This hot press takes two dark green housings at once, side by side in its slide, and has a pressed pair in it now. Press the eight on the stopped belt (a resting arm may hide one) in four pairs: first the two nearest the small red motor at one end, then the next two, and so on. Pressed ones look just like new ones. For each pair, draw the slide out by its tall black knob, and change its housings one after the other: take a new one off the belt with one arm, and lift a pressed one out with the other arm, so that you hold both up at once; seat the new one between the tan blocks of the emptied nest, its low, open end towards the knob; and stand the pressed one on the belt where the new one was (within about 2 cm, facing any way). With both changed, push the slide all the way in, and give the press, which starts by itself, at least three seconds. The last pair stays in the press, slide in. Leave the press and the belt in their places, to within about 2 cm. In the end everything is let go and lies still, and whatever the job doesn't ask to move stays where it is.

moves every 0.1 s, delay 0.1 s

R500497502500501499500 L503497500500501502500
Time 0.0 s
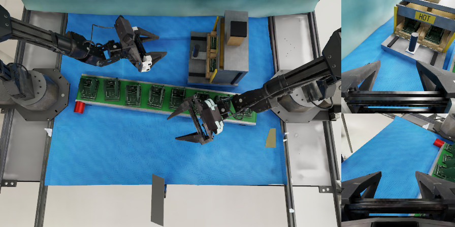C578 R503666269410533471463479591063 L495664343589529536540491409064

R499495504499502498500 L507495500500501503500
R498487510498504495500 L516487501501503507500
R497481515497506492500 L525478502502505509500
R495476520497508491500 L529474502502506512500
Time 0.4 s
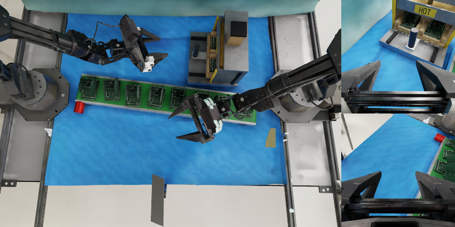C578 R504666271412539473464482592063 L497665343586538533539493408064

R493473521497509491500 L530475503501507514500
R494473522497509490500 L531475502500508515500
R494474522498510489500 L530475503500508515500
R495474523499511489500 L529478504500509516500
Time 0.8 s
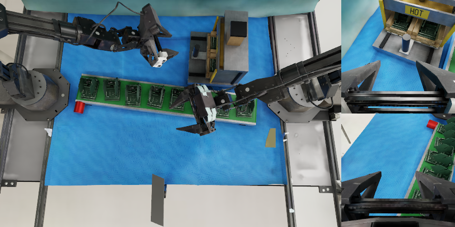C578 R504660278416551481472490595063 L507660342580554525531499405064

R495473522498511489500 L528482505500510517500
R496472522498512489500 L528483505499511517500
R496472523499512489500 L527481507498510516500
R497473523501513490500 L525483508498511516500
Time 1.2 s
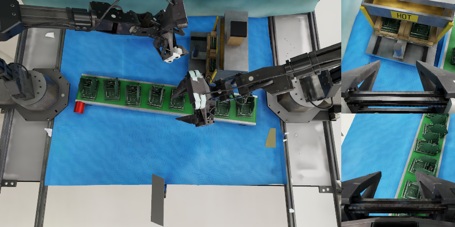C578 R505655285425565490484496599063 L516657341568572514516504401064

R498475524501514490500 L524484509498511516500
R497477522501513490500 L522486509497511514500
R498479521501512491500 L520488509497510512500
R497490517501510493500 L515498509498508509500
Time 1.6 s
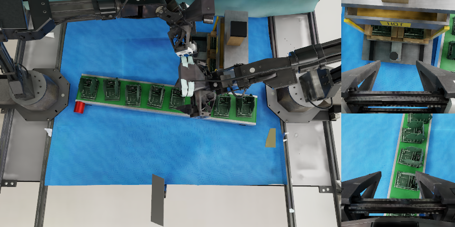C578 R506650292436577502499497600063 L524656341551586502500502400064

R497502514501509494500 L512508508498506508500
R496507509501505496500 L508509508499504504500
R495506507501503499500 L504505508
R494500504 L503495509
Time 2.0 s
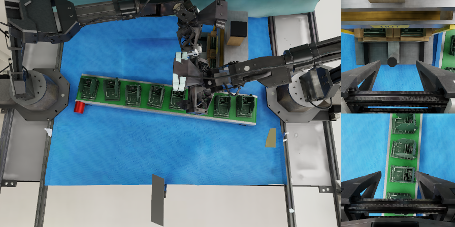C578 R507653296444582508507496600063 L527663341541591495492498400064

R494496503 L503489508501499497500
R495495503 L502489508501499497500
R495495502 L502488508501499497500
R495495502 L502487508501499497500
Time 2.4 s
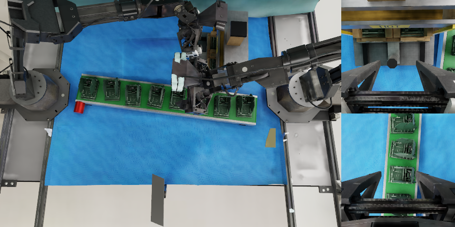C578 R506654296444582508508495600063 L527664341541591495492498400064

R496495502 L501488508501499497500
R496494501 L502488507501499497500
R497496501 L502489505
R498497500 L502490502
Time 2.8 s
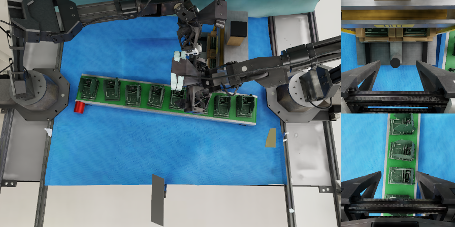C578 R506653296443582509508495600063 L527664343541591496493499400064

L501491500
L501492500
L500494500
L500497500
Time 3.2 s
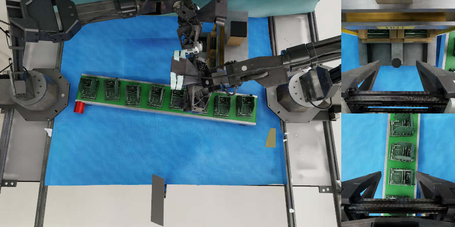C578 R505652297443581509508495600063 L528662343543590496493499400064

hold
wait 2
L501510502
L502519504
L501529503500500500477
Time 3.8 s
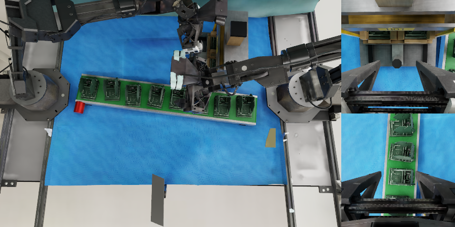C578 R505652297443581509508495600063 L528662344544590497493500400064

L498540502499500502477
L496541500499500504487
L496536498498500504500
L496528498499500504500
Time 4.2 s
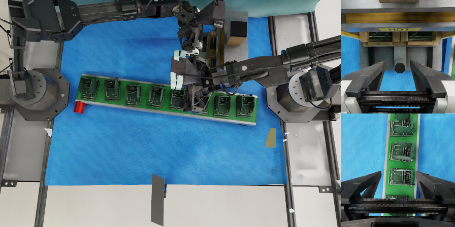C578 R505652297443581509508495600063 L529667345546589497493501400042

L496522498499500504500
L495520498499500504500
L495519498499500504500
L495519498499500504500
L496518498499500504500
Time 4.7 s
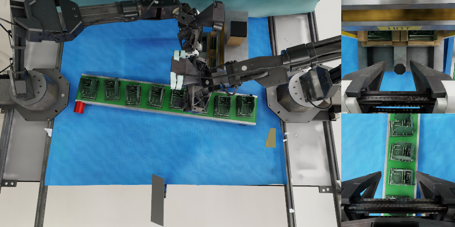C578 R505652297443581509508495600063 L529670345545589497493500400041

L497514498499500503500
L498508499
L498505498
L500503499
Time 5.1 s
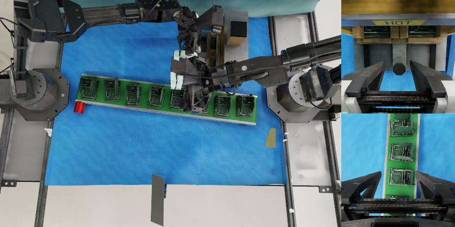C578 R505652297443581509508495600063 L528673345543590497493500400041

hold
hold
L501498499
L501498499
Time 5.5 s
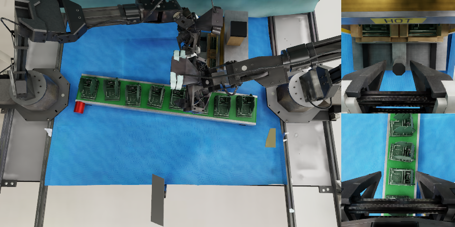C578 R505652297443581509508495600063 L528674344543590496493499400041

L501498499
L501498499
L501498499
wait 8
L500499500500500500467
L499500500500500500467
L499500500500500500480
L498499501500501500490
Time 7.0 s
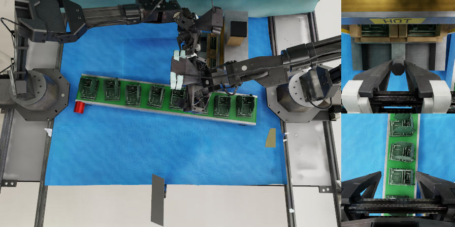C578 R505652297443581509508495600063 L528674344543590496493499400020

L492499502500501500489
L486499502500500500489
L469499503
L456499504
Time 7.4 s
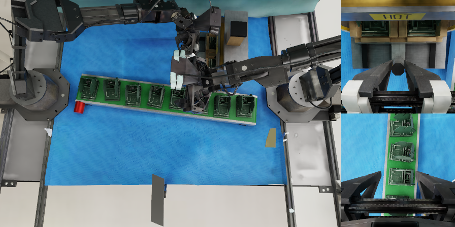C578 R505652297443581509508495600063 L526674344543590496493499400020

L448499504
L444499505
L446499505
L449498505
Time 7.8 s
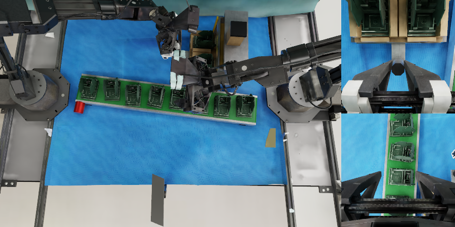C578 R505652297443581509508495600063 L507674346543590496493499400020

L459499504
L468498503
L479498503
L485498502
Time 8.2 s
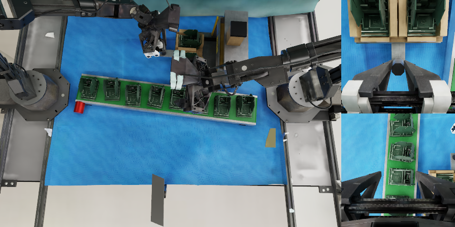C578 R505652297443581509508495600063 L496674347543590496492499400020

L491498501
L494497502
L496498501
L496498501
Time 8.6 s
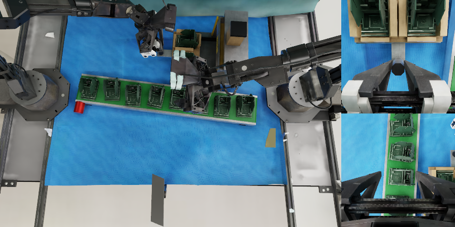C578 R505652297443581509508495600063 L495674347543590496492499400020

L496498501
L496497502
L497498501
L498498501
L498498501
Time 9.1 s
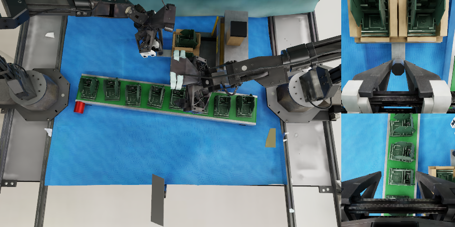C578 R505652297443581509508495600063 L494674347543590496492499400020

L498498501
L498497501500500500540
L498496501500500500540
L499491501501500498534
L501486501502500497515
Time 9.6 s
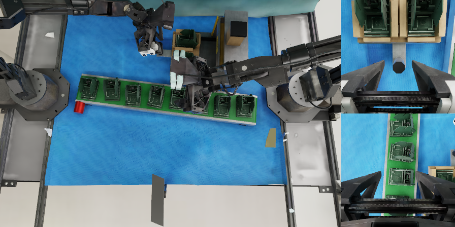C578 R505652297443581509508495600063 L494671347544590496493500400054

R501500505 L498476500503497496500
R502499508 L493469498503494495500
R503498518 L485476493501489498500
R505497524 L478486489500485501500
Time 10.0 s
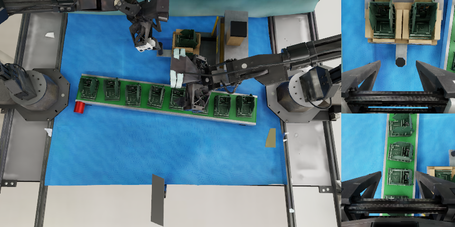C578 R505652298443581509508495600063 L492661348550587502499503400063

R506500530 L473495484499483504500
R507503531499501498500 L472499480498483505500
R509505531 L470503478498482506500
R509505530 L468505478498482506500
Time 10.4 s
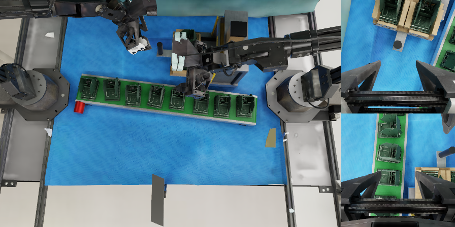C578 R506650308442581509507495600063 L483655344547588512524500403063

R509505530 L468507478498483506500
R509507529 L468508478498483506500
R510506530499502498500 L467509478499482505500
R509506530 L467509479499482505500
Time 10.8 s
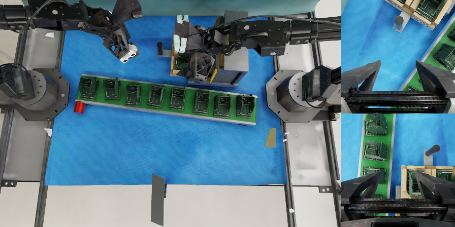C578 R508650320443582509507494600063 L471654337539590519549497413063

R509506529 L466510479500482505500
R509506530 L466511480500481505500
R508506530 L465511479500481505500
R508506531 L465511480501481505500
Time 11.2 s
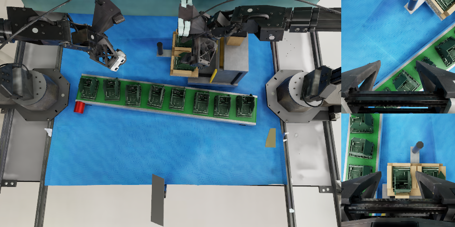C578 R511651331443582509508494600063 L459654329532591527571496430063

R506505531 L465512481502481505500
R506506531499501501500 L464513481502481505500
R506506531 L463514482502481505500
R506506531 L463514482503481504500
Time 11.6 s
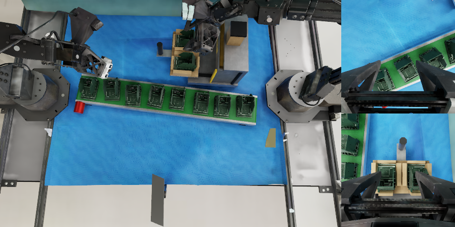C578 R514652343443582510507493600063 L444655322522591534589495455063

R506508531498501501500 L464515483504481504500
R506509530 L464516483504482505500
R505515525 L470521487504485506500
R504520520498501501500 L475525491505488506500
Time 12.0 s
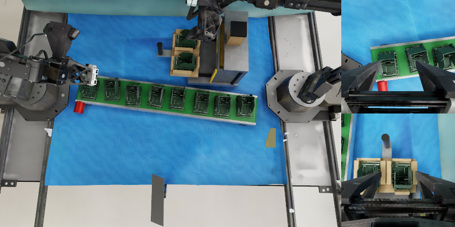C578 R516655354442581509508494600063 L432659315513591538598494480063

R502521511 L485525496505494506500
R501521504 L491524500505499507500
R502517498497501499500 L495518502505501506500
R503512496497500499500 L497512502504501505500
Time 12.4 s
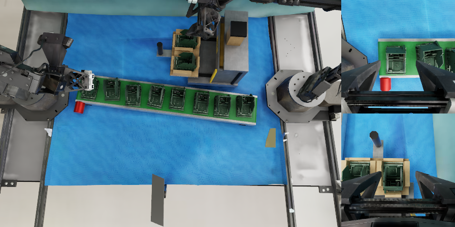C578 R516659358441580510508494599063 L428664314509591540599496487063

R503509496 L498508502504502505500
R504509497 L498507502504502505500
R504508497 L498507503504502505500
R504509496 L498507503504502505500
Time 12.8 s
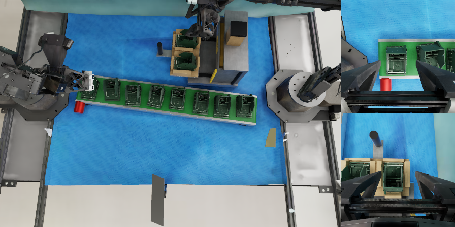C578 R516660358441580509507494600063 L428665314509591541599496486063

R503506497 L499505502503501504500
R501503498 L500503501
hold
hold
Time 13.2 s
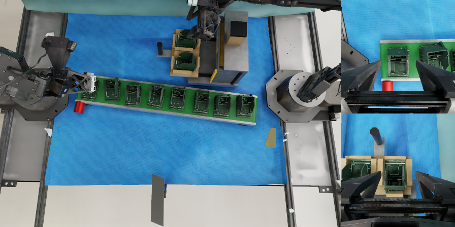C578 R516661357441581508508496600063 L428666314506590543599500485063

hold
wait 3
R500510497497500496500 L500510498
R501520495495501493500 L499519498
R500526496496500494500 L499527498
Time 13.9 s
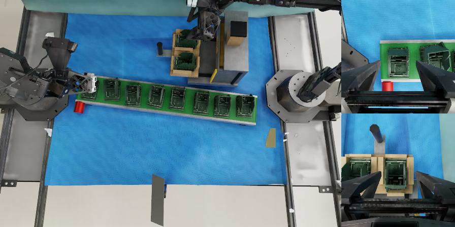C578 R517664357444583506508498600063 L428668314506590544599501486063

R496526497498499497500 L499529499
R495520498 L499524499
R496515497 L499518499
R498509496 L499510500
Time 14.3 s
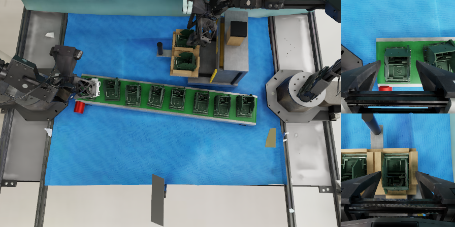C578 R517673357448585504509501600063 L428677314506590544599500486063

R497503496 L499504500
R498500496
R498500496 L498501501
R498500496
R498500496 L498501500
R498500497
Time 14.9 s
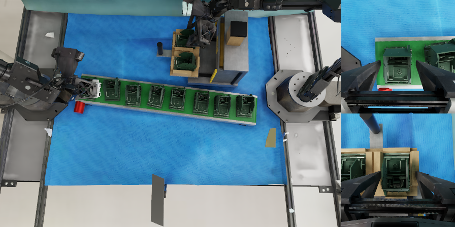C578 R517674356448585504509501600063 L428678314506590544599501485063

hold
hold
hold
hold
R500500500500500500469 L500500500500501500469
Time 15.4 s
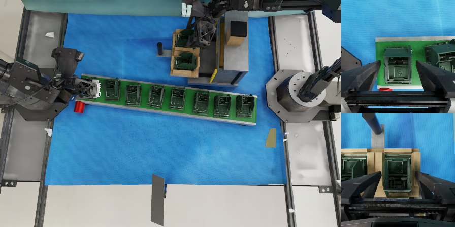C578 R517674356448585504508501600063 L428678314506590544599501485063

R500499500500500500469 L500499500500501500469
R500498500500500500481 L500498500500501500481
R500498501500500500488 L500498500500501500488
R499489501502500502488 L502495500499500498488
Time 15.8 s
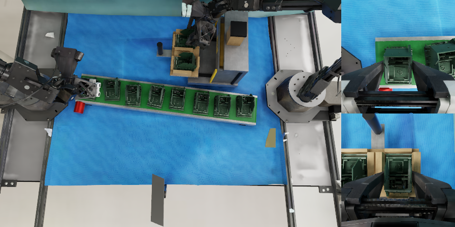C578 R517674356448585504508501600046 L428678314507590544599500485045

R497480502503500504488 L504492499498500496488
R494463502505500507490 L504484500495501491490
R491452501506501509490 L504476502493501488490
R484453495505500509490 L496480508492503492490
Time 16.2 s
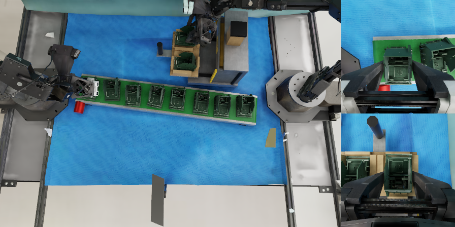C578 R516668356444583506508498600046 L429674313514591540598492483045

R478458489503500508490 L487488515492504499490
R473465485502499506490 L485494518494505503490
R470468484502499506490 L487496518495505504490
R467473480501499505490 L497492519497508504490
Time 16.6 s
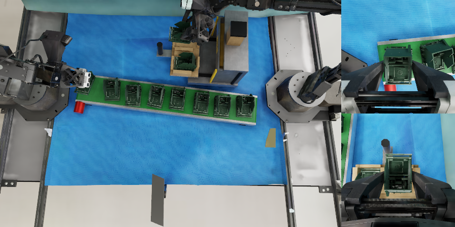C578 R509657350439579508508496600046 L425669318518594529596489475045

R465476478501500505490 L506487521498509503490
R460481473500499505490 L523476528501510501490
R456487470500499505490 L537468535503512500490
R454490466500499506490 L546466540503513499490
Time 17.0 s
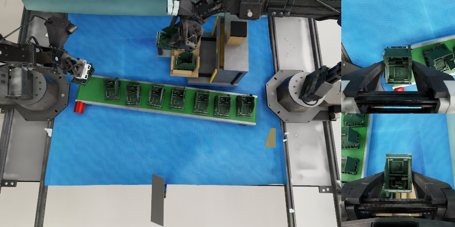C578 R499652342436577507507498600046 L428665325517595527592494463045

R452492464500499506490 L549466544503514499490
R453493464500499506490 L550468543502515497490
R453492464500500507490 L548470541500515495490
R453492465500500507490 L550471540499516494490
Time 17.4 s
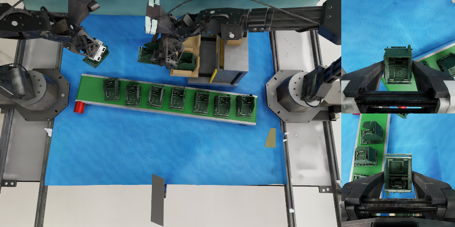C578 R484653328433574505507500600046 L443656338521595524583496444045

R452491465500499507490 L551472539499517493490
R447489467500499508490 L559472538500520492490
R442486468499500508490 L565473538501523492490
R436482475500501509490 L573478532503525492490
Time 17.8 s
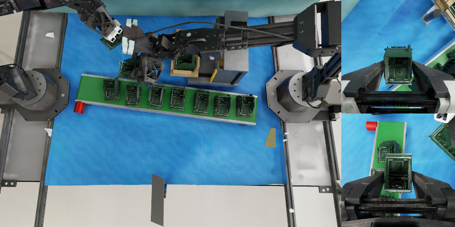C578 R468654315430571503507502600046 L461649350531594516565491424045

R433480481501501510490 L577483526504526493490
R434480490501502510490 L578491517505526493490
R437479497502502509490 L578495510506526492490
R445485504502503507490 L578499502507526492490
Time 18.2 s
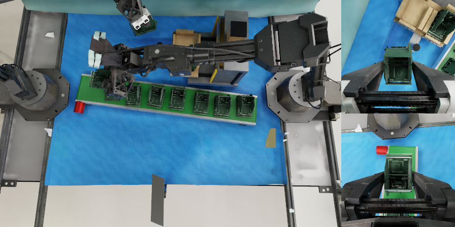C578 R446653308425566504508503600046 L486649358539592507536492407045

R453489506502504506490 L577500500508525491490
R465499506501505503490 L570504499508522491490
R474506505501505500490 L564506499508520491490
R484516503501503498490 L549512501506515493490
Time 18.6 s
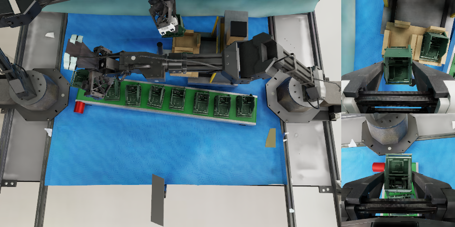C578 R431658309425565508512502599046 L510656357544590501505498400045

R490522503500503498490 L537516501504510495490
R494514503500502499490 L523510502502505495490
R496504503 L514501503501502495490
R496489501500501503490 L509489503502501495490
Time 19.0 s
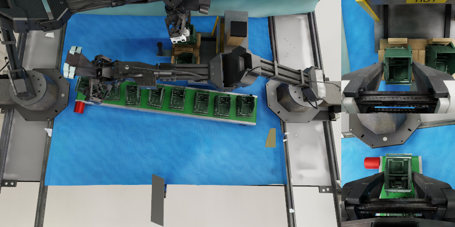C578 R429672310430571510514501599046 L519668356544590497493500400045

R496483502500501504490 L508484503502500495490
R497483502500501503490 L508481503502500494490
R496480502500501504490 L508480503502500494490
R496480502500501504490 L507481502501500495490
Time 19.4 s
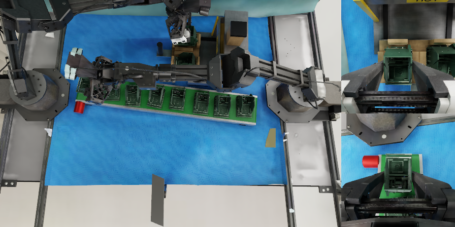C578 R429673310431571510515501599046 L520668356544590498493501400045

R495479502500501505490 L506482502501500495490
R496481502501500504490 L506483502501500496490
R497484501501500503490 L504485502501500496490
R498485501 L502488502
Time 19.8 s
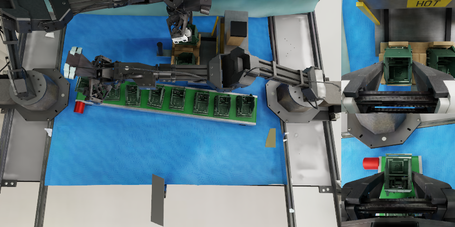C578 R428671310429570510515501599046 L521667356546589498493501400045

R499490501 L501490502
R499492500 L500494502
R500493500 L500497501
R500496500
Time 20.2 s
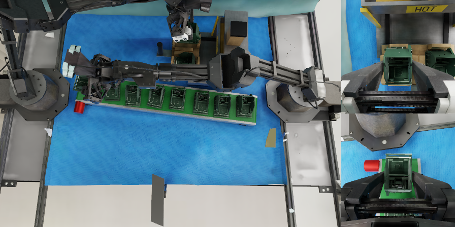C578 R428669310428569511515501599046 L522664356548588498492502400045

hold
R501502500
R501502500
R501503500
R501504500
R500504500
R500502500
R500502500
R500502500
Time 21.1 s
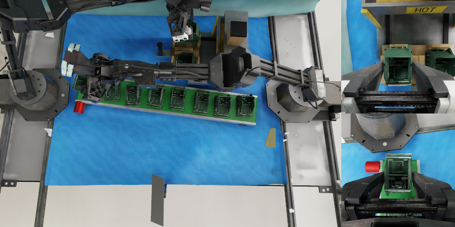C578 R428667310428568511515501599046 L522664356548588498492502400045

R500502499
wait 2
R499507500 L499505500500500501490
R498511501 L499509500500501502490
R498517501 L499516500499501503490
R497523500 L498524499498500505490
R498523501 L498529499498500505490
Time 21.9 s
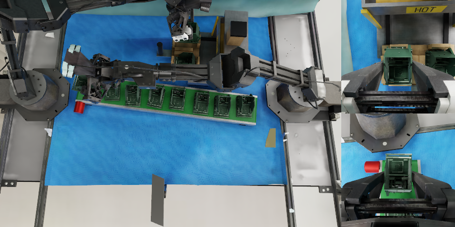C578 R428669310428568511515501599046 L522664356548588498492502400045

R499523500 L497531499497500506490
R500518501 L497527499498500505490
R502521501 L497524499498500505490
R502519501 L498520499498500504490
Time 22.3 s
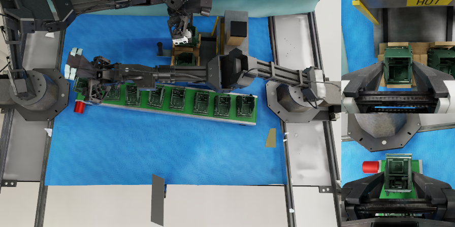C578 R427673310427567511515500599046 L521669356545589497492501400045

R502515500 L498516499498500503490
R502514501 L498514499
R502513501 L498513499
R502513501 L498513500
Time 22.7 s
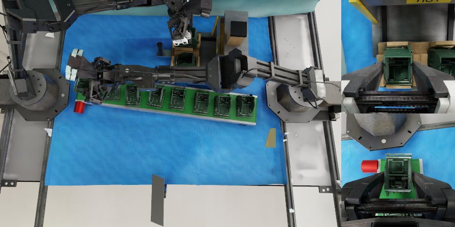C578 R427674310427567511515500599046 L521671356544590496491500400045

R502513501 L498513500
R502510501 L498510500
R501506501 L499507499
R501503500 L499503500
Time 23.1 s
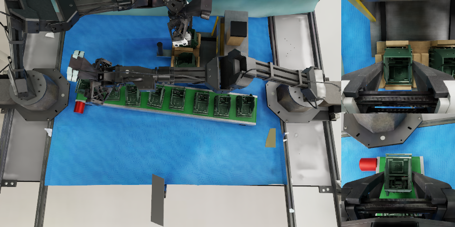C578 R427677310428568511515500599046 L521673356543590495491499400045

L500502500
hold
hold
hold
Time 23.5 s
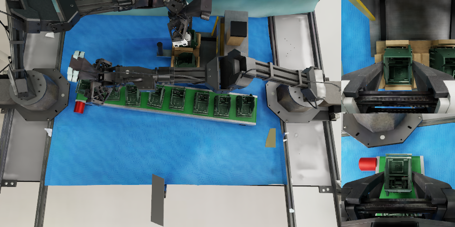C578 R427677310428568511515500599046 L521674356543590495492499400045

hold
R501500501500500500514 L499499500500500500514
R501499500500500500513 L500499500501500500513
R500488500500500502509 L500491500501500499509
R497473501500500504500 L501482500502500497500
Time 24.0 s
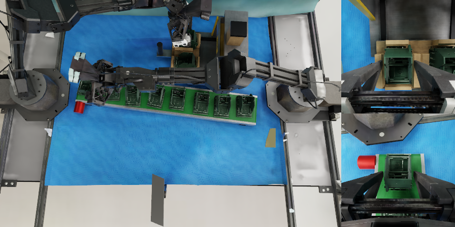C578 R428679310429569511515500599057 L521674356542590495491499400056

R499455499500499506500 L498465500502496495500
R503441498500499506500 L494450501503493493500
R515445496500499503500 L480455500501487496500
R527459496501498499500 L469467499499482499500
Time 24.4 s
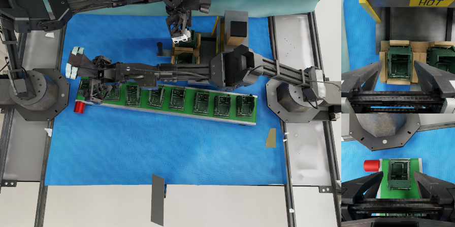C578 R429669310427567510515501599057 L519665356546589499498500400056

R541474493500498496507 L458477498497477501507
R549482491500497494507 L451481498496474502507
R557487488500497494500 L446484497495471503500
R562491487499496495500 L442486497495469503500
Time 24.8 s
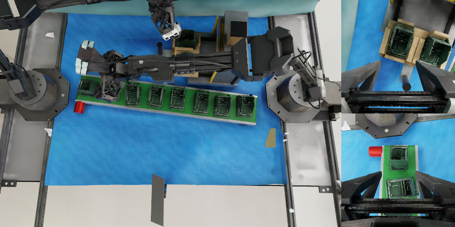C578 R446662308432573509513501599063 L503657355542590509532494406063

R566495490499496495500 L440489496496469503500
R567497493499497496500 L439492493497469503500
R562498500500497496500 L444498486498471504500
R558498506500498496500 L450503479499474505500
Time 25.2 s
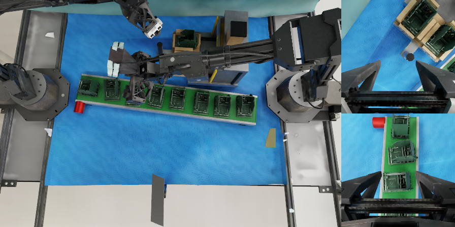C578 R466661305436576506510501599063 L485653354535592518564490424063

R551498515501499495500 L459508471500478505500
R546497523501500495500 L465510465501481505500
R542498530501501495500 L469512462502482505500
R539499531500501495500 L470513462503483505500
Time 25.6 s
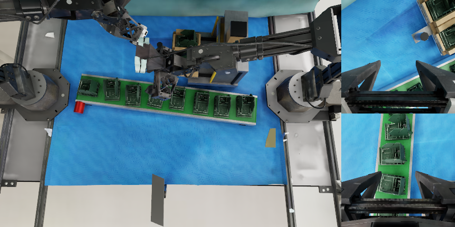C578 R484658309439579505507499600063 L472654345524594526585492448063

R537501531500501495500 L471514462504484504500
R537503530500501495500 L472514462504484504500
R536505530500501495500 L472515462504484504500
R536506531499502495500 L472515461505484504500
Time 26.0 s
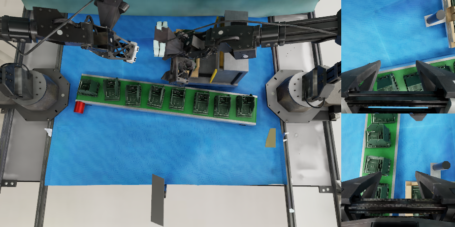C578 R497657318443582505506498600063 L462657331515593532596495471063

R536508531499502495500 L472516461506485504500
R536509531499502494500 L471518462506485504500
R530518526499502494500 L474523469506488504500
R525524521498501495500 L477528476506490504500
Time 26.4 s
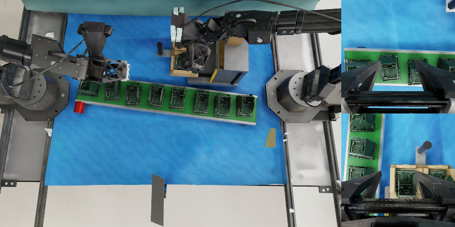C578 R509657329446584506507497600063 L454661317506592538600496493063

R516527512498501496500 L484528488506495505500
R509526507498501497500 L488526496505498505500
R505520503499501497500 L492518500503500505500
R503516502499501497500 L494512502503501504500
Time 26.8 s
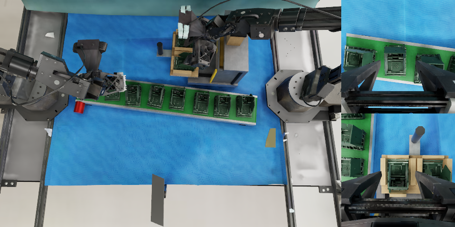C578 R513663333448585506507497600063 L450668312502591542600498501063

R502512502 L494508502503501504500
R502512501498501498500 L494508502502501504500
R502511501 L494507502502501503500
R502511502 L494507502502501503500
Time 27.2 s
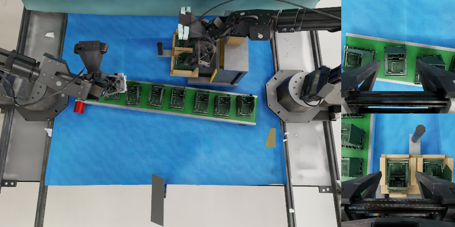C578 R513664333448585506508497600063 L450669312501591542600499501063

R502508502 L496505501502501502500
R502505501 L497503500
R502502501 L499502500
hold
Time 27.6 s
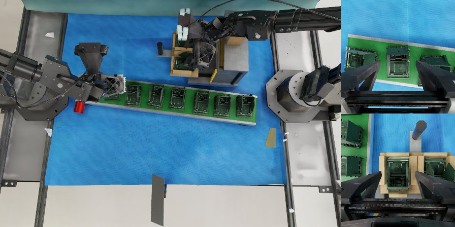C578 R514666333450586505508498600063 L449670312499590544600501500063

hold
hold
hold
R501507499499500496500 L500506500
R502514498497500492500 L499512500
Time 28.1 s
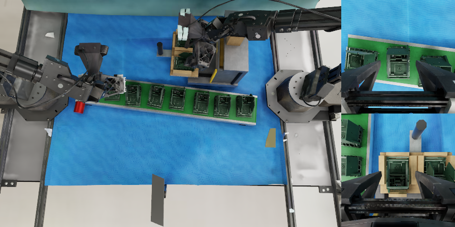C578 R514666333451587505508499600063 L449671312499590544600501500063

R501517498498500493500 L499517500500501501500
R497515499499500497500 L500519500
R495510500 L500515500
R495507500 L500511500
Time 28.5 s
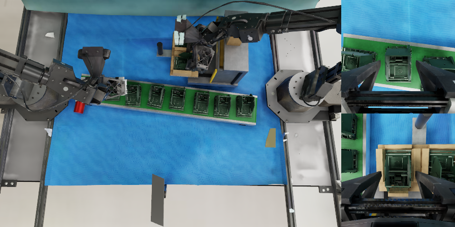C578 R516673333458591503508501600063 L449676312499590544600501500063

R497503500 L499506500
R498500498 L499503500
R499500498
R499499498
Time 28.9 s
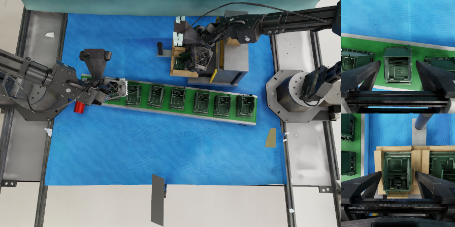C578 R515675333457590503509501600063 L448678312499590544600501500063

hold
R499499498
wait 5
R499499498500500500470 L501499500500500499469
R499499497500499500470 L500499500500500500469
R499498498500500500481 L500498500500500500481
R500498500500500500488 L500498500500500500488
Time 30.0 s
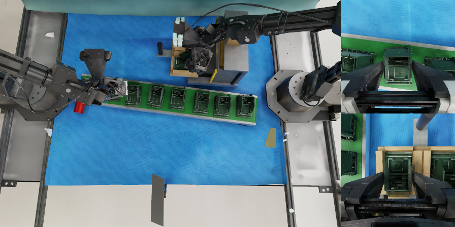C578 R515675332457590503508501600046 L448678312499590544600501500045

R498487501501500503488 L502494500499500498488
R496477501502500506488 L504489499499500496488
R491462499503500509490 L504473501497502492490
R488454496504500511490 L504459505495503489490
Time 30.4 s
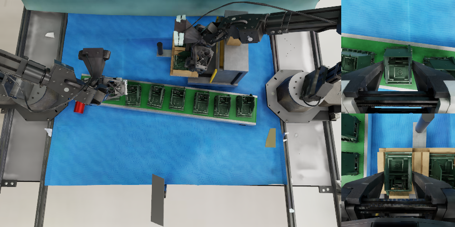C578 R514671332454589504508500600046 L449676312501590543600499499045

R481458488503499508490 L498455512493506492490
R474464482502498506490 L493457520493509496490
R469473476502497503490 L497462525494511498490
R468477474502497501490 L504466525494513499490
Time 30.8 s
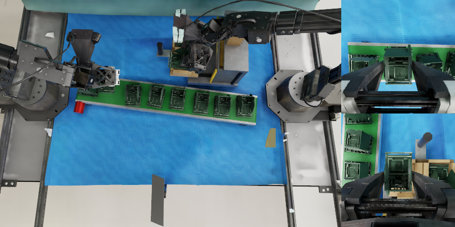C578 R509659327448585505507498600046 L448662316512593535599492488045

R465481470502498500490 L522469530497515497490
R462483468502498500490 L536470535499516495490
R460485466502498501490 L545475539500517494490
R460487465502498501490 L549479541500518494490
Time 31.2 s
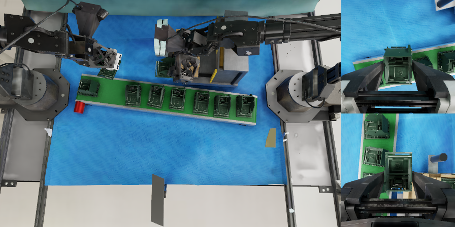C578 R498655316450586505505496600046 L454653326519594529594491467045

R461489466503499501490 L546483539499518494490
R461490467 L542484536499518494490
R459490471503501501490 L541485531499520494490
R456488475502501502490 L543484527500522493490
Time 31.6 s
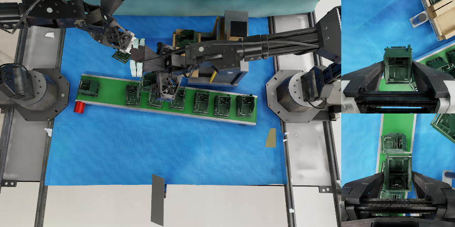C578 R485654304451587507504494600046 L468650338528594521582488444045

R450486485502502502490 L552487520502526493490
R445485492501503503490 L560489513504530492490
R442483503500504504490 L565493502506532492490
R441481510499503506490 L567495496507533492490
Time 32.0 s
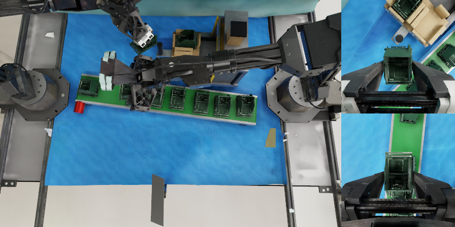C578 R468653298451587509505492600046 L485649343537592511556487418045

R448485516498503505490 L565498490508532492490
R455489522497503505490 L562499484508531492490
R468504527496504501490 L557503481508528492490
R477517529495504498490 L553507481509526493490
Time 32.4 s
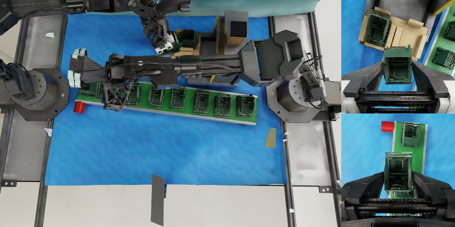C578 R452654299450586507507496600046 L505654340544590502518493402045

R488529525496503495490 L543514484508519494490
R493534520496502495490 L534519487506514494490
R496524513498501498490 L522513493503508495490
R497512509 L514506497501503495490
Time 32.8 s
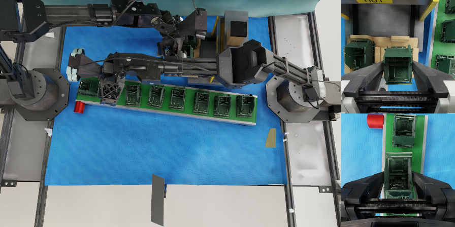C578 R448669305458591504509500600046 L516664334545589498494500400045

R496496507 L510495500501501495490
R498492507 L508489501501500495490
R498487507 L506488500500500496490
R498487507 L506488500500500496490
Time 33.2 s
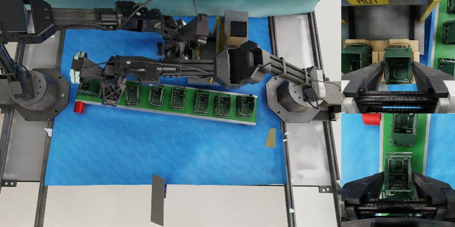C578 R448674306459591504509500600046 L518667334546589498493501400045

R498486507 L506488500500500496490
R498486507 L506487500500500496490
R498486506 L505489500500500497490
R499487506 L504489501
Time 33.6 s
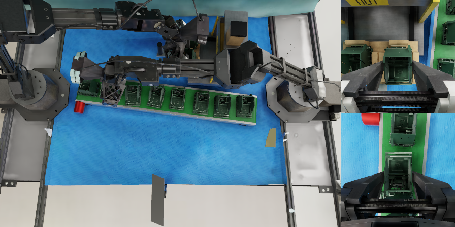C578 R448674306458591504509500600046 L518667333547588497493501400045

R499488503 L504490501
R499491501 L503492501
R500496500 L501494500
L500496500
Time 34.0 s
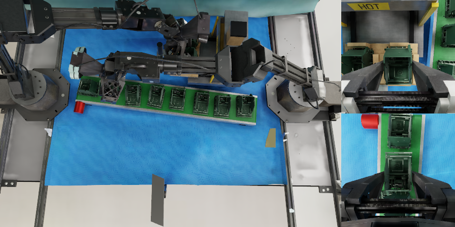C578 R447671308457590504510500600046 L519666334548588497493501400045

L500497500
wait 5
R500505500499500499490 L500504499
R500509501 L500508498499500501490
R499514501 L500514498499500502490
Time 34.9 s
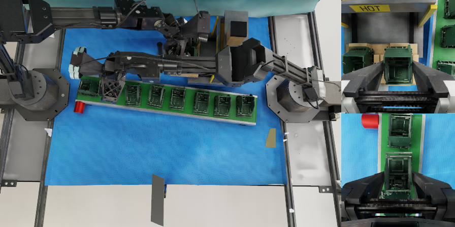C578 R447671307457590504510501600045 L519665334549587498493501400045

R499521502 L499520498499501504490
R500525502 L498525499499501505490
R501526502 L497528499499501505490
R502523502 L498523499499500504490
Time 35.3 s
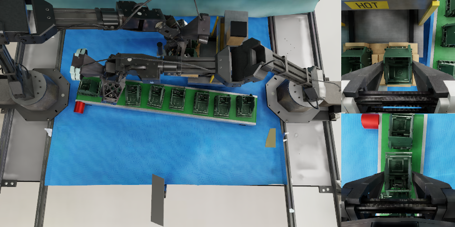C578 R447674307456590503510501600045 L519668333547588497492500400045

R502521502 L498521499499500504490
R502518502 L498518499499500504490
R501514502 L498515499499500503490
R501513503 L498512499
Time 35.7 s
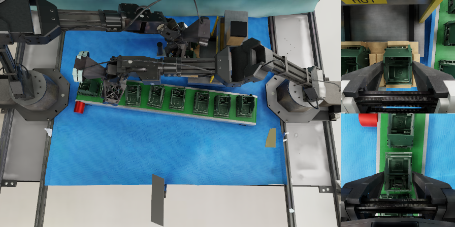C578 R447676307456590503510501600045 L519670333545589496492500400045

R501512503 L499511499
R501512503 L499511499
R501512503 L498511499
R501509503 L499509499
R500505502 L499506499
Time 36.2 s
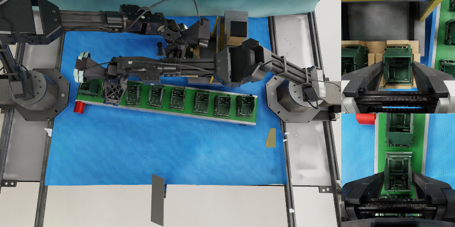C578 R447678308457590503510501600045 L519672333544590496492499400045

L500503500
hold
hold
hold
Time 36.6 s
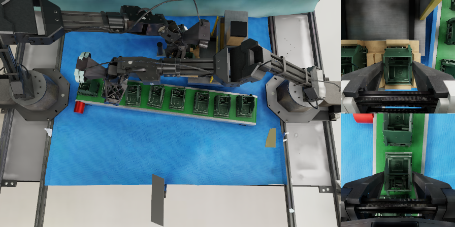C578 R447679308458590503510501599045 L519673333543590496492499400045

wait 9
R500499499500500499514 L499500499500500500514
R500499499500500499513 L499499499500500500513
R499490499500500501509 L501491500501500498509
R498481499500500503500 L501483501501500497500
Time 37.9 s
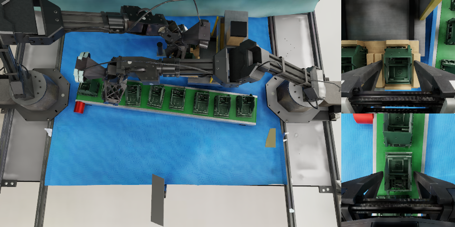C578 R447679308458591503510501599057 L519673333544590496492499400057

R498466497501500505500 L500467503501500494500
R499450495502500507500 L499453506501500492500
R511447488504500505500 L489458515500499494500
R525458478505500501500 L480468524498498496500
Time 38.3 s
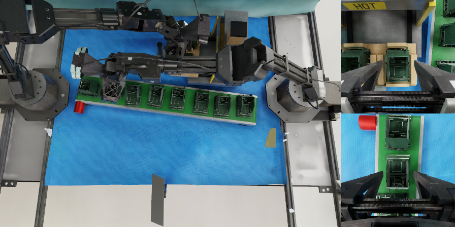C578 R447671309454589505510500599057 L519665333548588496491500400057

R542465472503499497507 L468482529499498499507
R553466470501498496507 L460489529500499501507
R560468477499498497500 L458494524501499502500
R563473483499499498500 L458497520501500502500
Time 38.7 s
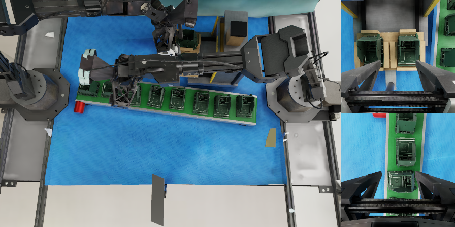C578 R461659301457590507509497599062 L509660341549587495492499400063

R557482488499499499500 L463507516501499503500
R550491490499499498500 L468515514501499503500
R536507492 L478526510500499503500
R525518493 L485533508500499503500
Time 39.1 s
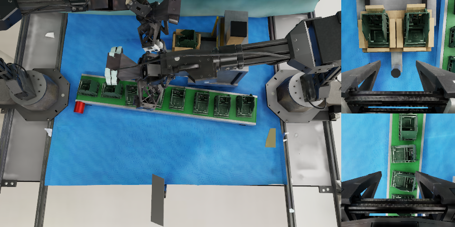C578 R478653298457590506508498600063 L498663345546589496491500400063

R515522494499499498500 L490530506499499503479
R509521495 L492528504499499503479
R506513496 L493518504499498502488
R505509497 L494511503
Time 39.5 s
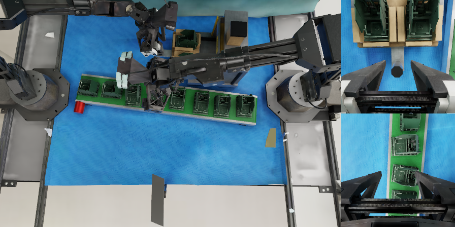C578 R482658297458591505508499600063 L496671346544590496491500400044

R505507498 L495507503
R505506497 L495506503
R505506497 L495507503
R505506497 L495506503
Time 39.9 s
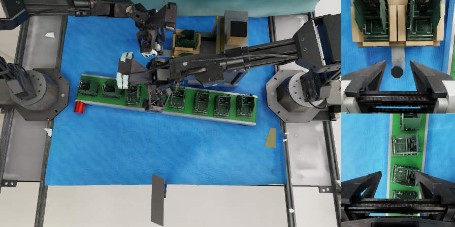C578 R482658297458591505508499600063 L496672346544590497492500400043

R504505497 L496504503
R502503498 L497503502
R501501498 L498502501
hold
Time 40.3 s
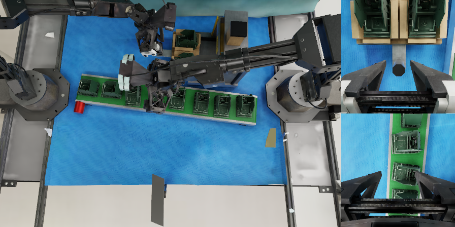C578 R483660297459591505508499600063 L495673347543590496493499400043

hold
hold
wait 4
L500501499500500500465
L501500499500501500465
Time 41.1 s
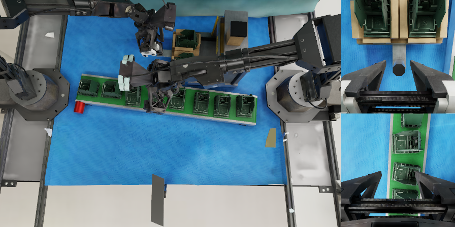C578 R483660296459591505508498600063 L495673347543590496493500400036

L502500500500500500479
L502499501500500500489
L509499500500500500489
L515499500500500500489
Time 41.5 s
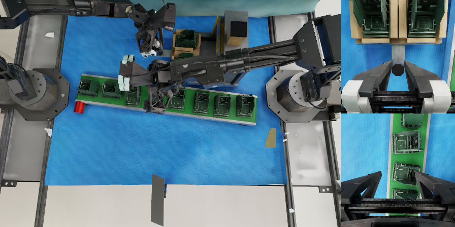C578 R483660296459591505508498600063 L495673347543590496493499400020

L530499499
L542500498
L551500497
L554500497
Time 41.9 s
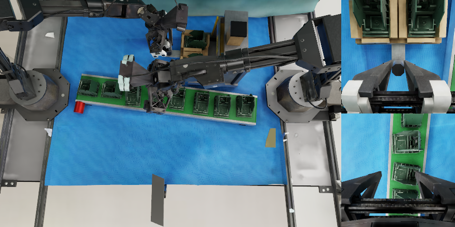C578 R483660296459591505508498600063 L506673346543590495492499400020

L552500497
L547501497
L537500498
L529501498
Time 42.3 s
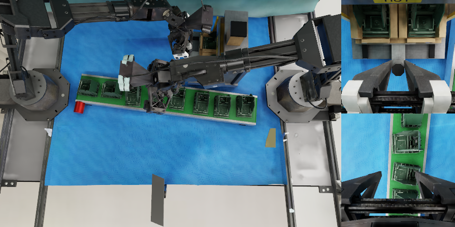C578 R483660296459591505508498600063 L523673345543590495492499400020

L518501499
L511501499
L506501500
L503500500
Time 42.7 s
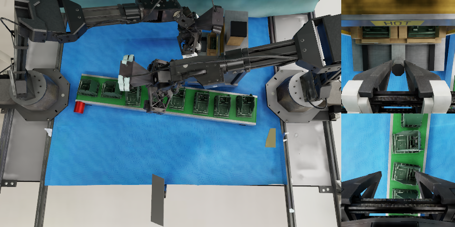C578 R483660296459591505508498600063 L529673344543590495492498400020

L503501500
L502502500
L503501500
L503501500
L503501500
L502501500
L502501500
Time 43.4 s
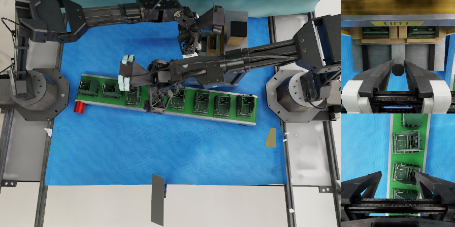C578 R483660296459591505508498600063 L529673344543590495492498400020

L503500500
L503501500
L502501500
L502501500
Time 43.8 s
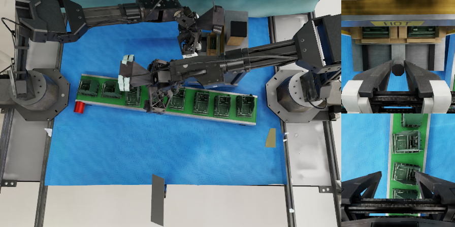C578 R483660296459591505508498600063 L529673344543590495492498400020

L503500500
L503500500
L502501500
L502501500
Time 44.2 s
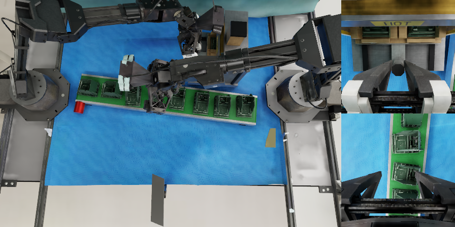C578 R483660296459591505508498600063 L529673344543590495492498400020

L503500500
L503500500
L502501500
L502501500
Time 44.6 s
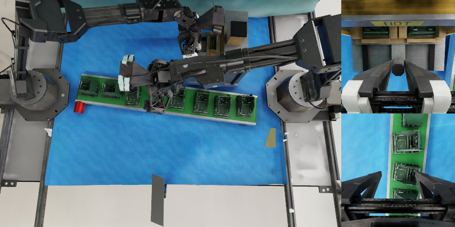C578 R483660296459591505508498600063 L529673344543590495492498400020

L502501500
L502501500
L503500500
L503500500
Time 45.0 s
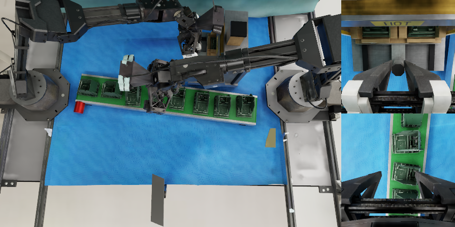C578 R483660296459591505508498600063 L529673344543590495492498400020

L502501500
L502501500
L503500500
L503500500
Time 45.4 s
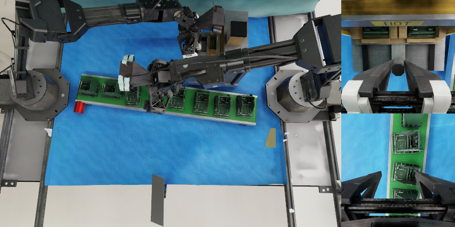C578 R483660296459591505508498600063 L529673344543590495492498400020

L502501500
L502501500
L503500500
L503500500
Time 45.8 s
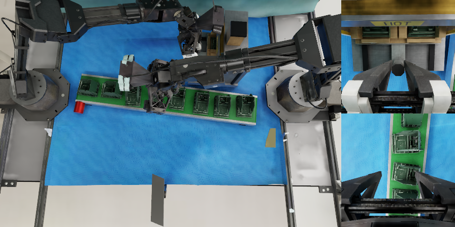C578 R483660296459591505508498600063 L529673344543590495492498400020

L502501500
L502501500
L503500500
L503500500
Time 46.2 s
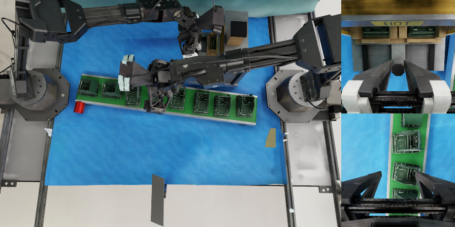C578 R483660296459591505508498600063 L529673344543590495492498400020

L502501500
L495501501
L487500501
L471500502
L457500504
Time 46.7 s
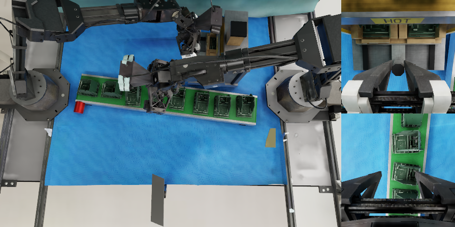C578 R483660296459591505508498600063 L527673344544590496493499400020

L447500505
L443500504
L446499505
L450499505
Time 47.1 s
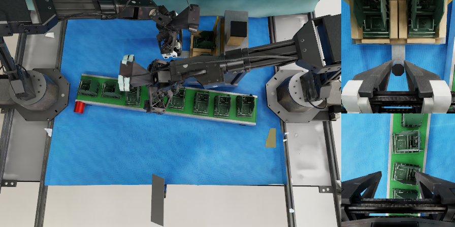C578 R483660296459591505508498600063 L510673346544590496492499400020

L460501503
L468500503
L479500502
L486500502
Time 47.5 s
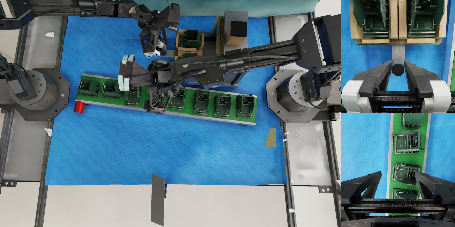C578 R483660296459591505508498600063 L497673347544590496492499400020

L491500502
L494500501
L496500501
L497500501
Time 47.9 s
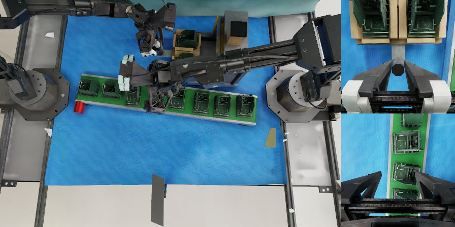C578 R483660296459591505508498600063 L495673347544590496492499400020

L497500501
L497500501
L497499501
L498500501
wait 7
L499498501500500500540
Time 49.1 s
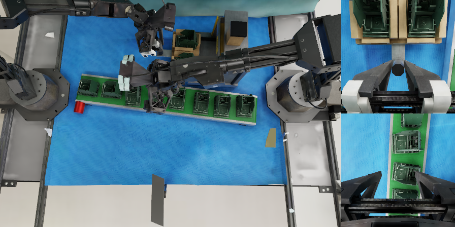C578 R483660296459591505508498600063 L495673347544590496492499400020

L499498501500500500540
L502487502502500497534
L505476500503500495515
R504498502 L502465498503496493500
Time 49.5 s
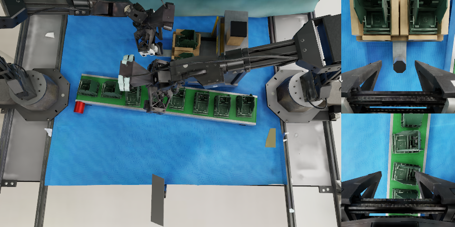C578 R483660296459591505508498600063 L494673348543590496493500400061

R508496505 L499459495502492493500
R515494509 L493469490499486496500
R519493512501500502500 L488480486497482500500
R522494517 L486490480496480502500
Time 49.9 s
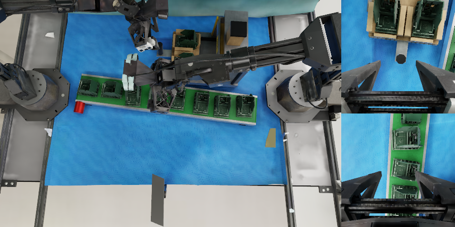C578 R487658297459591504507498600063 L491662348547588503509499400063

R523496519501500502500 L485493478495480502500
R523498521 L486495477495480502500
R522499522501500501500 L486496477495479503500
R521500522 L486498476495479503500
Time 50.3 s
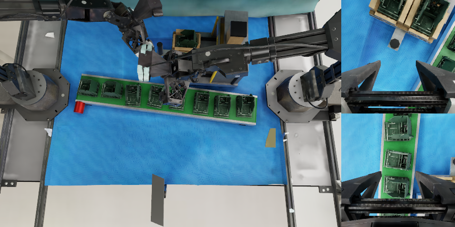C578 R495656302457590505506497600063 L484661342541590510538492408063

R519500521501500501500 L487499476496480503500
R519501521 L488500475497480503500
R518502522 L489501474497480503500
R517503523 L490501472497480504500
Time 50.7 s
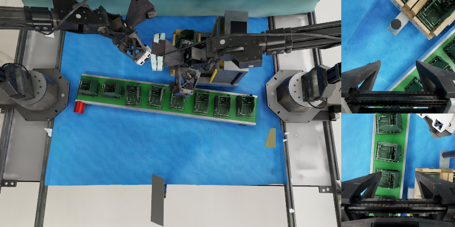C578 R502654310455589506505496600063 L478661334532593516568489427063

R516505524 L490500472498480504500
R515506525 L491500470499480504500
R515507526 L491501469501480504500
R513509527499502498500 L492501467502479504500
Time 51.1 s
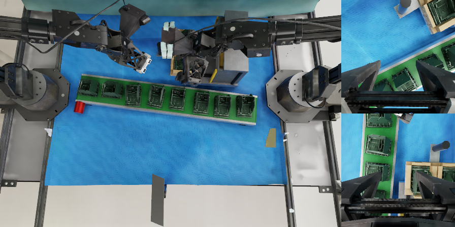C578 R507654317454589506505496600063 L474662326523595520585490448063

R513512528499502497500 L493501466503479504500
R512514529498503497500 L494503464504479504500
R513515530498503496500 L496504464505479504500
R511521526498503496500 L497511468505483504500
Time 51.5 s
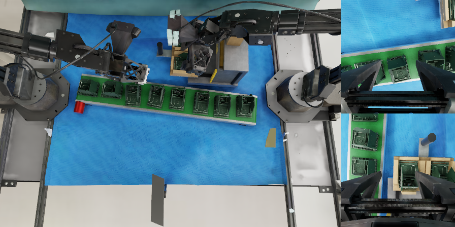C578 R511656327456589506506496600063 L469663313509595529598496481063

R510529522497502496500 L497518473505485504500
R507531513497501497500 L499520482504492503500
R505529507498502497500 L502519490503498503500
R503521503499501497500 L503513495
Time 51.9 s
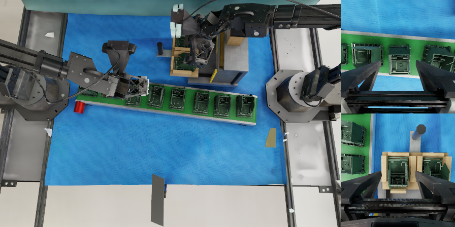C578 R513661333457590506507497600063 L468668307501594533600500495063

R502515501 L502507496
R502512501 L502503496
R502510501 L502503496
R502511501 L502503496
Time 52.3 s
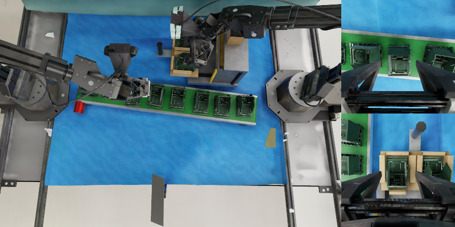C578 R513663333457590506508497600063 L468670307500594534600501496063

R502511501 L501503496
R502507500 L501501497
R501504500 L502500498
R501503501 L502499499
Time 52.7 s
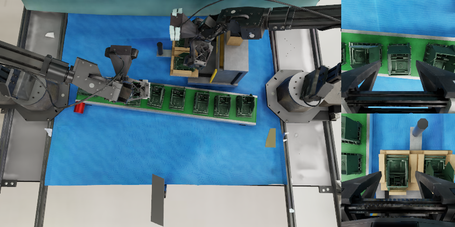C578 R514665333459591505507498600063 L468671307500594535600502495063

L502499499
hold
hold
hold
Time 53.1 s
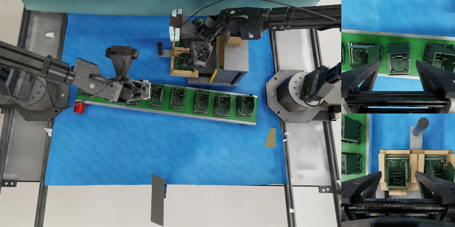C578 R514666333459591505507498600063 L468671306501594535600502494063

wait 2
R503506499498501496500 L500506501
R504513498497501493500 L500512501500498499500
R503517499497501494500 L499518501
R499516500499501497500 L496521502
R497511501 L495518502
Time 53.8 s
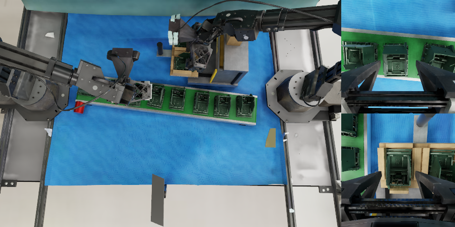C578 R516672332466594502507500600063 L469674306502594535600500496063

R497509501 L495514502
R498505500 L495509502
R499502499 L495505502
L495503502
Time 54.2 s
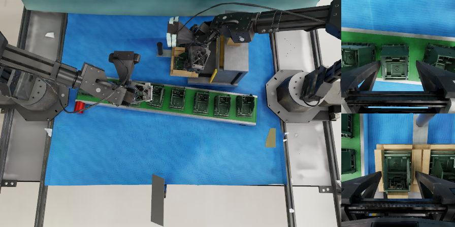C578 R515674333466594503508500600063 L470677306502594535600500496063

L495503502
L495503502
L495503502
L496503501
L497502501
L498501501
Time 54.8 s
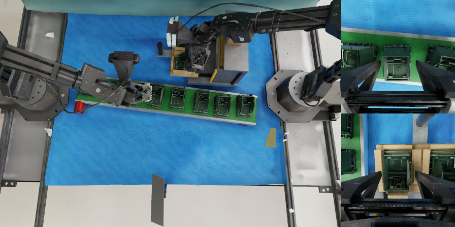C578 R515674333466594503508500600063 L469678306501594535600501496063

hold
hold
hold
R499499498500500500470 L500500500500500501469
R500499497499500500470 L500499500500500500469
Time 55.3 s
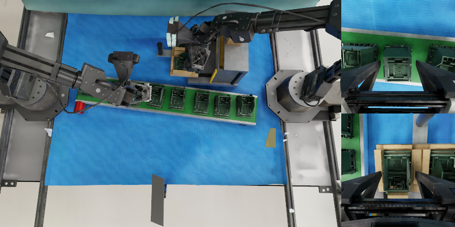C578 R515674333466594503509500600057 L468678306501594535600501496057

R500498497500499500481 L500498500500500500481
R499498498500499500488 L501498500499501500488
R498488498501499503488 L502493500499500498488
R497479499502499505488 L503489499499500497488
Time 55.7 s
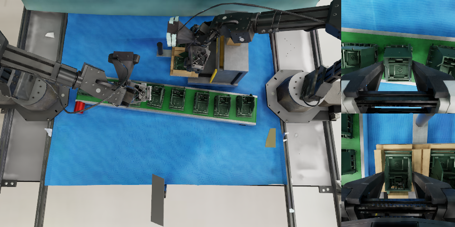C578 R515674333466594503509500600046 L468678306500594535600501496045

R494464497503501508490 L505470500498502492490
R492454495503502510490 L506454501497504489490
R489458487501507508490 L502444505496510489490
R486464480499512505490 L498442510496515491490
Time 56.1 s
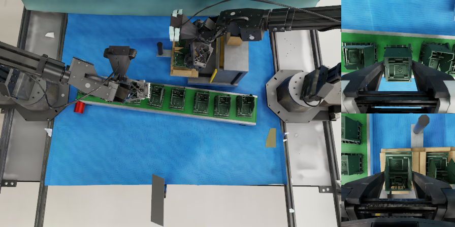C578 R514664332460591506513499599046 L469669306509594532599493491045

R483470474498514503490 L497452518497517494490
R483474472498515502490 L499463522499517496490
R482475472499516503490 L506477527499517497490
R482475472499517503490 L512485529500517497490
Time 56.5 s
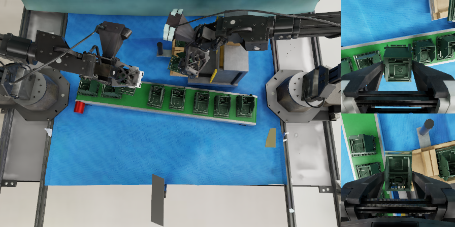C578 R509656321461591511536504593046 L469653313521594525593488466045

R481476471499518502490 L519490533500516496490
R480479471499518502490 L523492534500516496490
R477480471499520502490 L526493534501519496490
R474481471500521502490 L527493532502520497490
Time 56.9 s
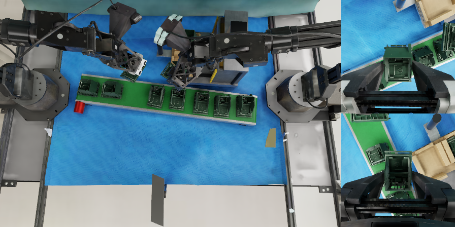C578 R505651312463591517556507583046 L473652322527594521584487448045

R470483473500524502490 L531492528503522497490
R467484476500525502490 L534491525504524497490
R462488480499527502490 L540491522504526497490
R459490485499528502490 L545492519505527498490
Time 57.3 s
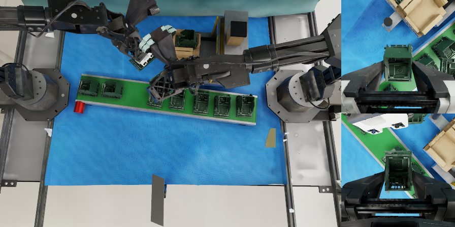C578 R495648302470592526579509560046 L483652331533593515564490424045

R455494490499529504490 L550493515504528497490
R454496493499528505490 L552493511504528497490
R456502499499527505490 L552495505503527496490
R460506504498526505490 L551496502503526496490
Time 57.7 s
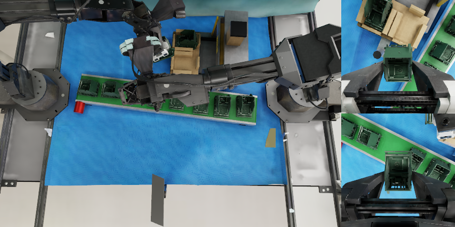C578 R480650298479592532595512527046 L498653335536593507531495405045

R468515511498524503490 L548501498504523496490
R475522519497524501490 L546506496505522496490
R485530523498519498490 L538514494504517496490
R492536523499515496490 L530521491503513497490
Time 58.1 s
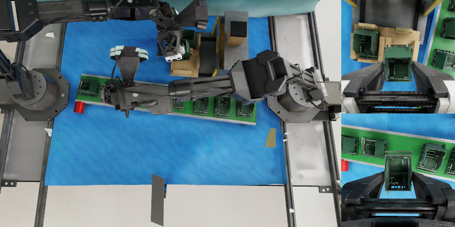C578 R469660299489594534599512499046 L513658335538593501502500400045

R496526517500509497490 L520515492501508497490
R499515510500504499490 L513509495501504497490
R498499506 L510498498500501496490
R498492506 L508492499500501496490
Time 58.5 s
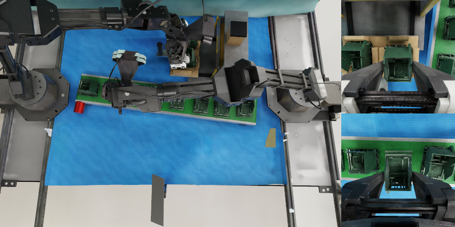C578 R468673303497594533599506490046 L517667334537593499493501400045

R499488506 L507490498500501496490
R500488506 L507489498500500496490
R500488506 L507488499500500496490
R499487506 L506489498500500496490
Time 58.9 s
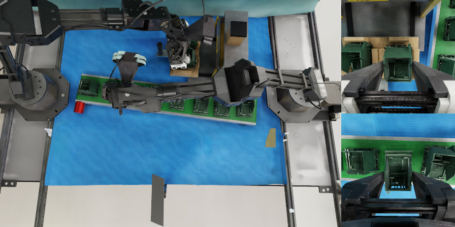C578 R468674303498594533599506490046 L517667334537593499493501400045

R499485506 L506490498500500497490
R499487504 L504491499
R498489503 L503492499
R499496502 L501495500
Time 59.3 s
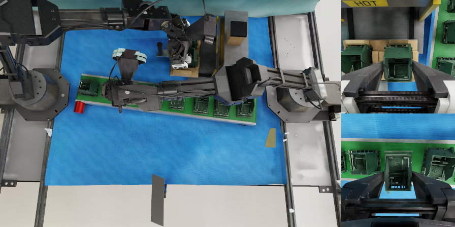C578 R468671304496594534599508489046 L519666333539592498493501400045

R500499501 L501495500
L500497500
L500497500
L500497500
L499498500
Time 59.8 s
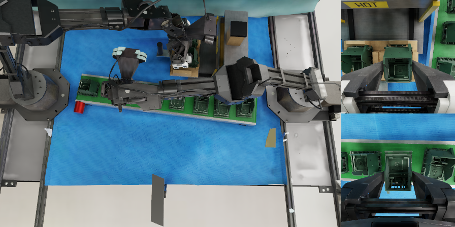C578 R468671305496594534599508489046 L519665333539592498493501400045

hold
hold
hold
hold
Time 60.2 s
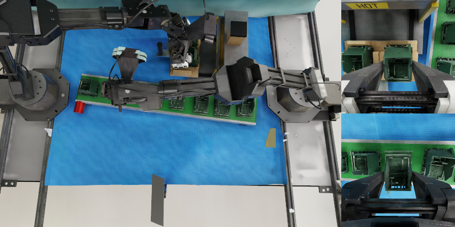C578 R468670305496594534599508489046 L519665333540592499493501400045

hold
R500504500499500499490 L500504500
R500508502499501498490 L500508500500500501490
R499513503 L499515499499500503490
R499521504499500497490 L497521499499500504490
R499523502499500497490 L497527499499500505490
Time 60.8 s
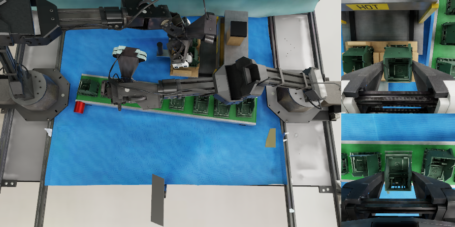C578 R468672305497594533599507488046 L519665333540592499493502400045

R500523500 L496530499498500506490
R500519499 L496527498498500506490
R500518499 L496524499499501505490
R501514499 L496519500499500504490
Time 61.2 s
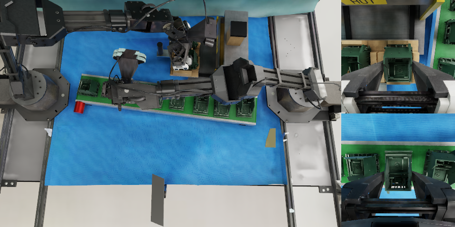C578 R468676306498594533599506488046 L519670333537593498493501400045

R502511499 L497516499499500503490
R502511499 L497514499499500503490
R502508499 L496515499499500503490
R501507499 L496515499499500503490
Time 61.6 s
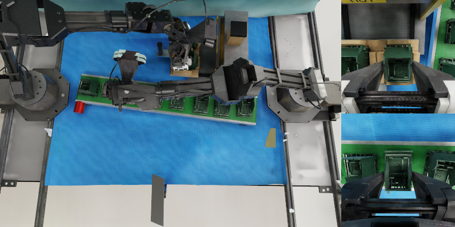C578 R468677306498594533599506488046 L519670333537593498493501400045

R501507499 L497514499499500503490
R501506499 L497511499
R501506499 L499507500
R501505500 L499504499
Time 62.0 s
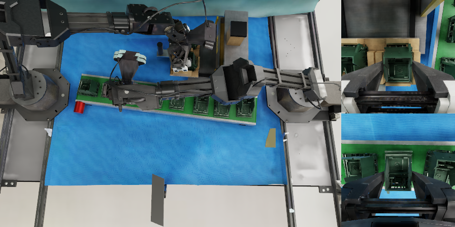C578 R468677306499594533599506488046 L518673333535594497493500400045

R500503500 L499503500
R500502500
hold
hold
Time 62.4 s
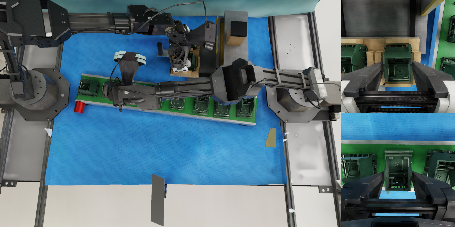C578 R468678306499594533599505488046 L518673333535594497493500400045

hold
hold
R500499500500500500514 L500499500500500500514
R500499500500500500513 L499499500500500500513
R498489499500500502509 L501489500500500498509
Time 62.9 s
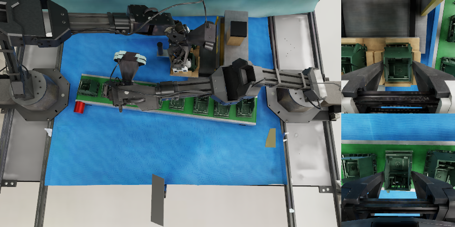C578 R468678306499594533599505488052 L518674333534594497493499400052

R497480499499499504500 L502480501501500497500
R494467499498494506500 L504465504502500493500
R493454498498489507500 L505450506503500490500
R495460499497480504500 L505452508503500491500
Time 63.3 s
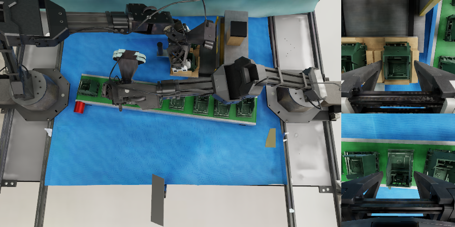C578 R467674305496595531599507492057 L518670333536593497493499400056

R497472499496473500500 L504462511502501493500
R499483499496469498507 L503472514501500494507
R501486499496467497507 L503476517501499495507
R502486499497466498500 L504477518502499495500
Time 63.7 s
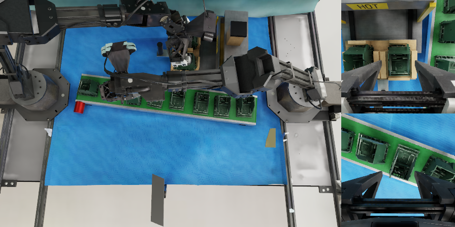C578 R466667304488596524596506526061 L518663334540592497492500400061

R502484499497466499500 L504478516502500495500
R503485500497466500500 L504480516502500495500
R503485501497466501500 L504481515502499495500
R505486500497466501500 L504482516502499495500
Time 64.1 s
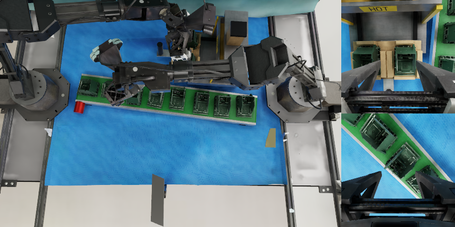C578 R467665303483598514576504565063 L519661337541591497492500400063

R506486500497466502500 L504483515502499495500
R506487499497466502500 L504484516502499496500
R506488499497467503500 L505485516502499496500
R507490499497468503500 L505487516502500496500
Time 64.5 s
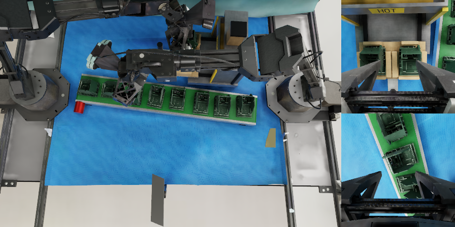C578 R470664303480598501535506594063 L519659341544590498492501400063

R508490499497467504500 L504489516501500496500
R509489499496468505500 L503491516501499497500
R510489499496468505500 L503492516501499497500
R510491499497468505500 L503493515
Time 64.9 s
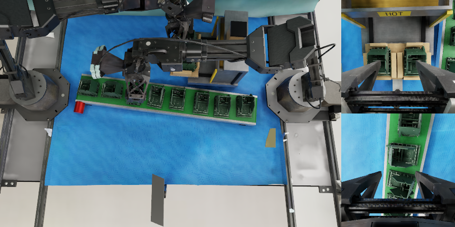C578 R473663303479597491497509600063 L520657343545589498492501400063

R511492498497468505500 L504493515
R511492497497469506500 L503495516
R512493496496469507500 L503495515
R513494497496468507500 L503495516502499497500
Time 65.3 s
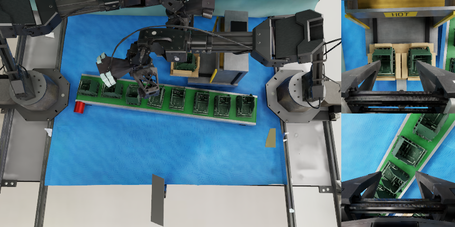C578 R478662303480596480456510589063 L520657346546589497492501400063

R512495497496468507500 L503495515502499497500
R514496497496468507500 L503495516502499497500
R515496497495468508500 L503497517
R515498497495469508500 L503497520501499497500
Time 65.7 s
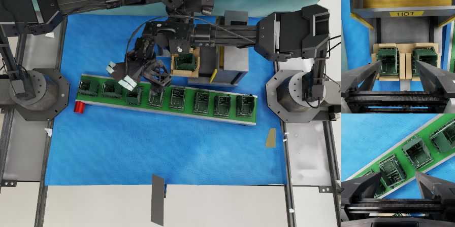C578 R483663303484593468419506558063 L521658350546589498492502400063

R515500497495470508500 L503499521
R513508497495474506500 L503505520
R511514496495479505500 L503512518
R508517497496488502500 L503514513500499499500
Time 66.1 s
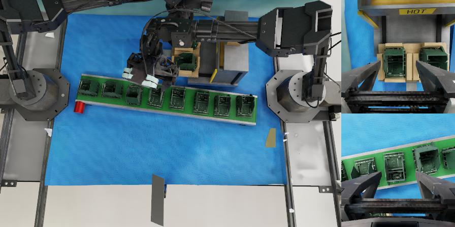C578 R488665303488591461404500529063 L521661354547588498492502400063

R505519496497495499500 L501515509
R503514496497499499500 L500509506
R502509496 L500502506
R501505496 L500499506
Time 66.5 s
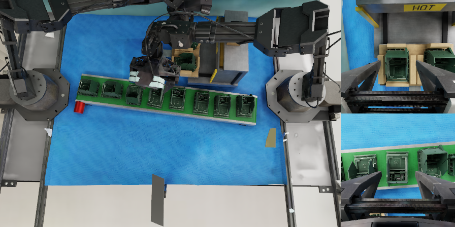C578 R489669303490590459402499521063 L522666355547588497492501400063

R501504497 L499499506
R501503497 L499498506
R501503497 L499498506
R501503498 L500498505
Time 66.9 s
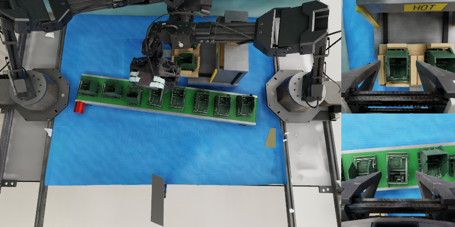C578 R489669302490590457402499521063 L522666356547588498492501400063

R501502499 L500498503
hold
hold
hold
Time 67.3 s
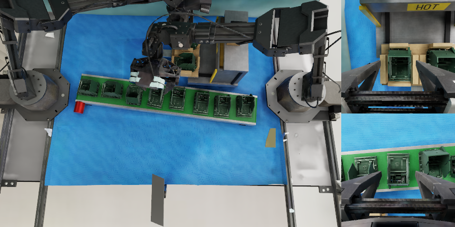C578 R489670302490590457402500522063 L521666356548588498493502400063

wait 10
R500507499 L499506500499500502500
R500514498 L498513499498500505500
R500519498 L498520499498500505500
R500520497 L498524499498500504500
R501516497 L498521499
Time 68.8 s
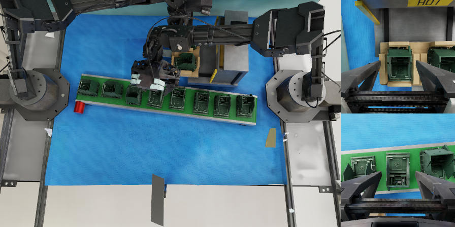C578 R489675302490590457402500522063 L521669356545589497492501400063

R500512498 L499517499
R500506498 L498513498
R500503498 L497512498
R501501497 L496510498
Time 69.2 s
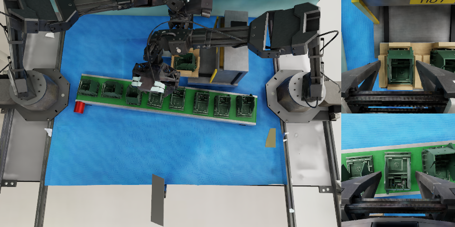C578 R489678302490590457402500522063 L522671357545589497492501400063

R500500497 L496510498
R501501498 L496509498
L497509498
R500500498 L497508498
R500499498 L499504499
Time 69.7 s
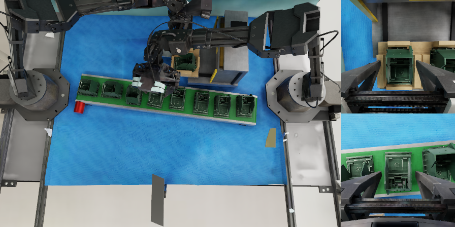C578 R490679302490590457402500522063 L521673356544590496492500400063

hold
hold
hold
hold
R500499499500500500470 L499500499500500500469
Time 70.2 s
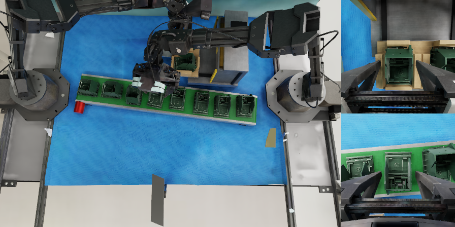C578 R489679302490590457402500522063 L521674356543590496492499400063

R500499499500500500470 L500499499500500500469
R500498499500500500481 L500498499500500500481
R500498499500500500488 L500497499500500500488
R499493500501500501488 L501488499501500498488
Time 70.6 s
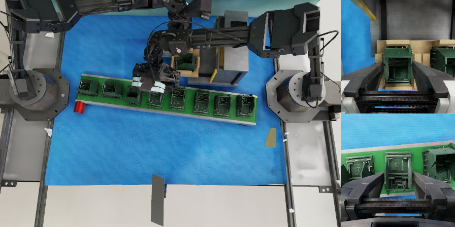C578 R490679302490590457402500522046 L521674356543590496493499400045

R498489499501500502488 L502479500502500497488
R497471501502500505490 L501462500503499494490
R496453502502501509490 L501448500504498492490
R505433504504504511490 L493447500502492493490
R515424507505507510490 L485453499500487496490
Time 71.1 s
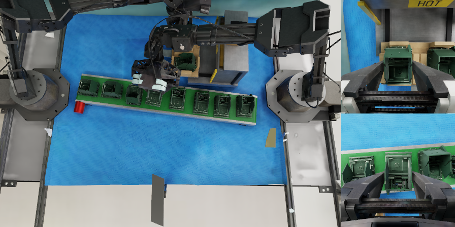C578 R489670302485590458403494522046 L520665356547588499495501400045

R527423510507512510490 L473464497498481499490
R536429512507517510490 L466470497497478501490
R540447515506521509490 L462477494497476501490
R540462517504524508490 L460483491497475502490
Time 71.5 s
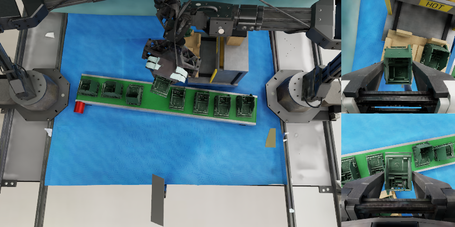C578 R499645304470590468408482535046 L511655357545589507521497402045

R537480524502526506490 L463489484497476502490
R534490529500526505490 L468491476498477502490
R530499535498526503490 L474494470499479502490
R525503536497525502490 L477495467500480502490
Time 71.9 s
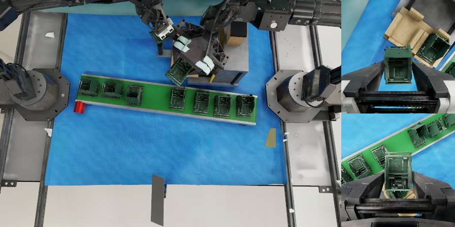C578 R513637311455587482426475563046 L496652351537591517556493417045

R520507538496525501490 L481497464500481502490
R517509539496524501490 L484499463500481502490
R513513541495524501490 L487499462500482502490
R510514543495524501490 L490499461501482502490
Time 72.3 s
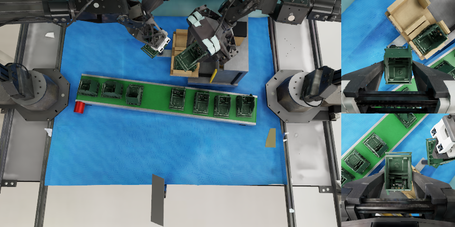C578 R520640323450586491447479582046 L490652339529593524577493436045

R505517543494525501490 L494498459502481501490
R501519543494525501490 L497497458503481501490
R497524544493524500490 L501500457504481501490
R494527546493524499490 L505503457504481501490
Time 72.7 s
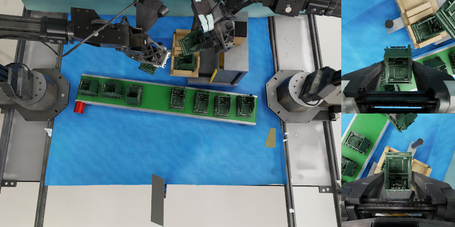C578 R520644335447585498470484594046 L488652326521593531590494457045

R492530546493524499490 L507517456505481502490
R491529547494524500490 L508527456506482503490
R491531540495519500490 L506538464507487503490
R493533533496515500490 L504543473506491503490
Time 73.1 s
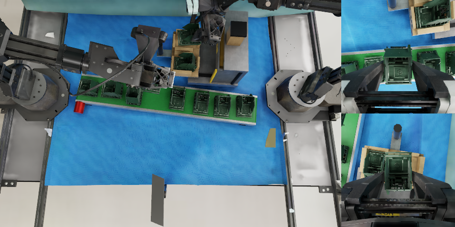C578 R518655349450586504497493600046 L489658311510592538598497481045

R495527522498509500490 L502534485504496503490
R497520514499505500490 L501525494503499502490
R498511509500503500490 L501513499503501501490
R500506506 L500507500
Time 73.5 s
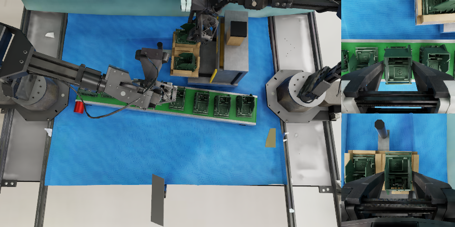C578 R517664354451587506506497600046 L490668305505591542599500487045

R501503506 L499504500
R501503505 L499504500
R501503505 L499504500
R501504505 L499504499
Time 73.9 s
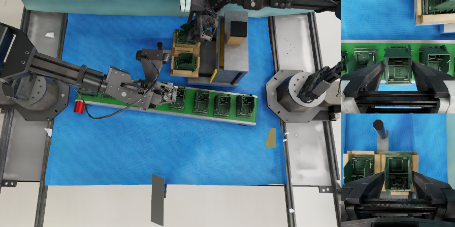C578 R516664354451587506507497600046 L490669306506590542599500487045

R501502505 L499503499
R501501504
R500500502
hold
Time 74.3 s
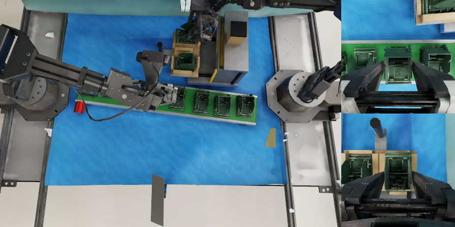C578 R517665355451587507507496600046 L490670306506590543599501486045

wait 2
R500503501 L500505500
R499506501 L500509499499500501490
R500512500499500498490 L501513499
R502516499498500496490 L502515499
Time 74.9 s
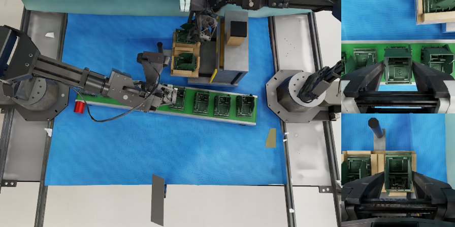C578 R517667356451587507508497600046 L489672305505590544599501486045

R503517498497499496490 L501515500
R502516498497499497490 L500514500
R501512498498499498490 L501510501
R501508499 L501508501
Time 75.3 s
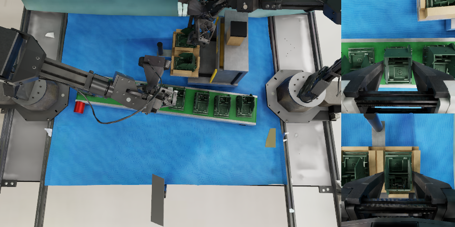C578 R518673355455589504508499600046 L490677305504590543599502486045

R500503499 L501503500
hold
hold
hold
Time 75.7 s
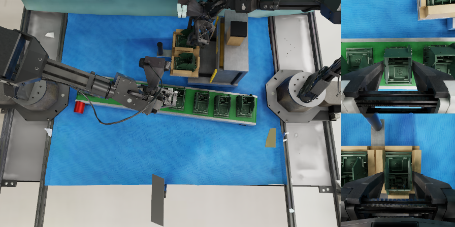C578 R517674355456589504508500600046 L490678305504590543599502486045

hold
hold
hold
hold
R501500499500500499514 L500499501500500500514
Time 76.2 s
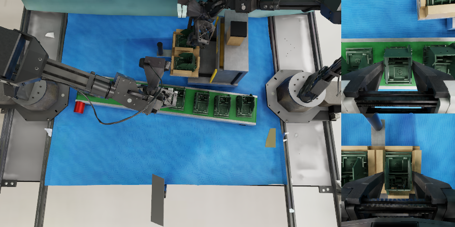C578 R517674355455589504507500600045 L490678305505590543599501486045

R501500499500500499513 L500499500500500500513
R499489501501500502509 L502489500500500498509
R497478502503501504500 L503480500499500495500
R491462500504500506500 L509463499498500491500
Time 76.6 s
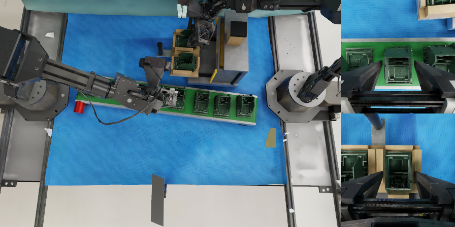C578 R518673355455589504507499600057 L490678305505590543599501486057

R486451500505499507500 L513449498497500489500
R470458492502498499500 L523455497498500493500
R455467484498497492500 L531464496500500497500
R448481476497497486507 L535478497501500501507
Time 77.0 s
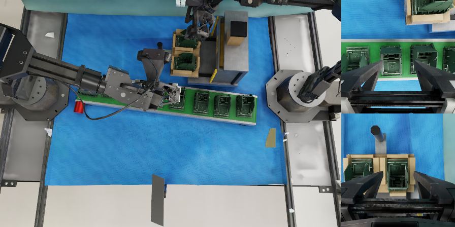C578 R513661355454589506508498600057 L495665304512590541599493486057

R449489475498498483507 L534488497501500504507
R457503481499499484500 L529496497501500504500
R464514486500500486500 L524499500500499503500
R476529494501500489500 L517510500500499503500
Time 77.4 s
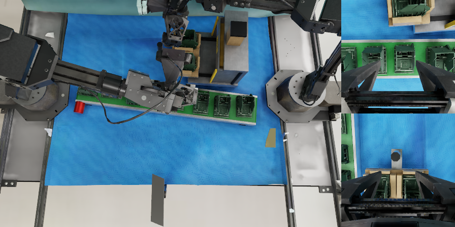C578 R496662346476597500507502600063 L506663302508590543599498486063

R483539498501500492500 L513518502
R490532500501500496480 L507519503500500501500
R493521500501500499480 L505515502
R493505500501500501488 L503507503
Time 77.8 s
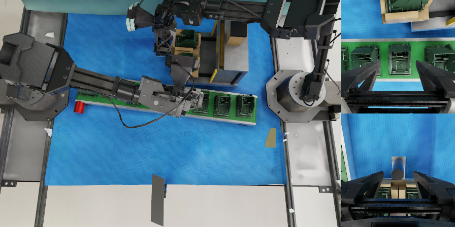C578 R494675346485599500508502600050 L509669301505590544599501486063

R494499499 L502502504
R495495499 L501499504
R495493499 L501498504
R494493499 L501498504
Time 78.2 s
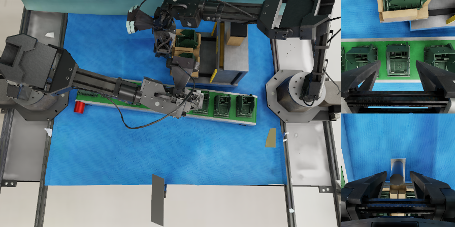C578 R493677346486599499508502600043 L509671301506590543599501485063

R494493499 L501498504
R495494498 L501498503
R497495498 L500498502
R498497500 L500498501
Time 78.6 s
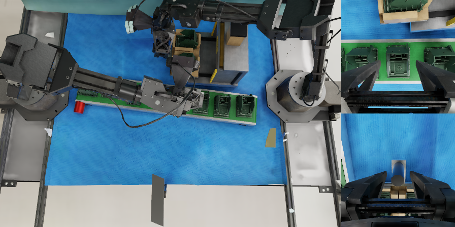C578 R492677346485599500507501600043 L509671302505590543599501486063

R499497500 L500498500
R500498501 L500498500
R500498501 L500498500
R500498501
R500498501
R500498501
R500498501
R500498501 L500498500
L500498500
L500498500
hold
L500498500
hold
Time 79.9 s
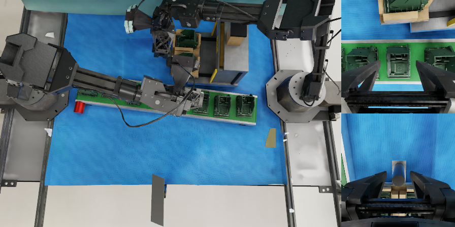C578 R492676346484599500507501600043 L509671302505590543599501486063

hold
hold
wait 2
R500500500500500500465
R501499500500500500465
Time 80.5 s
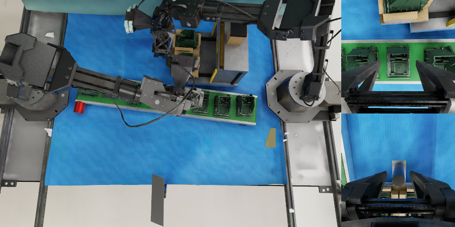C578 R492676346484599500507501600037 L509671302506590543599501486063

R501499500500500500479
R502500499500500500489
R508500498500500500489
R515500498500500500489
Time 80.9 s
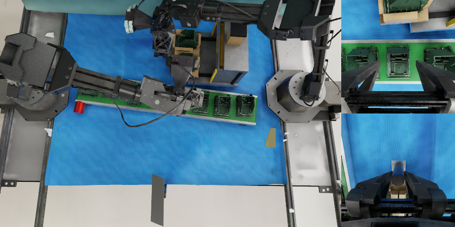C578 R492676346484599501507500600020 L509671302506590543599501486063

R531500497
R542500496
R551500495
R555500495
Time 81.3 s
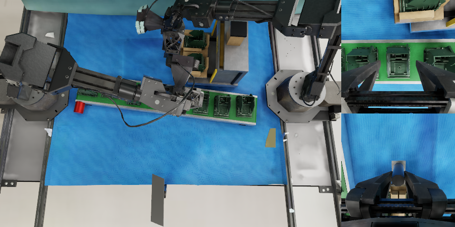C578 R504676345484599501508500600020 L509670302506590543599501486063

R553500496
R550500496
R539500496
R531500497
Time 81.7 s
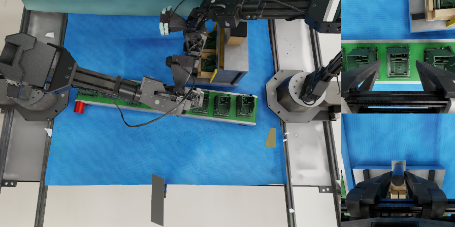C578 R519676344484599501508500600020 L509670302506590543599501486063

R520500498
R513500499
R507500499
R504499499
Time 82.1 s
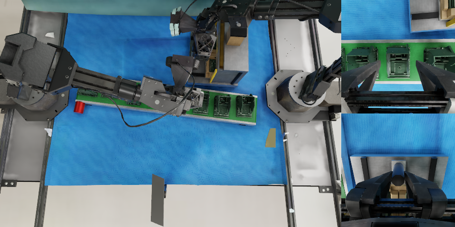C578 R525676343484599501508500600020 L509670302506590543599501486063

R504500500
R503500499
R503500499
R503500500
R503500500
R502500500
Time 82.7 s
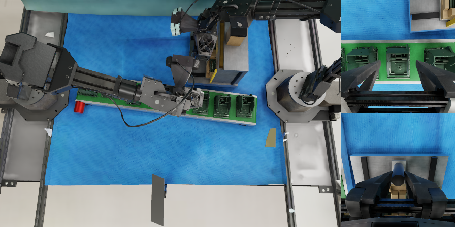C578 R526676343484599501508500600020 L509670302506590543599501486063

hold
R502500500
R502499500
hold
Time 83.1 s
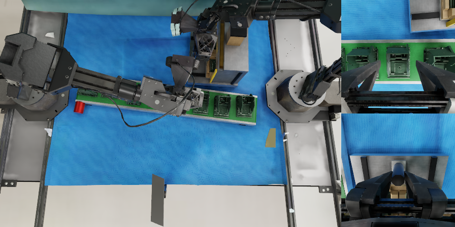C578 R526676343484599501508500600020 L509670302506590543599501486063

hold
hold
R502500500
R502500500
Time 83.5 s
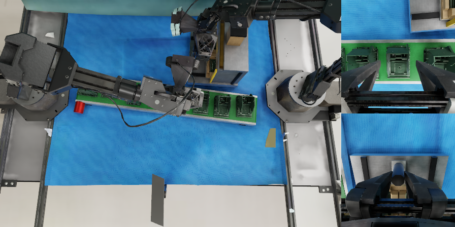C578 R526676343484599501508500600020 L509670302506590543599501486063

hold
R502500500
R502500500
R502500500
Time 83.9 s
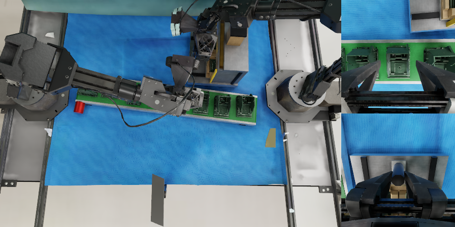C578 R526676343484599501508500600020 L509670302506590543599501486063

hold
R502500500
R502500500
hold
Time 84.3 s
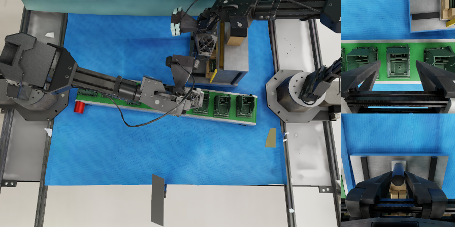C578 R526676343484599501508500600020 L509670302506590543599501486063

hold
hold
hold
R502500500
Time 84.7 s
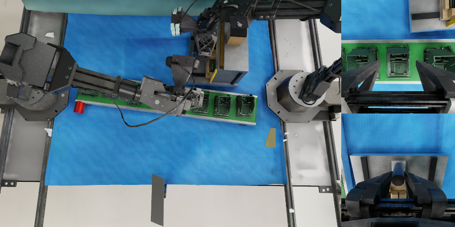C578 R526676343484599501508500600020 L509670302506590543599501486063

R502500500
R502500500
R502500500
hold
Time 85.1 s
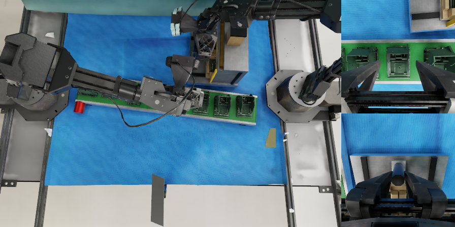C578 R526676343484599501508500600020 L509670302506590543599501486063

hold
hold
R502500500
hold
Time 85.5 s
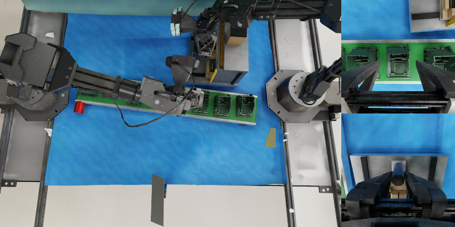C578 R526676343484599501508500600020 L509670302506590543599501486063

R502500500
R502500500
R502500500
R494499500
R486500501
R470500502
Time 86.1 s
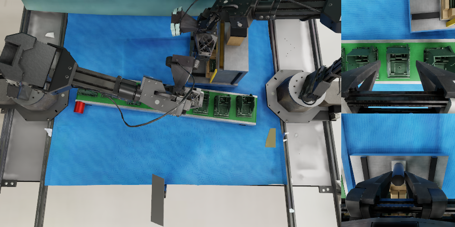C578 R526676343485599501508501600020 L509670302506590543599501486063

R454500504
R442500505
R438500505
R441500505
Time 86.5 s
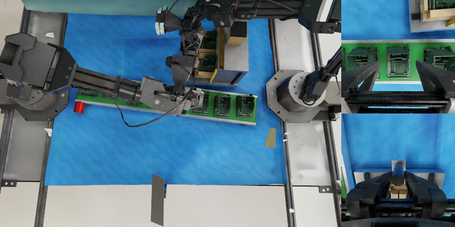C578 R513676344486599500508501600020 L509670302506590543599501486063

R445500504
R456500503
R465500503
R475501502
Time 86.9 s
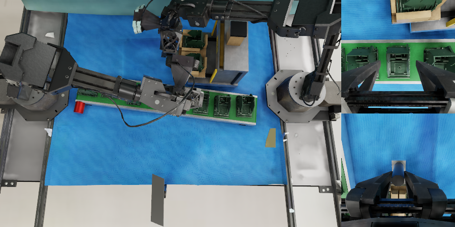C578 R496676346486599500508501600020 L509670302506590543599501486063

R482500501
R488500501
R491500500
R492500500
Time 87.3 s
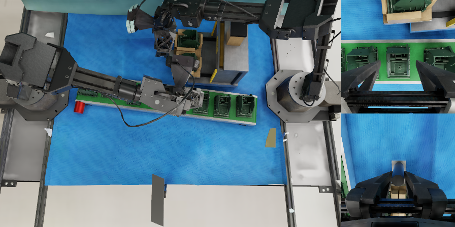C578 R494676346486599500508501600020 L509670302506590543599501486063

R492500500
R492500500
R492500500
R494501500
R495500500
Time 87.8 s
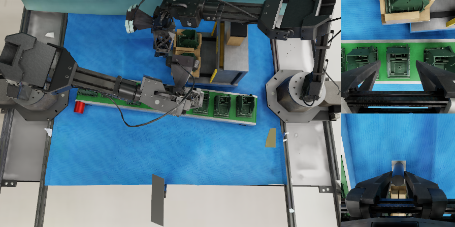C578 R493676346485599500508501600020 L509670302506590543599501486063

R497500499
hold
hold
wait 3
R499499500500500501540
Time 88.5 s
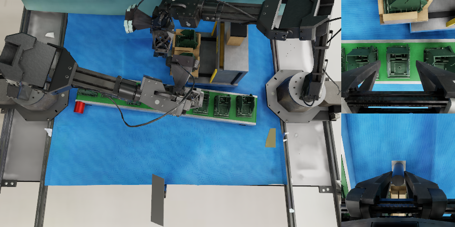C578 R492676346485599500508501600020 L509670302506590543599501486063

R499499500500500501540
R501490499500500501534
R501480499501500503515
R504463500502500507500
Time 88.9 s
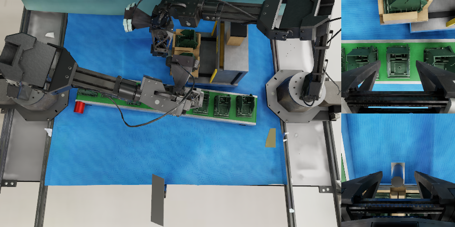C578 R491674346482598501508500600061 L509670302506590543599501486063

R507452499502499510500
R525462505501499512500
R541479514500499512500
R556494525500501513500
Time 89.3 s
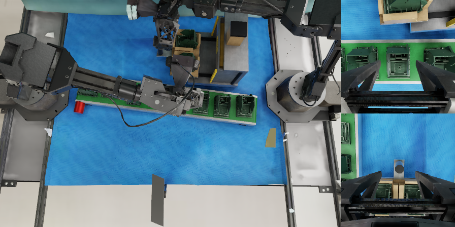C578 R493658346468595504505498600063 L509670302506590543599501486063

R565502531501502514500
R555516524501503511500
R543528516500504507500
R526534504498503502500
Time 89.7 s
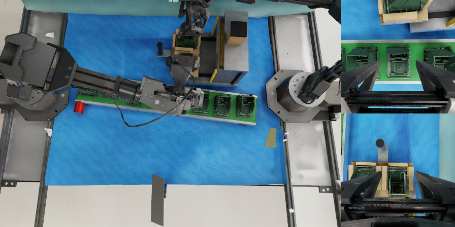C578 R512658357450586508506494600063 L509670302506590543599501486063

R516533499497502499500
R510524498497502498500
R509520498497501497500
R509517498497501496500
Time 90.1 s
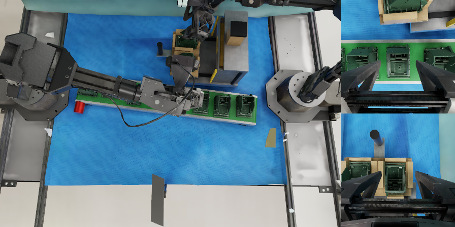C578 R513661357448585509507494600063 L509670302506590543599501486063

R509517497496501496500
R509517498497501496500
R509517498497501496500
R507513499497501497500
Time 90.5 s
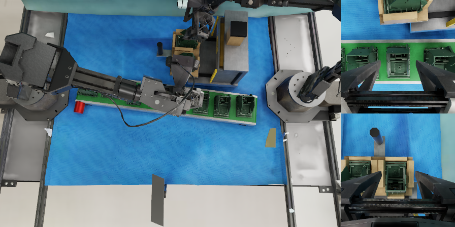C578 R514664356450586508507495600063 L509670302506590543599501486063

R505507500
R503504500
R501502499
hold
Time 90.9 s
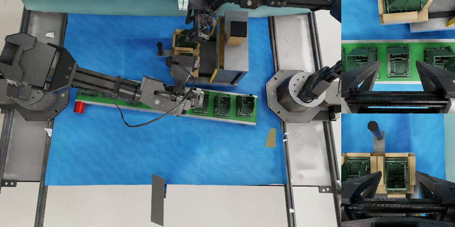C578 R515666356451587507508497600063 L509670302506590543599501486063

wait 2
R502507499498500497500 L500506501
R504514497496500494500 L500512501
R504518498496500495500 L500518502500499501500
R500517500499500497500 L500521502
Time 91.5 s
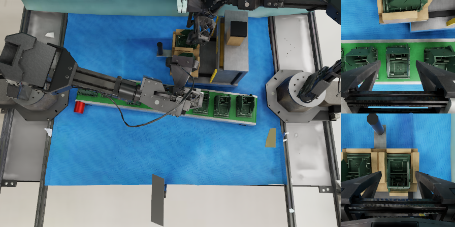C578 R517670355455589504508500600063 L509672302506590543599500486063

R498512502 L500521503
R498509502 L499520502
R499505501 L499515503
R500503500 L499512503
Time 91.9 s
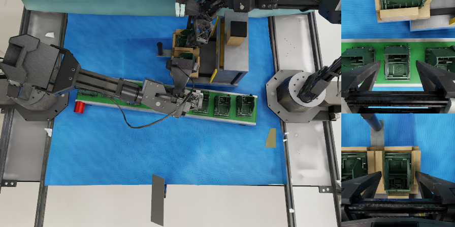C578 R517674356457590503509500600063 L510675302506590543599500486063

L499510503
L499510503
L498509503
L499507502
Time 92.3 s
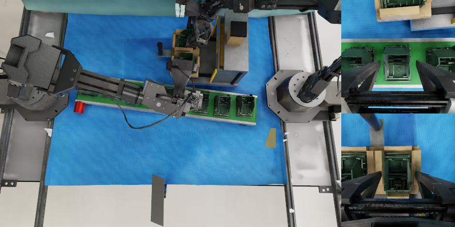C578 R517674356457590503509500600063 L509677302506590543599500486063

L500504502
L500502502
hold
hold
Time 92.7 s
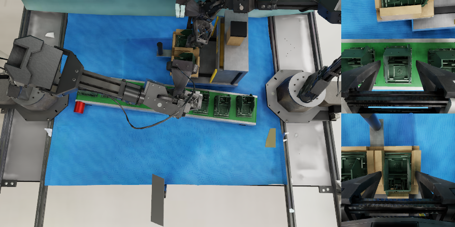C578 R517674356457590503508500600063 L509678303505590543599501487063

hold
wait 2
R499499499499500500470 L500499500500501500469
R499498500500500500470 L500499500500500500469
R500498500500500500481 L500498500500500500481
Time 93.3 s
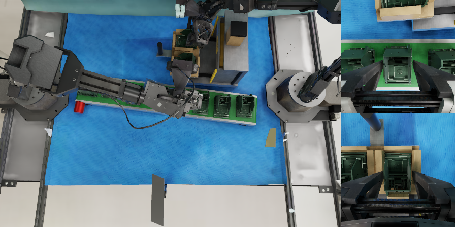C578 R517674356457590503508500600046 L509678303505590543599501487046

R500498500500500500488 L500497500500500500488
R498488501501500502488 L502492500500500499488
R497477502503500504488 L502487500499500497488
R496460501505498508490 L504465501498502493490
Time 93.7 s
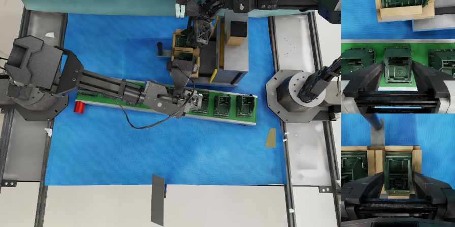C578 R517673355456590504508500600046 L509678303504590544599502487046

R495448499507497510490 L505445503498504489490
R499450489506491508490 L500424514498511488490
R502457479504486505490 L493417522498518489490
R504469468503481503490 L483423530499523491490
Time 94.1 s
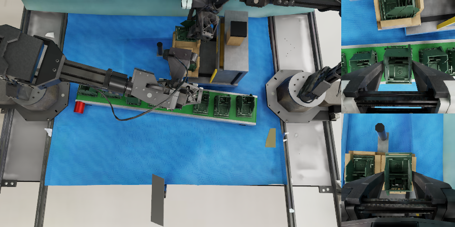C578 R517659354449586506501494600046 L509662305516590541597493477046

R505477460502478501490 L475434533499526493490
R505486456502477500490 L473452533500527496490
R506491456502477499490 L473466532500526498490
R507496457503477499490 L479479533501524499490
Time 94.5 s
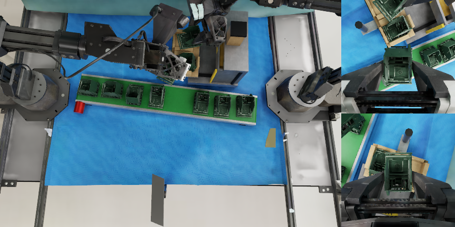C578 R519652342448585495475490596046 L501641317533589532584488447045

R508498458503477498490 L484485534501522499490
R506500458502477498490 L491491535501521500490
R504500459502477498490 L496494535500520500490
R501501459501476498490 L502498535500520499490
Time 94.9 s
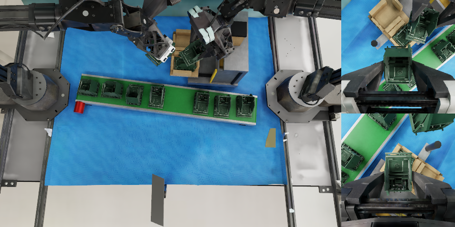C578 R522652328453587485448487585046 L496638330539589523565491425045

R498500460501476498490 L507500535500520498490
R493500461501475498490 L516503535501520498490
R487499462501474498490 L523506534501521498490
R481500464500472497490 L532511533502523497490
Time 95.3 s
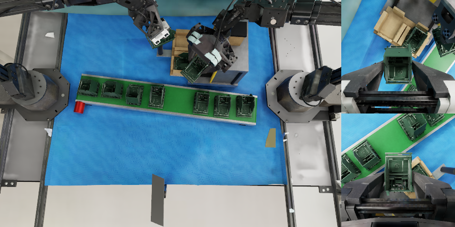C578 R522653315462589473425487565046 L498640343542590513543493410045

R477502467499470496490 L539515531503524496490
R473512471498469494490 L548524526505526495490
R470521474498470493490 L554532520507528495490
R476531481498477493490 L546539513505522496490
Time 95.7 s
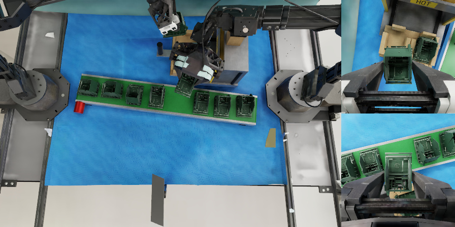C578 R515657305479590461406493533046 L510649354546589503511498401045

R482536486498483495490 L536542506503515497490
R489528492498491497490 L522530503502507497490
R494519495499496498490 L514519501501503498490
R495507496 L509505500
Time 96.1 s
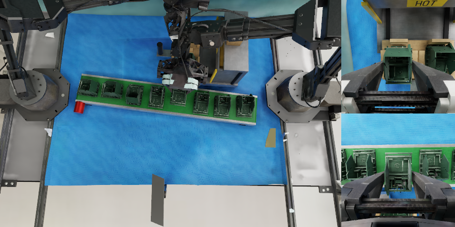C578 R510669301494590457401500515046 L519664356546589499493502400045

R496500496 L507498498
R496496497 L507493498500501496490
R496496496 L507493498500501496490
R497495496 L506493498
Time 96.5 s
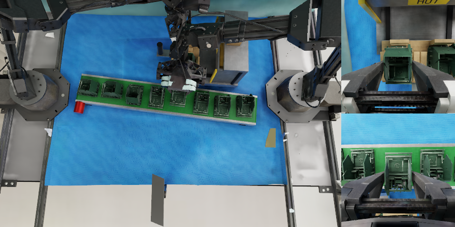C578 R510671301494590457401501515046 L520666357546589499492503400045

R497495496 L505494498
R497496497 L505494499
R498497498 L504495499
R499497500 L503495499
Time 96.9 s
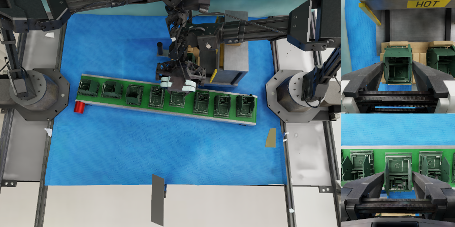C578 R509671300494590457401500514046 L521666356547588498492502400045

L502497499
L501497500
L502497499
L501498500
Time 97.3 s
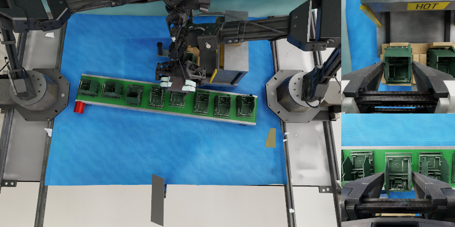C578 R509671300494590457401500514046 L521665356548588498492502400045

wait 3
R500504500 L499504498499500501490
R501508499 L499508498499500502490
R501513499501500500490 L499514499498500503490
R504518498 L498521498498499504490
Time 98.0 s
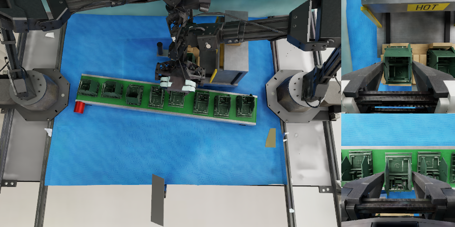C578 R508671300493590457401499514046 L521665356548588498492502400045

R505522498 L498523498497499504490
R506522497 L497522498498500504490
R506519498 L498520498498500504490
R506516498 L498517498498500504490
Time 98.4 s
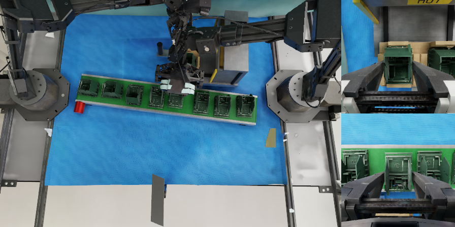C578 R508675300492590458401497514046 L521670356545589497492500400045

R506512498 L498513499
R506510498 L499508499
R506509498 L499507499
R506509498 L499506500
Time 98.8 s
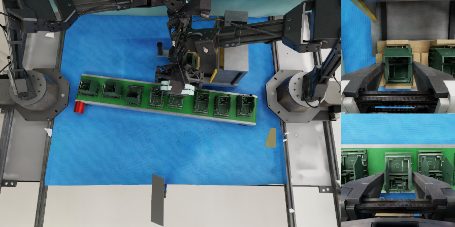C578 R508676300492590458401497514045 L521672356544590496492499400045

R506508498 L499507499
R506508498 L499507499
R505506499 L499505499
R503503499 L499503499
R501502499
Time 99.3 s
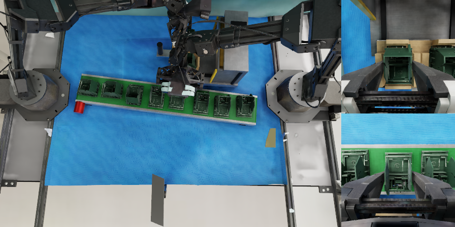C578 R509678300493590458401499514045 L520673356543590496492499400045

hold
hold
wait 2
R500499501501500500514 L500501499500500500514
R500498501501500500513 L500500500500500500513
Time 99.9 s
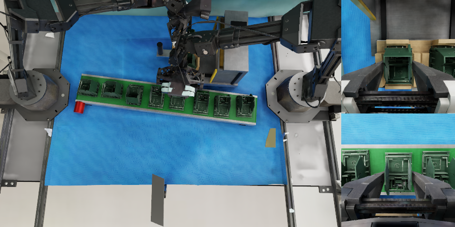C578 R509679300494590457401500514047 L520673356543590496492499400047

R498491501501500502509 L500492500501500498509
R496484501501500504500 L501483500501500497500
R495467501502500508500 L502468499503500494500
R495454501503501511500 L503451498504500490500
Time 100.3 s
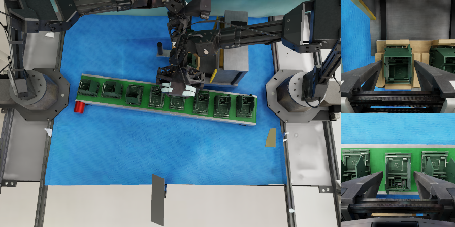C578 R509676300492591458401498513057 L520672356544590496492499400057

R506455498505500508500 L502453488503500488500
R518463494506500503500 L500462480502501487500
R536478488508499497507 L498474467500502486507
R548489486510499494507 L497479459499502485507
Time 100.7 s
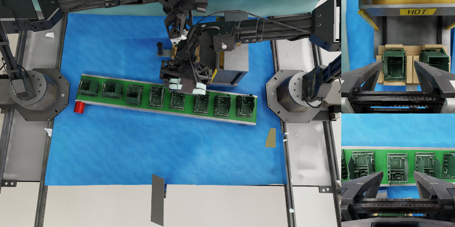C578 R512663298486592464401490513058 L521661352554584498493501400058

R549499488509499493500 L496485459499501486500
R544505492508499494500 L497491461499500487500
R529515500505500495500 L499505470500500491500
R516522504503501496500 L501516478501500494500
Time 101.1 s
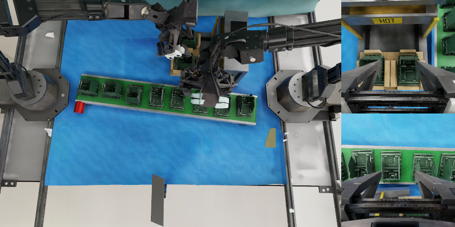C578 R529663294494596473401497510063 L520659336567574495492501400063

R507521506502502497500 L501519488501499498500
R504519504501502497500 L500516495
R502512503 L499512499
R501508503 L499509501
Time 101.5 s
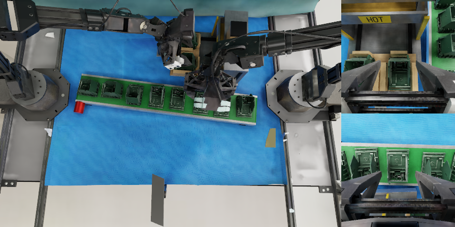C578 R531669295496597474401499511063 L520663333569572496493501400063

R501504503 L499506500
R501503503 L499505500
R501503503 L499505500
R501503503 L499505500
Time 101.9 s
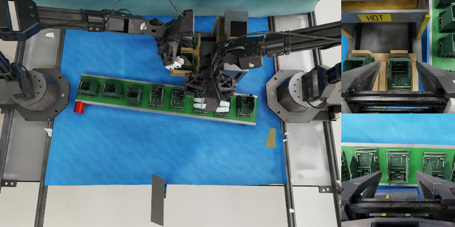C578 R531669295497597475401499511063 L520664333569572496494501400063

R501503502 L499503500
R501502502 L500502500
R500501502
hold
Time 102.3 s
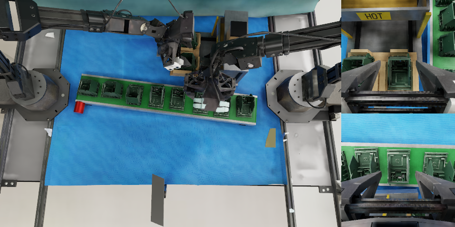C578 R531670295497597475401500511063 L520665333568573496493501400063

hold
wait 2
R500507501 L499506500499501503500
R499513501 L497514500498501506500
R500519501 L498518501498500505500
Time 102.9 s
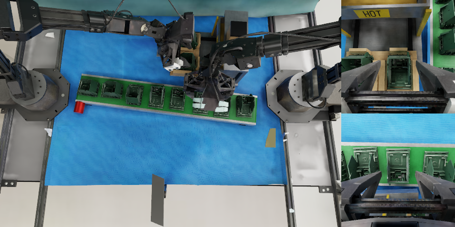C578 R531671295497597475401500512063 L519667333567575496492501400063

R501520500 L500518502
R501516499 L501513503
R500511499 L501510503
R500506499 L499506502
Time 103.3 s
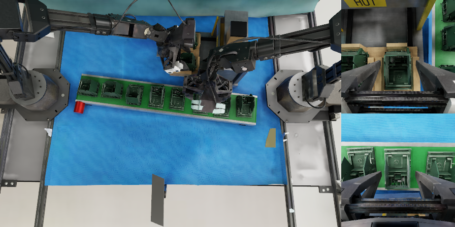C578 R531677296497597475401500513063 L519672333564576495492500400063

R501503499 L499504502
L498502502
L499502502
L499501502
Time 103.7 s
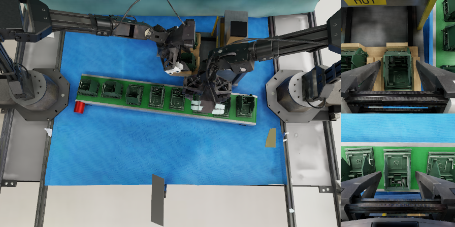C578 R531679296497597475401500513063 L519673333564576495492500400063

L498501502
L499501502
hold
hold
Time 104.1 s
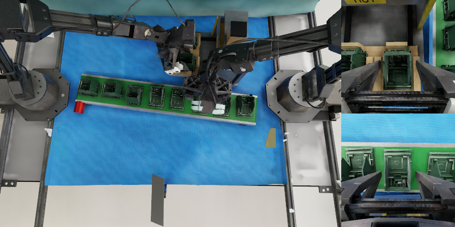C578 R531679295497597475401500512063 L519674333564576494492499400063

hold
R500499500500500500470 L500500501500500500469
R500499500500500500470 L500499501500500500469
R500498500500500500481 L500498501500500500481
R499498500500500500488 L500498499499500500488
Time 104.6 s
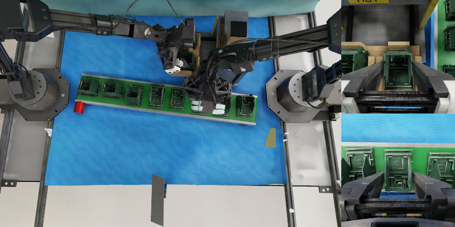C578 R531679295497597475401500512046 L519674333564576495493500400045

R499494500500500502488 L501489498500501499488
R497491501500500503488 L502480499501501497488
R495474501501501508490 L502465499502500494490
R494461501501502511490 L502451499502499492490
R499446501500506513490 L496452495501495494490
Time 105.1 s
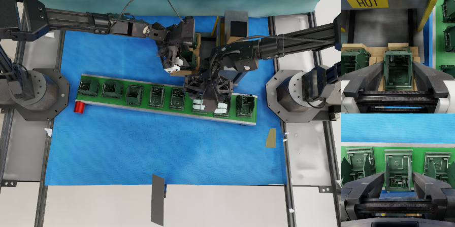C578 R530674296492596475401495512046 L519669333566575495492500400045

R506438501499511512490 L490461491499492498490
R511442504497515510490 L487473485499492501490
R514450506496516508490 L486479481499492503490
R514463510496517505490 L488482479499492504490
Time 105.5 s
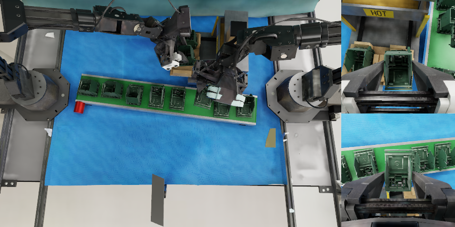C578 R532654296476594476405482525046 L516659331566575501504497400045

R512469512495518503490 L489483478498492504490
R509477515494518501490 L492483478499491503490
R507481516494519501490 L493483478500490503490
R505484518494520501490 L496485476500490504490
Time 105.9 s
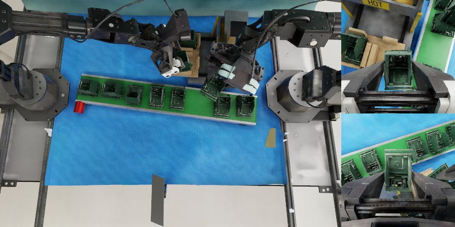C578 R536644300467591476413481546046 L512656324561579507519494402045

R504485518494520500490 L498484476501489503490
R503487519494520499490 L502482476502487502490
R502487520494520499490 L504482477503486502490
R498487522495521500490 L508485476504484502490
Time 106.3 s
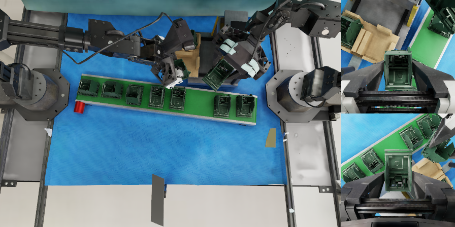C578 R539639308463590479429487569046 L510653315553583517539494408045

R494487525495521501490 L510490476504482502490
R489491528495523501490 L515492475505478501490
R485495532495524500490 L518492475506476500490
R478503533496526499490 L522493476508473499490
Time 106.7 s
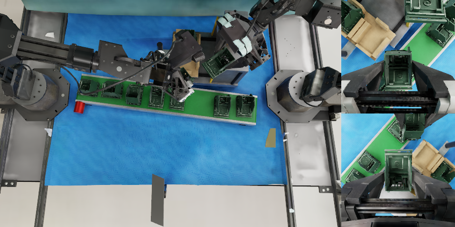C578 R538637315459590483447492585046 L513652307544584531560498420045

R473510535496526498490 L524494477508470498490
R469516530498524497490 L525494483508469497490
R468519526499522497490 L524493489507470496490
R467522520501520497490 L522496495505473494490
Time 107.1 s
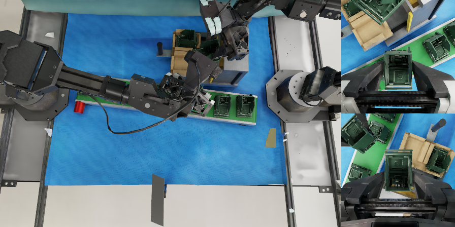C578 R530643326460591491477499597046 L521653299529581551585502447045

R466522514502517498490 L520499499504475494490
R467523509502514498490 L517508501503478494490
R469524508502512498490 L514514502503479494490
R475527507502509498490 L510525502503484496490
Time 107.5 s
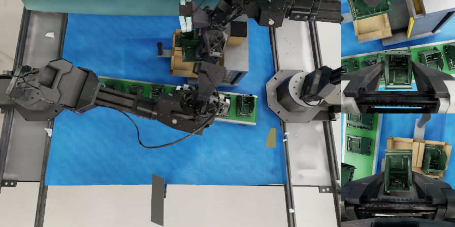C578 R520655332466594501502500600046 L528659298515578561597499477045

R479529505502507499490 L506532503503488499490
R485521502502503500490 L503524503502493500490
R489513500 L500514503502496500490
R492505498 L500500502502498499490
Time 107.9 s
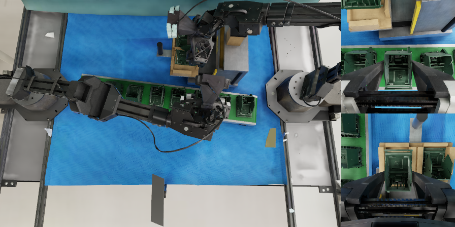C578 R516664334468595504508499600046 L529671298507577563599501487045

R495501497 L501494502
R497499497 L501491502
R497499497 L501489502
R496498497 L500488503
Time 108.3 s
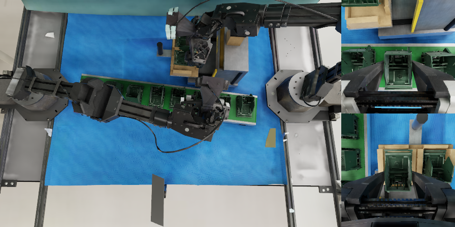C578 R515665334468595504508499600046 L530673298507577563599502487045

R497499497 L500489503
R497499498 L500489502
R498499499 L501488501
L501489500
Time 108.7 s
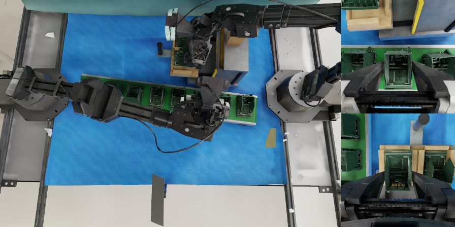C578 R515665333468595504508498600046 L529673299507576564599502487045

L501491500
L501494499
L501496499
L500498500
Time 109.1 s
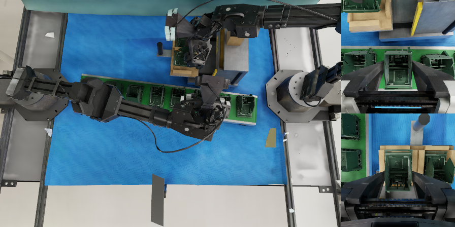C578 R515665333468595504508498600046 L530671299507576565599501488045

hold
hold
L500503500
L499503500
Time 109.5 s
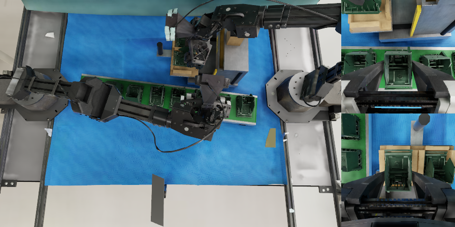C578 R515665333468595504507498600046 L530669299508576564599500488045

L500503501
L499504500
L500502499
L500502500
L500502500
L500502500
L500502499
L500502500
R500503501500500499490 L500506500
R501508500499500497490 L501510500500501501490
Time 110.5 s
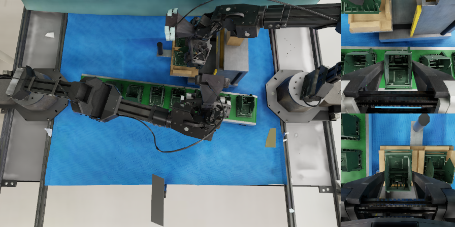C578 R514665333467594504507498600046 L530669299508576564599500488045

R502514499499500496490 L500515500
R503518499499500495490 L499519500500501503490
R504518499498500495490 L499519499
R504517498498500496490 L499519500
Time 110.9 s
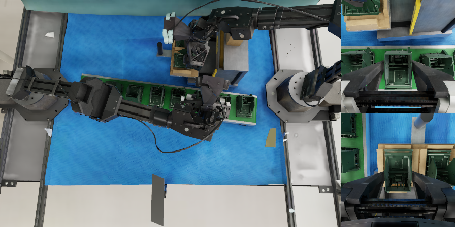C578 R515670333472596503508499600046 L530672299508576564599500486045

R503513499499500496490 L498517500
R503510499499500497490 L498515500
R503506499 L498511500
R502503499 L499506500
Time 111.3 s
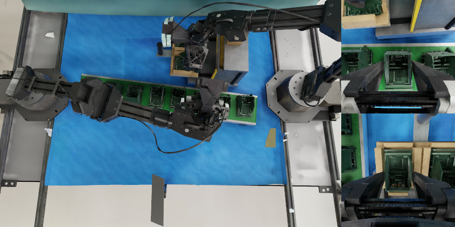C578 R515674333475597502508500600046 L530677299508576564599501486045

R502501499 L499504500
R502501499 L499504500
R501501499 L499504500
R501501499 L499504500
L499503500
L499503500
L499503500
L499502500
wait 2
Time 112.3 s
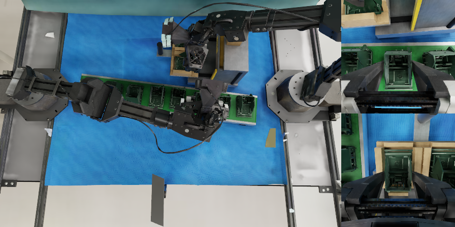C578 R516674333476597502508500600046 L530678299507576564599502486045

hold
hold
R501500500500500500514 L500499500500500500514
R501500500500500500513 L500499500500500500513
R499491501501500502509 L501490500499500498509
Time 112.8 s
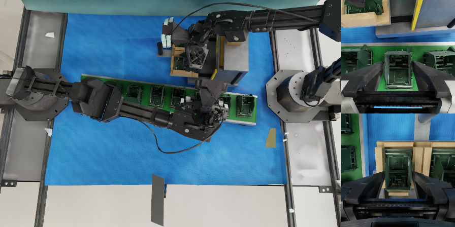C578 R516674332476597502507500600056 L530678299507576564599502486056

R498484501501500504500 L502481499499500496500
R493467503503500508500 L505463498497504494500
R490453505504500511500 L509443496496508492500
R485459508503500509500 L510446495496517495500
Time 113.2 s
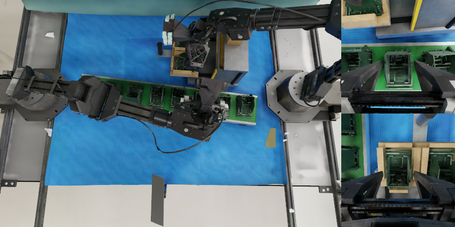C578 R515669333472596503507499600057 L530674298510577563599500484056

R482470510502500505500 L508458494496524499500
R480481512501500501507 L507468493497530501507
R479487514500501499507 L505471494497532501507
R479490516500501498500 L504473496497533500500
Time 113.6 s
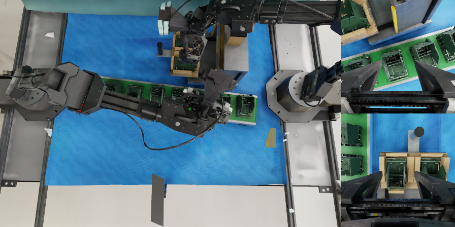C578 R510660334468595504506498600061 L533663295527580554589501454061

R480491516 L502475497497534499500
R480492518500502498500 L501477497498534498500
R481493518500502498500 L499477496498534497500
R481494519500502498500 L498479496499533495500
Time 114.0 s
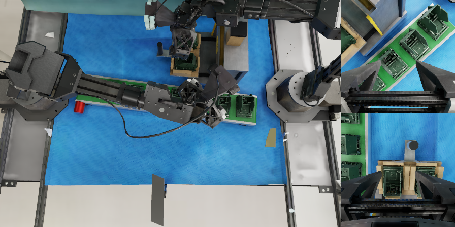C578 R503658337472596503505498600063 L533658293545582536561501421063

R481494518500502498500 L497480494499533494500
R481496518500502498500 L496482494500531492500
R482498517500502498500 L495485495500529491500
R483509516499502497500 L495487494500526491500
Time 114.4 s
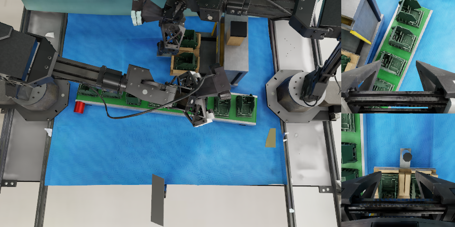C578 R496659341478597502505499600063 L530655290560579511518500402063

R485518516499503497500 L495489494501522491500
R489529514499503497500 L497499496500516492500
R492534512499502498500 L498508497500511493500
R495527509500502499480 L500510499499505496500
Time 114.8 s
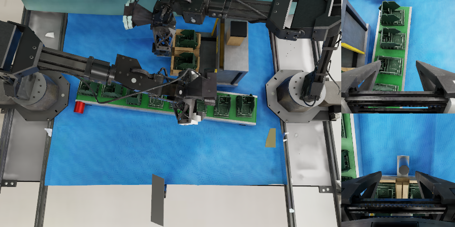C578 R492669343483599500506501600063 L528656288566575499495502400063

R497516509500502501480 L501509501499502498500
R498505508501501501488 L503503502
R499499508 L503502503
R500497507 L503501503
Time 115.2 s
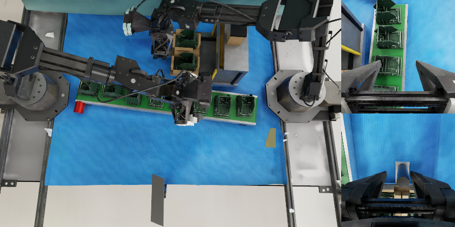C578 R491676344485599500506501600044 L528659287567574496492502400063

R500495507 L503501503
R499494507 L503501503
R499494507 L503501503
R499494506 L503500502
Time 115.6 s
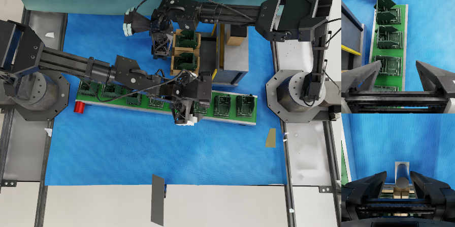C578 R491676344485599500506501600044 L528659288568574496492502400063

R499494505 L502500501
R498495503
R498495501 L502499500
R498496500
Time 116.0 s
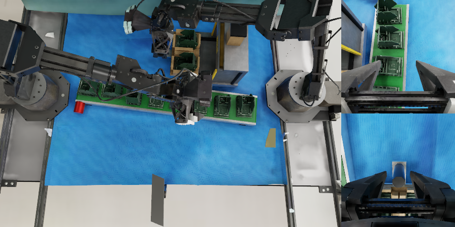C578 R491676346485599501507501600044 L528660288568574496492502400063

R499497500
R500497500 L501498500
R500497500 L501498500
hold
hold
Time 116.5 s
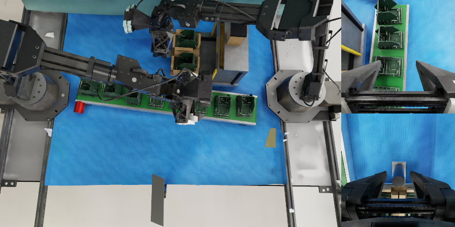C578 R491675346484599501507500600044 L528660288568574496492502400063

hold
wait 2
R501501499500500500465
R501500499500500501465
R502501499500500500479
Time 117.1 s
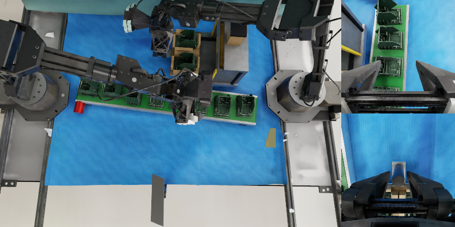C578 R491675346484599501507500600025 L528659288568573496492502400063

R503502499499500500489
R509502498499500499489
R516502499499500499489
R530501497
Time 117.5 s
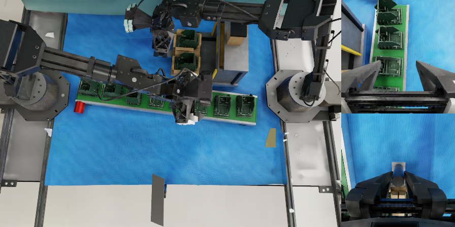C578 R492675346483599501507500600020 L528659288568573496492502400063

R543502497
R551501496
R555502496
R552502496
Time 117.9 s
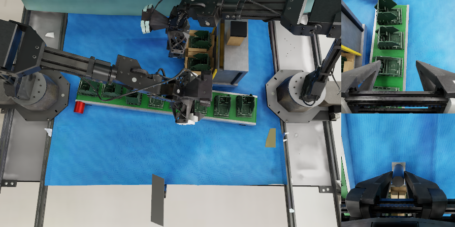C578 R508675345483599501507500600020 L528659288568573496492502400063

R548501497
R538502497
R530502498
R520501499
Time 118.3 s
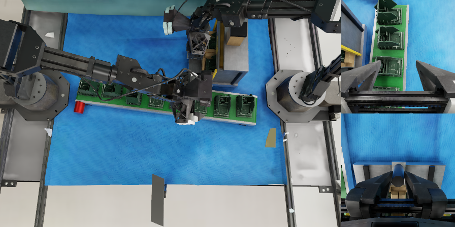C578 R521675344483599501507500600020 L528659288568573496492502400063

R513502500
R507502500
R504502500
R503502500
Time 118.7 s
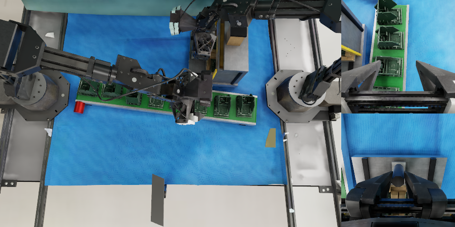C578 R524675343483599501507500600020 L528659288568573496492502400063

R503502500
R504502500
R503501501
R503501501
R503502501
R503501501
R503501501
R503501501
R503502501
R503502501
R503501501
R503502501
R503501501
R503502501
R503501501
R503501501
R503501501
R503501501
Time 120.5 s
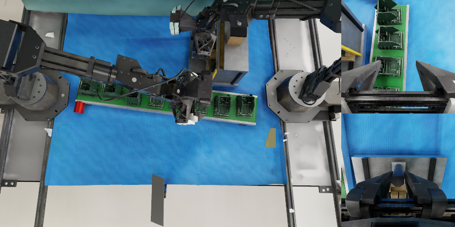C578 R524675343483598501507500600020 L528659288568573496492502400063

R503501501
R503501501
R503501501
R503501501
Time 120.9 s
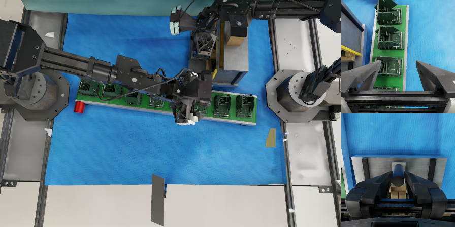C578 R524675343483598501507500600020 L528659288568573496492502400063

R503502501
R503502501
R503502501
R503502501
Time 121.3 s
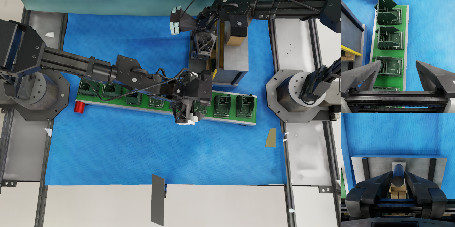C578 R524675343483598501507500600020 L528659288568573496492502400063

R503502501
R503502501
R503502501
R503501501
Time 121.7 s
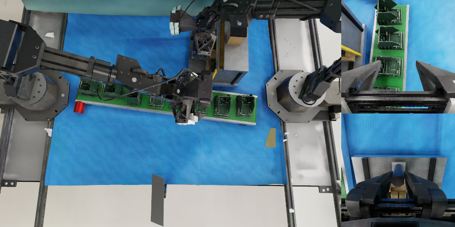C578 R524675343483598501507500600020 L528659288568573496492502400063

R503502501
R503501501
R503502501
R503501501
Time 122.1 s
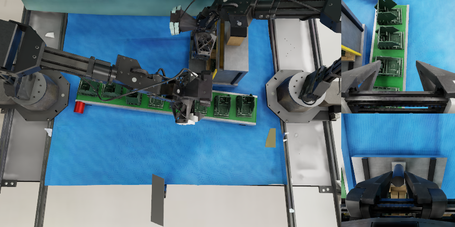C578 R524675343483598501507500600020 L528659288568573496492502400063

R503501501
R503501501
R503501501
R503502501
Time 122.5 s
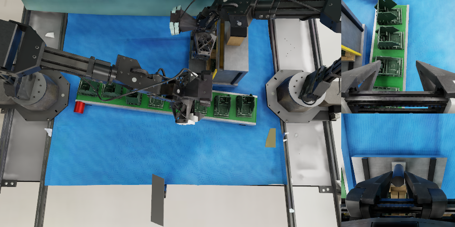C578 R524675343483598501507500600020 L528659288568573496492502400063

R503501501
R503502501
R503501501
R503502501
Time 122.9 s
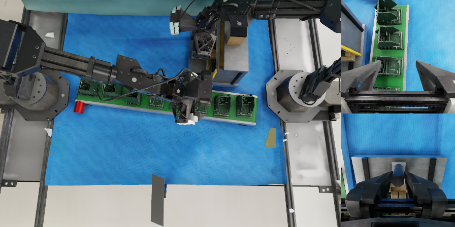C578 R524675343483598501507500600020 L528659288568573496492502400063

R503502501
R503502501
R503502501
R496502501
R488502502
R470502503
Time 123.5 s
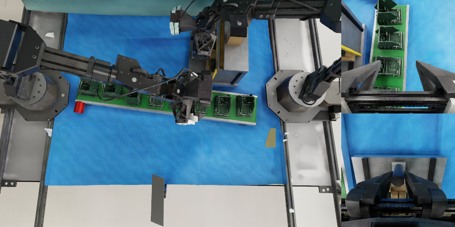C578 R524675343484599500507501600020 L528659288568573496492502400063

R454501504
R444501505
R440502505
R443502504
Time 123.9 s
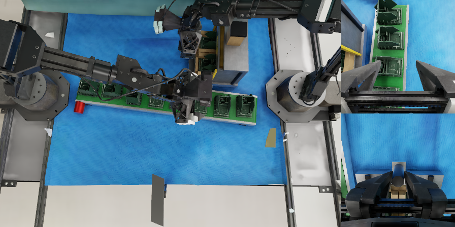C578 R511675344484599500507501600020 L528659288568573496492502400063

R447502505
R457501504
R466501503
R476501502
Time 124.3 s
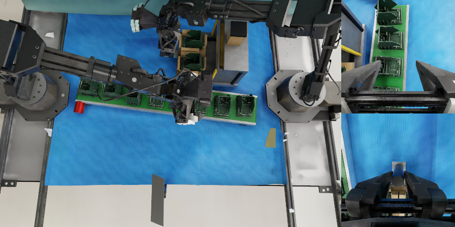C578 R496675346484599500507501600020 L528659288568573496492502400063

R483502501
R489502500
R492501500
R494501500
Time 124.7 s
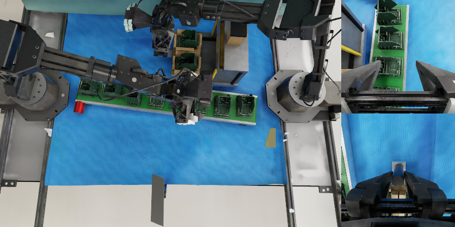C578 R492675346484599500507501600020 L528659288568573496492502400063

R494501500
R496502500
R497502500
R498501500
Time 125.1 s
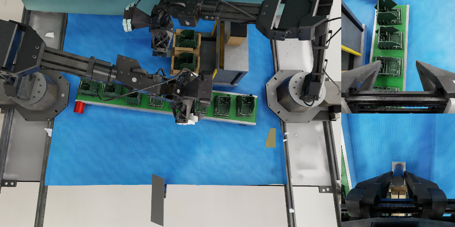C578 R491675346484599500507501600020 L528659288568573496492502400063

hold
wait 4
R499500500501500500540
R499500500501500500540
R499492499501500502534
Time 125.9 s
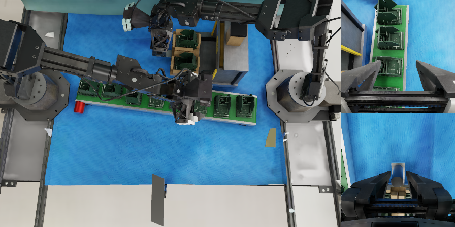C578 R490674347483599501507500600039 L528659288568573496492502400063

R498483498501500503515
R503468497501497506500 L497496501500500499500
R507454495501495508500 L494494502501501498500
R525458488499488507500 L484488506501502496500
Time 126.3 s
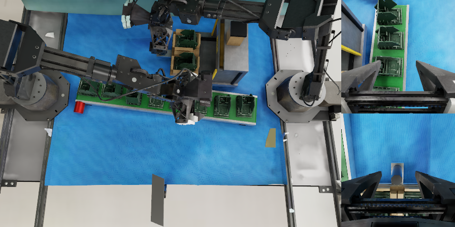C578 R490669347479598502506499600063 L528659288568573496492502400063

R540469483497483506500 L475484509501504494500
R555481475496478505500 L468481514502504493500
R563486468495476504500 L464482516502504492500
R565492457496473504500 L465483522503502493500
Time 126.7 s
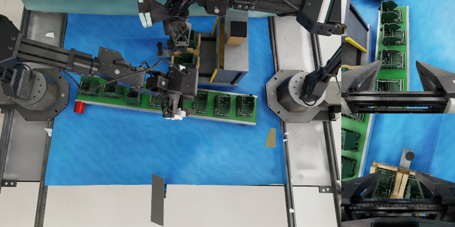C578 R502657339471595494480500598063 L520654292573568494487505401063

R564497448497471503500 L466484526503500493500
R558502443499469501500 L475489532502498496500
R552505438501467499500 L484493537502497499500
R545509439503465497500 L496503541500495503500
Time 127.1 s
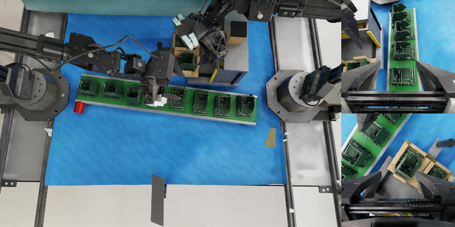C578 R524654321470594482441497581063 L510647303578562497487511401063

R543512443504465495500 L504509543498495505500
R541517452505466493500 L513515543497496506500
R540520458506466493500 L519519543496496507500
R539523463506466492500 L521523543495497508500
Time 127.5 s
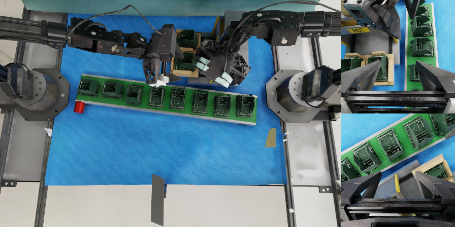C578 R536656304481596480413493548063 L512649319575566500491509401063

R538524466506466492500 L521526541494498507500
R533529473504473492500 L517532534495499506500
R529534478503478492500 L514537528495499505500
R522533487502487493500 L509533514496500504500
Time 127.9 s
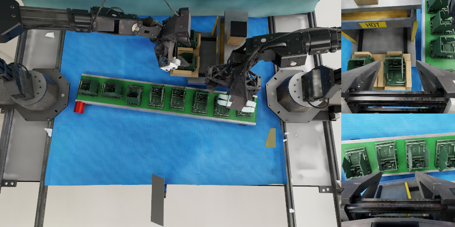C578 R545662295491598482402494518063 L518657331570571498492504400063

R517530493501494493500 L505526506497500502500
R513521497500498494500 L503516500
R511514499500499494500 L502509499
R511511499500498495500 L501507499
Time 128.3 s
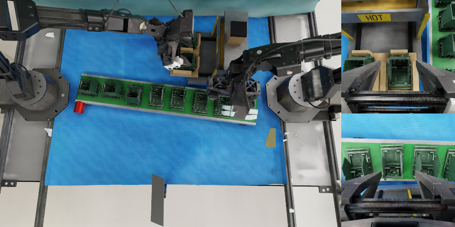C578 R547667293494598483401495510063 L520663333569572496492502400063

R510510498499499495500 L500506499
R511510498499499495500 L500506499
R511510498499499495500 L500506499
R508507499500499496500 L500505499
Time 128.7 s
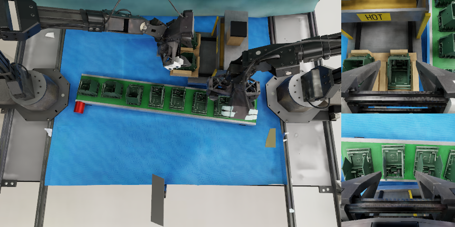C578 R548669293495598483400497509063 L520664333569572496493501400063

R505505499 L500503500
R503503499
R502501500
hold
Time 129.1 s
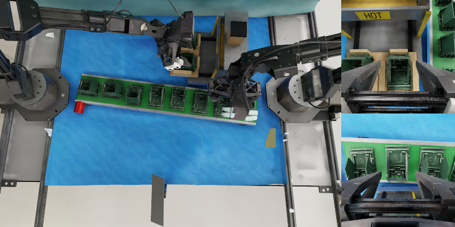C578 R549670293498598483400500509063 L520665333569573496493501400063

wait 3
R500507499 L499507500499500503500
R500513499 L499514500498500506500
R501519499 L499518500498500505500
R500520499 L500518501499500503500
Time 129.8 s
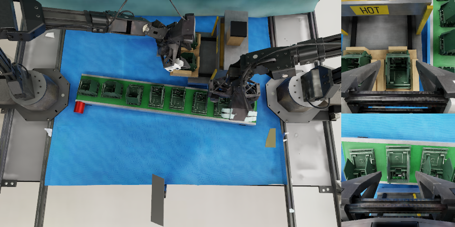C578 R550674293499599483400500509063 L519669333565576494492499400063

R500517499 L500514501
R500512500 L500510502
R500507500 L500506501
R500503500 L499504501
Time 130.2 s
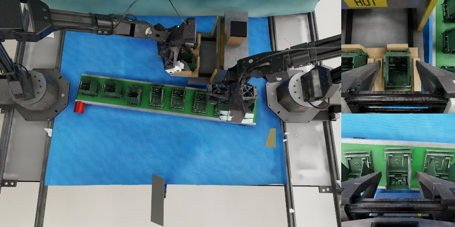C578 R550678293499599483400500509063 L520673333564576494492499400063

L498502501
L498502501
L498502501
L498502501
L498502500
L498501500
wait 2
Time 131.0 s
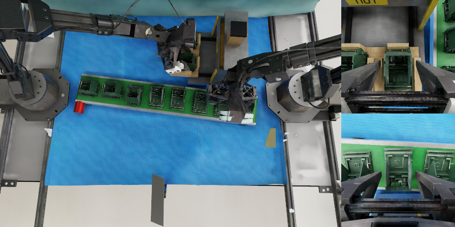C578 R550679293498599483400500509063 L519673333564576494492499400063

hold
hold
R499499500500501500470 L500500500500500500469
R499499500500501500470 L500499500500500500469
R500499500500501500481 L500498500500500500481
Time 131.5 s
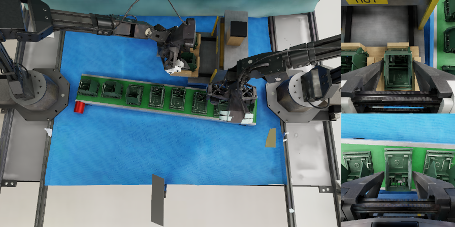C578 R550679293498598483400500509049 L519674333564577494492499400048

R500498500500500500488 L500498500500500500488
R498495500500500502488 L501489500501500498488
R497491500500500503488 L502480500501500497488
R495477500499501507490 L503465499502500494490
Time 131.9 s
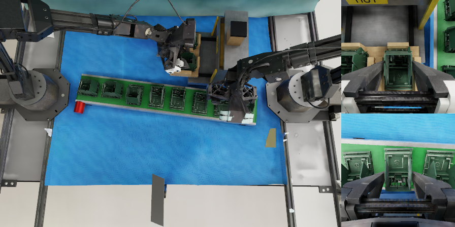C578 R550678293498598483400499509046 L519673333564577494492499400045

R494464499499502511490 L505452497503500491490
R504448498498506510490 L505453487503501492490
R514438497497509508490 L505459477502502494490
R516436503497513505490 L504469466502504496490
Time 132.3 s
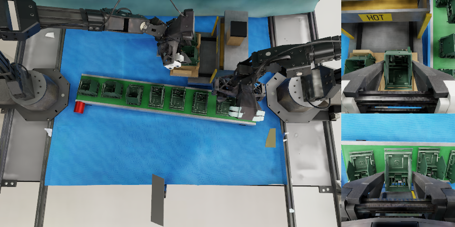C578 R551666292488598481401490513046 L520662333569573497493502400045

R514438508497517503490 L504473458502505497490
R500446520497522503490 L503478455501505498490
R488452528497525504490 L503480453501505499490
R478461539497529503490 L504483449502505499490
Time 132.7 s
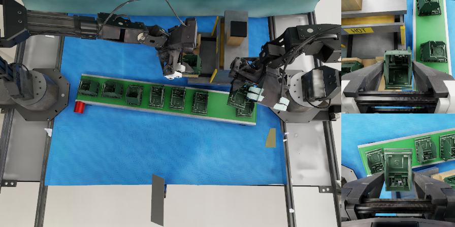C578 R555646295481596481407489534046 L521656320570572495489503401045

R474466546496532503490 L505485444502506498490
R473476548495534501490 L510484442502506497490
R473483548494535499490 L514483443502505496490
R467493548495534498490 L524482449502505495490
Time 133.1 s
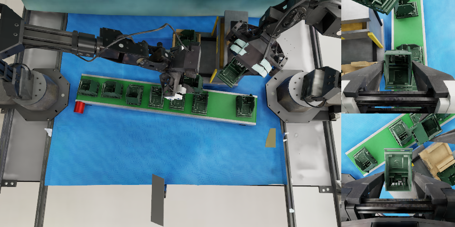C578 R548637310474595485428491569046 L522654303568573492485504401045

R461499547495534499490 L531486455502504496490
R452508546497534499490 L543488464500502497490
R446512545498533499490 L552488471
R448519536499529499490 L551495481498500499490
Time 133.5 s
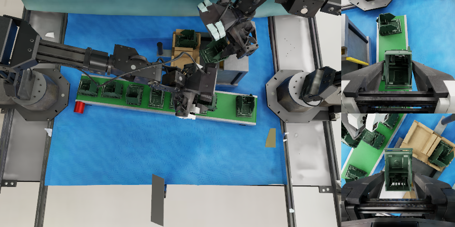C578 R531641327474596491468501595046 L535651288570571491482505402045

R454522527500525500490 L546501490498499500490
R462528515502522501490 L536514503497497502490
R467532506504519502490 L528523512497496503490
R475535497504513502490 L519531517497496503490
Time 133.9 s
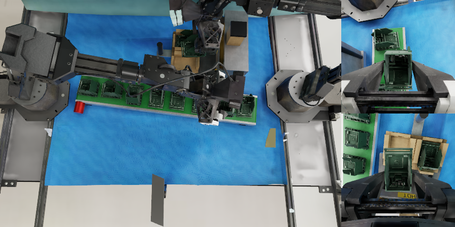C578 R518653334476597499500501600046 L548659286567574490483502401045

R484538494503508501490 L512534521497496503490
R493530495502504500490 L507524513498497501490
R496520497 L505514506
R497507499 L505501499
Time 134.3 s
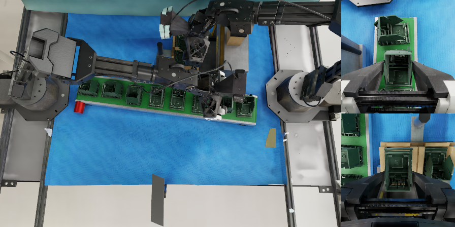C578 R515664333476597502508500600046 L550670292564576491487499401045

R498500499 L503498497
R498497499 L502495497
R497496499 L502494497
R497495499 L502494497
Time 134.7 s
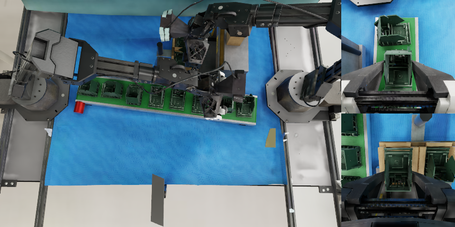C578 R515666333477597503508499600046 L550671292565576491487499401045

R497495499 L501495497
R497496499 L501495498
R498496500 L501496498
R498496500 L501496499
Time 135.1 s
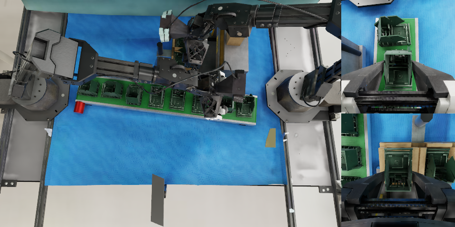C578 R515666332476597503508499600046 L550671292565576491487499401045

R499496500 L501496499
R499497500 L501496499
R499498501 L501496499
L501496499
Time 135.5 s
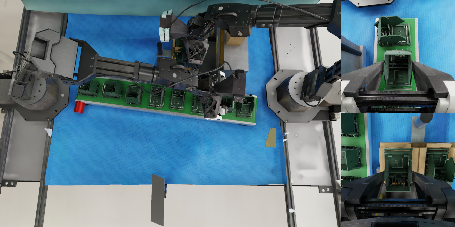C578 R515665332476597503508499600046 L550671292565576491487499401045

L501496499
L501496499
L500497499
L500498499
hold
L500498500
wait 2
R501503501500500499490 L501502499501500501490
R501508501500499498490 L501506499501500502490
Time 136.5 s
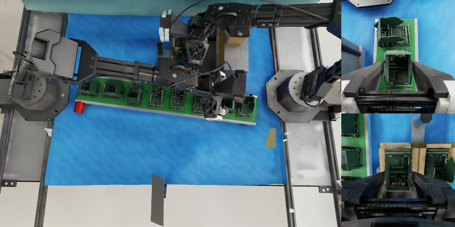C578 R514665332476597503508499600046 L551670292565575491488499401045

R502514501500499496490 L502511498
R503520500499500495490 L502520498501501503490
R503521500498500495490 L501525498501500504490
R503521499498500495490 L499527500501500504490
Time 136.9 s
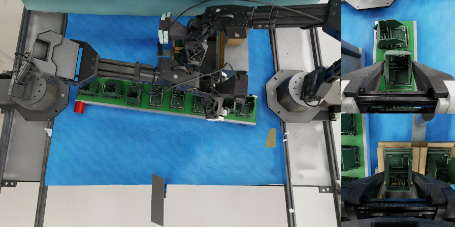C578 R515669333479598503507499600046 L552671291565576492487500401045

R503517499498500495490 L499523500
R503514500499500496490 L499520500
R502509500 L499517500
R501506500 L499516500
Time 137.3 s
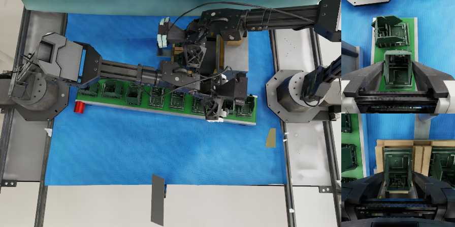C578 R516673332483598502507500600046 L552673291564576492487500401045

R501505500 L498516500
R501504500 L498515500
R501503500 L498515500
R501502500 L498515500
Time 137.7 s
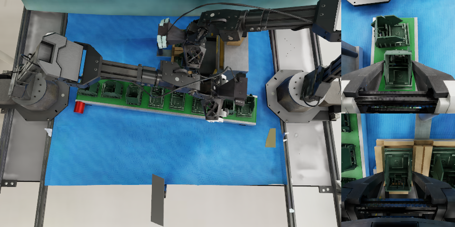C578 R516674332483599501507500600046 L552674291564577492487500401045

L498512500
L499508501
L499505500
L499503501
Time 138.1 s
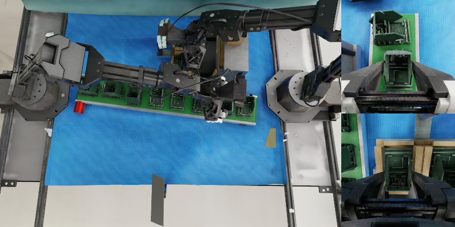C578 R516674332483599501507500600046 L551677291563577492487500401045

hold
hold
R501500500500500500514 L500500501500500500514
R501500500500500500513 L500499500500500500513
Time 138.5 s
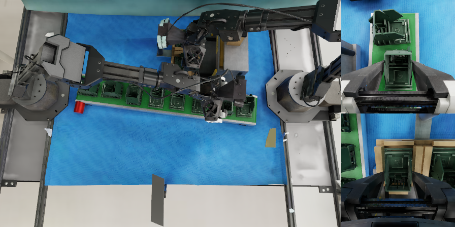C578 R516674332483599501507500600047 L551677291563577492487500401046

R498491500500500502509 L501489501500500498509
R497482500501500504500 L502479500499500496500
R498464503502498508500 L501466497499501493500
R499449507502496511500 L501453495499502490500
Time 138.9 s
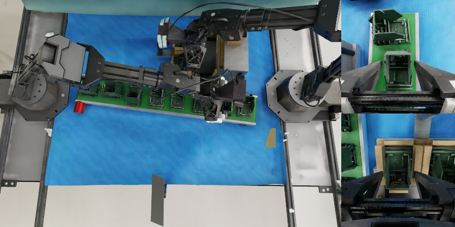C578 R516670332481598502506499600057 L551676291564577492487500401056

R510444509500489510500 L495456492499503489500
R519445513498484508500 L488466490499503490500
R532450506498479507507 L476475497499503492507
R540455497498476507507 L468474506500502493507
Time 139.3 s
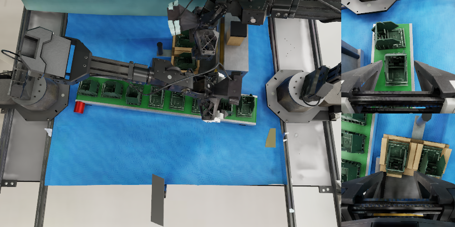C578 R521655334473596497489499599058 L548667289570571489485500401058

R547465479498472507500 L464474524500499494500
R551474467498469506500 L462478539500497496500
R547486455499467505500 L467484559501495498500
R543495449499465504500 L472488570501493499500
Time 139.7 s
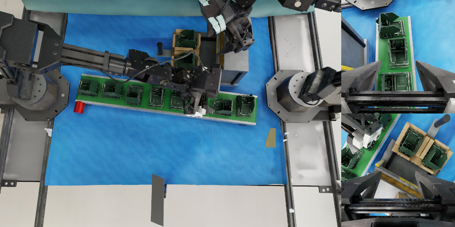C578 R537642328468594486452496588063 L536662295573567488482502402063

R540509445499465502500 L478489577500493500500
R538518443499464500500 L482487579500494500500
R538529446499463498500 L483488580499495500500
R539536449499463497500 L483489581499496499500
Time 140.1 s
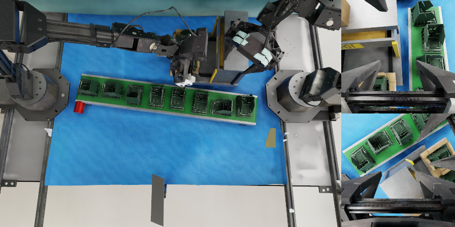C578 R552644310473593475419492558063 L529659321573568494488504401063

R540543455499465495500 L483491578499496498500
R539547461499467495500 L485492575498497497500
R532547471498475494500 L489503559498498497500
R525545479498482494500 L492516544497498498500
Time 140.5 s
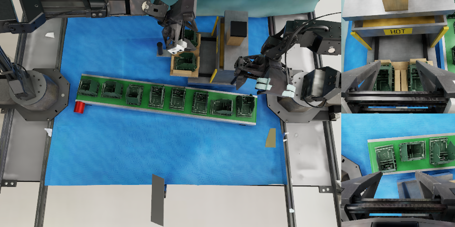C578 R566659295490594467401494514063 L523658350575566496491505401063

R516536487498490495500 L497522524497499500500
R511528492498495495500 L499521511
R507516495498499496500 L501513504
R505510496498500497500 L501506503
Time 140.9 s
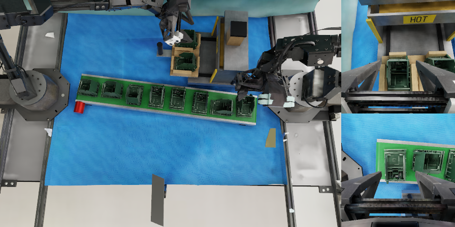C578 R569668293495594467400497506063 L522664355575566495491503400063

R504506496498499497500 L500504503
R504505497498499497500 L500502503
R504504496498500497500 L500502503
R504504496498500497500 L500503503
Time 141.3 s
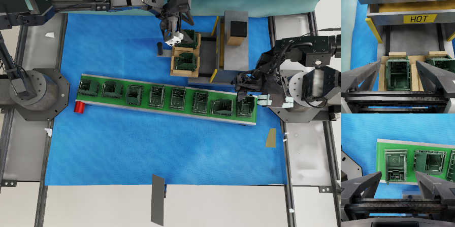C578 R569669293495594466400497506063 L522664355575566495492503400063

R504504497 L500502503
R503502498 L499500504
R502501499 L500498502
hold
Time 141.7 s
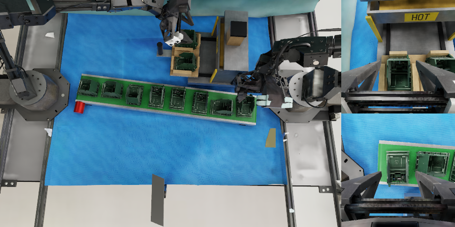C578 R570670292497594465400499506063 L522665356575566495492502400063

hold
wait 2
R500507500 L499507500498500502500
R500514500 L497514500497500505500
R500518500 L497519501497499505500
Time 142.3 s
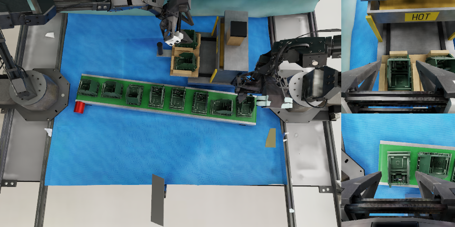C578 R570672292498593465400500505063 L522667356573568494492500400063

R499520500 L498520501499500503500
R500516500 L499517500
R500512500 L500513500
R500506500 L499509500
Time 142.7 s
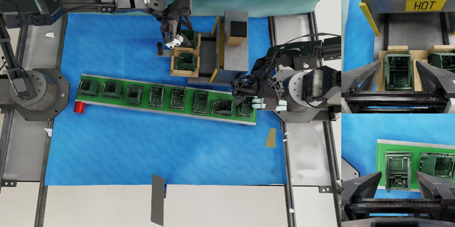C578 R570677292498594465400500506063 L522672356572569493491499400063

R500503501 L498506499
L498504499
L497504499
L497504499
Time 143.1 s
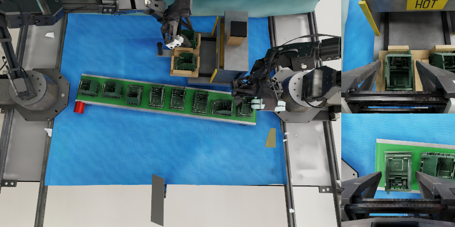C578 R570679292498594465400500505063 L522672356572569493492499400063

L498504499
L498504499
L498503499
L499503499
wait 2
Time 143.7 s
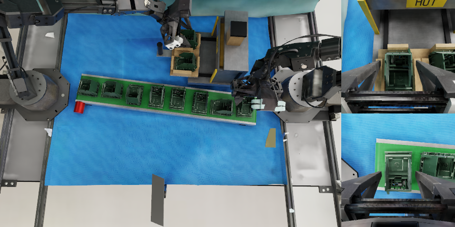C578 R570679292498594465400500505063 L521673356572570493492499400063

hold
R499499500501500501470 L500500500500500500469
R499498500501500501470 L500499500500500500469
R500498500500500500481 L500498500500500500481
R500499499500500499488 L500498500500500500488
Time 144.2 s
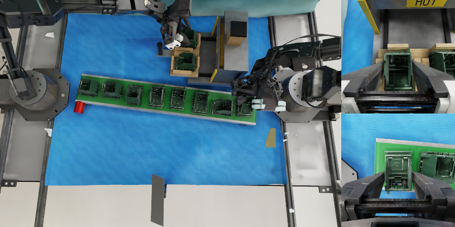C578 R570678292497594465400499505046 L521673356572570493492499400045

R498496500500500502488 L501488500501500499488
R496492500501500504488 L501480501502500497488
R495482500502500509490 L503463499503500494490
R495474500503500513490 L505447497504500492490
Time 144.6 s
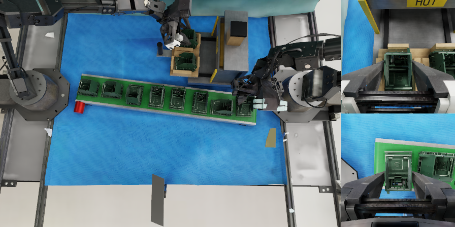C578 R569676292494594466400495505046 L521672356572569494492500400045

R510471498503503509490 L505439484504501493490
R526473496502505503490 L506440471504502495490
R526475496501508499490 L507450457503504497490
R519474498501510498490 L507460448503505499490
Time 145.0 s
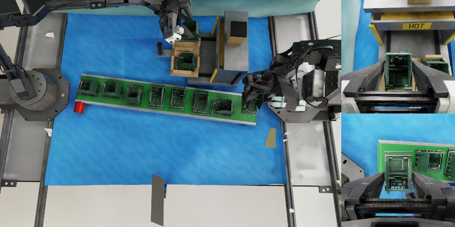C578 R574667292483594469402486510046 L522656352575566497493503400045

R500464503499513500490 L507473440502504501490
R482451506498516504490 L507480434501504501490
R465442514497520507490 L507488427501504501490
R457440521497522507490 L508493422501504500490
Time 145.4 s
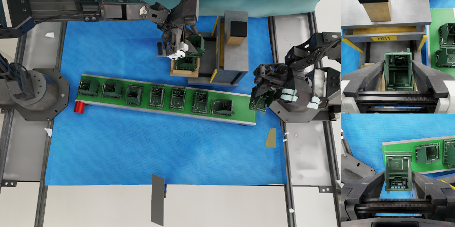C578 R573652293477593471406486529046 L524650329573568494490502401045

R454450531497525505490 L510493419501504498490
R454461537497526503490 L511492419501504497490
R451473544497527502490 L517487424500504495490
R448480549498528501490 L523484428500504494490
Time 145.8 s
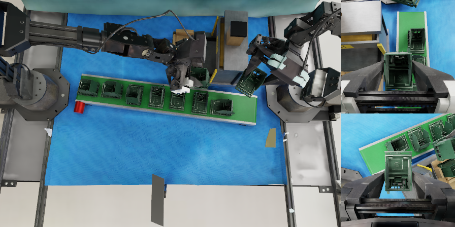C578 R560640303467591476417484554046 L527651305572569491488500401045

R444488551497528502490 L536483443500503493490
R442493551497528503490 L545482454501502492490
R443501552497529503490 L558483469500499490490
R444506553497529503490 L567483479499497489490
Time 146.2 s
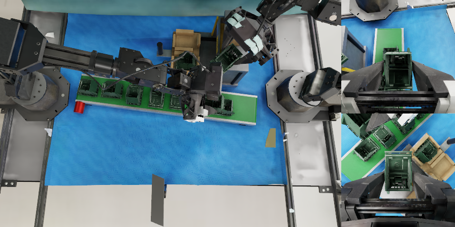C578 R542638319462591484440489580046 L539648286576564489486499401045

R453512552498528502490 L569486491499495488490
R461515551499527502490 L567488498498495487490
R468517549500526502490 L557495506499495489490
R472517549501526503490 L548500511499494492490
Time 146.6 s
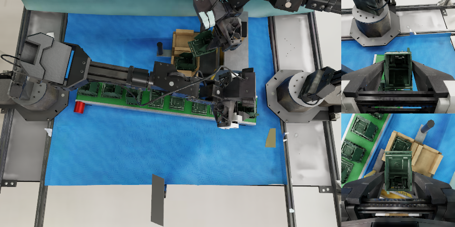C578 R527647336460591493471494595046 L561648283583555492492498400045

R475520548500524503490 L534511517500493498490
R476523546500523503490 L524520522501493503490
R481524537500517503490 L513528520501494505490
R484524528501512503490 L506532517501495506490
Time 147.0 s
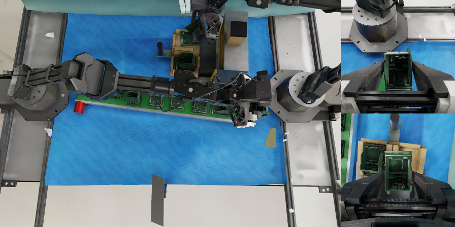C578 R520659350461592502499497600046 L572659287582557498499498400045

R489515517501507503490 L503520509501497503490
R492506511502504503490 L503509504501499501490
R494497507502502503490 L503494502
R495493505502502503490 L503486502500499497490
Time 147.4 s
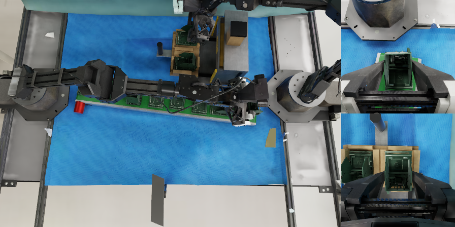C578 R517667355461592505506497600046 L573672290577564501502499400045

R496492504501501503490 L503483502500499497490
R497492504 L503483501501500497490
R497491504 L503483501501500496490
R497492504 L504483501500500496490
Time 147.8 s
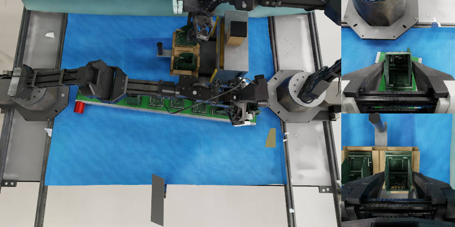C578 R517667355461592505507498600046 L573672290577564501502499400045

R497492503 L503484501500500497490
R497492503 L502486501
R498493502 L501491501
R498494502 L501493501
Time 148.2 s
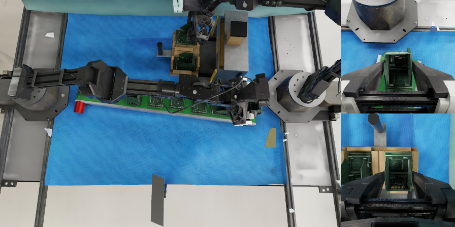C578 R517667355460592505507497600046 L573670290578562501502499400045

R498495502 L501494501
R498497501 L500494501
L500497501
L500497500
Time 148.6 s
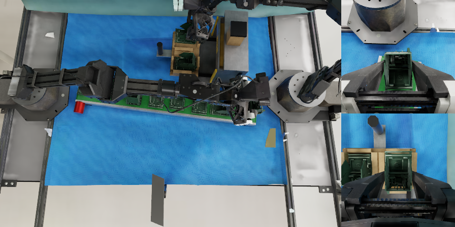C578 R516665356459591506507497600046 L574669290579562501502499400045

hold
hold
hold
hold
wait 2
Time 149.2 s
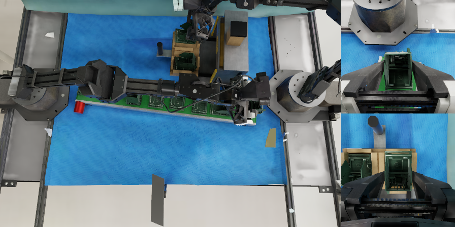C578 R516665356459591506507497600046 L574668290579561501502499400045

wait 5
R501504500500500499490 L499506501
R501507500500500498490 L499510502501500501490
R502514499499500497490 L500512501
R502519498498500496490 L501514501501501501490
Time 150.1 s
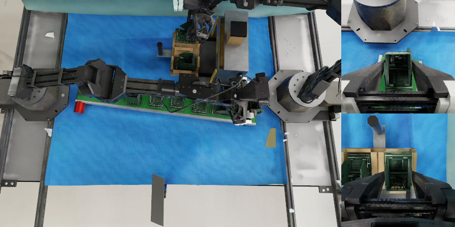C578 R516666356460591506507496600046 L573670291578562501502499400045

R503522498497500495490 L500516501
R503523498497500495490 L500519500
R503519498497500496490 L500522499
R502515498498500497490 L500519500
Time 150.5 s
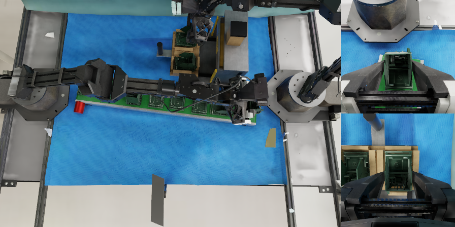C578 R517671356463593504507498600046 L573671291579562501501500400045

R501510498498500498490 L499519500
R501508498 L499519500
R501507498 L499516500
R501506499 L499514499
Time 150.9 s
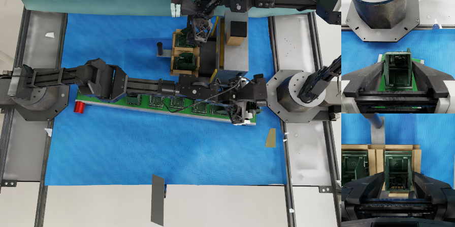C578 R517672355464593503507499600046 L574672291579561501501500400045

R501506499 L499514499
R501506499 L500514500
R501505499 L500513500
R501503499 L500510499
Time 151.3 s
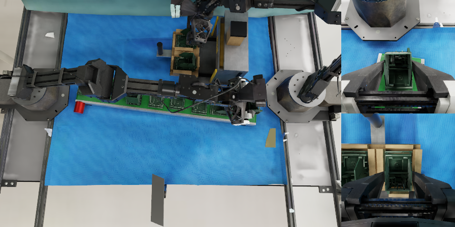C578 R517673355465594503507500600046 L573674291578562501501500400045

R501502500 L500502500
hold
hold
hold
R501500500500500499514 L500500500500500500514
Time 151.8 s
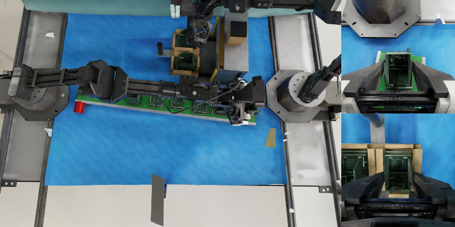C578 R517674355465594502507500600046 L573676291578563501501500400045

R501500500500500499513 L500499500500500500513
R499493500501501501509 L501491500500500498509
R497485501502501503500 L502482498500500497500
R494469502504500506500 L502466497500500495500
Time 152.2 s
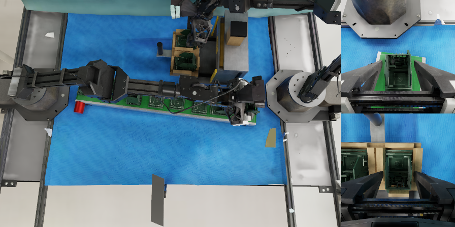C578 R518674355466594502507500600057 L573676291578562501501500400056

R491454502506500509500 L501450495500500493500
R480456497504500505500 L496445489499500494500
R471466490501499500500 L489451484499500497500
R459477480498498494507 L482461489500501500507
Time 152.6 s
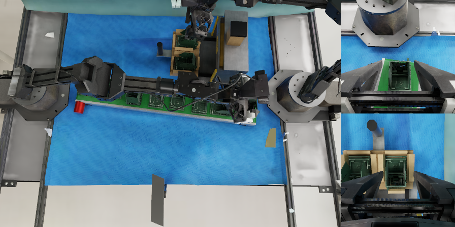C578 R514662356460592507508496600057 L573665292581559502503500400056

R451487475497498489507 L476463494501502501507
R454494475497499488500 L476468499501502501500
R459497476498499489500 L478474502500501501500
R470511485499500491500 L482482503
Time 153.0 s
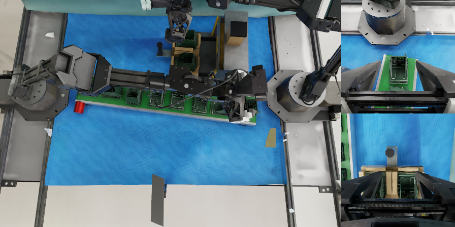C578 R499658349472596502507500600063 L566656291580560502502500400063

R477525492499500492500 L484488504500501501500
R486535498500500494500 L489499504
R491537499500501496500 L492509504501500501500
R494527498500501498480 L495512502
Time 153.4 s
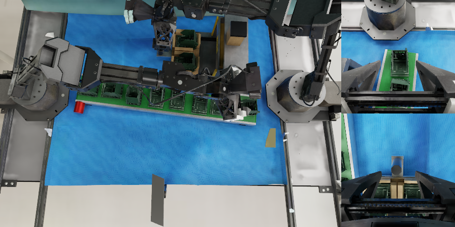C578 R492669347482598500507501600063 L562656292579562501501500400063

R496517497500500499480 L496511500
R497506496501499500488 L498505500
R497501496 L498500499
R498499495 L498499499
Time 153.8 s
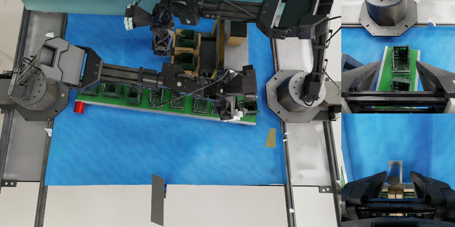C578 R492675348484599500508501600044 L562660292579562502501501400063

R498498495 L498499499
R499498495 L498498499
R499498495 L498499499
R499498495 L498499499
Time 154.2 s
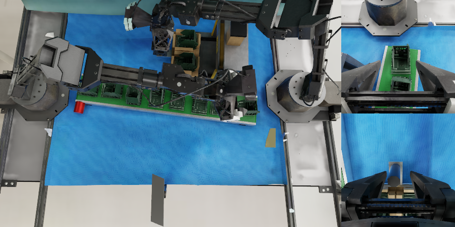C578 R491676347484599501507501600044 L561660292578562502501501400063

R500498498 L499497499
R500498499 L499496499
R501498500 L500495499
R501497500 L500497499
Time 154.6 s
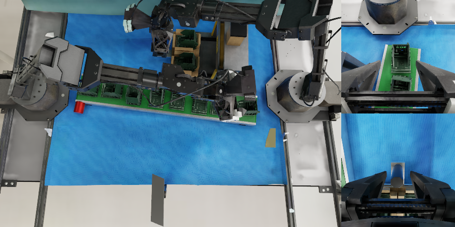C578 R491676347484599501507500600044 L561660292578562502501501400063

R501497500 L500498499
R500497501 L500498499
R500497501
R500498501
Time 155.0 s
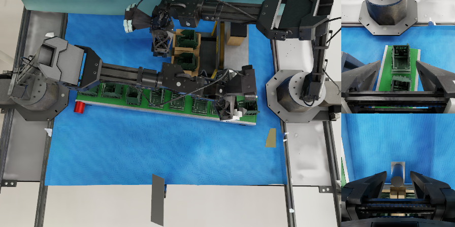C578 R491676346484599501507500600044 L561660292578562502501501400063

hold
hold
hold
R500500500500501500465
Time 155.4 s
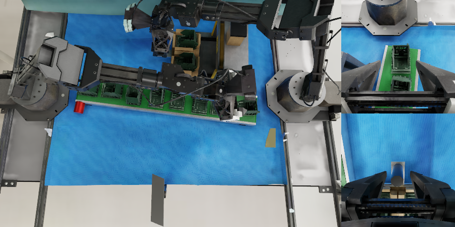C578 R491675346483599501507500600044 L561660292578562502501501400063

R501500500500501500465
R502500500500500500479
R502499501500500500489
R508500501500500500489
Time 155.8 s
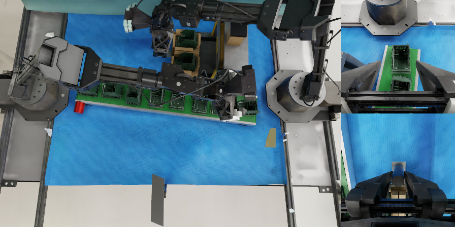C578 R491675346483599501508500600020 L561660292578562502501501400063

R514500500500500500489
R529500498
R541500498
R550501497
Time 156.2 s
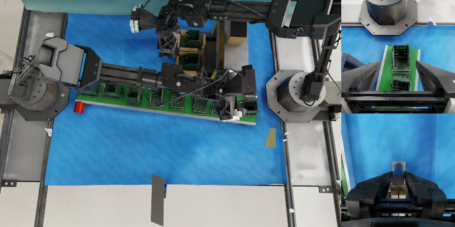C578 R498675346483599501508500600020 L561660292578562502501501400063

R554500497
R552500497
R548500498
R537500499
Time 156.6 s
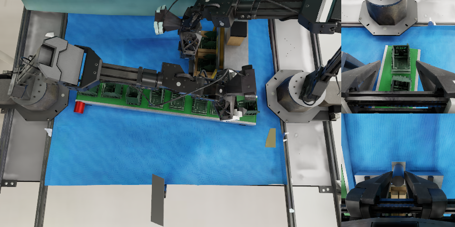C578 R517675344483599501508500600020 L561660292578562502501501400063

R529500499
R518500501
R511500501
R506500502
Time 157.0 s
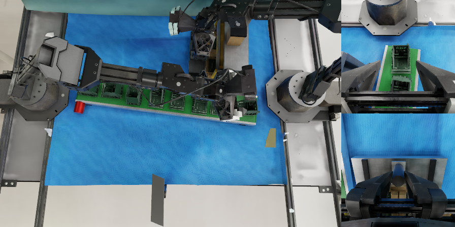C578 R524675343483599501508500600020 L561660292578562502501501400063

R503500502
R502500502
R502500502
R502500502
R502500502
R502500502
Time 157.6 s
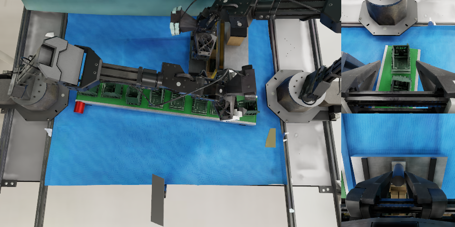C578 R525675343483599501508500600020 L561660292578562502501501400063

R502500501
R502500502
R502500502
R502500502
R502499502500500499540
R502499502500500499540
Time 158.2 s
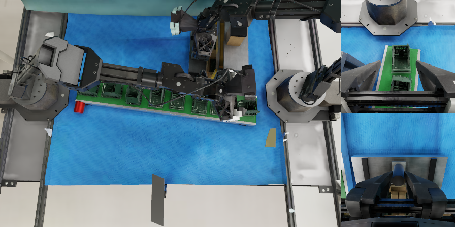C578 R525675343483598501507500600025 L561660292578562502501501400063

R500500501500501499534
R498502499499500500515
R497496498
R497489498
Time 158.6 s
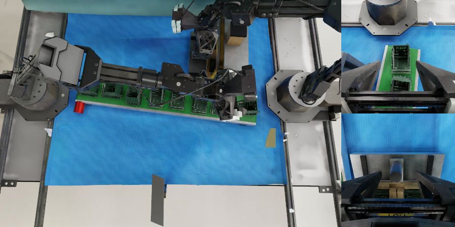C578 R526673344483599501508500600062 L561660292578562502501501400063

R492477499
R488469500
R484469500
R481472500
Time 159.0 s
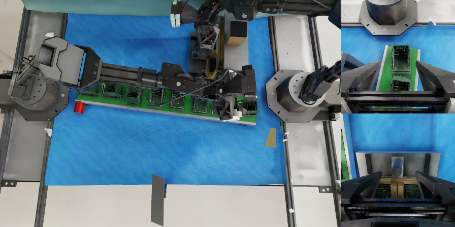C578 R524664345483599500508501600063 L561660292578562502501501400063

R481480499
R481488497
R486496496
R490501495
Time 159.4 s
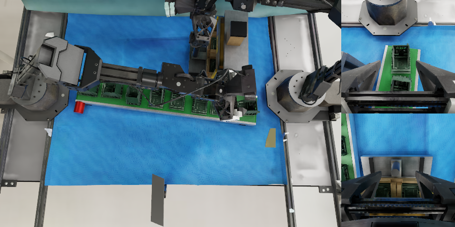C578 R520657346482598501508500600063 L561660292578562502501501400063

R492504495
R493504495
R493504495
R494504495
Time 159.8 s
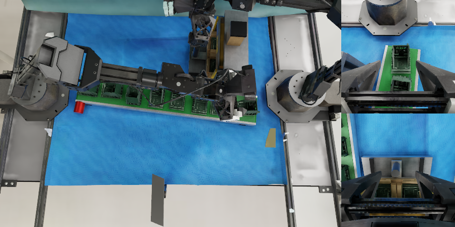C578 R520657346483598501508500600063 L561660292578562502501501400063

R495503496
R497502498
R499501500
hold
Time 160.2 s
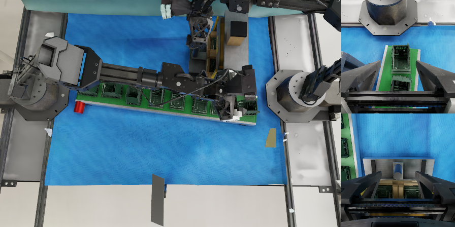C578 R519658345483599500507501600063 L561660292578562502501501400063

hold
hold
hold
hold
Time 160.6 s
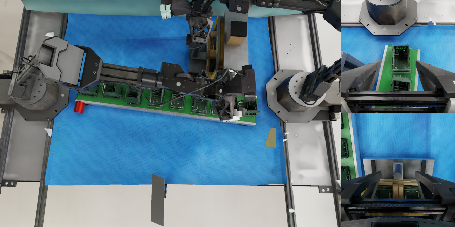C578 R519658345483599500507501600063 L561660292578562502501501400063

hold
hold
hold
hold
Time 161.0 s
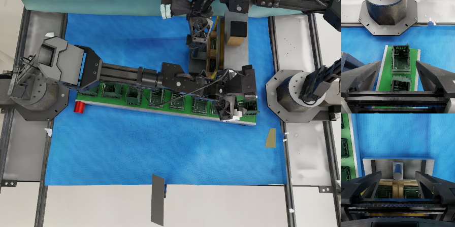C578 R519658345483599500507501600063 L561660292578562502501501400063

hold
hold
hold
hold
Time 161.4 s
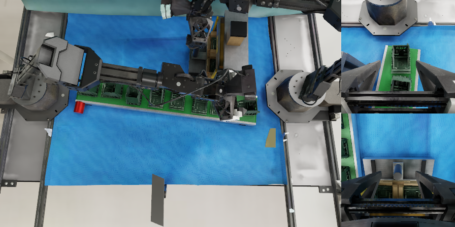C578 R519658345483599500507501600063 L561660292578562502501501400063

done
